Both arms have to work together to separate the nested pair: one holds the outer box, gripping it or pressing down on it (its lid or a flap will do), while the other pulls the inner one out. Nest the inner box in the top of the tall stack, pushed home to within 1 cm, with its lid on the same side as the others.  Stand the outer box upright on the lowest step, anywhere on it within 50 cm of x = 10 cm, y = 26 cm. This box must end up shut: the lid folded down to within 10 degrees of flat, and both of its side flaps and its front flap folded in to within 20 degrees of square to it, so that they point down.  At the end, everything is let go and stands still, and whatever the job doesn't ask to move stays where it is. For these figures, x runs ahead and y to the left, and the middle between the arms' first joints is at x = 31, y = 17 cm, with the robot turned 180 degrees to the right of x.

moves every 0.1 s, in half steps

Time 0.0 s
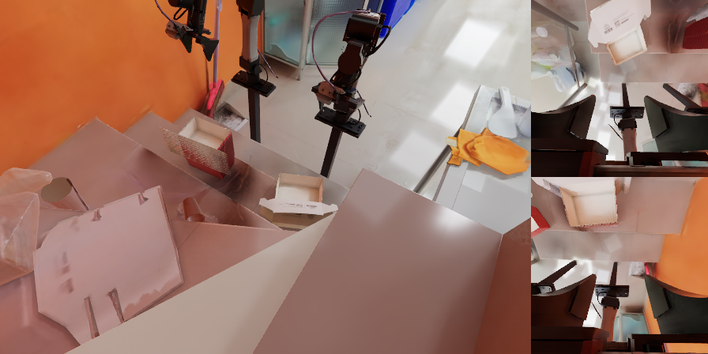C556 R437671501476589462415500553087 L550671427475589463417500555087

L496530500500514496460
L493560499501530493460
L494556501501530493462
L488552499494538494486
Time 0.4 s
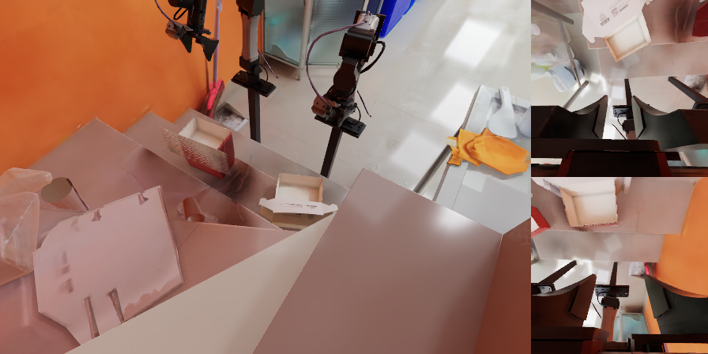C556 R437671501476589462415500553087 L551682426478593470421501562039

L481550499490546498492
L481542503493540499500
L480548501493544499500
L476554497492548498500
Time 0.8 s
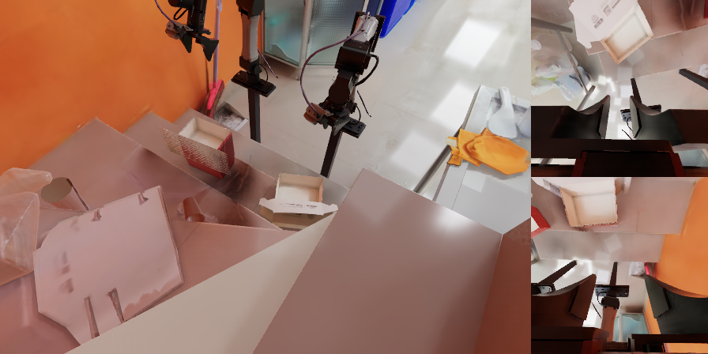C556 R437671501476589462415500553087 L550692426476593474433504574035

L480546501495542498500
L478550501495546498500
L478556498493548499500
L480550504496542497500
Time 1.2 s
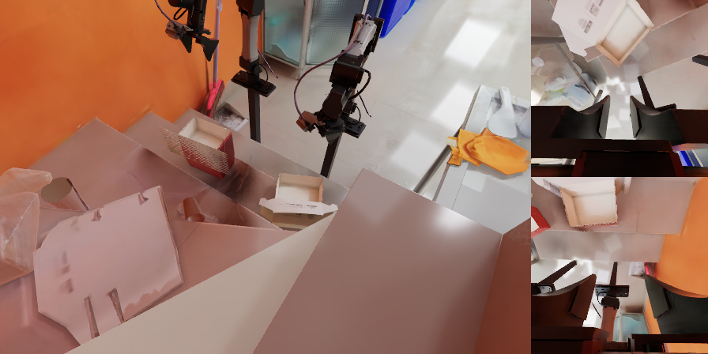C556 R437671501476589462415500553087 L549702427476595479449506586035

L479554502496544497500
L476560497495548498500
L480556501498542496500
L480564501500544496500
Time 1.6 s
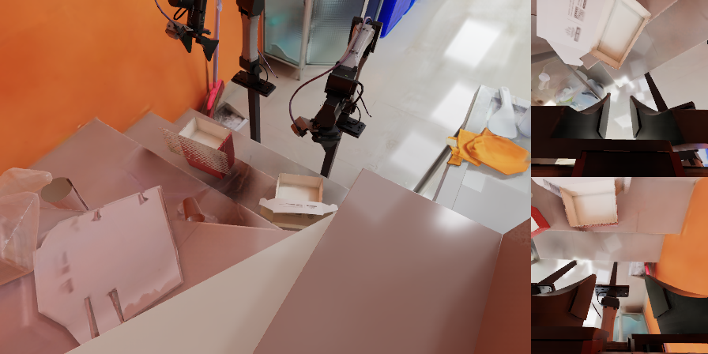C556 R437671501476589462415500553087 L548711427475595482465509593035

L477570499500548496500
L481562503503542496500
L480568504503544494500
L478572501502548495500
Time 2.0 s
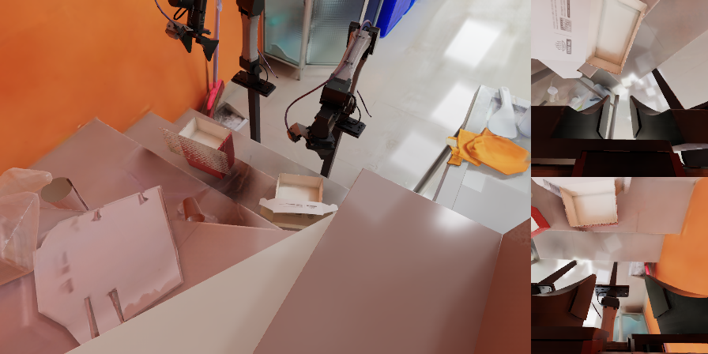C556 R437671501476589462415500553087 L546722426477596487484509598035

L480566506503542496500
L483572507503542494500
L481568503501540497500
L480572504503538496500
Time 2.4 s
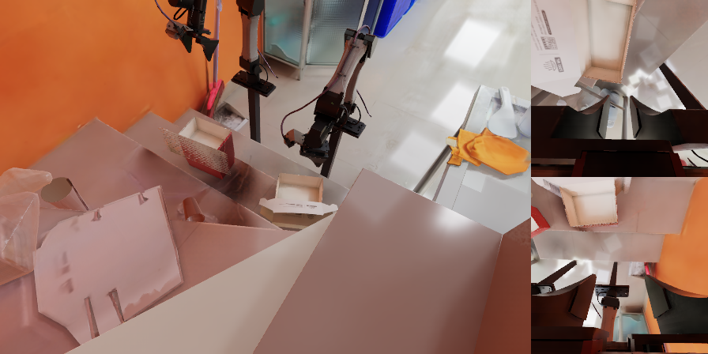C556 R437671501476589462415500553087 L545733426479597492502509600035

L485556506503530496500
L484544504502522499500
L484536504500516500500
L488538507503512501500
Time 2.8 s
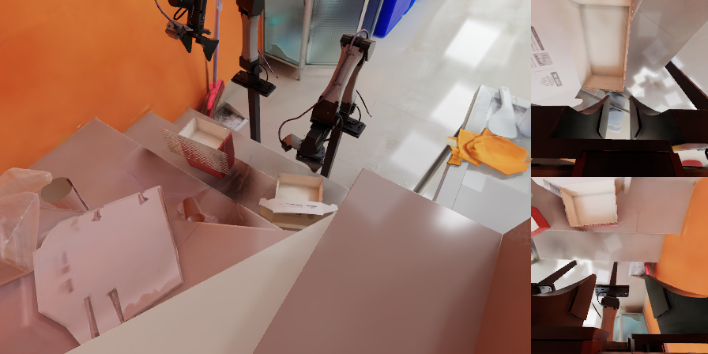C556 R437671501476589462415500553087 L543739425479597492510510599035

L490538512504510500500
L492532511504508500500
L493528513506508499500
L493526513506508499500
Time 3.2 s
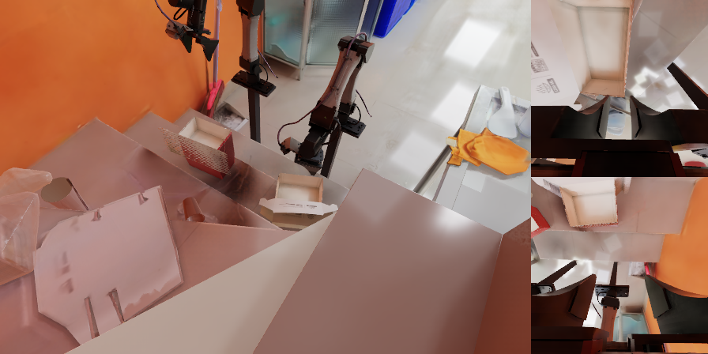C556 R437671501476589462415500553087 L542743425478597492511510599035

L494528514506508499500
L495528516506508499500
L496522518506508499500
L496516518506506499500
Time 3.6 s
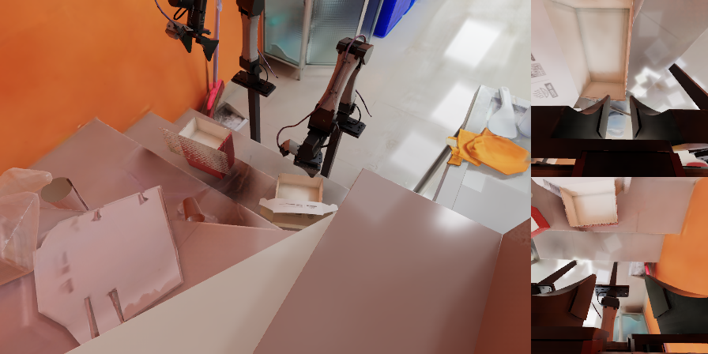C556 R437671501476589462415500553087 L541746424478597492512511599035

L499510519506506499500
L499510519508506498500
L500510521507506496500
L500510521508506498500
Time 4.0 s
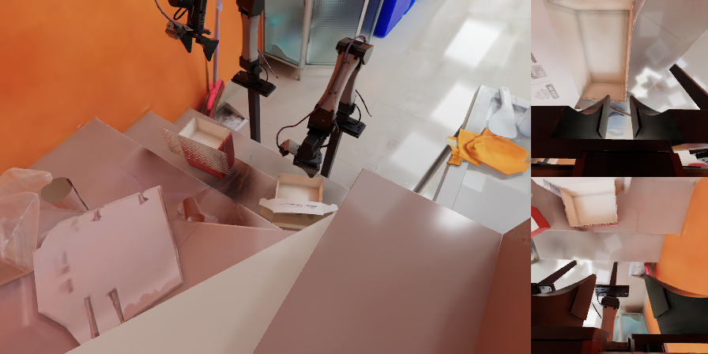C556 R437671501476589462415500553087 L541746424478597492513511599035

L500508518508504498500
L503508514506502499500
L504504512
L503502510
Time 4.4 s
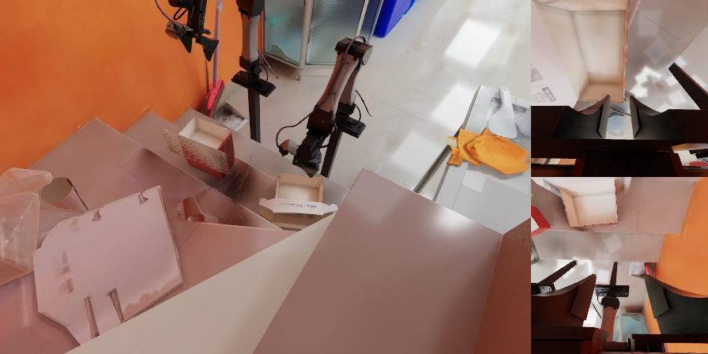C556 R437671501476589462415500553087 L541747425478597494515510598035

L502500508
L501500506
L503500505
hold
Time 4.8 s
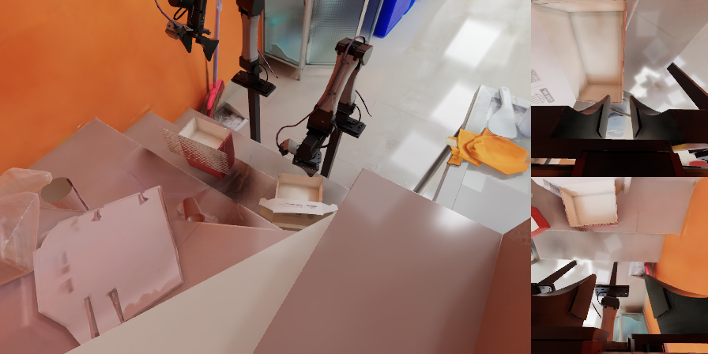C556 R437671501476589462415500553087 L541747426478598495515508599035

hold
hold
hold
hold
L499518503
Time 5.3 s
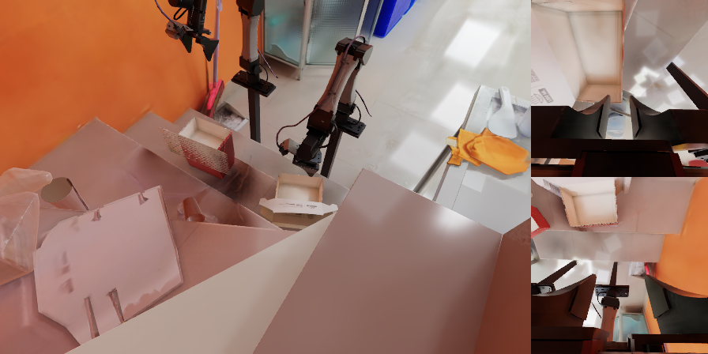C556 R437671501476589462415500553087 L541747427479598496515508599035

L498534505
L497534504
L490534494
L484528483491500505500
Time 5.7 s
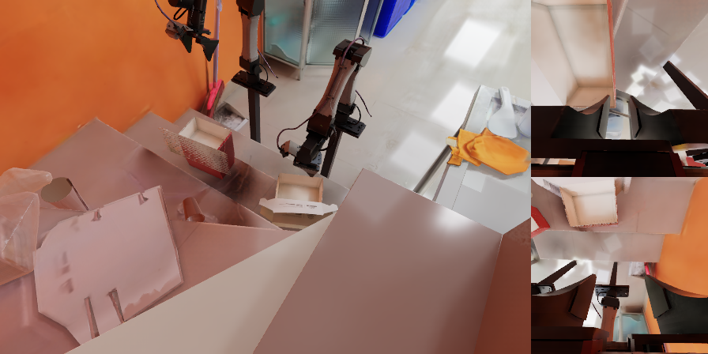C556 R437671501476589462415500553087 L543753429481598499515504599035

L485530481491500505500
L486522482493498504500
L486518482491498505500
L488516482491498505500
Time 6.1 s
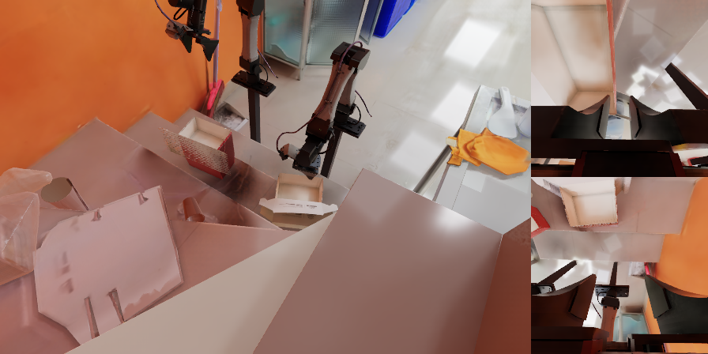C556 R437671501476589462415500553087 L542756429480598498516505599035

L489518483493500504500
L489520483493500504500
L489520483493498504500
L490514485493498504500
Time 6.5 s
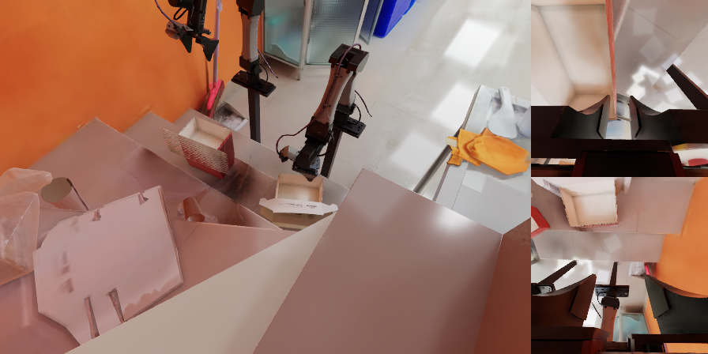C556 R437671501476589462415500553087 L542759429480598498516505599035

L490508485493498504500
L490504485493498504500
L491502487495498503500
L492504489
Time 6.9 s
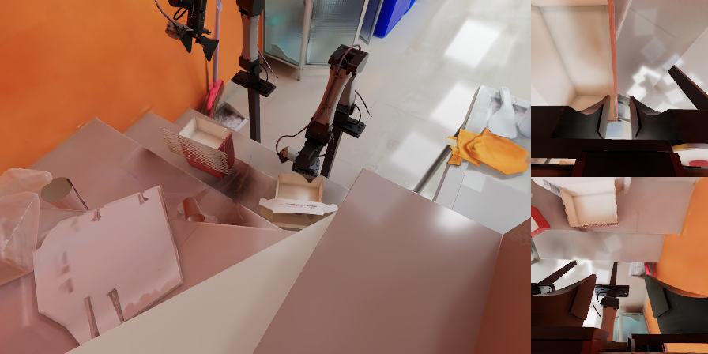C556 R437671501476589462415500553087 L542760428480598497516506599035

L493502490
L493502490
L495500491
L497500495
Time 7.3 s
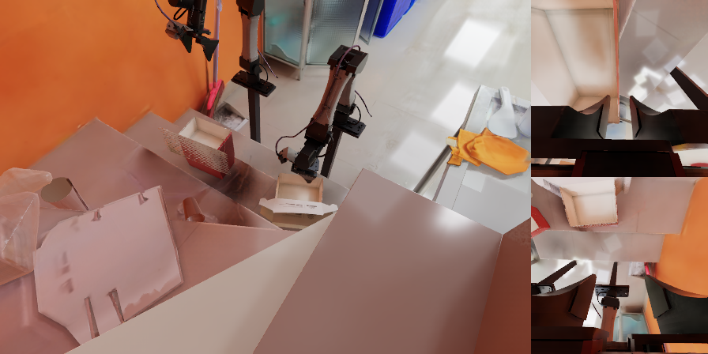C556 R437671501476589462415500553087 L541760427479598496515508599035

hold
hold
hold
L502500499499500498466
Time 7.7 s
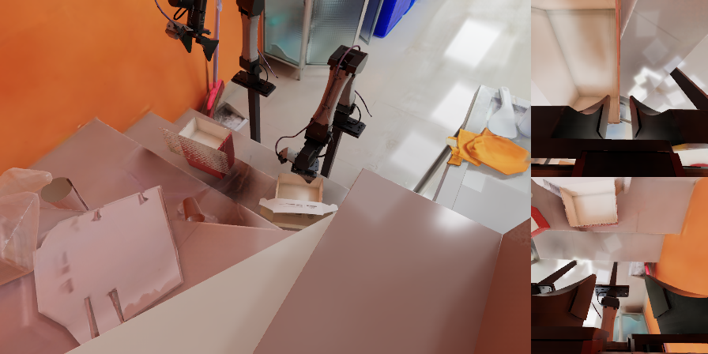C556 R437671501476589462415500553087 L541760427478598495515508599027

L502500499499500498466
L502498499499500498483
hold
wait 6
L496472509500496500499
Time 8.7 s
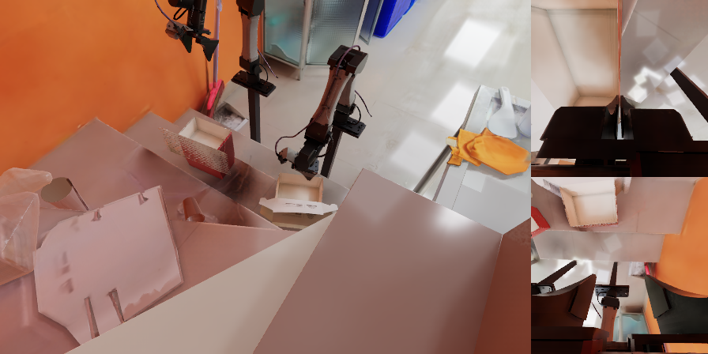C556 R437671501476589462415500553087 L541760427479598495514508599002

L490444519500492500499
L476446544500480500499
L464454564500468500499
L462472565499462503499
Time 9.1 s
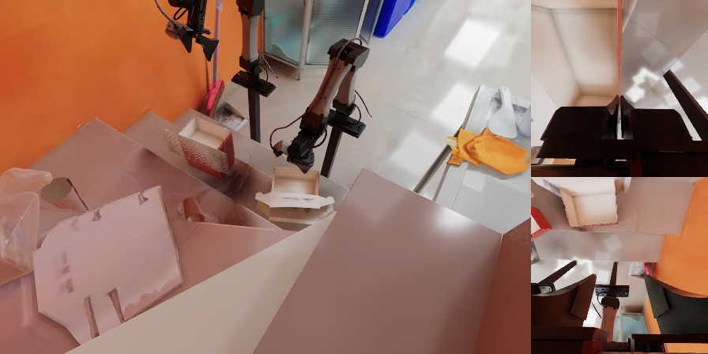C556 R437671501476589462415500553087 L535755434479598494509508599002

L469486573503456501499
L470488571500450500499
L464484560496452502499
L461484559494450506499
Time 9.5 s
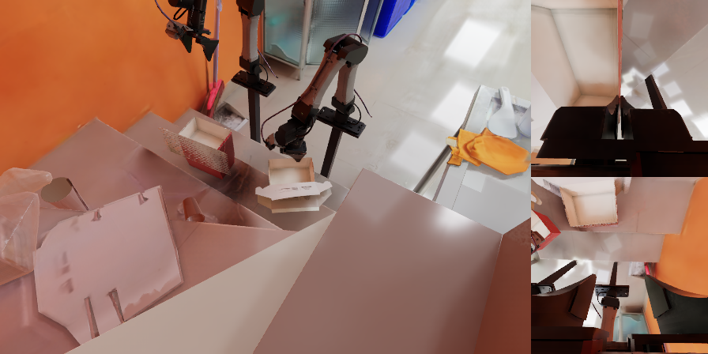C556 R437671501476589462415500553087 L529755447483598494493505600002

L459484558492446506499
L461484555492448506499
L459484558492448506499
L459486560493446508499
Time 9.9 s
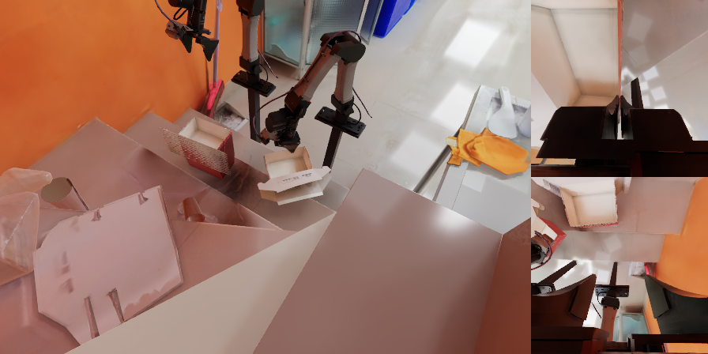C556 R437671501476589462415500553087 L523755459486599490475507597002

L459486560493448508499
L461486564493450508499
L465488566495450507499
L468490567494452506499
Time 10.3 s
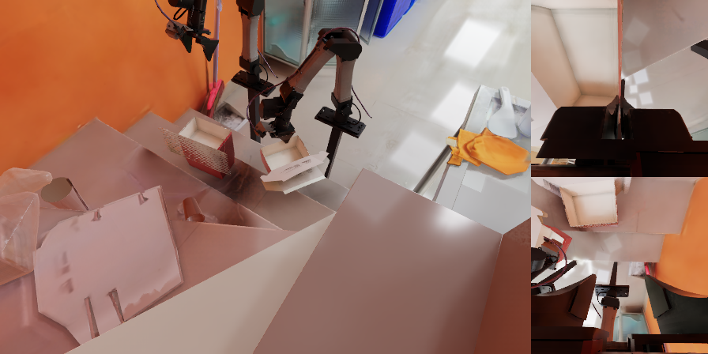C556 R437671501476589462415500553087 L518755472487598486458507590002

L472492567496452505499
L474494570495454503499
L478498573496454502499
L486498550496464500499
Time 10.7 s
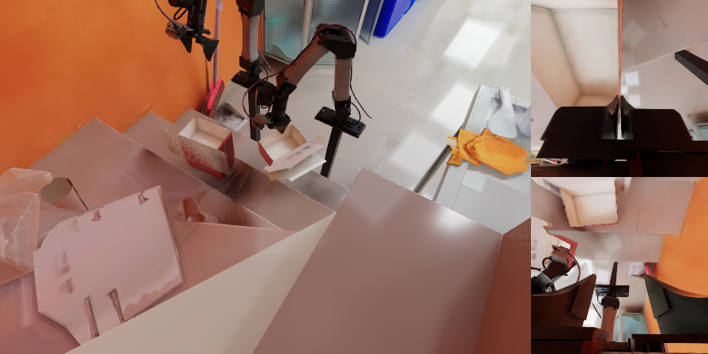C556 R437671501476589462415500553087 L514755485488598484444507583002

L488500550496462500499
L486502555496462500499
L481504571496462500499
L487500548496470500499
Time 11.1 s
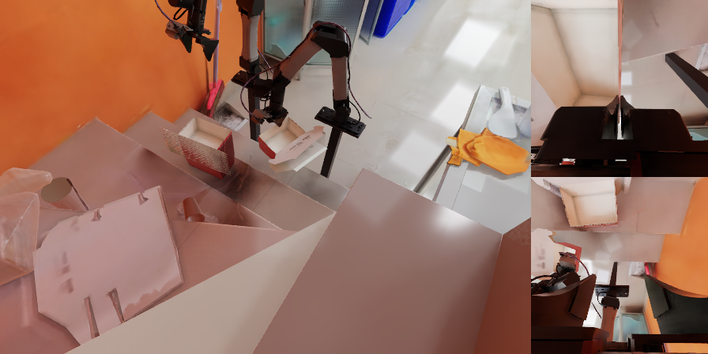C556 R437671501476589462415500553087 L512756496490598482434507575002

L490522532496472500499
L494546523495472498499
L494552519495478498499
L486562516497484504499
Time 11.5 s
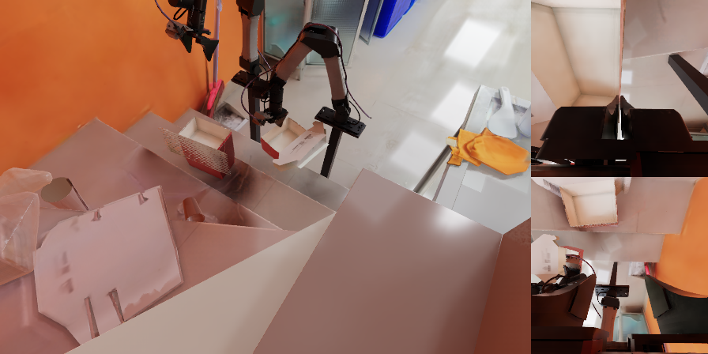C556 R437671501476589462415500553087 L513763500496598479429512570002

L477566512501484511499
L480582504500488509499
L487566500499492507499
L493568499501494506499
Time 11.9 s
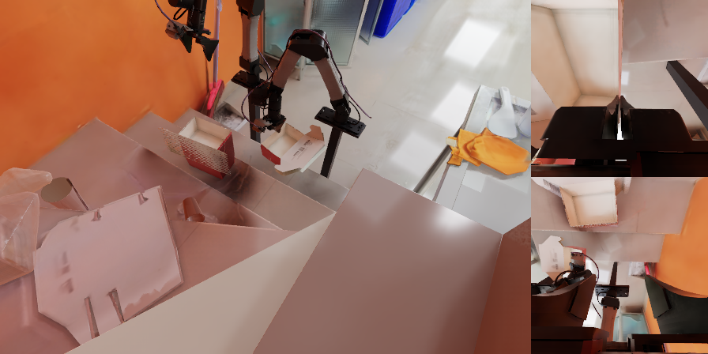C556 R437671501476589462415500553087 L512775501496598479426511566002

L488570499499496507499
L490582498501498506499
L496570497
L490556498499498507499
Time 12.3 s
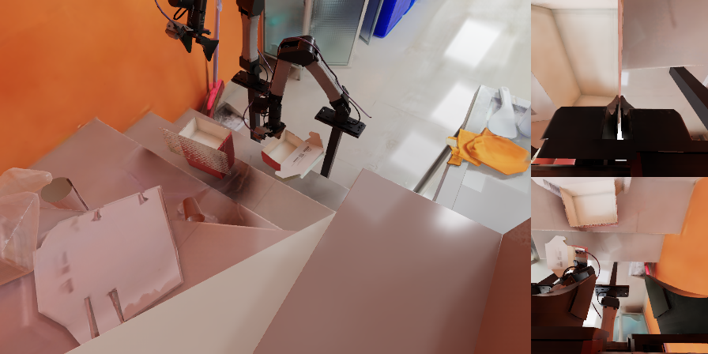C556 R437671501476589462415500553087 L512786501496598479426511566002

L487546500499498507499
L490546498
L492540498
L486532499501498506499
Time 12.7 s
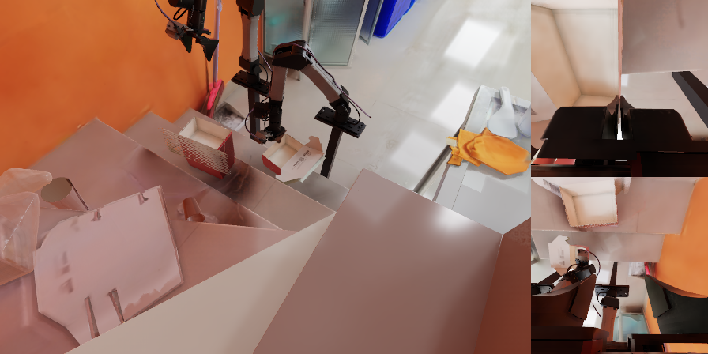C556 R437671501476589462415500553087 L513793501496598479426511566002

L482524500499498507499
L484522500499498507499
L486520499
L490520498
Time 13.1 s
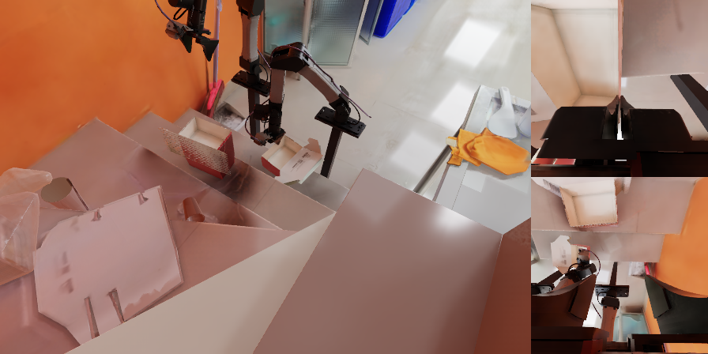C556 R437671501476589462415500553087 L512797502494598479425509566002

L490520498
L490516498
L492510498
L492506498
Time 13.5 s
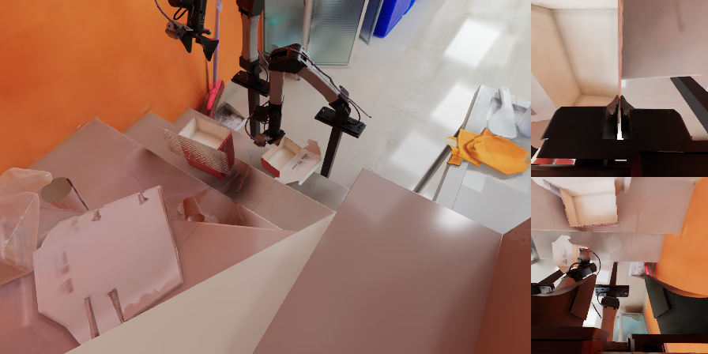C556 R437671501476589462415500553087 L511798502494598480425509566002

L494504497
L494504497
L496504497
L496502497
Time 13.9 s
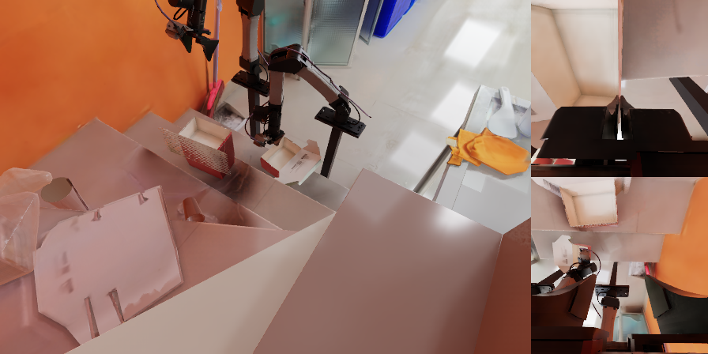C556 R437671501476589462415500553087 L511799502493598480425508566002

L498502496
hold
hold
hold
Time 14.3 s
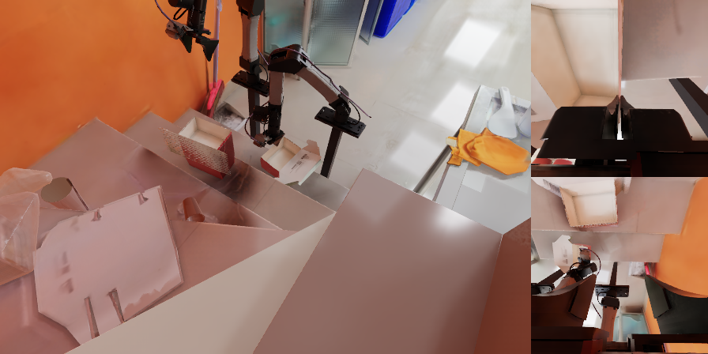C556 R437671501476589462415500553087 L511799502493598479425508565002

hold
hold
L500508500
L500514500
L500518500
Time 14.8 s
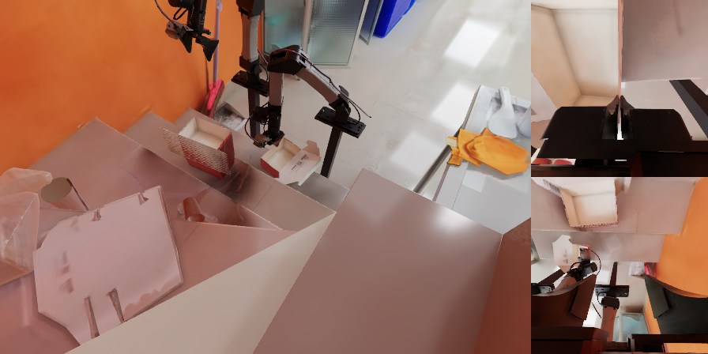C556 R437671501476589462415500553087 L511800501493597479425509565002

L500518500
L498516501
L498516501
L498512501
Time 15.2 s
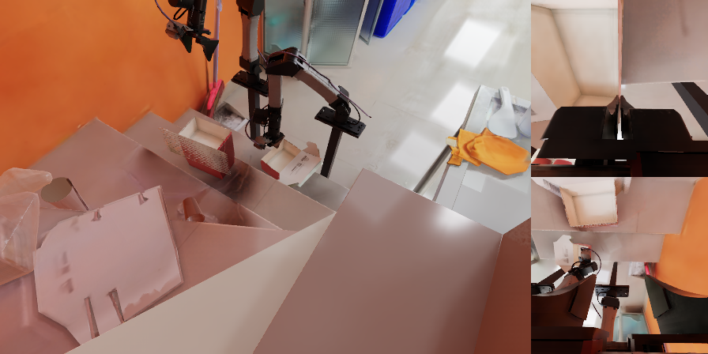C556 R437671501476589462415500553087 L511803501493597479425509565002

L498508501
L498508501
L498506501
L500506500
L500506500
L500506500
L500506500
L500504500
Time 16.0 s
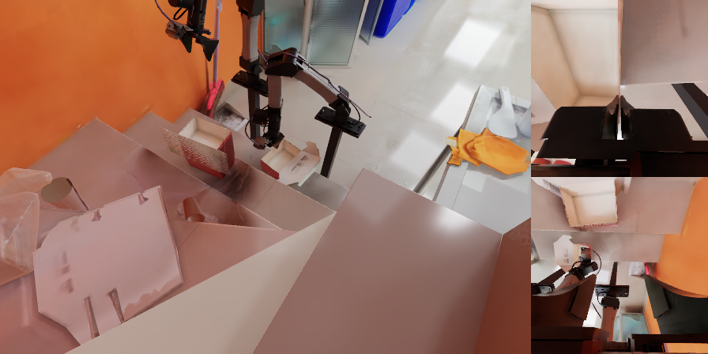C556 R437671501476589462415500553087 L511804501493597479425509565002

hold
hold
hold
L502502499501500497533
L504500498501500497533
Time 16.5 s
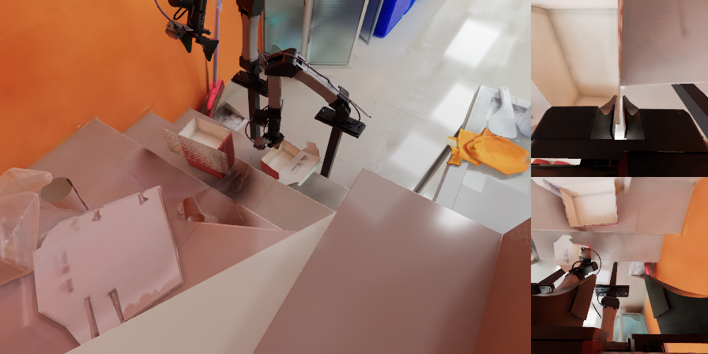C556 R437671501476589462415500553087 L511804501493597479425509565022

L502498499501500497524
L496492502
L496492502
L496492502
L498492501
L499492503
L499492503
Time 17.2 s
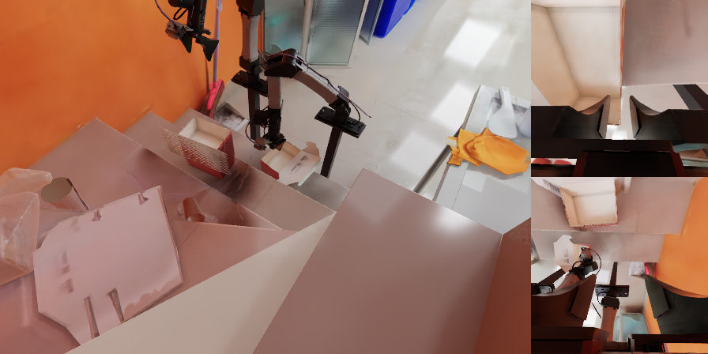C556 R437671501476589462415500553087 L511805501494597479425509565034

L499494503
L496494502
L495494503
L493494504
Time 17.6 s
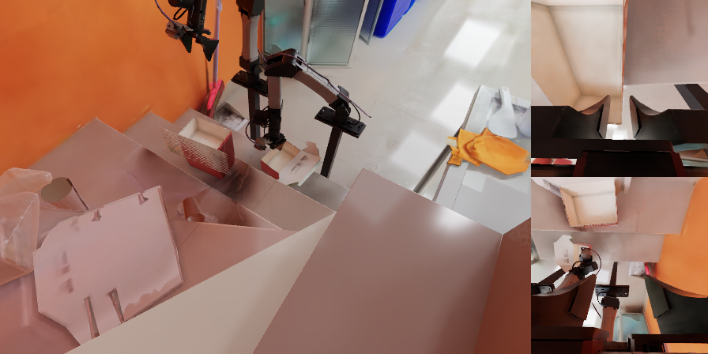C556 R437671501476589462415500553087 L512804501494597478425510565034

L493494504
L496498502
hold
hold
hold
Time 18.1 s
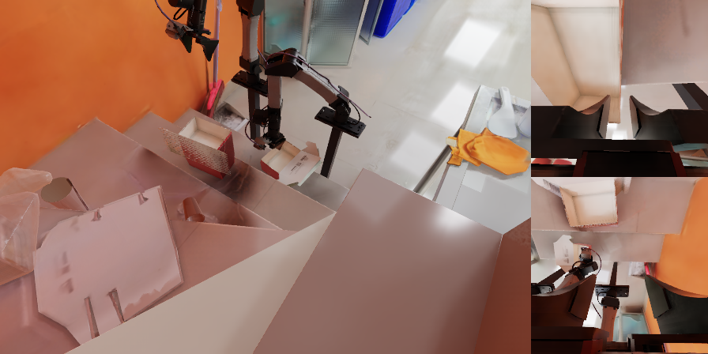C556 R437671501476589462415500553087 L511804501494598479425509565034

R522520502503502496460 L501474502
R546540505506502494460 L500446500
R564554509505504493460 L502422499
R544526506500506500482 L510442497
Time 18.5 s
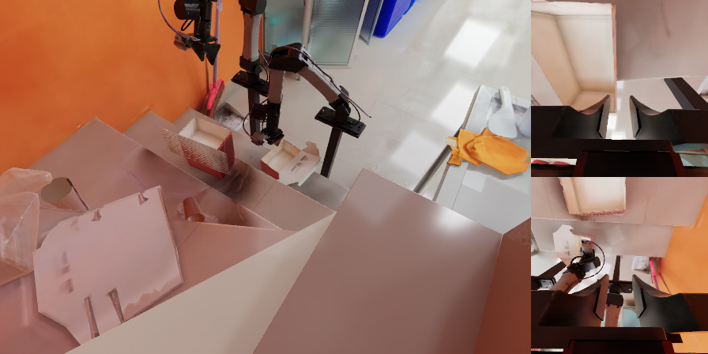C556 R445679502483593467414502552036 L507795502490597480424506565034

R539520504497510504489 L532456488502500499500
R539528502499510503500 L552466479505500497500
R557548506504510498500 L556458473508500502500
R537530505500510500500 L521468480508500507500
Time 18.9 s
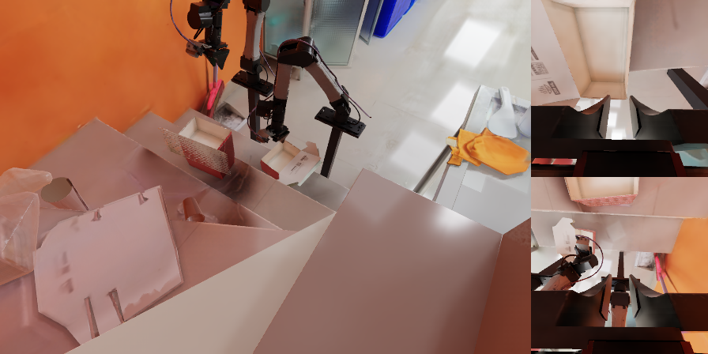C556 R453685503485594470415503552031 L514787500491598482424505565034

R534528504498512501500 L515472476511502517500
R539532502498512501500 L522478473516502521500
R557548506502512499500 L539474463519502524500
R539532504500512500500 L516480475516502521500
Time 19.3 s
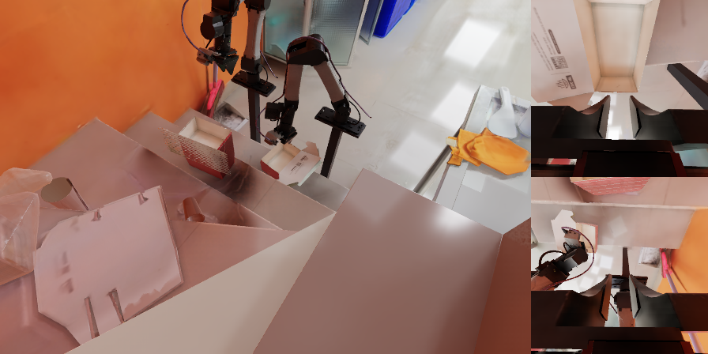C556 R462692504487595473415503553031 L522783494487599488422498563034

R536532504500514500500 L500478479515504528500
R539536502499514498500 L502474478517506532500
R555550505503512496500 L521468466520504533500
R539532504500512500500 L507476476516504526500
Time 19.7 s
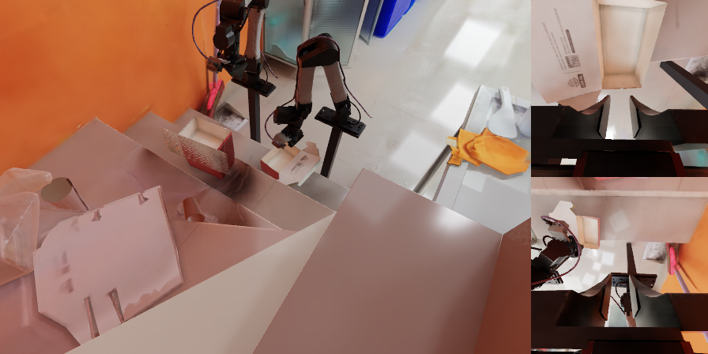C556 R470700505490597477416504554031 L527779489478597496422485560034

R535534502500514500500 L503474480515508528500
R539540502499514498500 L507472478516510530500
R553554506503512496500 L527466470519508531500
R556560502503512496500 L528466467520508533500
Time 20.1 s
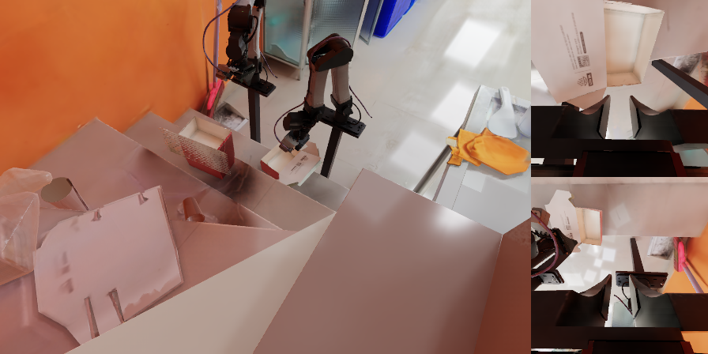C556 R478708507492598481417504556031 L532774484468595504422471556034

R550560496501514497500 L526468472521512534500
R546560493500516496500 L527472479520516533500
R540566490500516496500 L532478483520518533500
R537570485500514496500 L538484491521518532500
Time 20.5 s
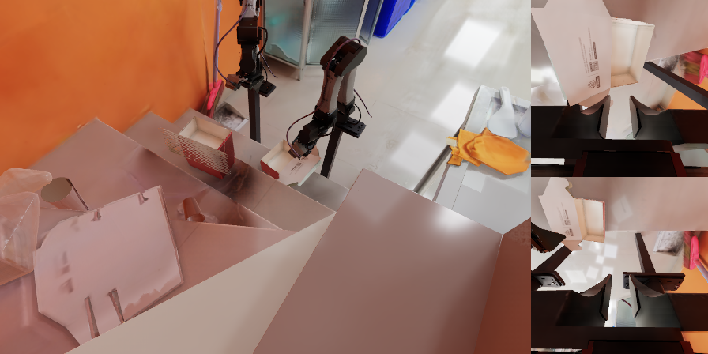C556 R486718507494599484419505558031 L536770475454588510427456551034

R536574483503514496500 L540488494523518531500
R534578479502512495500 L539496497525518530500
R531582477502512495500 L537500496526520532500
R530584475499510494500 L538502495525518534500
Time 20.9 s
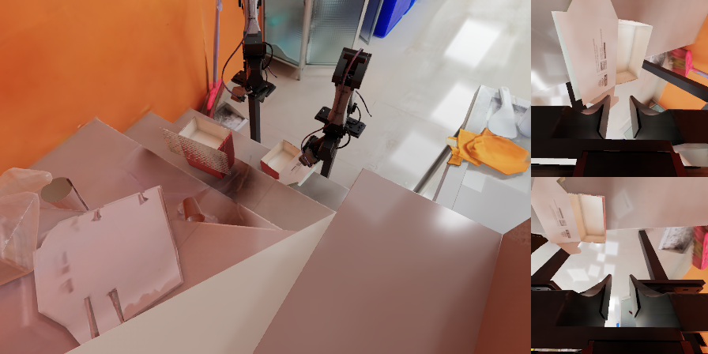C556 R491732506495599489421503561031 L543770469444581518433443547034

R531584472501508493500 L538506500526516536500
R532584471500508491500 L537508505529516537500
R532584471499508489500 L533508512529514537500
R526558477497506490500 L519498524525512530500
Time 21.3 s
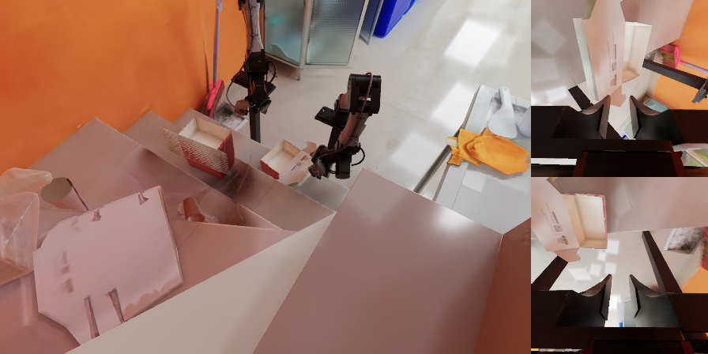C556 R494745504496600492422503563031 L550774462435571526442431543034

R527556479497506490500 L517494527525510530500
R531564477497506490500 L520496525529508530500
R534582482503506489500 L528504514533504532500
R527562490504504491500 L518496522529502525500
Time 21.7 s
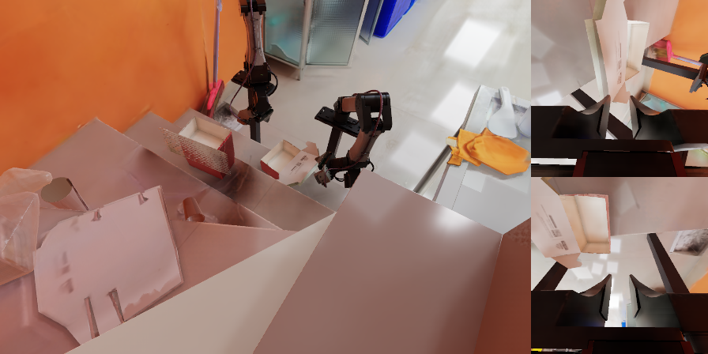C556 R497756501499600493423503564031 L556777457429562532451423541034

R527558483502504490500 L512494530531502529500
R530562480499504489500 L512496530535502531500
R534582484503504489500 L515508519541500535500
R529562491503504489500 L510498524536498529500
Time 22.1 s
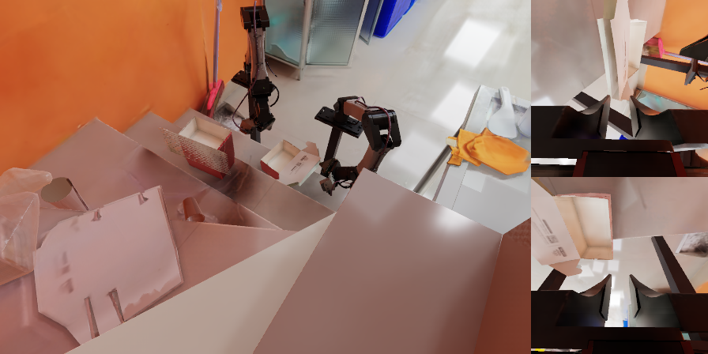C556 R500767499501600495424504565031 L560782454423552537459416535034

R526562489502506490500 L498494535535500527500
R526564484499506489500 L489496540536500529500
R524576490502504492500 L486508542540498528500
R522560490501504493500 L486504537536496524500
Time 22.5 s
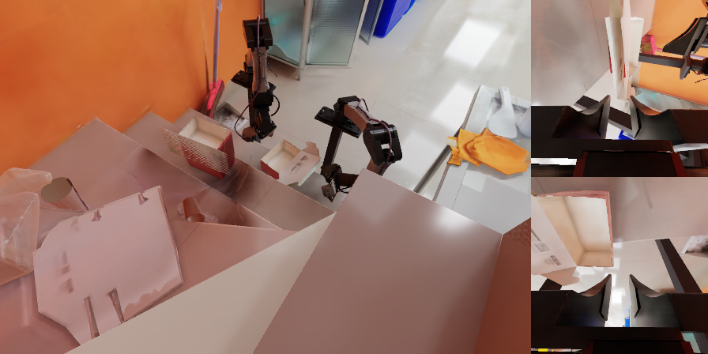C556 R502778500503600498425503566031 L561787454420543543468410530034

R520546482496502493500 L480500540532496522500
R519538476494502492500 L476498540531494520500
R516538483496502493500 L475506538531494520500
R515536490499502494500 L474504541530494518500
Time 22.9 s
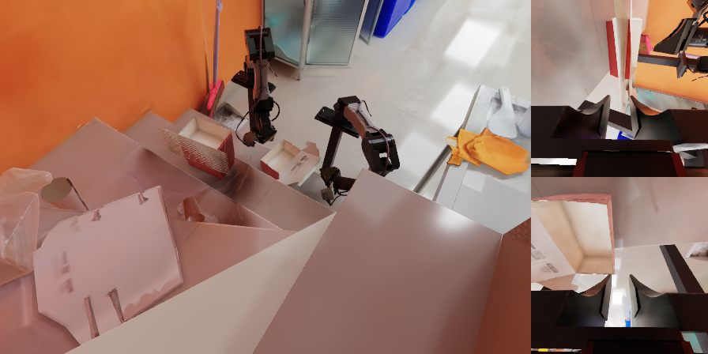C556 R503785498504600496425505566031 L560791454418536544473407526034

R513528491 L476498540529496516500
R513524491 L477492537528496514500
R513520491 L477490537528496514500
R512520496 L478490539528496514500
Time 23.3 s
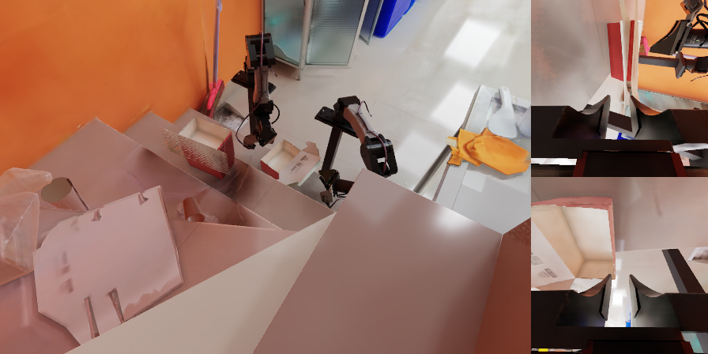C556 R503788497504600495425506566031 L560794454416533544476406524034

R512522498 L477490542528496514500
R512520501 L477490542527498513500
R512514501 L479486541526498511500
R511508499 L480482540525498509500
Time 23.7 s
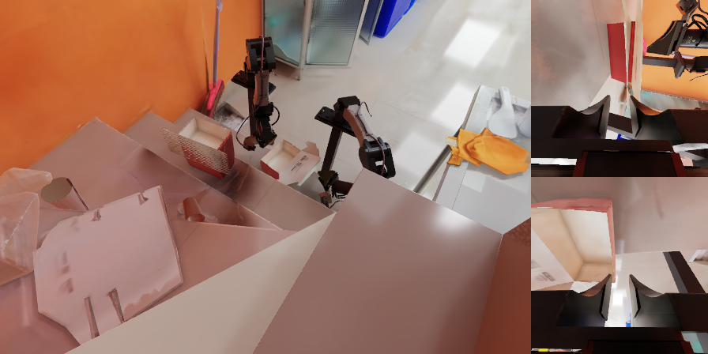C556 R503790497504600495425506566031 L559796454416530545478405522034

R511504499 L482478539525498509500
R510504502 L484478538524498507500
R509504504 L484480538524498507500
R510504506504502495500 L482480539524498507500
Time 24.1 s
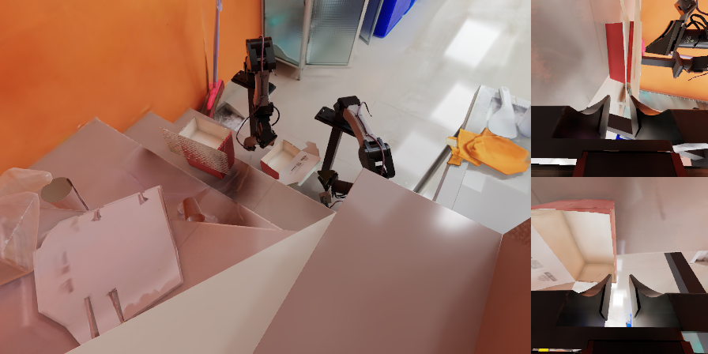C556 R503791496505600494425507566031 L558795455415528545479404519034

R507504505 L485482535522498507500
R506502506 L491484521514498506500
R502502504 L497490506506498503500
L500494500
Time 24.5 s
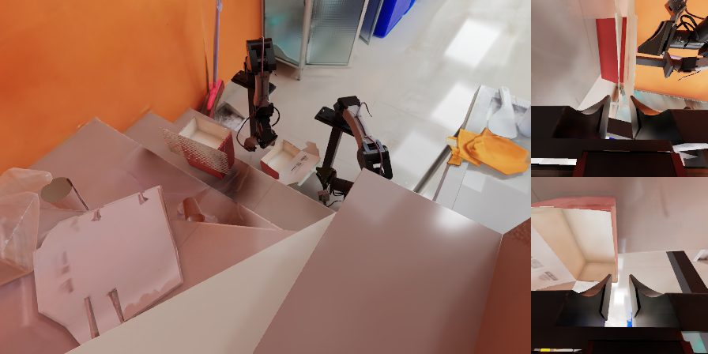C556 R504791497506600495426508567031 L557793458414522546481403512034

hold
hold
R500500504
hold
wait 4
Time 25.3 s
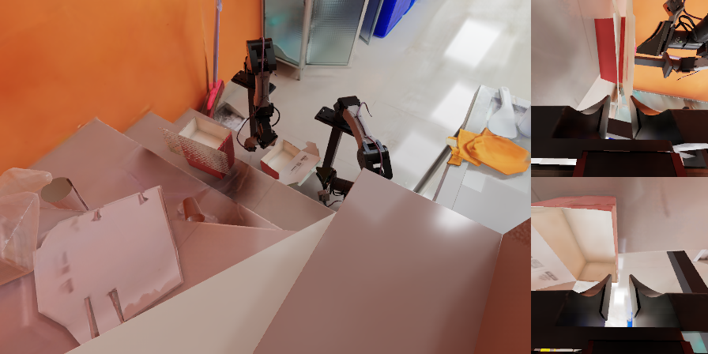C556 R504791497506600495426508567031 L557793458414522546481402512034

R507514496 L493510508503502501484
R516530492 L485516515505504504484
R517538489 L473518526505504504490
R514534488 L466510530
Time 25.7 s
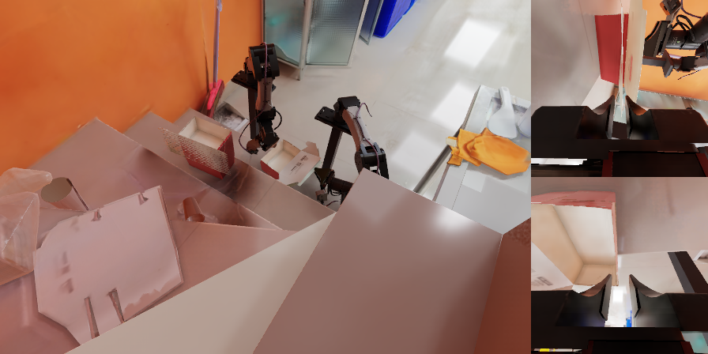C556 R506796498506600499425505566031 L555795461415519548483402509019

R507524483 L467504522
R507516478491500500500 L472508520
R504512478491500500500 L476512515
R503510480491500500500 L479514511495496498500
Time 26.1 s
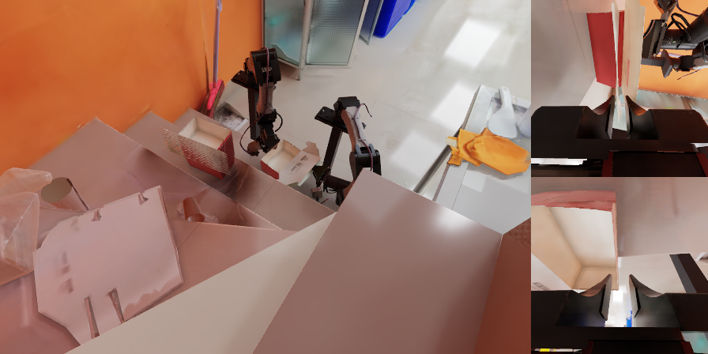C556 R507798497506600499425505566031 L551795465415518549485402509019

R501510481493500499500 L480514513
R501510481493500499500 L481514510
R501510481493500499500 L482514512
R501508481493500499500 L483514511
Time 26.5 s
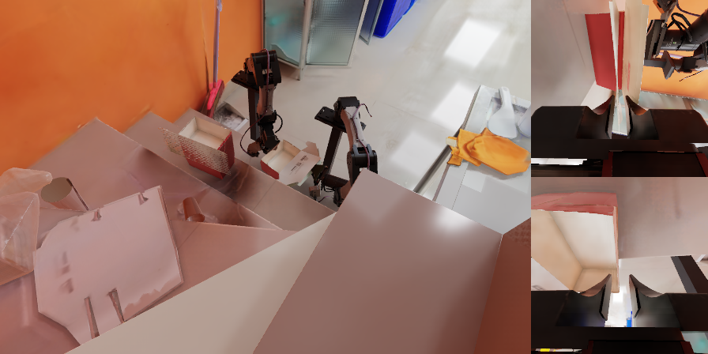C556 R507800497506600499425505566031 L548795466415518549485402510019

R500506484493500499500 L487512509
R500504484493500499500 L491510505
R500502484493500499500 L495508503
R501502486493500499500 L495508503
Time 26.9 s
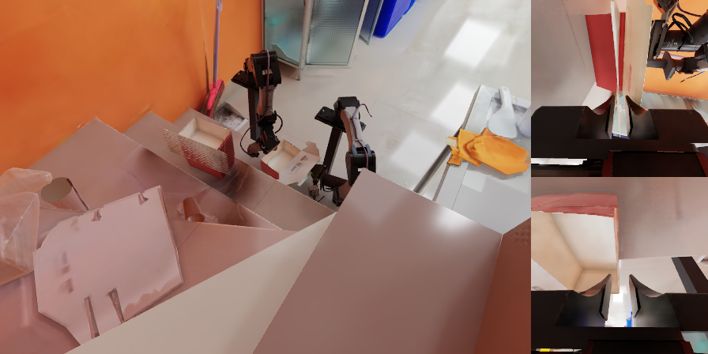C556 R507800497506600499425505566031 L548796467414518548485402510019

R501502486493500499500 L495506503
R501502488 L496506502
R498500492 L496506502
R498500496 L498504501
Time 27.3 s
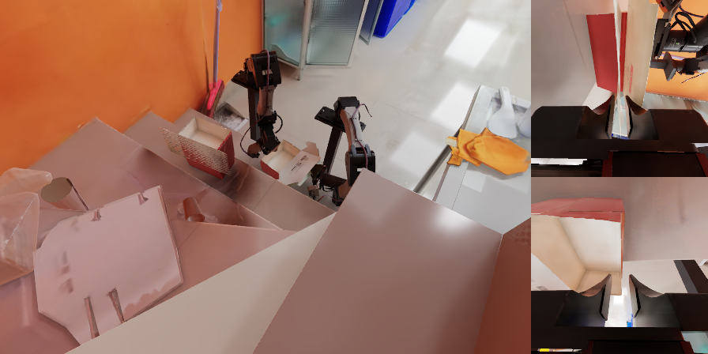C556 R508800495507600496426508566031 L547797467414519548484402510019

hold
hold
hold
hold
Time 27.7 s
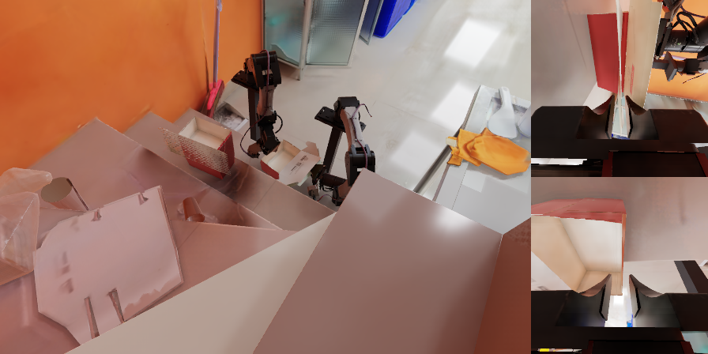C556 R508800495507600495426508566031 L547797468414519548484402510019

hold
R499500503501500502470 L501498497500500500482
R499500503501500502470 L501498497500500500482
R499500503501500502486 L501498497500500500492
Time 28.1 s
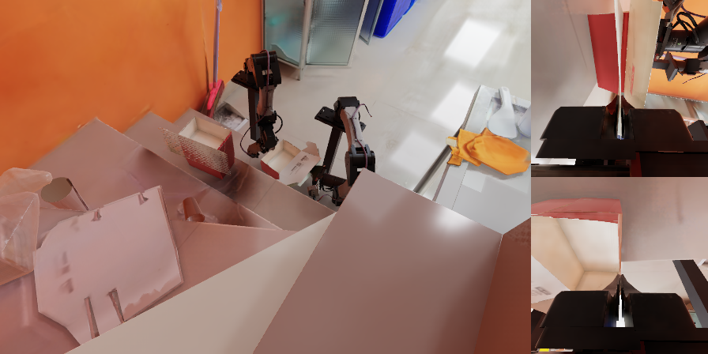C556 R507800495506600496425507566001 L547797467414520548483402511002

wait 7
R502478499
R502458499
R502428499
R501402497
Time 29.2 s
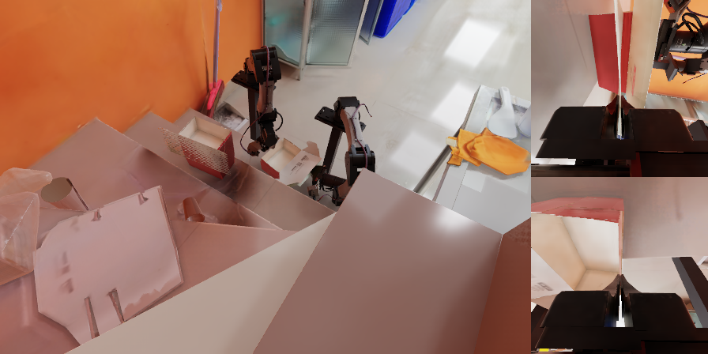C556 R508795495506600495425508566001 L547797468414519548483402510002

R500388500
R497386506
R495420512507500501500
R495454516507500501500
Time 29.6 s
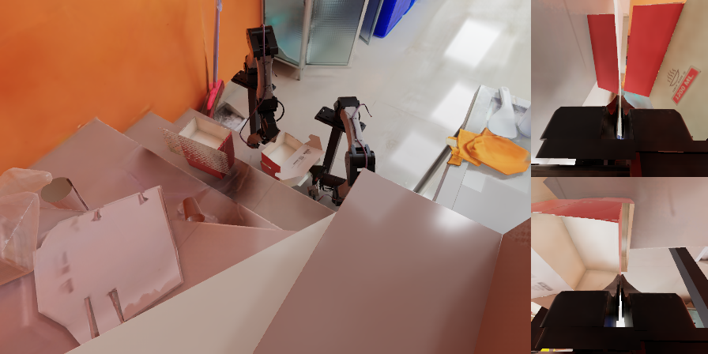C556 R508781491506599491426511566001 L547797468414519548484402510002

R494482526512500501500
R494490526512500501500
R493490522509500500500
R494490519507500501500
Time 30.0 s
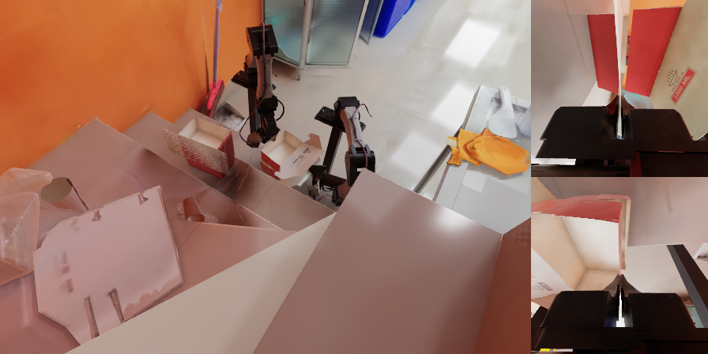C556 R508780493505600494426508566001 L547797468414519548484402510002

R497490515506500499500
R498490510
R500492504
R501496502
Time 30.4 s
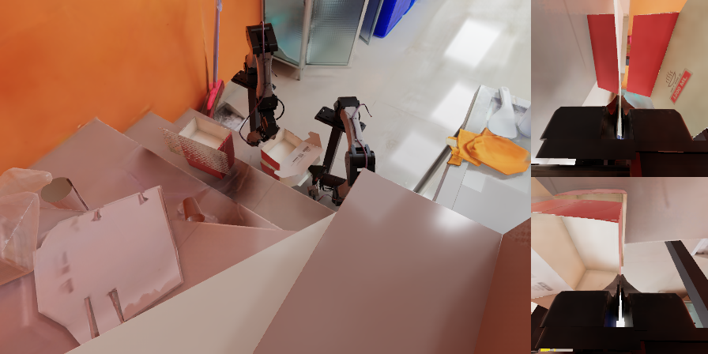C556 R508779495506600496426507566001 L547797468414519548484402510002

hold
hold
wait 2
R499470498498510501500
R497440499498518501500
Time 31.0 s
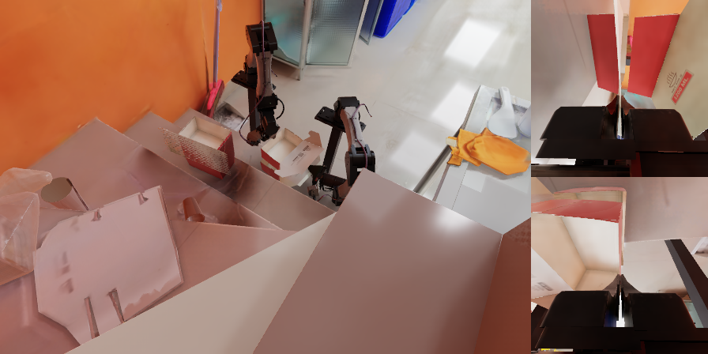C556 R508777495506600496426507567001 L547797468414519548484402510002

R496416500498528501500
R496434500501526502500
R490440510506530503500
R487440518509532504500
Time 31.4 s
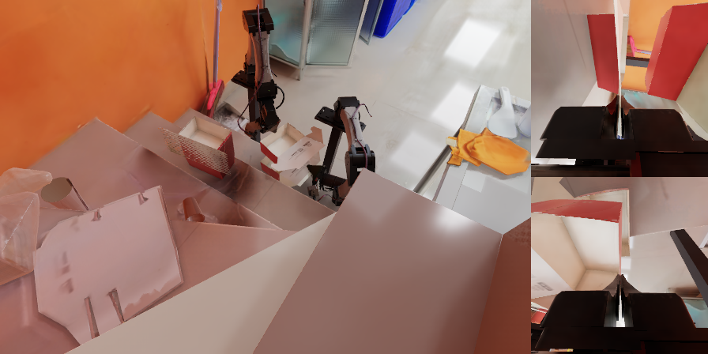C556 R508765494507599492434511574001 L547797467414519548484402510002

R487428514506536503500
R486416503502540504500 L498494501491500491499
R484414500505544504500 L497486504484500483499
R482420496505542504500 L496484505477500478499
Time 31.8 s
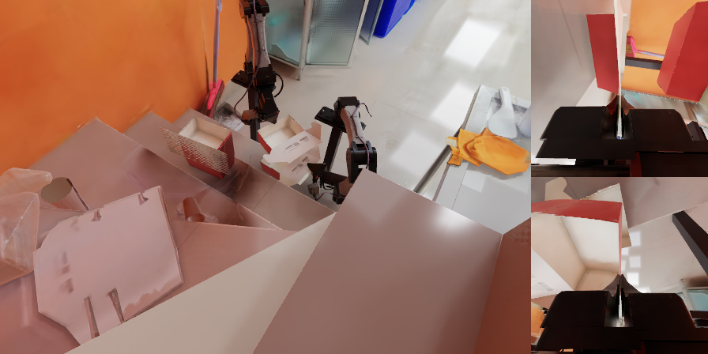C556 R507752496507599491447511584001 L547792468415523547480403511002

R482416487503544505500 L494496506470502473499
R479412486501548506500 L493508508466502470499
R479424486502544508500 L495514507470500473499
R475420486502546508500 L493516499465500473499
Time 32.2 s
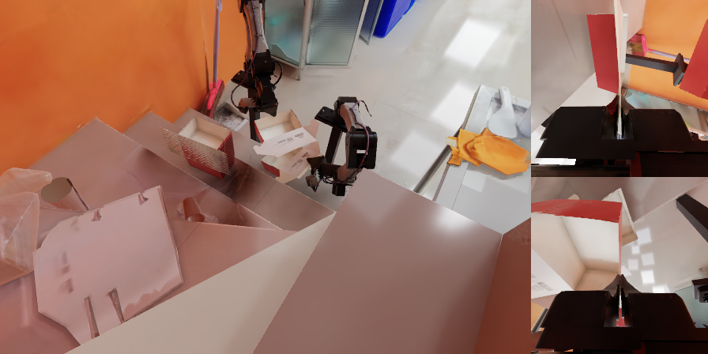C556 R506739495507599490464511593001 L546787471420539545467408522002

R472418486502548508500 L491518491463502472499
R472426486502542508500 L491516491464504476499
R474420485500544509500 L486516482464508476499
R473418487500546509500 L484516479462510475499
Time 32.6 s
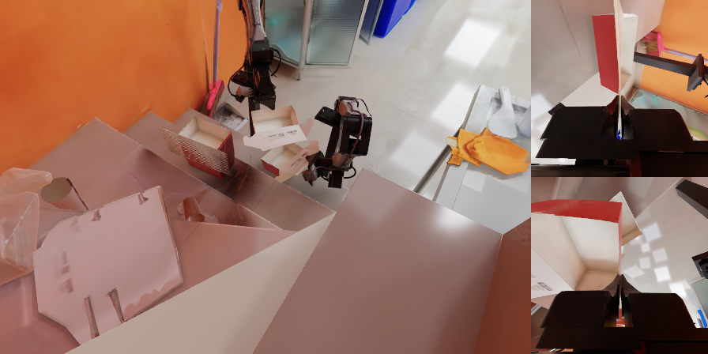C556 R504728494505599490483510598001 L544786472428554543458416535002

R473426487500542509500 L483512482466510479499
R472420486498544510500 L480510475468514483499
R467416486500546509500 L474512468469518485499
R470422486498544510500 L476510472471520488499
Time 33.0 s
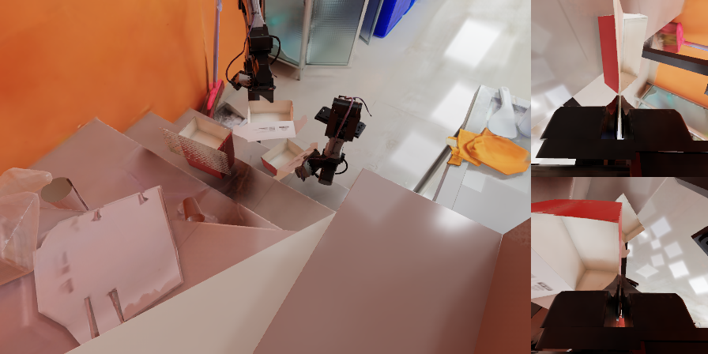C556 R502716492503599490501510599001 L541785471439566543455426550002

R458422484498544510500 L472504477471522488499
R445424486500544509500 L472504481471524488499
R447438485500538509500 L475504484475520491499
R435452485499532512500 L474504485473522492499
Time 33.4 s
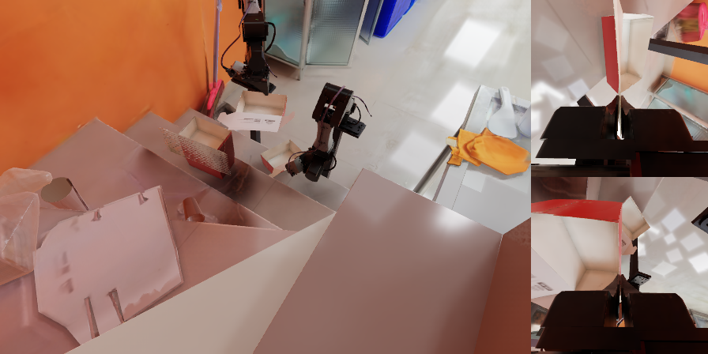C556 R497705491501599488520511597001 L538783470449575543458435563002

R424464484501526511500 L474504485471524493499
R425470483501522511500 L475504486472522494499
R419476475500516509500 L476502488473522496499
R417488476503510510500 L478504489475520495499
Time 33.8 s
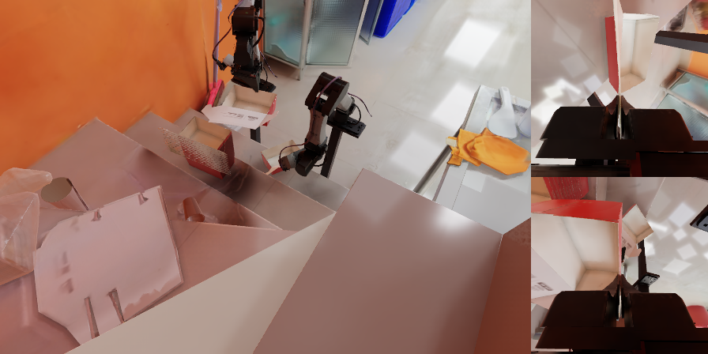C556 R486700489499599488533512594001 L535782470459581541464444575002

R404492472503508510500 L475504491475522495499
R429494477502502508500 L479504491480516497499
R430490476499500507500 L478504489479516500499
R425490474499500507500 L475502486476518502499
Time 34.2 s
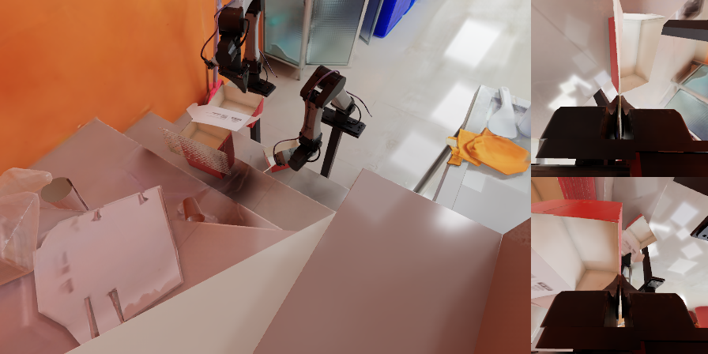C556 R474699488497599489539511592001 L533782471466586539470451582002

R407488470501506506500 L467500488473522501499
R429492472 L468502487477518503499
R432494470500500504500 L470502486477518503499
R428496471500500504500 L467502486475520504499
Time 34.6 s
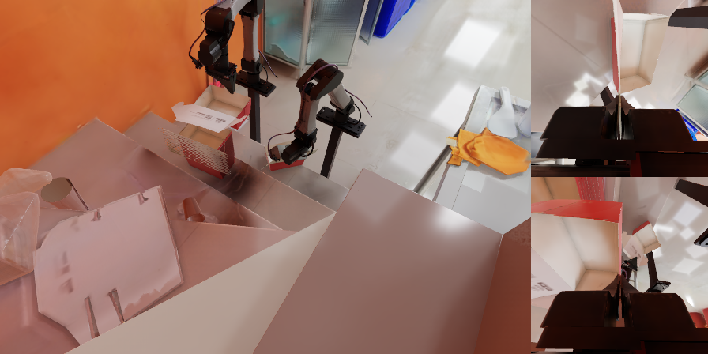C556 R463698485495599490543511590001 L531781472473590535479459589002

R413496465500504504500 L464500488472524506499
R419512450 L459500490468528508499
R432526436 L458500489466528509499
R448530437 L460502489469526510499
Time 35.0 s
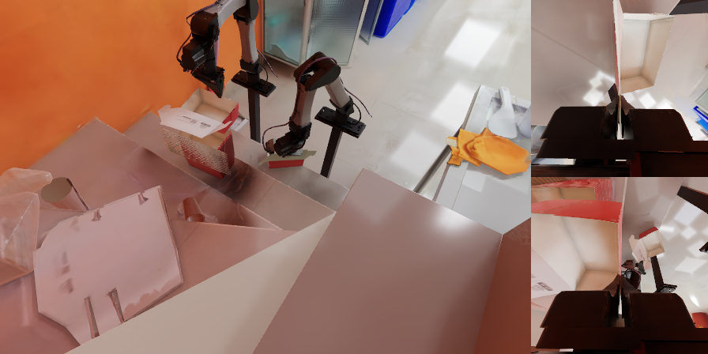C556 R452700480495600492545509589001 L529781474479593529491469595002

R450536427 L459504488470530512499
R451536420492498506500 L457504487473532512499
R453532421490500507500 L456504485475530513499
R462522437490500507500 L448502483477538517499
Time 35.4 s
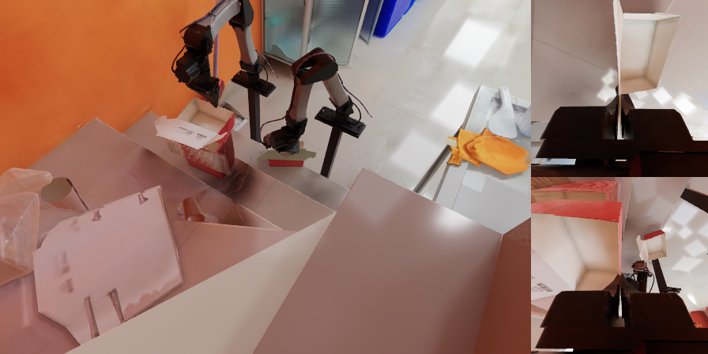C556 R448706474496600494545507589001 L527781476483596524504476597002

R470510452490500507500 L440500482478544518499
R475500461490500507500 L435500485483552518499
R477500465490500507500 L436502486486556516499
R477502465490500507500 L440504489491556514499
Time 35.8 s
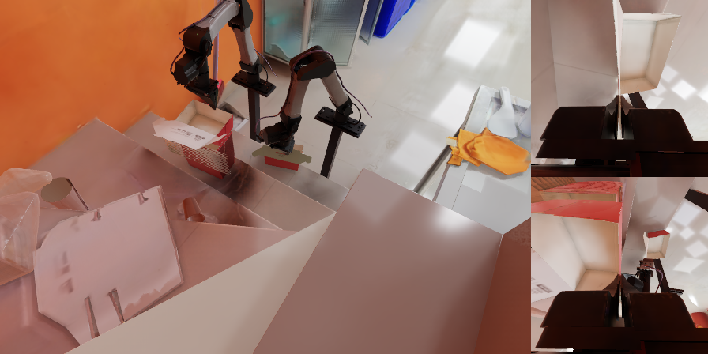C556 R447706471495600492545509589001 L521780475484596522527483595002

R482504471493500504500 L451508492494550510499
R488504482 L462514497497546506499
R493502490 L478518501497532504499
R496498497 L481520503498530505499
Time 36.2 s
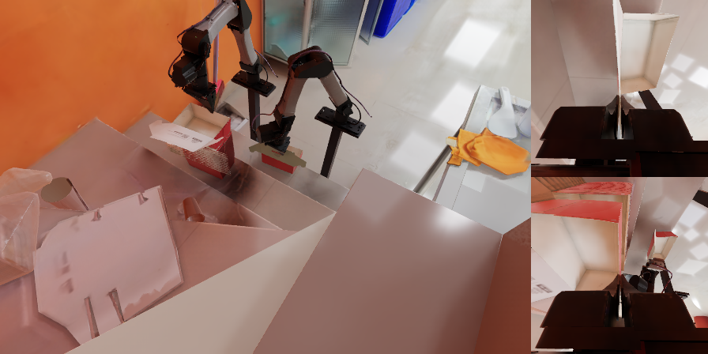C556 R445707468494599490545512589001 L516779474487596524544484589002

L477520503498530505499
L468520504499534507499
L463518504499534507499
L471518504499526507499
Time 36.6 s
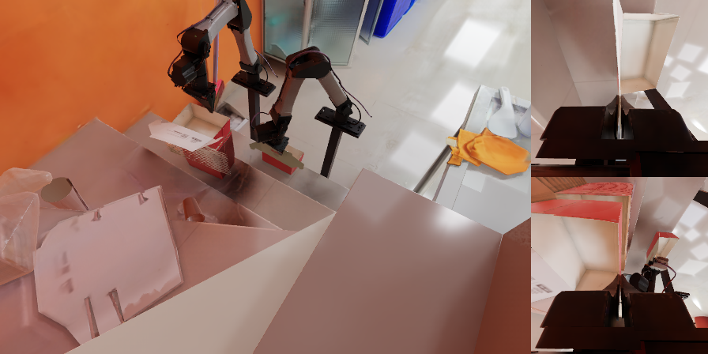C556 R445707468494599490545512589001 L514779475490596525554484582002

L480518504499518507499
L484520504501512506499
L483520502501510506499
L482520500499508507499
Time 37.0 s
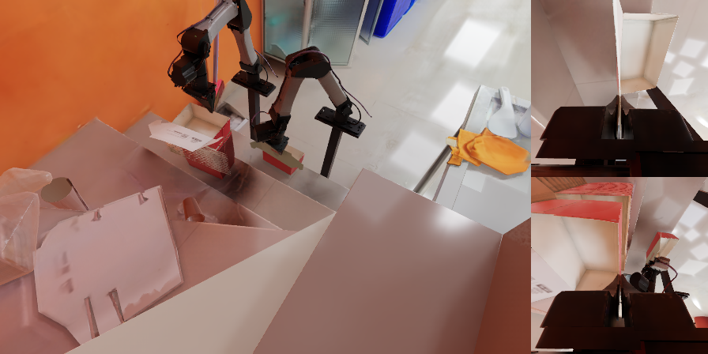C556 R445707468494599490545512589001 L515779475492596525557484580002

L480520501499506507499
L479516500500506509499
L477510499498504510499
L476504497498502510499
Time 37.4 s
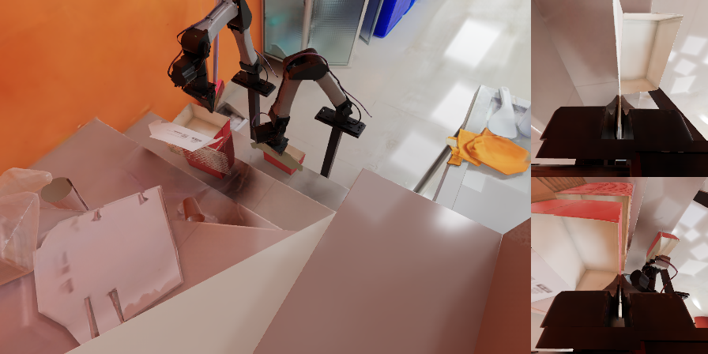C556 R445707468494599490545512589001 L514781475492596526560484579002

L481502499499500507499
L488500499
hold
hold
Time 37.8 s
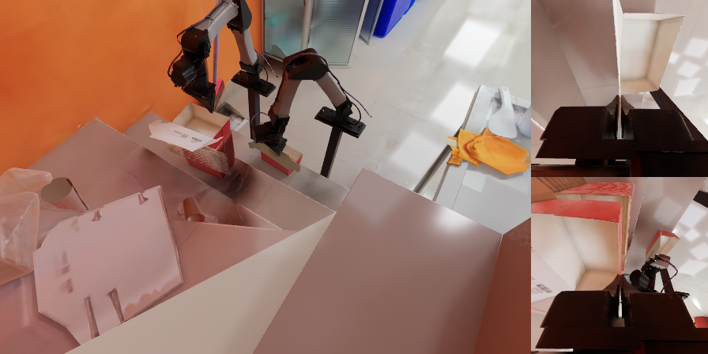C556 R445707468494599490545512589001 L512781475489596525560486579002

hold
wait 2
R501512506495500503500 L503498501
R503522510490498503500 L503496501
R504538512490498503500 L503496501
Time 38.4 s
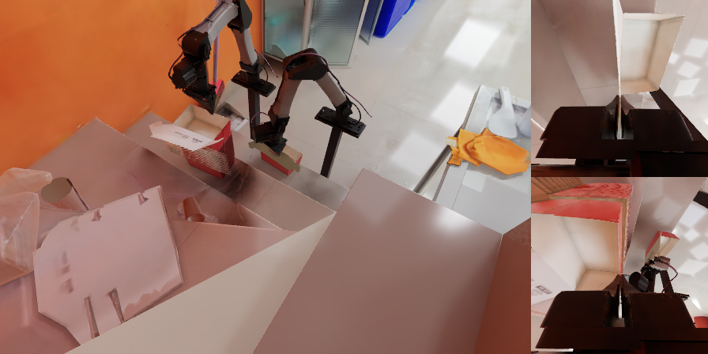C556 R445710469494599490545511589001 L512781475489596525560486579002

R503536505488498504500 L503496501
R500534496487498505500 L503496501
R498534492489498506500 L503496501
R499522494491500505500 L503496501
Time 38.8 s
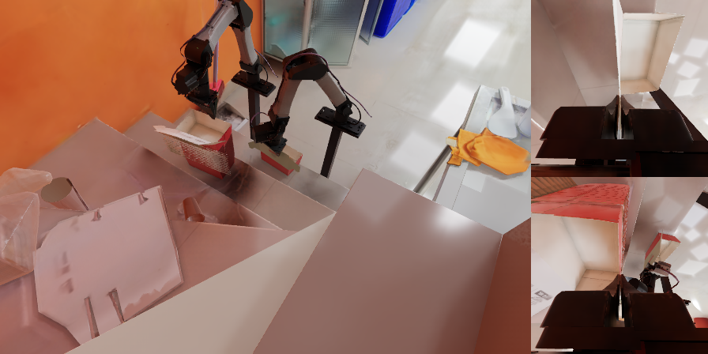C556 R445718470494599489544512589001 L512781475489596525560486579002

R500518496491500505500 L503496501
R501520497493500504500 L503496501
R502522499495500503500 L503496501
R502512499493500504500 L502496499
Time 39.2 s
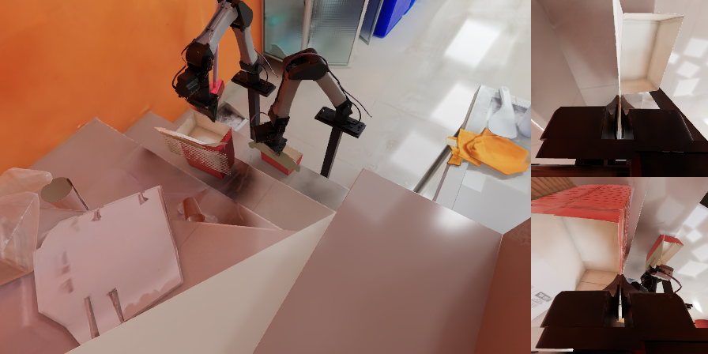C556 R445721470494599488544514589001 L512781475489596526560486578002

R502512499495500503500 L502496499
R504516503 L499496498
R504518503 L499496498
R504520503 L496496497
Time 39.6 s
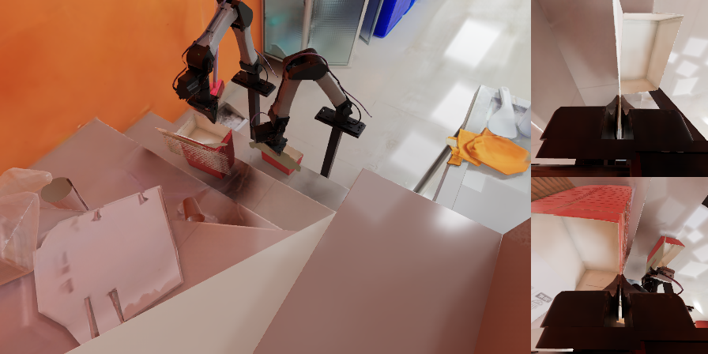C556 R445723469494599487544514589001 L513781476490596526560485578002

R504518503 L496496497
R504516503 L496496497
R504514503 L496498497
R504514503 L496498497
R504514503 L496496497
R504514503 L496498497
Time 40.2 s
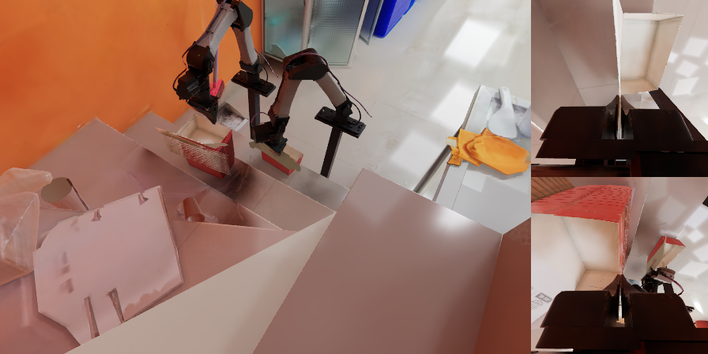C556 R445723470494599487544515589001 L513781475490596526560485578002

R504514503 L497498499
R503512501
R502510499
R502510499
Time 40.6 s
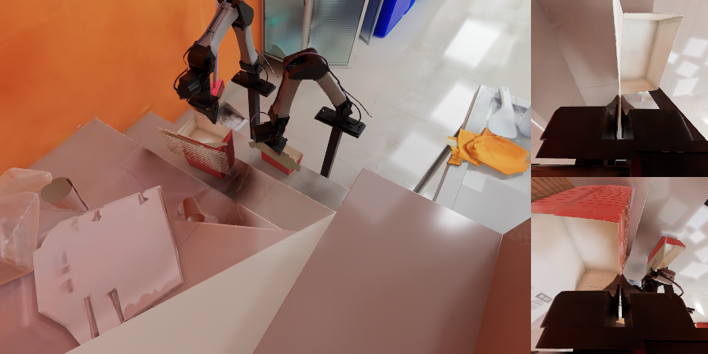C556 R445724470493599486544516588001 L512781475490596526560485579002

R502510499
R502510499
R502510499
R502510499
R502510499
R502510499
R502510499
R502510499
R502510499500500500516
R502510499500500500516
R502508499500500500512
hold
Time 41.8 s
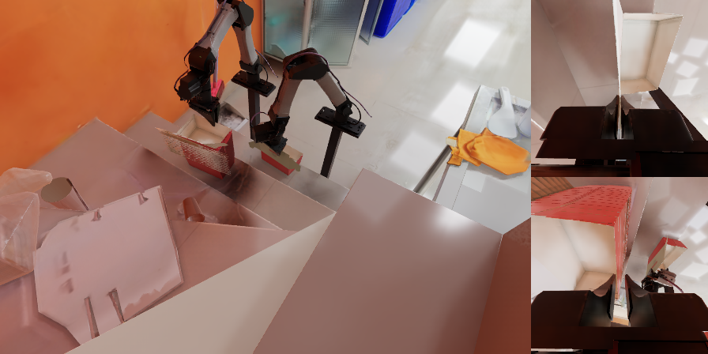C556 R445725470493599485544517588016 L512781475490596526560485579002

hold
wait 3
R507458512
R510418524
R525418550501502497500
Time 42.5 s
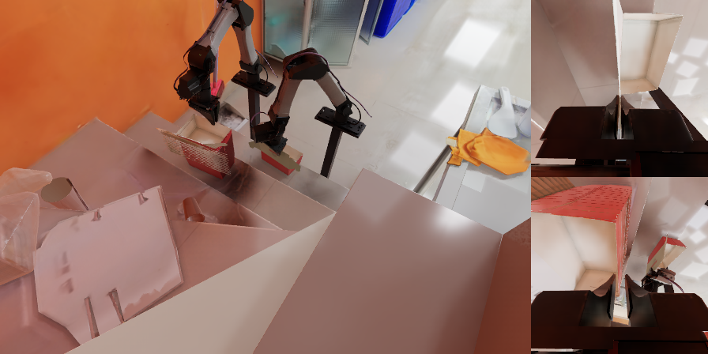C556 R445722470493599485544517588016 L512781475490596526560485579002

R538430575500502496500
R548454595503502494500
R552482606506504490500
R552496606508504489500
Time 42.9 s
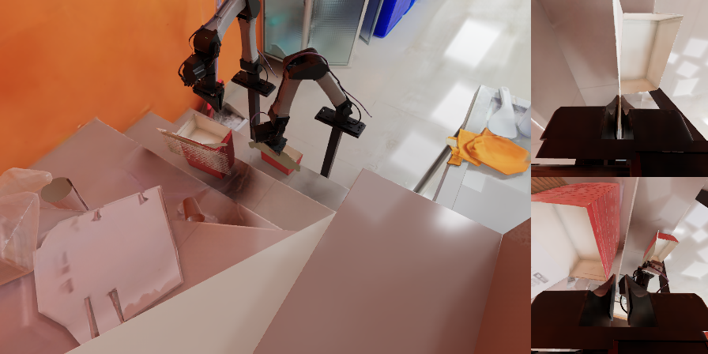C556 R451716481493598484546517587016 L512781475489596526560486579002

R554500605508504489500
R541494578504502491500
R540498576504502491500
R542508579504502491500
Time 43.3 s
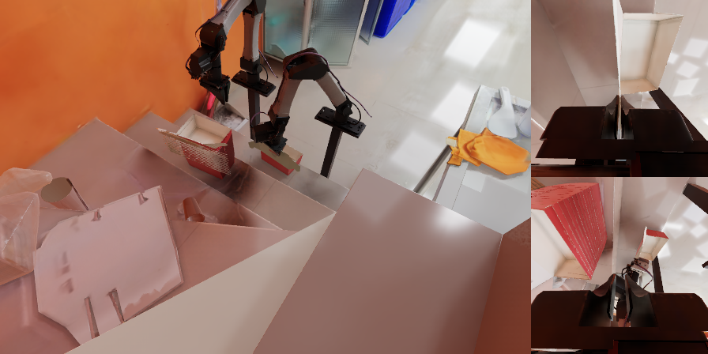C556 R456716492496599485548515586016 L512781475489596526560486579002

R547514588506502490500
R546530578505502488500
R541548564504504486500
R533550550505502488500
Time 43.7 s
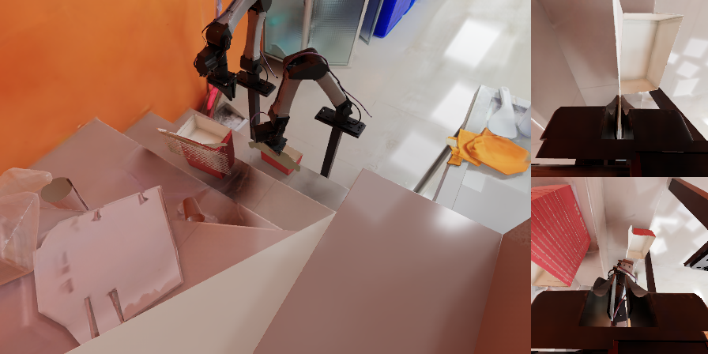C556 R462723504502600490551508585016 L512781475489596526560486579002

R519558524502502490500
R508560502495504496500
R506576494494504494500
R503558494497504495500
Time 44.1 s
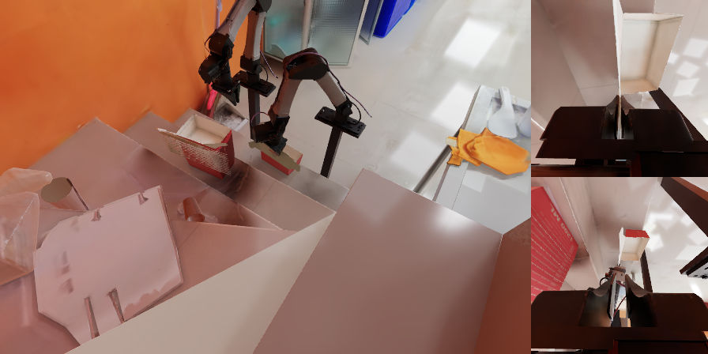C556 R465734507506600493552503585016 L512781475489596526560486579002

R500560487495506496500
R496564484494508497500
R503582489496510493500
R502564490497510495500
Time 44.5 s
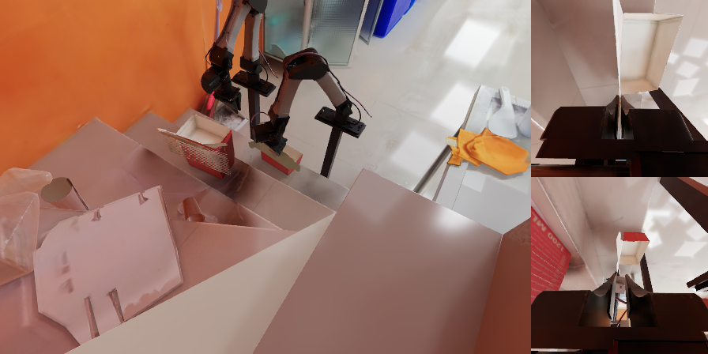C556 R466746507510599495553499584016 L512781475489596526560486579002

R500560482494510497500
R499564473492508498500
R506576477494508494500
R507560483495506496500
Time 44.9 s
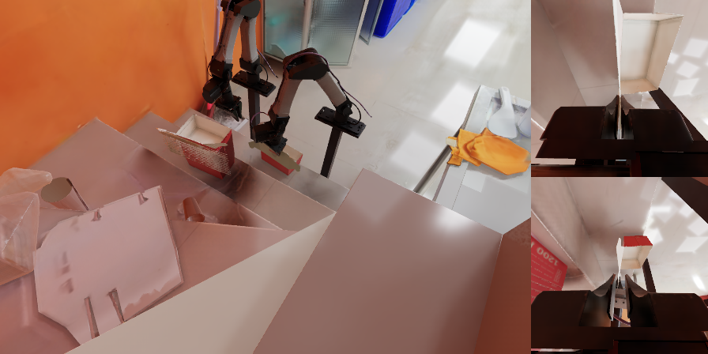C556 R466757506513599496556496583016 L512781475489596526560486579002

R504548478490506498500
R504538473489504501500
R508540477493504499500
R511534483495504498500
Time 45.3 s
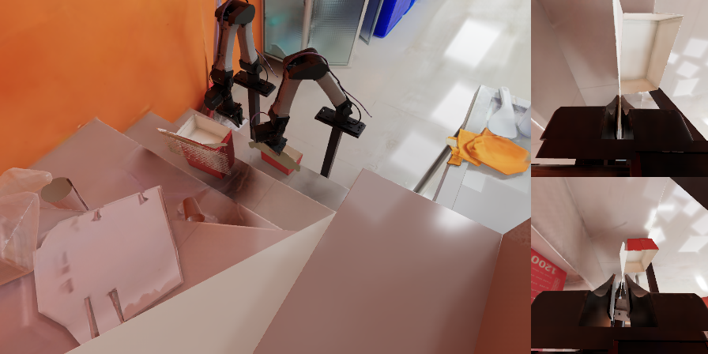C556 R467764503512599493557499582016 L512781475489596526560486579002

R509528486495504498500
R509522491496504497500
R510520493496504497500
R511518494498504496500
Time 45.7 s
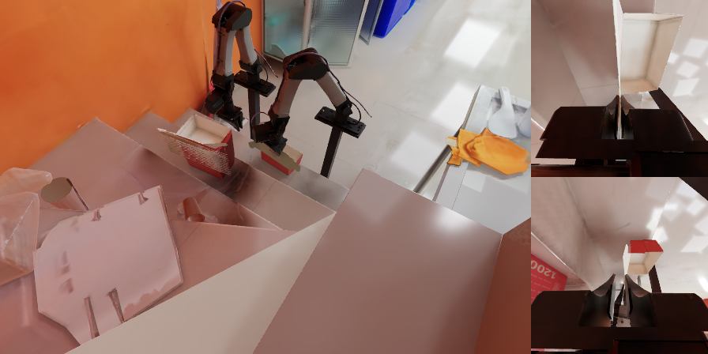C556 R467768501512599491558500582016 L512781475489596526560486579002

R512518496497504495500
R512518498497504495500
R512512501
R511506503
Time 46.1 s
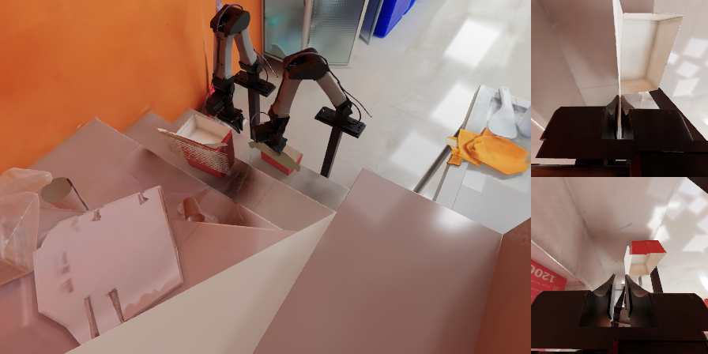C556 R467770500512599490558501581016 L512781475489596526560486579002

R511502503
R512500505
R513500507
R511500508
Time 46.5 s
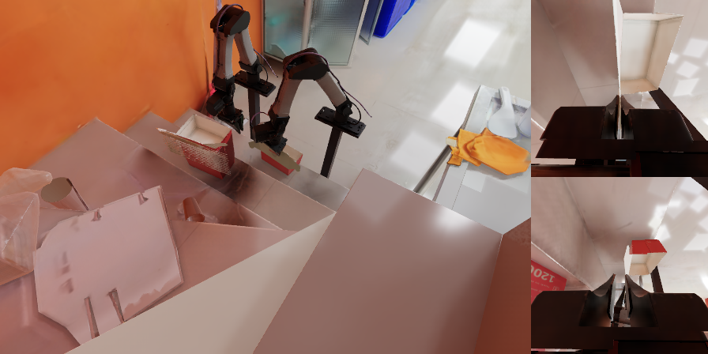C556 R468770500513599489559501581016 L512781475489596526560486579002

R506500503
hold
hold
hold
hold
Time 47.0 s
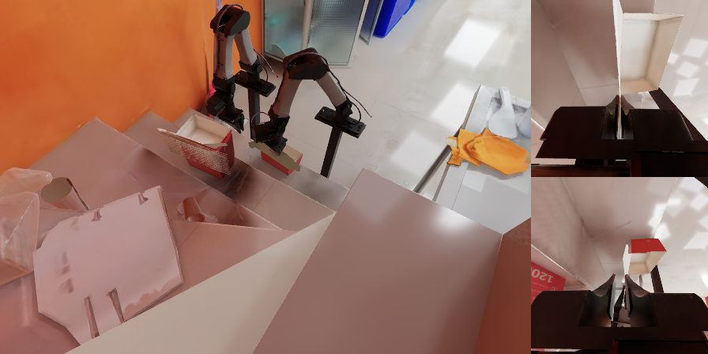C556 R468770500514598489559500581016 L512781475489596526560486579002

R502508492493500488484
R504516482485500476484
R505524470477500465494
R498522454467500463500
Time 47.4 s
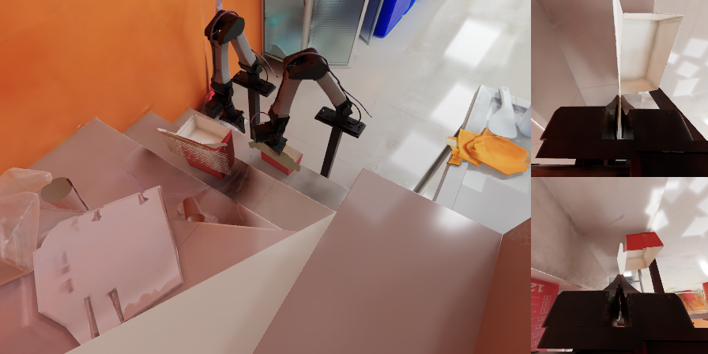C556 R471774501528595487561493579000 L512781475489596526560486579002

R494520438460498467500
R496520432456498469500
R502524440463496477500
R505526445468498483500
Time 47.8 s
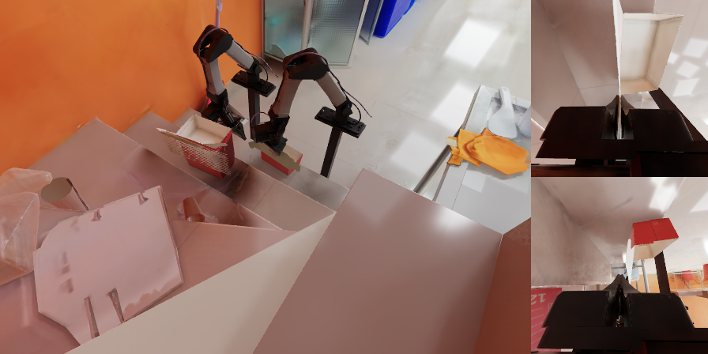C556 R473780495543587475561493579000 L512781475489596526560486579002

R513536448476498493500
R519550447483498498500
R522554452487498500500
R519552456488502502500
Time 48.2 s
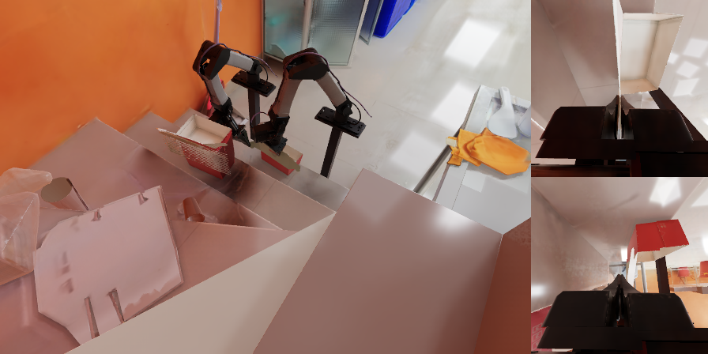C556 R479789492547584472559494580000 L512781475489596526560486579002

R508528480488504504500
R501508502488504504500
R500492518488502504500
R509490538492500502500
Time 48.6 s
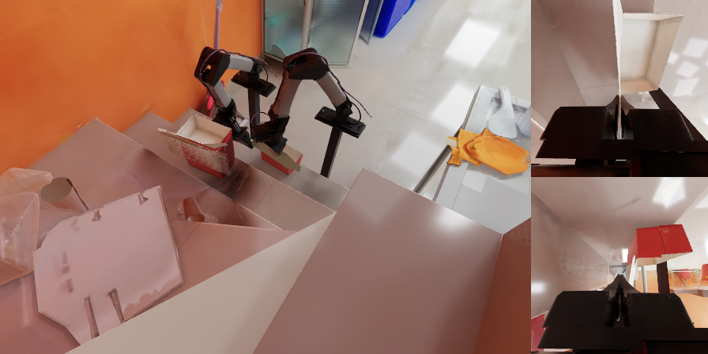C556 R481791493545584470560497580000 L512781475489596526560486579002

R514488543492496502500
R514488535487490505500
R523488526483486507500
R531490520482484509500
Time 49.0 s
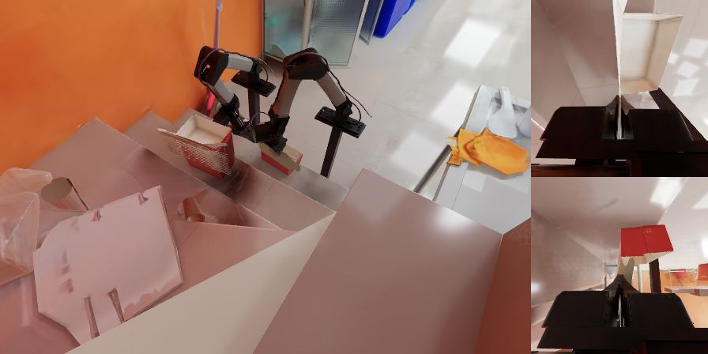C556 R484790500545584470558498581000 L512781475489596526560486579002

R540492511482484509500
R545494503484482508500
R545498492486486508500
R542500482487492505500
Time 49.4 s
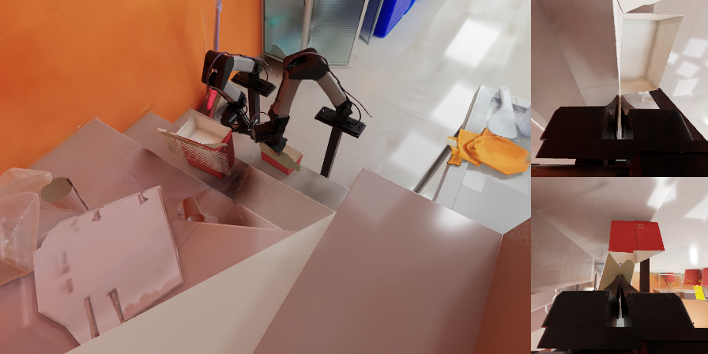C556 R493789502546584470549505587000 L512781475489596526560486579002

R533500478490498503500
R527500474493502504500
R490496494496506505500
R461494521498506505500
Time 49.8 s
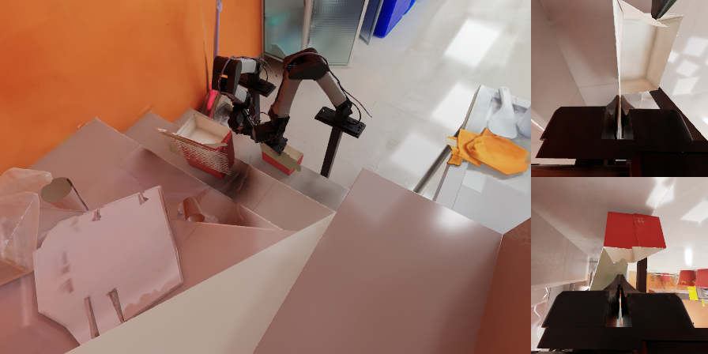C556 R497789501546583469548506588000 L513781475490596525560485579002

R449476545505504513500 L495500487504496500499
R459458563511494521500 L498500474510490497499
R478454566515486524500 L497500472511488494499
R477456571522484529500 L502504465514486492499
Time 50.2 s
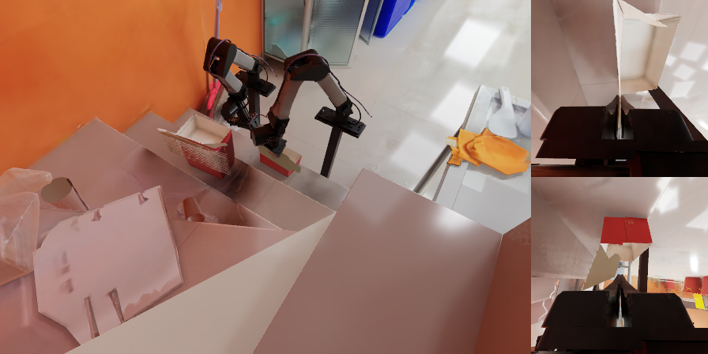C556 R490781505538587468549511587000 L511779471488596525556485582002

R472460579530488531500 L513512468518486488499
R475470572530492527500 L520516482519490485499
R466474552533492528500 L523516483521490484499
R462484539539492527500 L522514486520492487499
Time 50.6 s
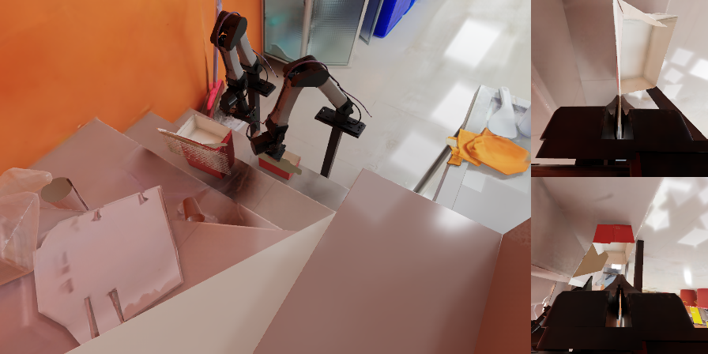C556 R486774511526593476545510588000 L511779465490595529548479585002

R460482531538492525500 L522514486520492487499
R455484513531492524500 L520512496518494491499
R462490514529494521500 L518512508514498492499
R469492514527496517500 L515512515512502493499
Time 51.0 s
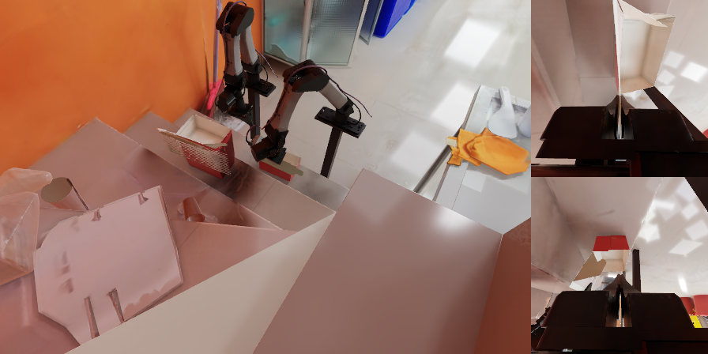C556 R480772510518597486542505590000 L512780462490594533544475586002

R471492509523496517500 L512512514511502494499
R470490503517498516500 L511512512511502494499
R468490499513498516500 L511512512509502495499
R469488496513500516500 L510512510507502496499
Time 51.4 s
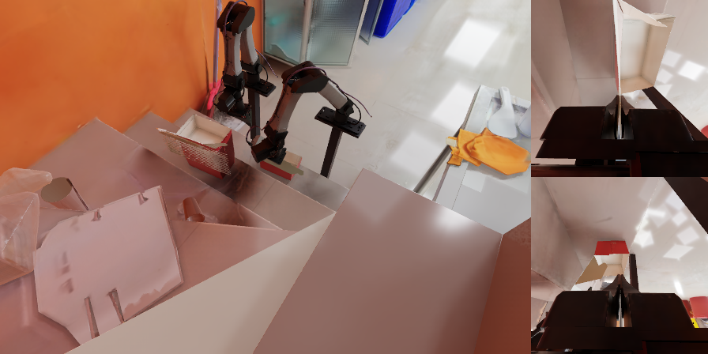C556 R478771510514599493541501591000 L513781463492593535545472585002

R468488495511498517500 L508506507
R469486494510498515500 L504502503
R473490496509500513500
R479490500507500510500
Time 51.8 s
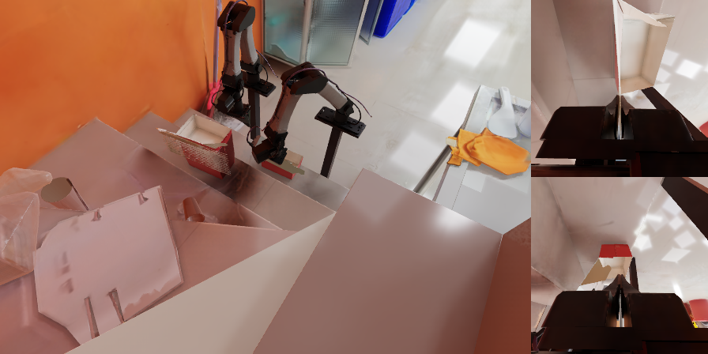C556 R477770509511599496540500592000 L514781464493593537545470584002

R482492500506500511500
R482492500505500509500
R481492499503500510500
R481492499503500510500
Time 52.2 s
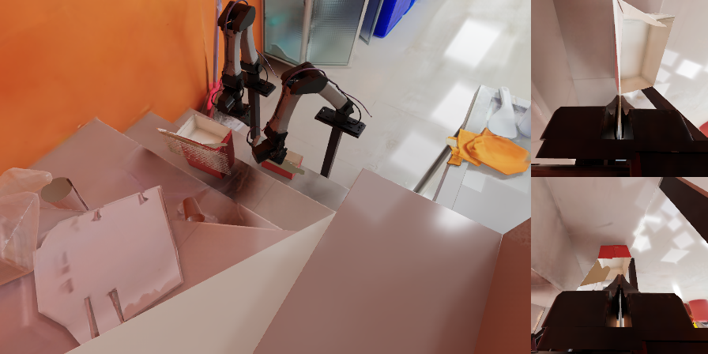C556 R476770510510599497540499592000 L514781464493593537545470584002

R482492496502500508500
R487496498
R494498501
hold
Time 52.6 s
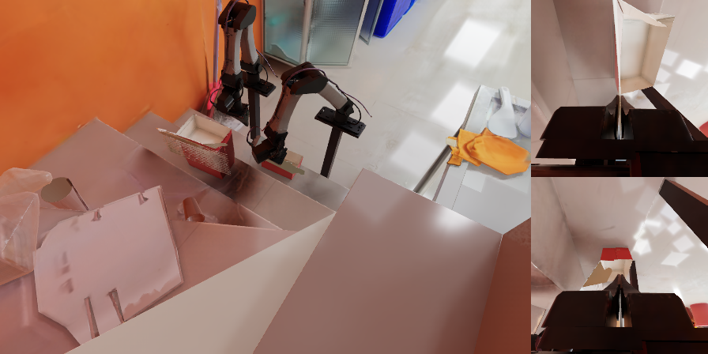C556 R474769509507600498540499592000 L514781464493593537545470584002

hold
hold
hold
L499500498500500500517
L499500498500500500517
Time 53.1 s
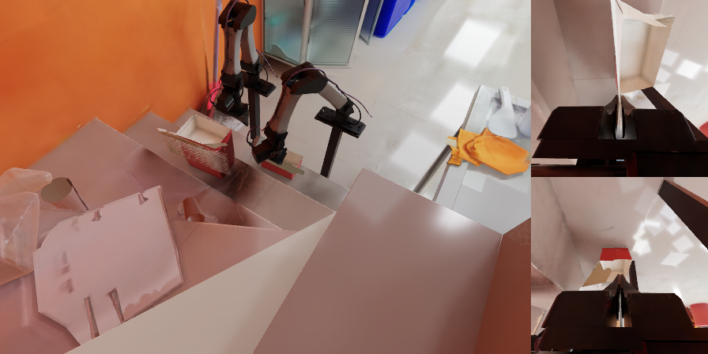C556 R474769510507600498540499592000 L514781464493593537545470584011

L500500500500500500514
hold
L504502503
L504502503
L497502495503500496500
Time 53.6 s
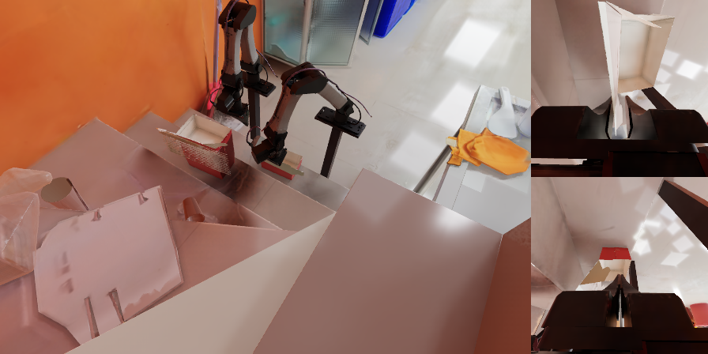C556 R474769510507600498540499592000 L513781464493593537545470584018

L491502487506502494500
L491488482492504486500
L495472487478506480500
L506458490465508473500
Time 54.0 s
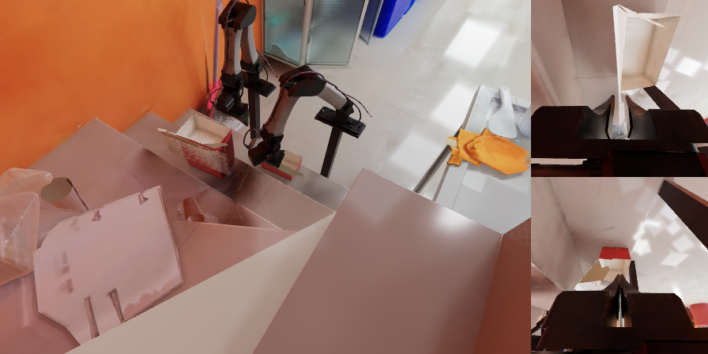C556 R474769510507600498540499592000 L512781461498594534544470585018

L505448488456510469500
L496450484464506479500
L490454478472502490500
L493464479480498497500
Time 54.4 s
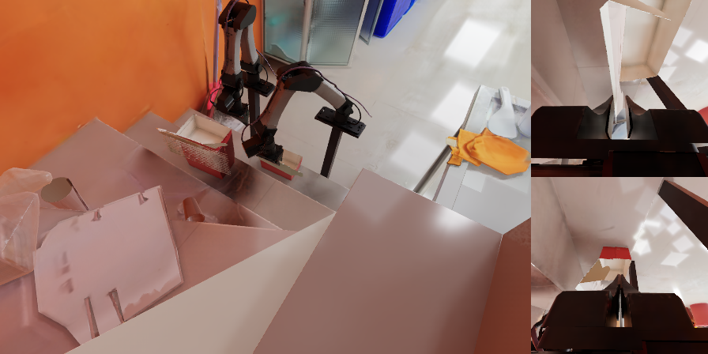C556 R474769510507600498540499592000 L513779461511597523545475586018

L494468485486498499500
L492470484487498500500
L490472485488498502500
L487476489490500503500
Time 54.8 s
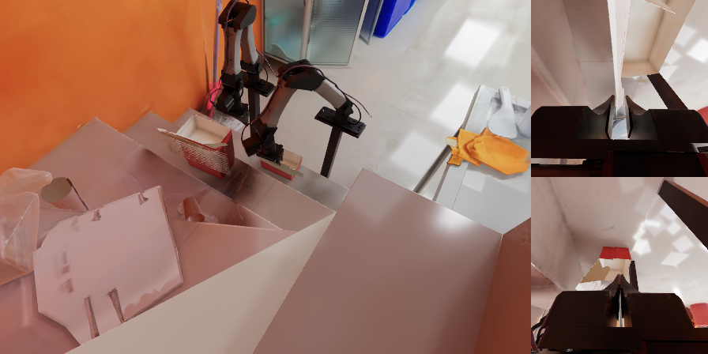C556 R474769510507600498540499592000 L513776460511598519544478587018

L490484494495500503500
L496496500
hold
hold
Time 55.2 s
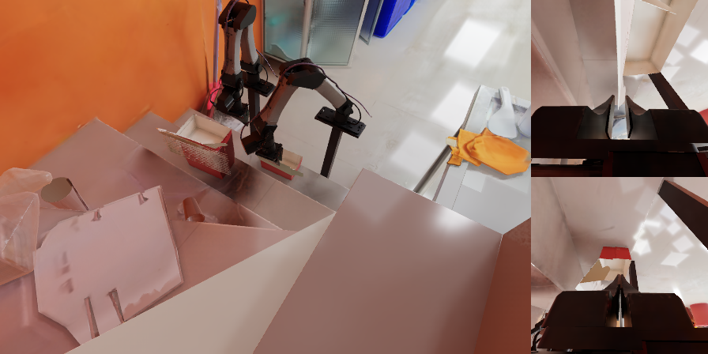C556 R474769510507600498540499592000 L512775459511598517544480588018

hold
hold
hold
L496500500502500499482
L491500500505500497482
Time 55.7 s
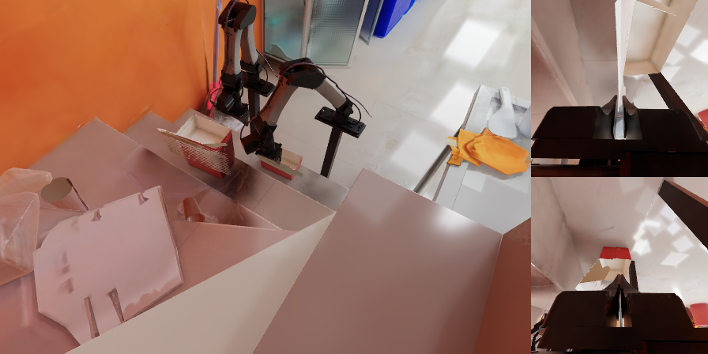C556 R474769510507600498540499592000 L511774459510598517544480588005

L494502501505500497492
L503506505506500494500
L515514510508500494500
L517514511508500494500
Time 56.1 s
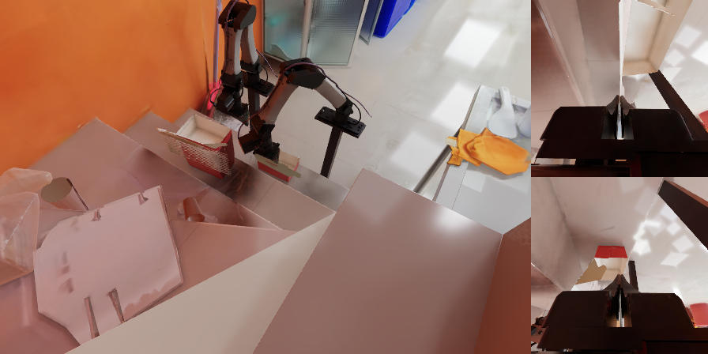C556 R474769510507600498540499592000 L509773458509598517544481588002

L515516510506500494499
L515516510506500494499
L514516509506500494499
L512514510506500494499
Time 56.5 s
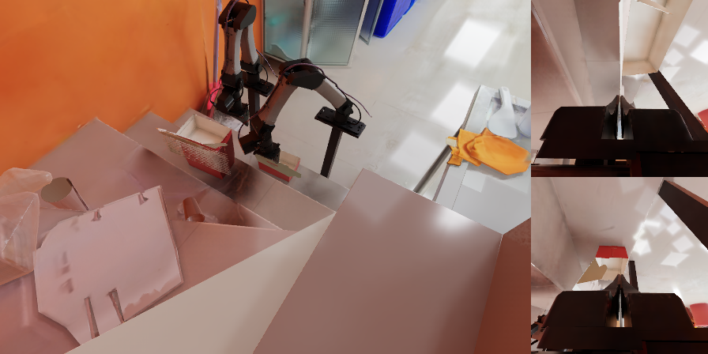C556 R474769510507600498540499592000 L510774458511598518544479588002

L510510506
L506506503
L505506504
L505506504
L505506504
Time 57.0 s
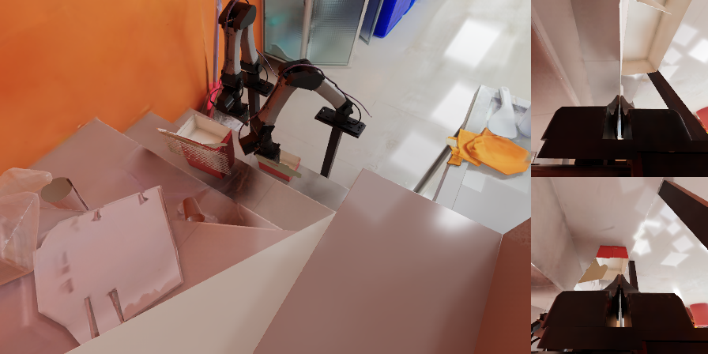C556 R474769510507600498540499592000 L510774459512598519543478587002

L504506503
L504504503
L505504504
L505504504
L504504503
L504504503
L505506504489500506499
L503506505477500512499
L504506503465500519499
L498506501458498523499
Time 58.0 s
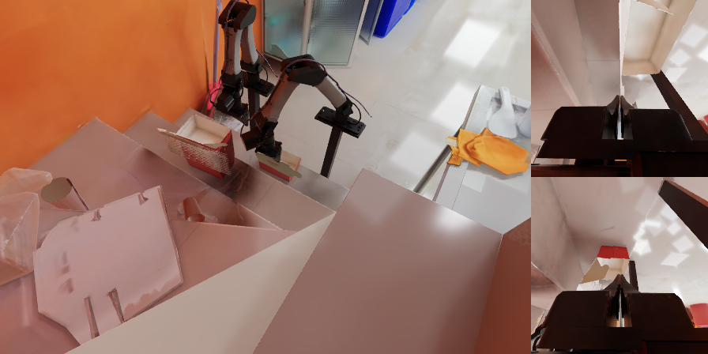C556 R474769509507600498540499592000 L511774460507599511546487588002

L494508494454496524499
L492508489452494525499
L492508489451494526500
L497506495452492525500
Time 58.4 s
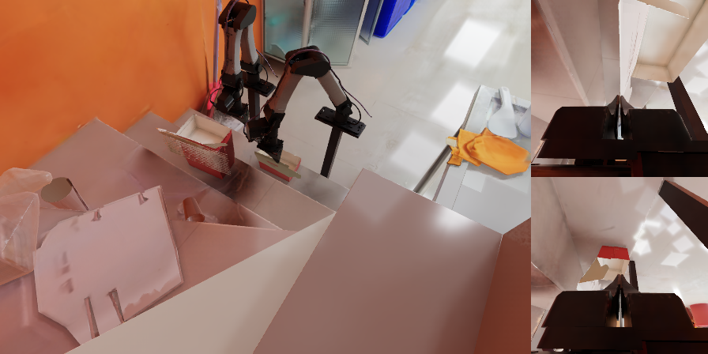C556 R474769509507600498540499592000 L510774459495599487548513587002

L500504500457492525500
L505502504459490524500
L506500508463492524500
L507498510463492524500
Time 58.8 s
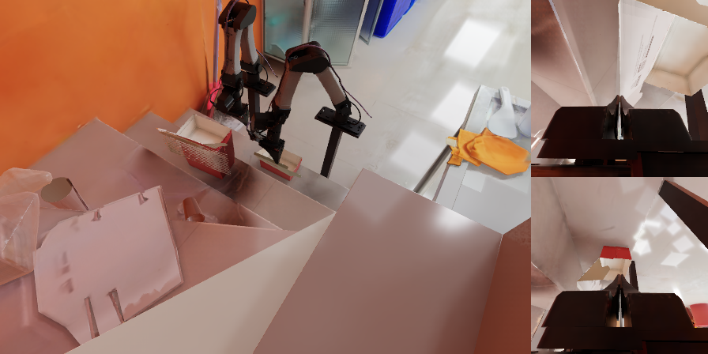C556 R474769509507600498540499592000 L511776460485593467547536581002

L506496508464492526500
L493490495457490530500
L462474480450490542500
L447464474445490550499
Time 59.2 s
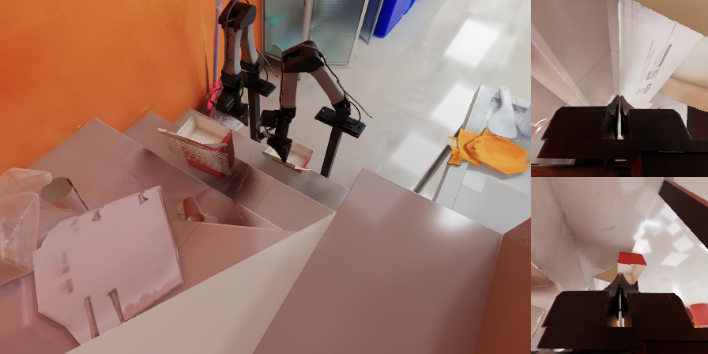C556 R474769509507600498540499592000 L518781464484588456548546575002

L449460473443490551500
L450458474441490552499
L453456475442490553500
L454454477442490553500
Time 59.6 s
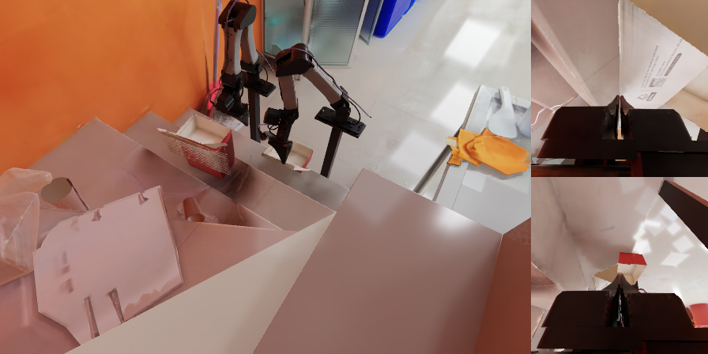C556 R474769509507600498540499592000 L518783463474575439544565561002

L456450478443490555499
L456446481444490557500
L457444482444490557499
L456440485445490559499
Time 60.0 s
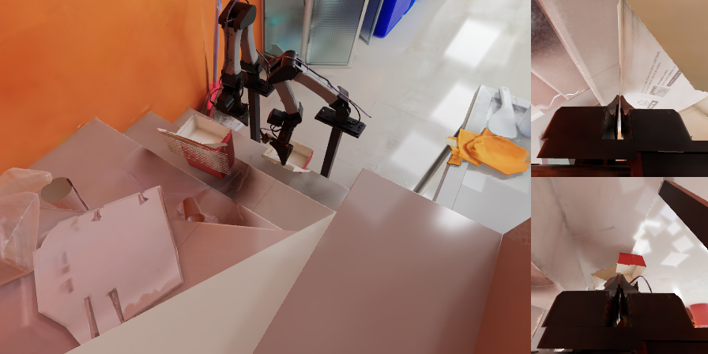C556 R474769509507600498540499592000 L517784461465556425536582545002

L460442489458490549499
L460444494472492540499
L461446498483492532499
L464450496486492530499
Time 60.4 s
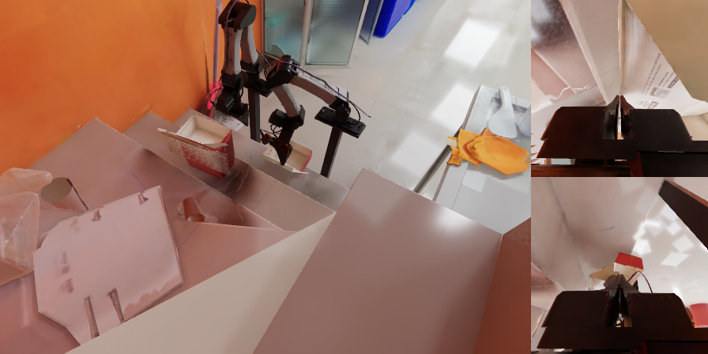C556 R474769509507600498540499592000 L516783460461546421530588536002

L469452496486492530499
L470452498488492529499
L472456499489492526499
L478464498491494521499
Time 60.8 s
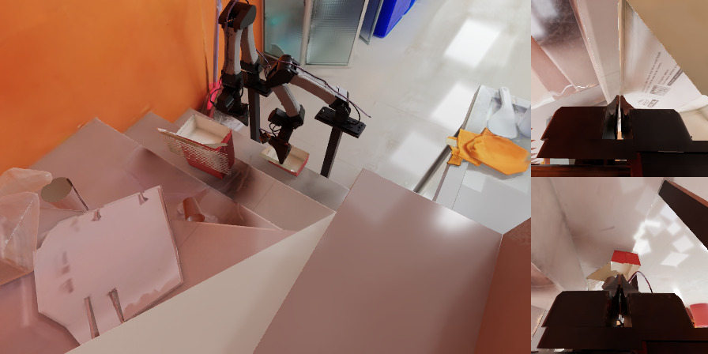C556 R474769509507600498540499592000 L514780460459541419524591534002

L483470498493494517499
L487478498497496511499
L491486500499498507499
L496494500
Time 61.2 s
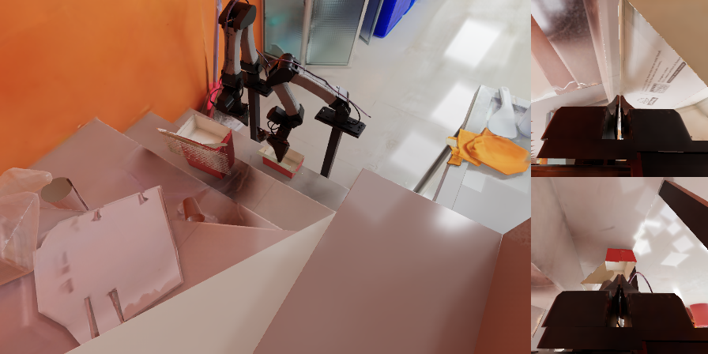C556 R474769509507600498540499592000 L512776460458536417518593532002

hold
L502504499
L502504499
L503504501
L503504501
L503504501
L502504499
L500504500
hold
L503504501
L502504499501500497514
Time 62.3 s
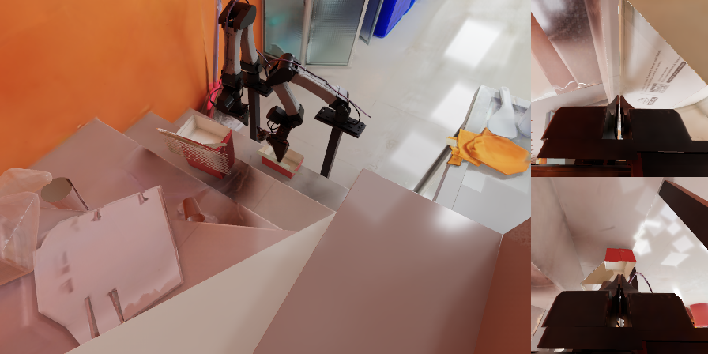C556 R474769509507600498540499592000 L512776460458536417517593532002

L502504499501500497512
L502504499501500497509
hold
hold
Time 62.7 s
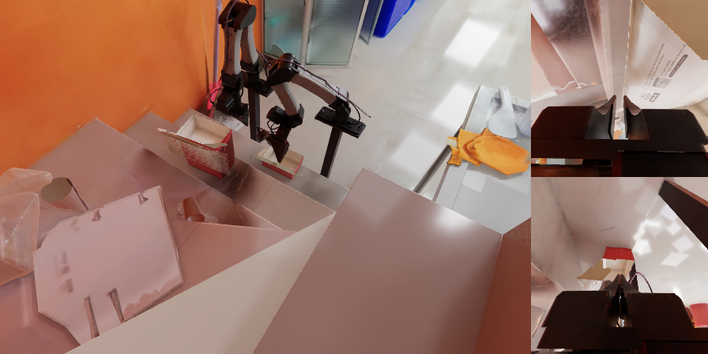C556 R474769509507600498540499592000 L512776460458536417518593532013

hold
L516494512
L528486523504500498500
L536478526516500492500
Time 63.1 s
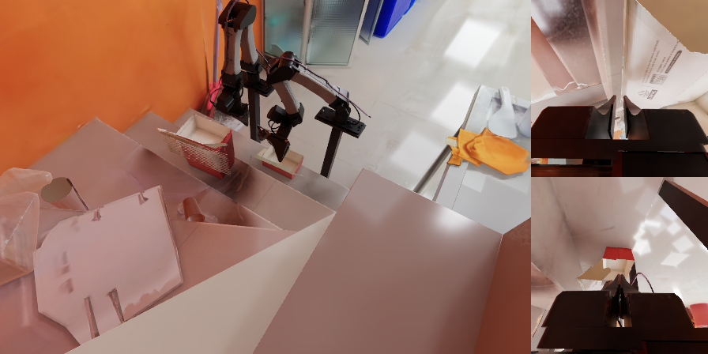C556 R474769509507600498540499592000 L513776462458538418519592533013

L544474522525498487500
L549480510532496479500
L552492509537498471500
L557500506538498466500
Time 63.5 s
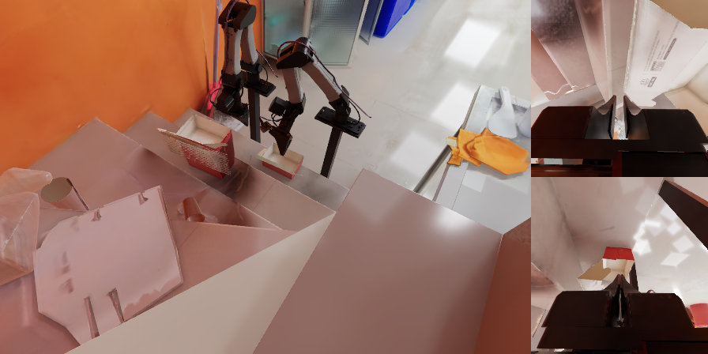C556 R474769509507600498540499592000 L516770465459553425524585547013

L560500502539498463500
L562500501543498461500
L562500506547500461500
L563502503548504463500
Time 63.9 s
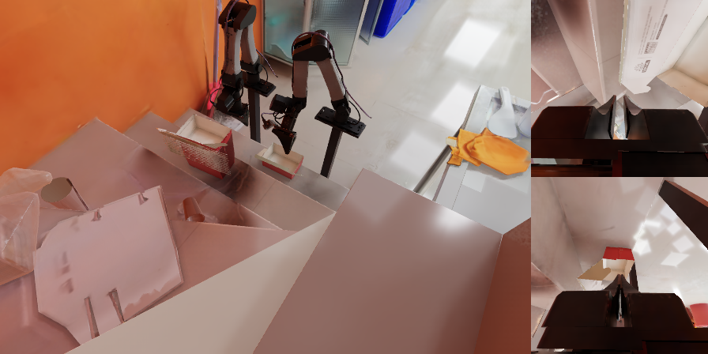C556 R474769509507600498540499592000 L521767465468572438532570564013

L565508504548508463500
L564514500546510467500
L556518499544514472500
L547522495542516480500
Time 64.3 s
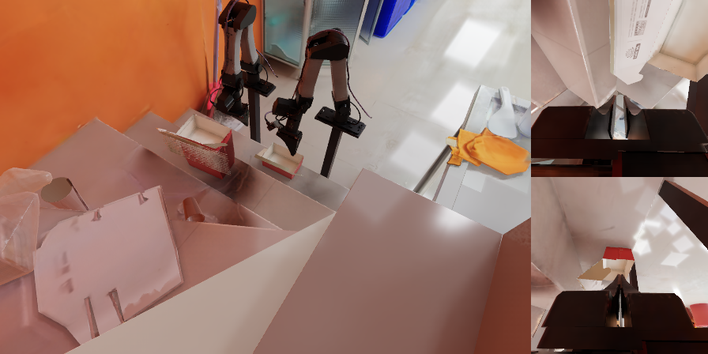C556 R474769509507600498540499592000 L528767463476586455539551577013

L539524493539518488500
L530528484540522499500
L523530479541524510500
L512530471543526518500
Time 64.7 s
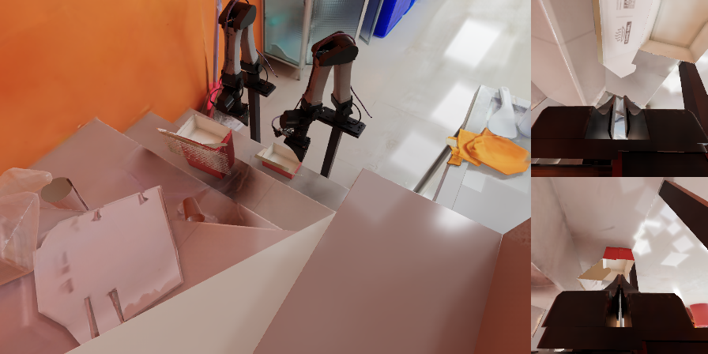C556 R474769509507600498540499592000 L537771457480594473541533585013

L496528468544528527500
L488530468541532530500
L488534470544534531500
L483532468543534534500
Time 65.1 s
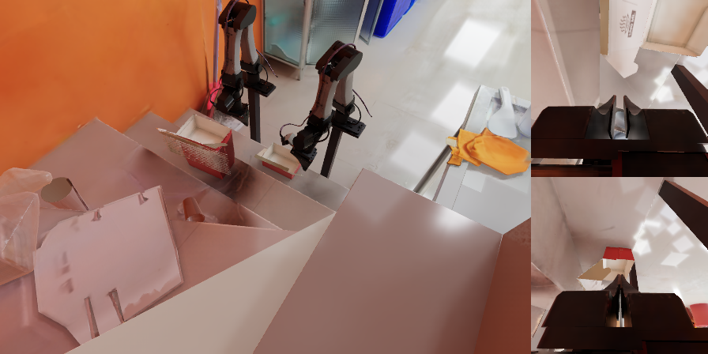C556 R474769509507600498540499592000 L540775449469595493541521589013

L485528467543532534500
L493528483544532531500
L500526500544530527500
L503522514542526523500
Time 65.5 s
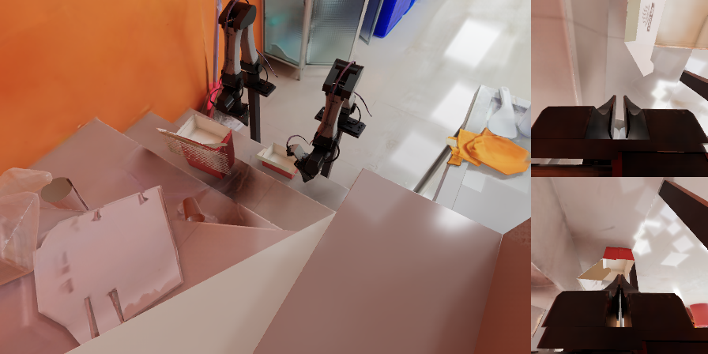C556 R474769509507600498540499592000 L540779438457590509546513588013

L500516530532520517500
L500512534531516515500
L503512535530514514500
L503514523529510512500
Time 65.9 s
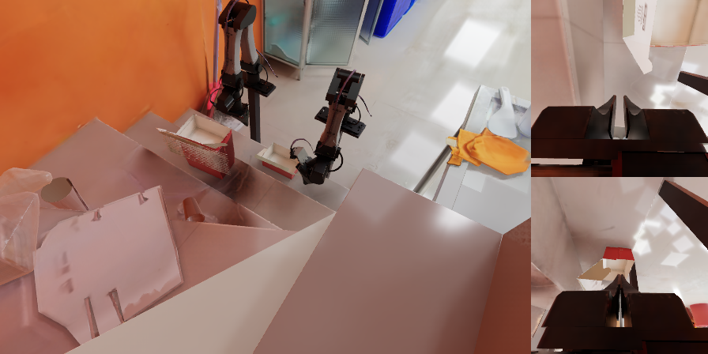C556 R474769509507600498540499592000 L541780436454586520552508585013

L504512520527508513500
L504512525529506512500
L504512525529506512500
L503510528526504511500
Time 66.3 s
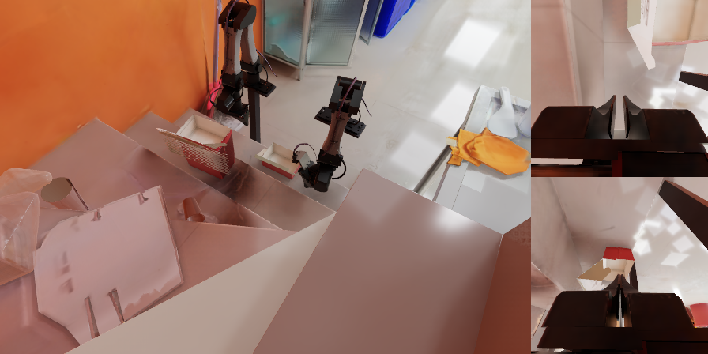C556 R474769509507600498540499592000 L542782434452584526554505584013

L502506533524504510500
L500504538522502507500
L499504537520502508500
L497504533517500507500
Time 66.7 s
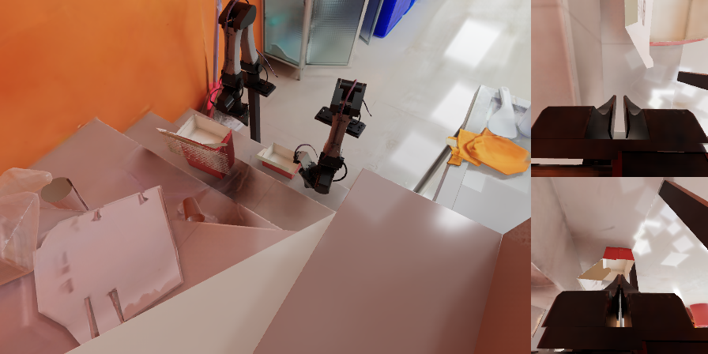C556 R474769509507600498540499592000 L542782434451582529555503583013

L496504531517500507500
L498504526514498504500
L498500517509498504500
L499498507
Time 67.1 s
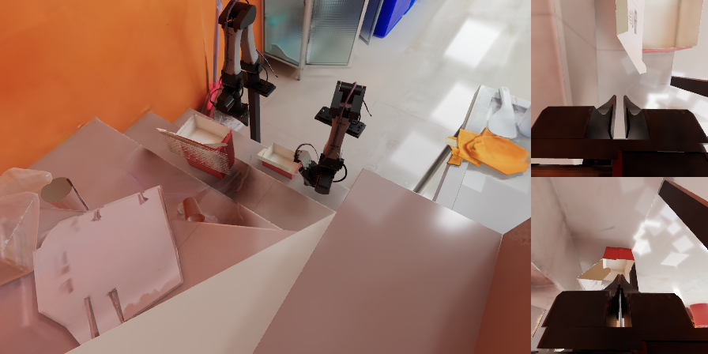C556 R474769509507600498540499592000 L542783438449579534555500584013

hold
hold
hold
hold
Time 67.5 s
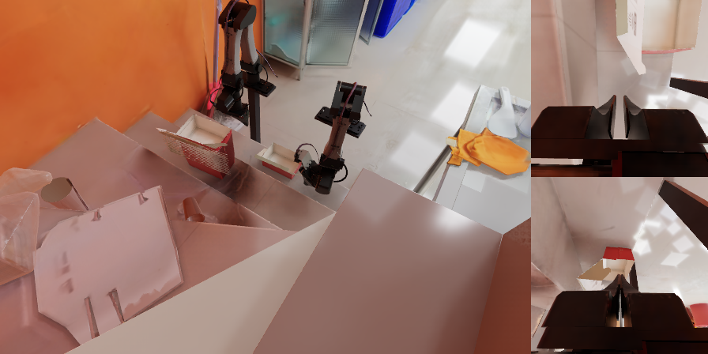C556 R474769509507600498540499592000 L542782438448579534554499584013

L490528510499498498488
L480556518499496498488
L477558517
L466558518
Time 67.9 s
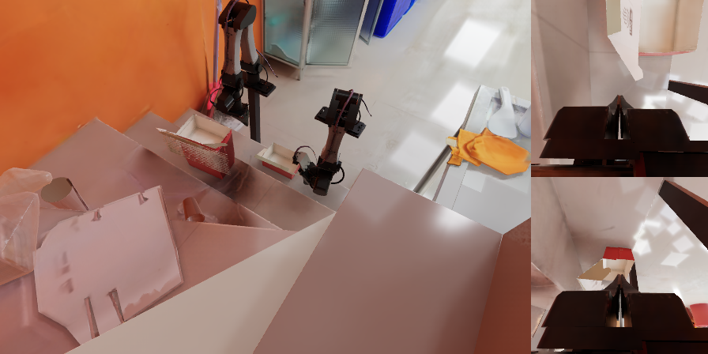C556 R474769509507600498540499592000 L541789442450578536554496584000

L456554507492496502500
L457542509492496502500
L468530517492496502500
L482504517492496502500
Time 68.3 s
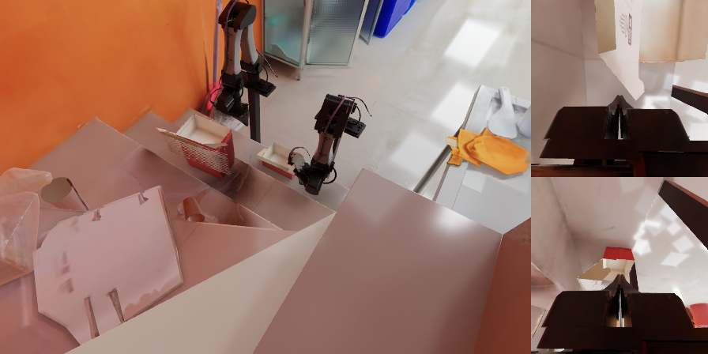C556 R474769509507600498540499592000 L537796446450579536554496584000

L489492517493496504500
L494482519493496504500
L492474515491498505500
L489468513489498506500
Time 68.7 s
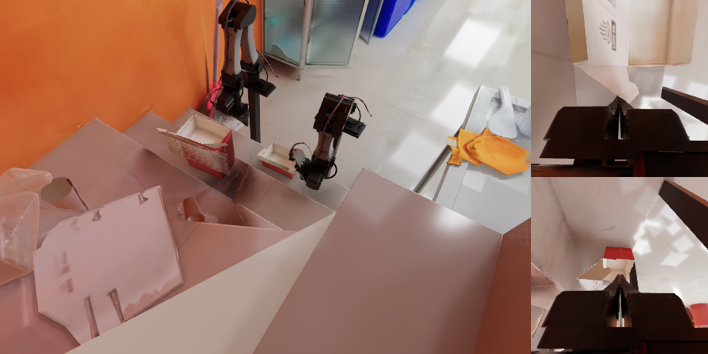C556 R474769509507600498540499592000 L539795453450578537553493585000

L483466507488500507500
L481474494485500506500
L479476495487498505500
L478478493487498505500
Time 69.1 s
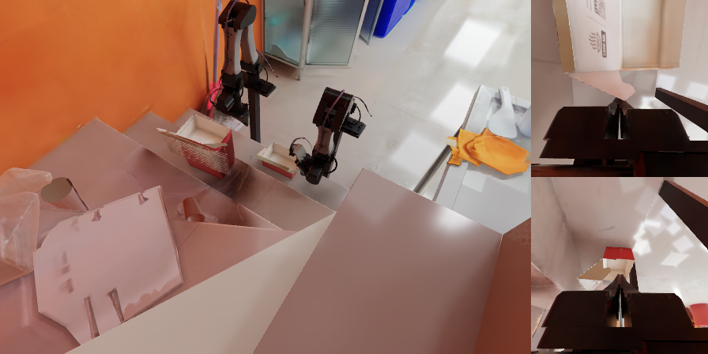C556 R474769509507600498540499592000 L539792457450579537553494585000

L480478497488498507500
L481480490488498507500
L478482489488498507500
L474482489488500507500
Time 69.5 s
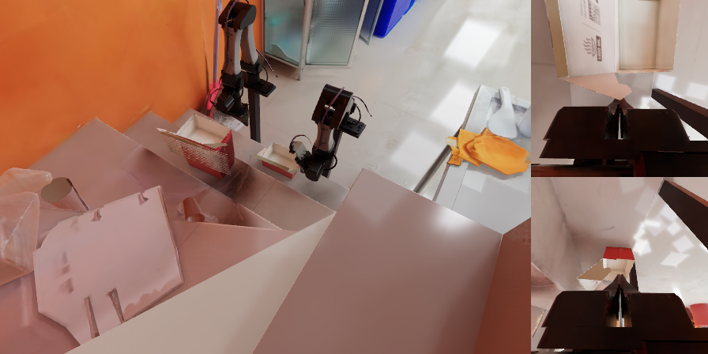C556 R474769509507600498540499592000 L539791459450579536553494585000

L473482492488500507500
L474482494488498507500
L475482491488498507500
L476484485488498507500
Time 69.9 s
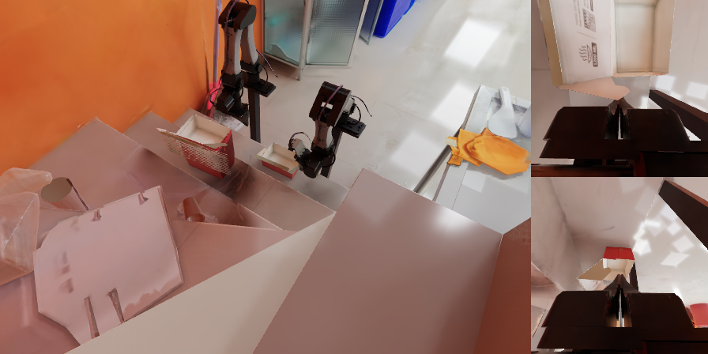C556 R474769509507600498540499592000 L538790462451579537553494585000

L475484479488498507500
L477486478488498507500
L480486479489498506500
L481486481489500506500
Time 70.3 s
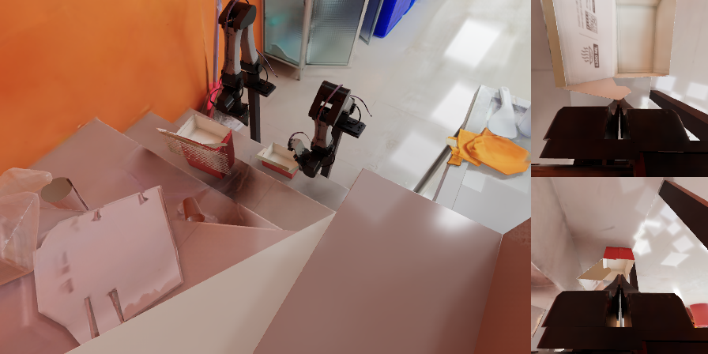C556 R474769509507600498540499592000 L538790461450579536552495585000

L481486481489500506500
L483488482489500506500
L490494490493500504500
L497500495
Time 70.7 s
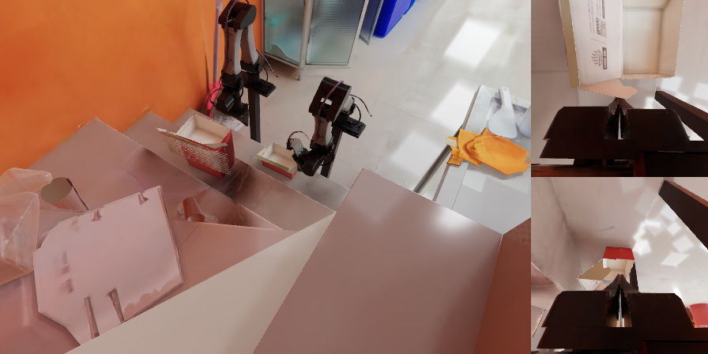C556 R474769509507600498540499592000 L535788459448579532553500585000

hold
hold
hold
hold
L496500509
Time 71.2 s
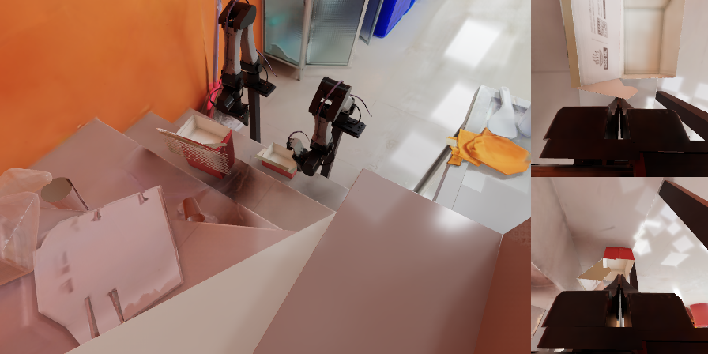C556 R474769509507600498540499592000 L535788459448579532553500585000

L492498520502498499500
L488496524
L484496522
L479494511
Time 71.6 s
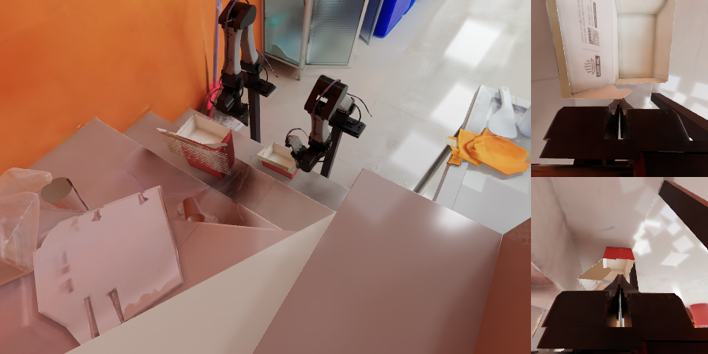C556 R474769509507600498540499592000 L534788464449579534553498585000

L474494507
L496492484
L519488463
L510490438
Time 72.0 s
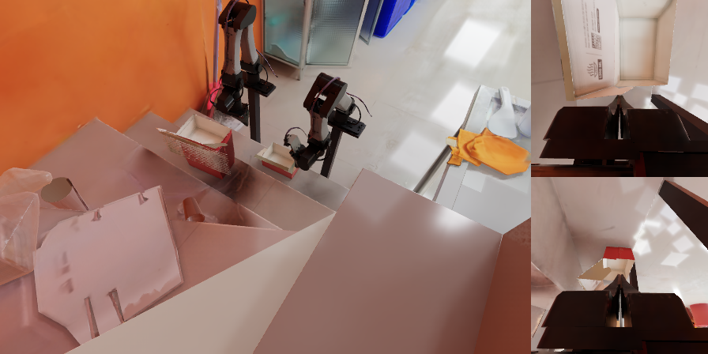C556 R474769509507600498540499592000 L533787462448579532551499586000

L495492426
L475494423
L472496431504504498500
L480500441509502495500
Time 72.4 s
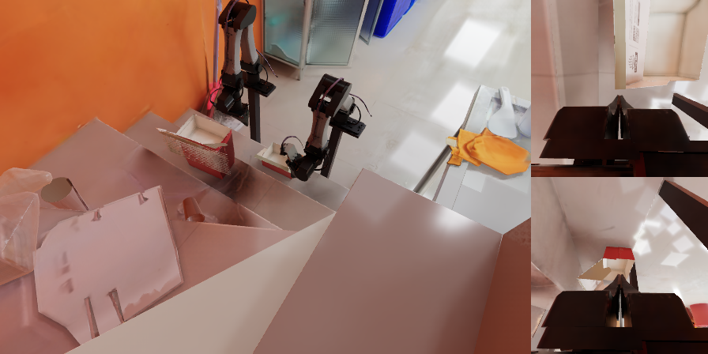C556 R474769509507600498540499592000 L526785446445579528551505586000

L483504446511502492500
L470510486513502491500
L460514528515502490500
L463516554515500490500
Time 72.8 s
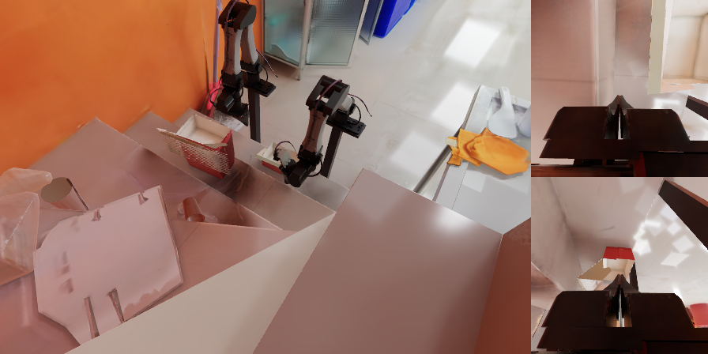C556 R474769509507600498540499592000 L518784441446579529553505585000

L451516562513498491500
L446514551510494493500
L440514550506492494500
L458516536503492494500
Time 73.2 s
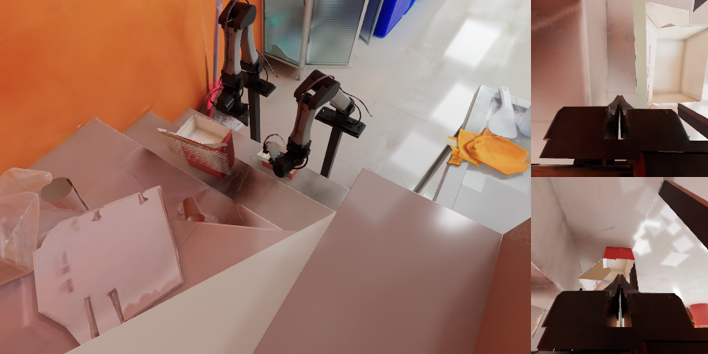C556 R474769509507600498540499592000 L508783451447578534555501583000

L467510536502490495500
L473504539501490493500
L486494546499492494500
L491482543496494497500
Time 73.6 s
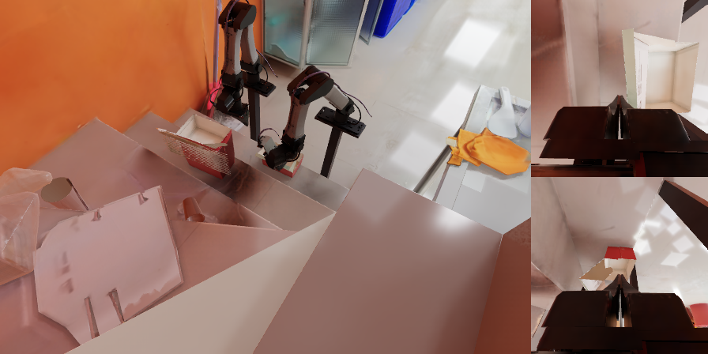C556 R474769509507600498540499592000 L505784461450579536555496584000

L503472528496492500500
L505472513492492502500
L504476507492492502500
L500486500492494502500
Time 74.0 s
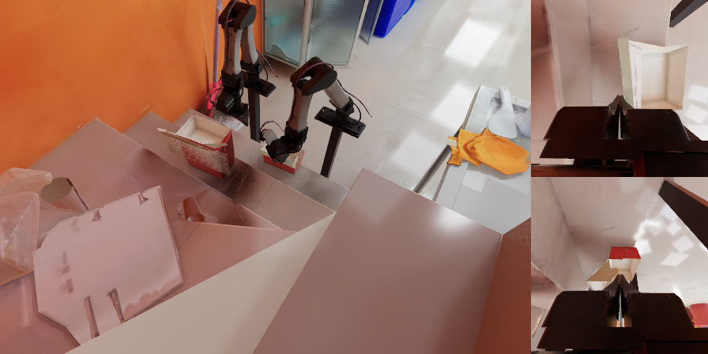C556 R474769509507600498540499592000 L507780466450579536553496585000

L499490498494496501500
L500492496492496502500
L503490501494498501500
L503490501492498502500
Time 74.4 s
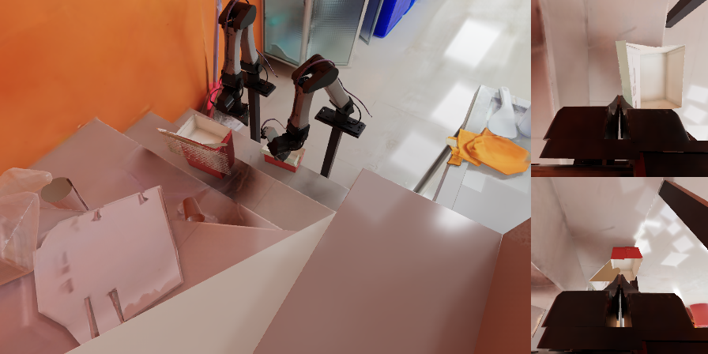C556 R474769509507600498540499592000 L509779468450579535552495585000

L500490500492498502500
L501492502492498502500
L498494496494498501500
L495496491495498503500
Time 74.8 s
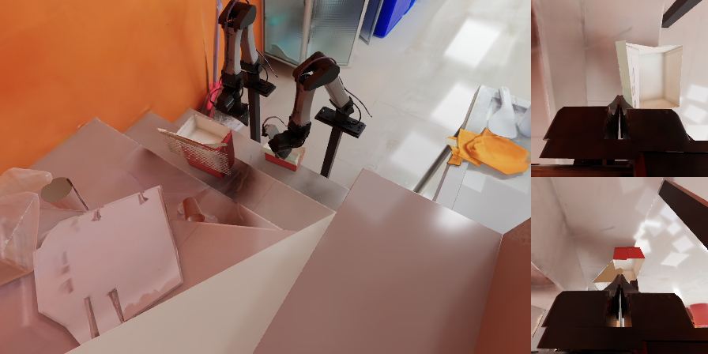C556 R474769509507600498540499592000 L510778470450579535553495585000

L493496488493496504500
L493496488493496504500
L493496488494498501500
L492496486494498501500
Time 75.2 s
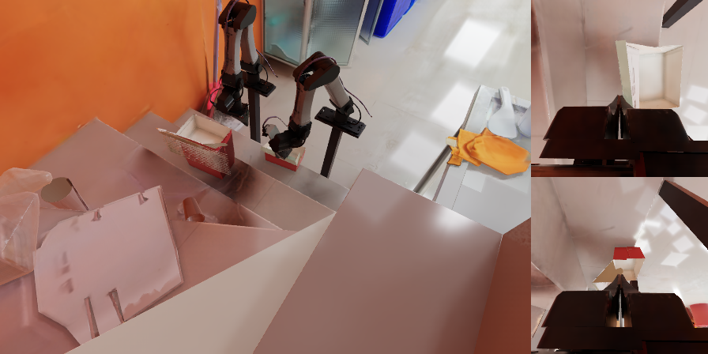C556 R474769509507600498540499592000 L510778470450579535552496585000

L491496487494498501500
L492496489
L493498490
L493498495
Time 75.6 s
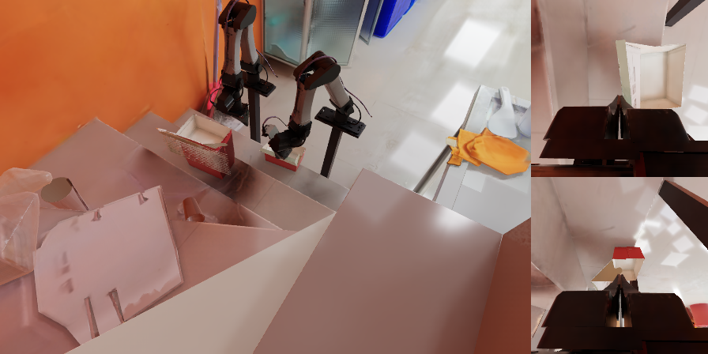C556 R474769509507600498540499592000 L510778469450580533551497586000

L493498495
L494498497
L496498497
hold
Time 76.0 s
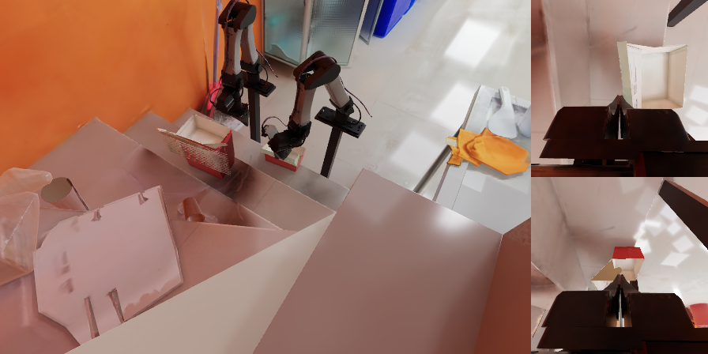C556 R474769509507600498540499592000 L509777469449580532551498586000

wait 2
R520506496497488506540
R539512493492474515540
R553516490486466521538
R548516484483466527511
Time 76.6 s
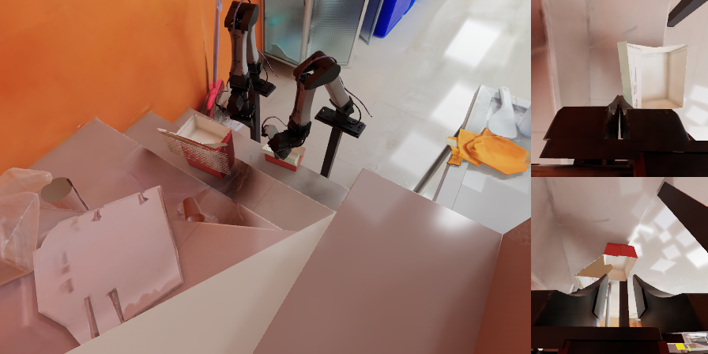C556 R483771511504600497523502597047 L509777469449580532551498586000

R540514472479470529506
R536514465476472531500
R536514465476472531500
R538516469476474531500
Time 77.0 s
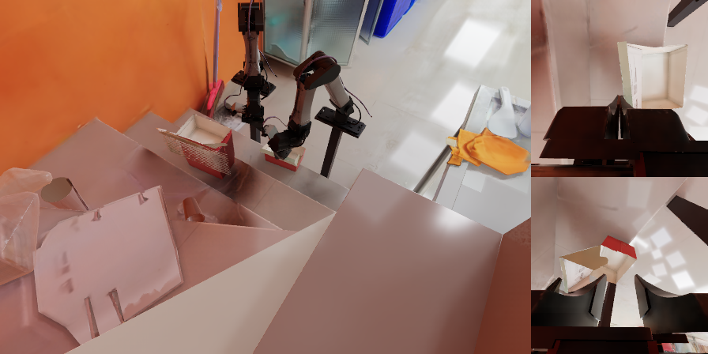C556 R493773509494599488499512599050 L509777469449580532551498586000

R539520470478474530500 L491504491
R539522475478474532500 L483506482
R539520475478474532500 L482514480
R542518468476472531500 L493528488
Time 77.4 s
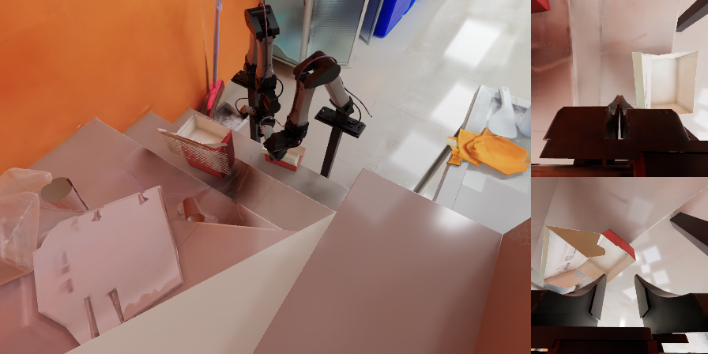C556 R502776509485597480475516595050 L503775465445578529551504586000

R546518462472472528500 L511548503507502492500
R549520460469470528500 L519558510508502489500
R549524469468470526500 L522548511507502492500
R549526474470472525500 L514532506504502495500
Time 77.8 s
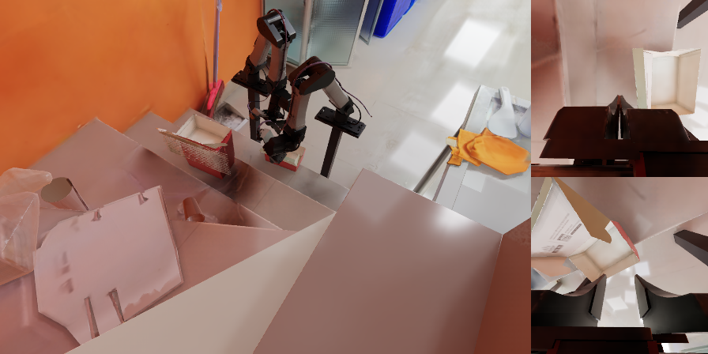C556 R511780509479592468452519586050 L504780465448579531552500586000

R549530481470472525500 L510520502
R551532484469472523500 L511518503
R552536491469470523500 L512520505
R550538496471470522500 L512520505
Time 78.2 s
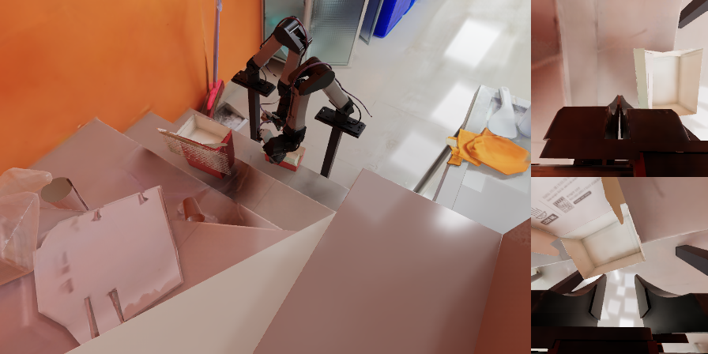C556 R520787511477586456432518571050 L504781465448579531552500585000

R553540497471470522500 L512518505
R552540500471470522500 L508510502
R544544497473472521500 L503504501
R530548497476476522500
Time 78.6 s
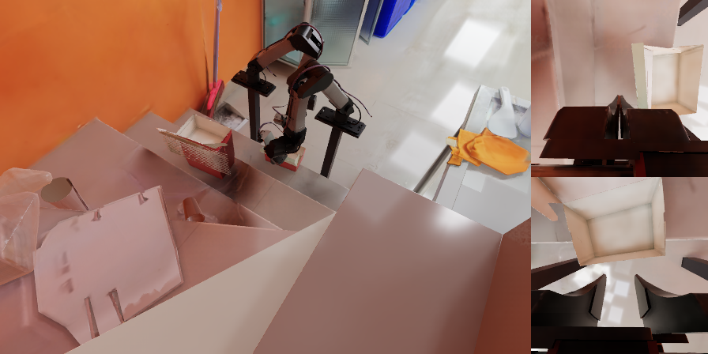C556 R531794514480580444418518555050 L505783465449580532552499585000

R506558490480486518500
R492566484482494514500
R480552472485498510500
R484536461487500505500
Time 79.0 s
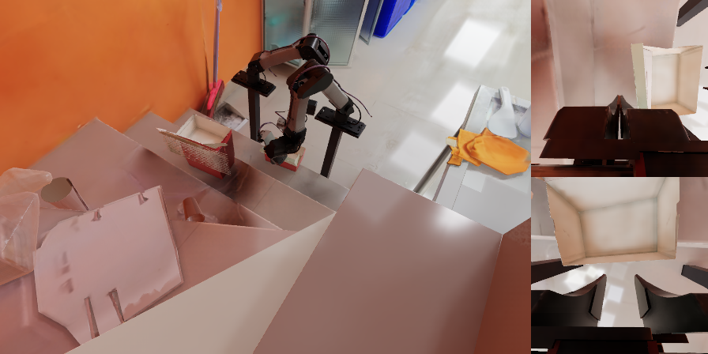C556 R530804514478577441415514551050 L505783465449579533553499585000

R487514450488500502500
R486506444488500502500
R483502446488498504500
R478502450489496506500
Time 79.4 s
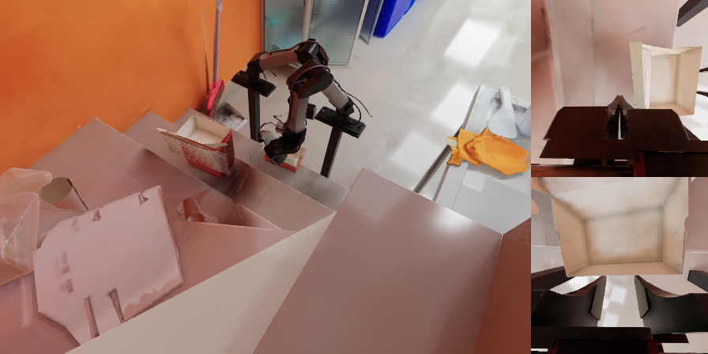C556 R530805507479577440416517552050 L505783465449579533553499585000

R477504453489496506500
R474504460490498507500
R471506468493498508500
R473504478493498508500
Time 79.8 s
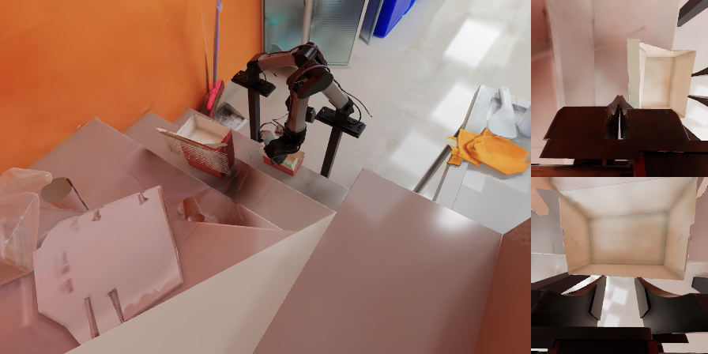C556 R529804502479576439416519551050 L505783465448579533553499585000

R473506483493498508500
R471506484496498509500
R470506482496500509500
R469506480496500509500
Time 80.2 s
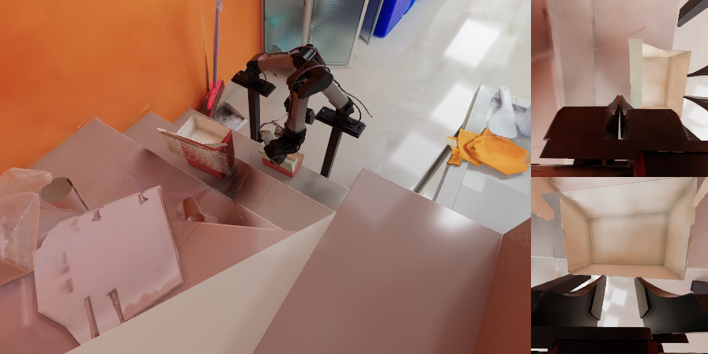C556 R528804499479576438416518551050 L505783465448579533553499585000

R472506486495500507500
R477508492497500506500
R478508496497500506500
R477508499497500506500
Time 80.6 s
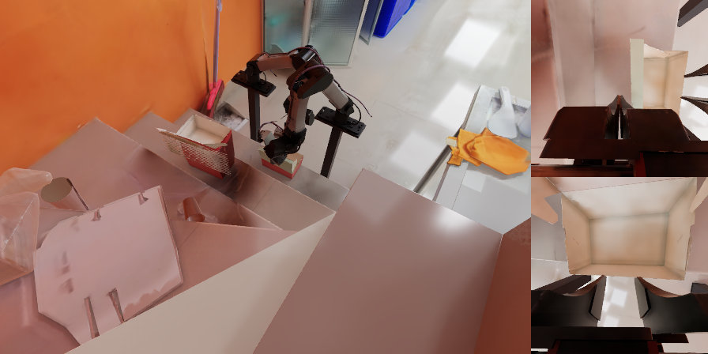C556 R528804498479575438416518551050 L505783465448579533553499585000

R479508500497500506500
R478508501497500506500
R479506500497502506500
R485502497496502505500
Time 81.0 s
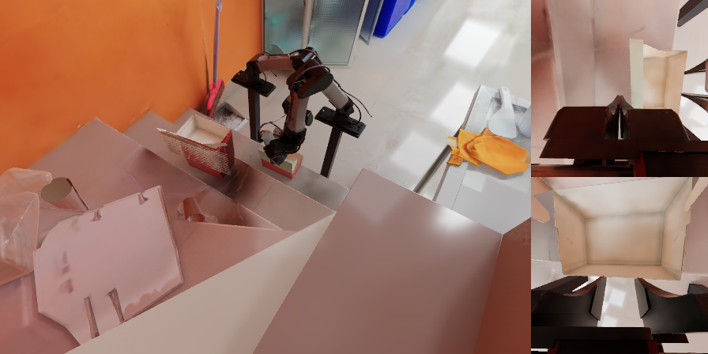C556 R526806499478575438415516550050 L505783465448579533553499585000

R493498495
R494496494
R495496496
R496498497
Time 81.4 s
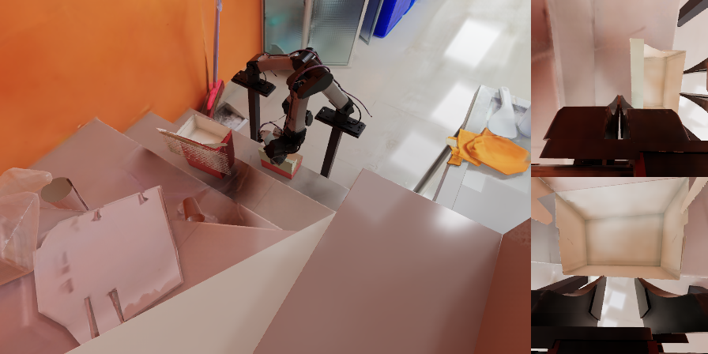C556 R525805498477574437415517550050 L505783465448579533553499585000

hold
hold
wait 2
L512494510
L524488519
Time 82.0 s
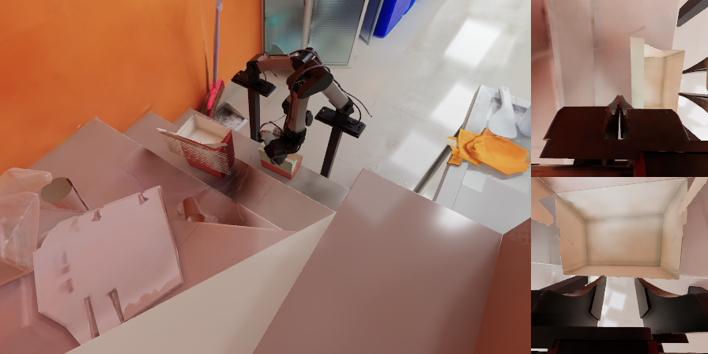C556 R525805498476573436415517551050 L506783466449580533553498585000

L530488531
L521484532
L502482526493498508500
L495484525492498511500
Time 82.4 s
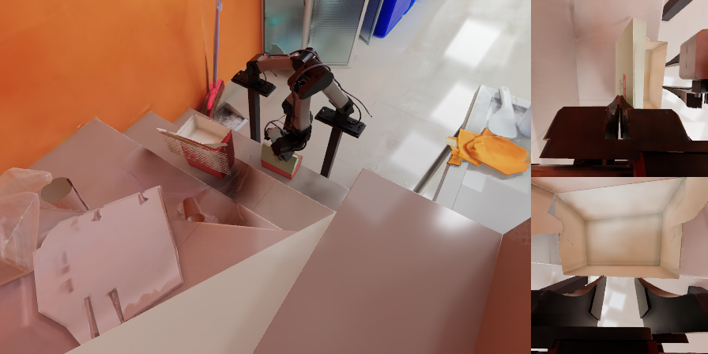C556 R525805498476573436415516551050 L514784473452580536552493585000

L494492526492500511500
L496498522491498509500
R512492527 L493504517491498509500
R522482554 L497512515492498506500
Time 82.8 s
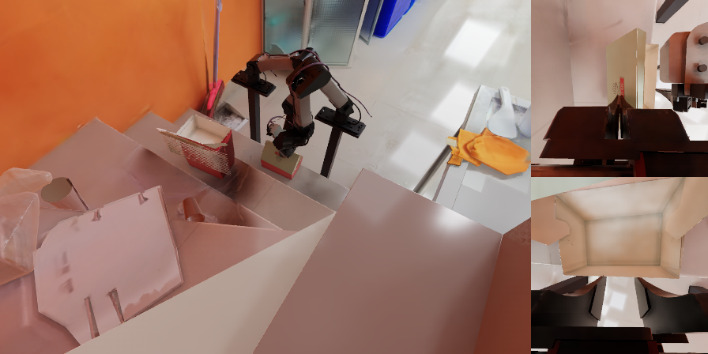C556 R525805499477574436415517551050 L516785478450579535552495585000

R528474569 L500516513494498506500
R521452573497502504500 L501518515493498504500
R511434560495508503500 L501518515493498504500
R498430551493510504500 L500516513493498504500
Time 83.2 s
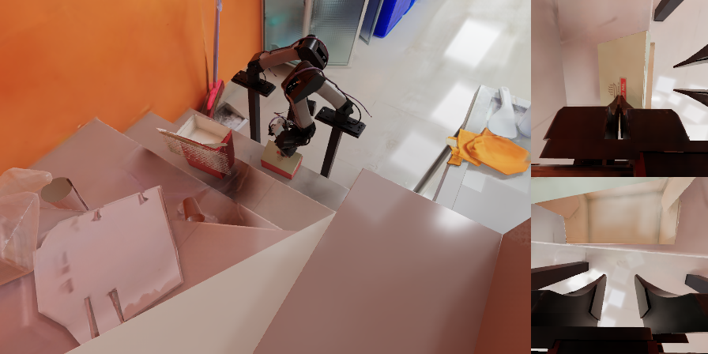C556 R531800510480574435414518548050 L517789481450579535553495585000

R487450532494510506500 L499522512494498506500
R480472518495510507500 L500526513492498506500
R480484506498508508500 L498520510493498504500
R488486502498506505500 L495516507492498506500
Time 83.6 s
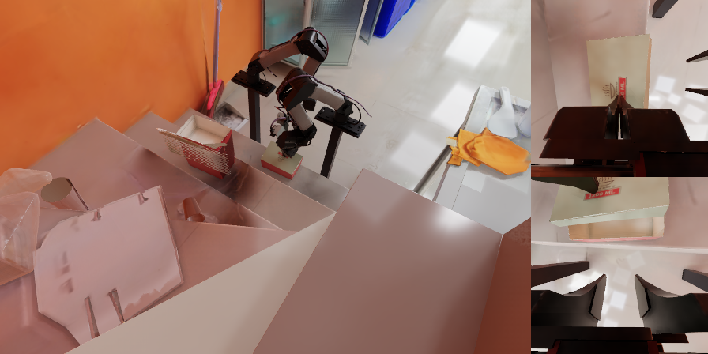C556 R530797513477572435415518550050 L519793484451580535553495585000

R491486500498504505500 L488512499492496506500
R496486500 L491514500494498506500
R500486500 L493512499493498504500
R504490498 L490512498494498506500
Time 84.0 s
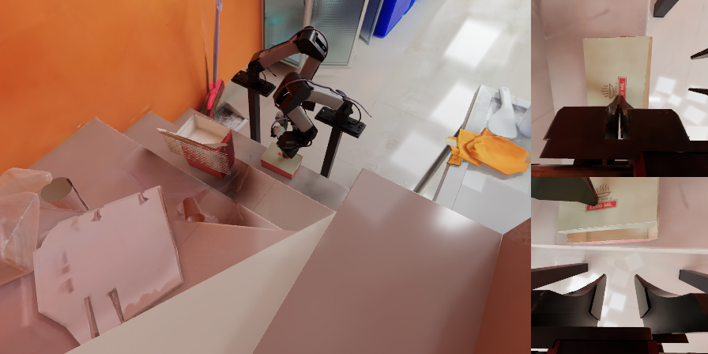C556 R528795513475571435416517551050 L520796485450579534552496585000

R504494498 L487512498494498506500
L487514498494500506500
L484512495492500506500
R506500499 L482512496492500506500
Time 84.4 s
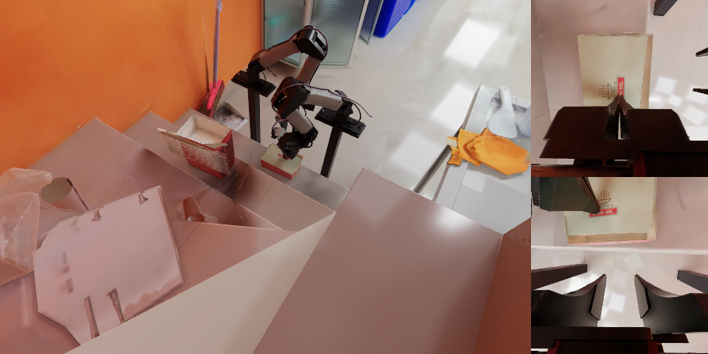C556 R528795513474571435416516552050 L521799486450579534552496585000

R504500500 L484506495494500506500
L483502493494500506500
L486500494493500504500
L486500494493500504500
L488500495493500504500
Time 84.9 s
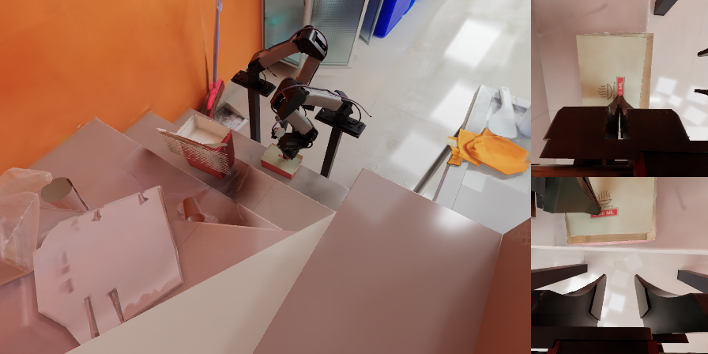C556 R528795513474571435416516552050 L520799486450579534552496585000

L486500494493500504500
L488500495495500503500
L493500495
L495500496
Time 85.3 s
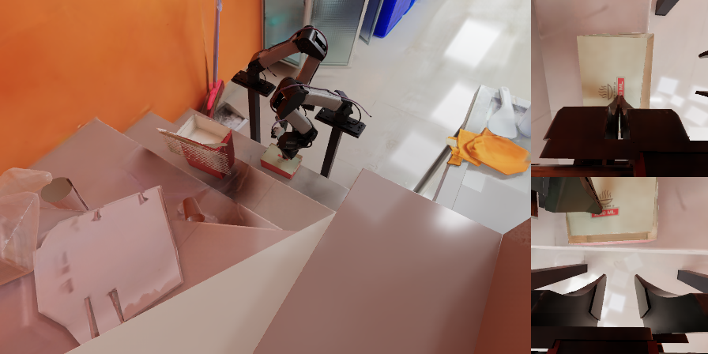C556 R528795513474571435416516552050 L520799486449579533552497585000

L495500496
L495500496
L497500495
L497500495
L497500495
L498500496
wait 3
L501464493498500501540
L504428486498500501540
L513398473500500500540
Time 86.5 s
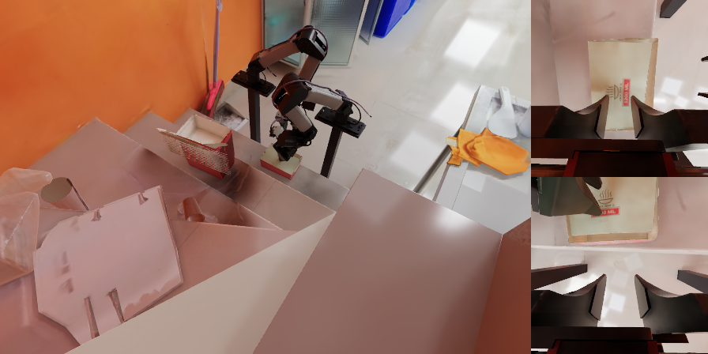C556 R528795513474571435416516552050 L517794483446579530551503586042

L532388462504502498521
L558400460509502491516
L576412473515508485506
L574446511518512483500
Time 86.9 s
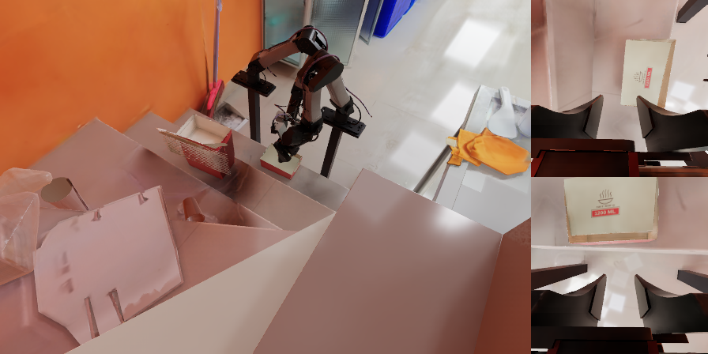C556 R528795513474571435416516552050 L518776468442578521546511588060

L562478540523514483500
L548500556524514485500
L534500547520510491500
L521496539517508498500
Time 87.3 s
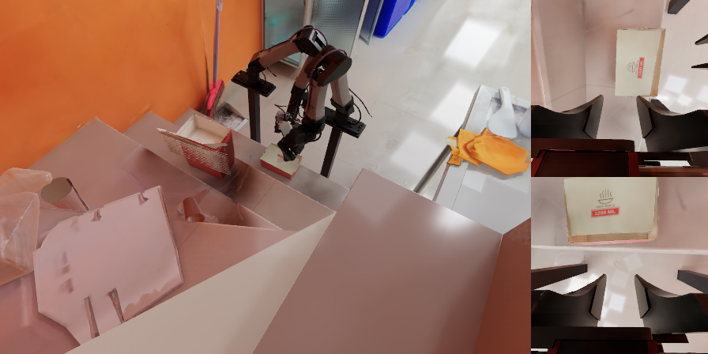C556 R528795513474571435416516552050 L523775470447581526549505587060

L515494533515508499500
L512494530513506500500
L510494522509504500500
L504494512
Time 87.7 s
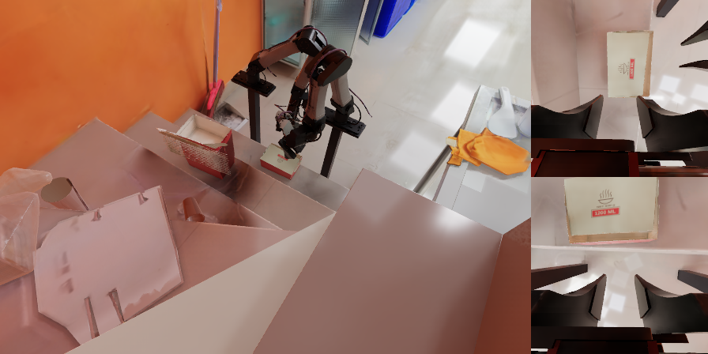C556 R528795513474571435416516551050 L525775474449580532552499585060

L502496504
hold
hold
hold
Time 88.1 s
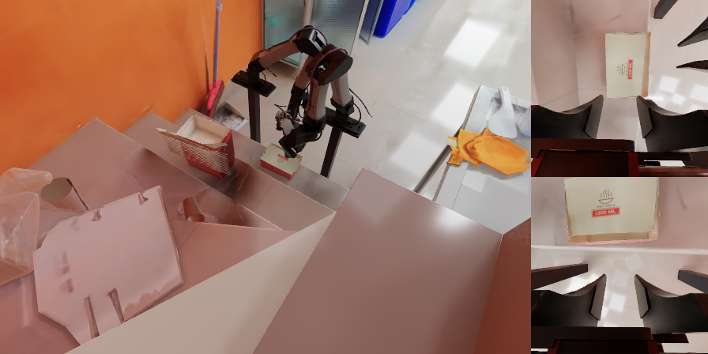C556 R528795513474571435416516551050 L525774474449579533552499585060

hold
hold
hold
hold
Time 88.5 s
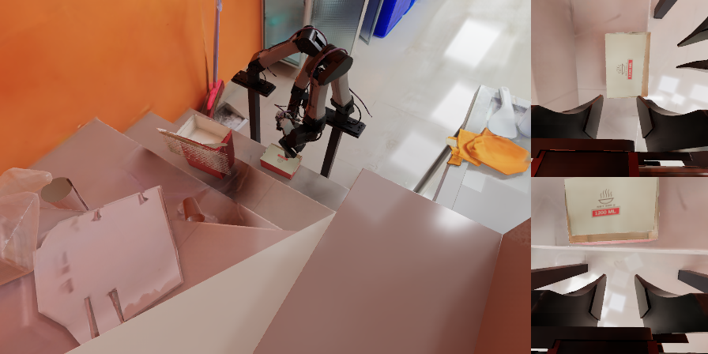C556 R528795513474571435416516551050 L525774474449579533552499585060

hold
hold
hold
hold
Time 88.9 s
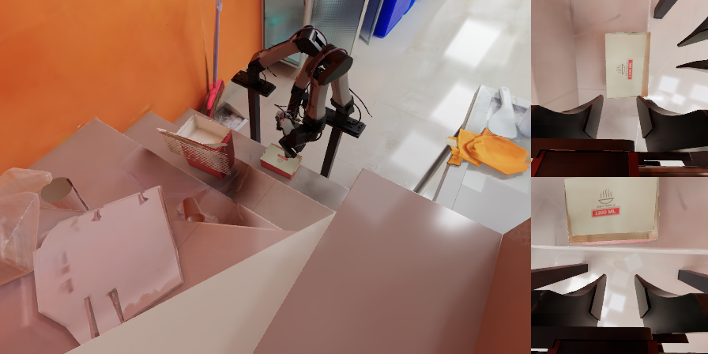C556 R528795513474571435416516551050 L525774474449579533552499585060

hold
hold
hold
hold
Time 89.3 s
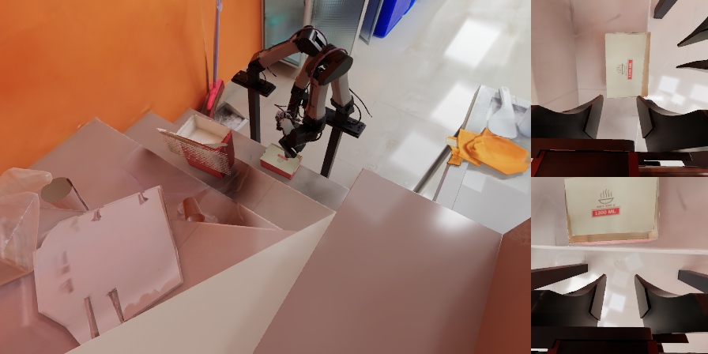C556 R528795513474571435416516551050 L525774474449579533552499585060

done
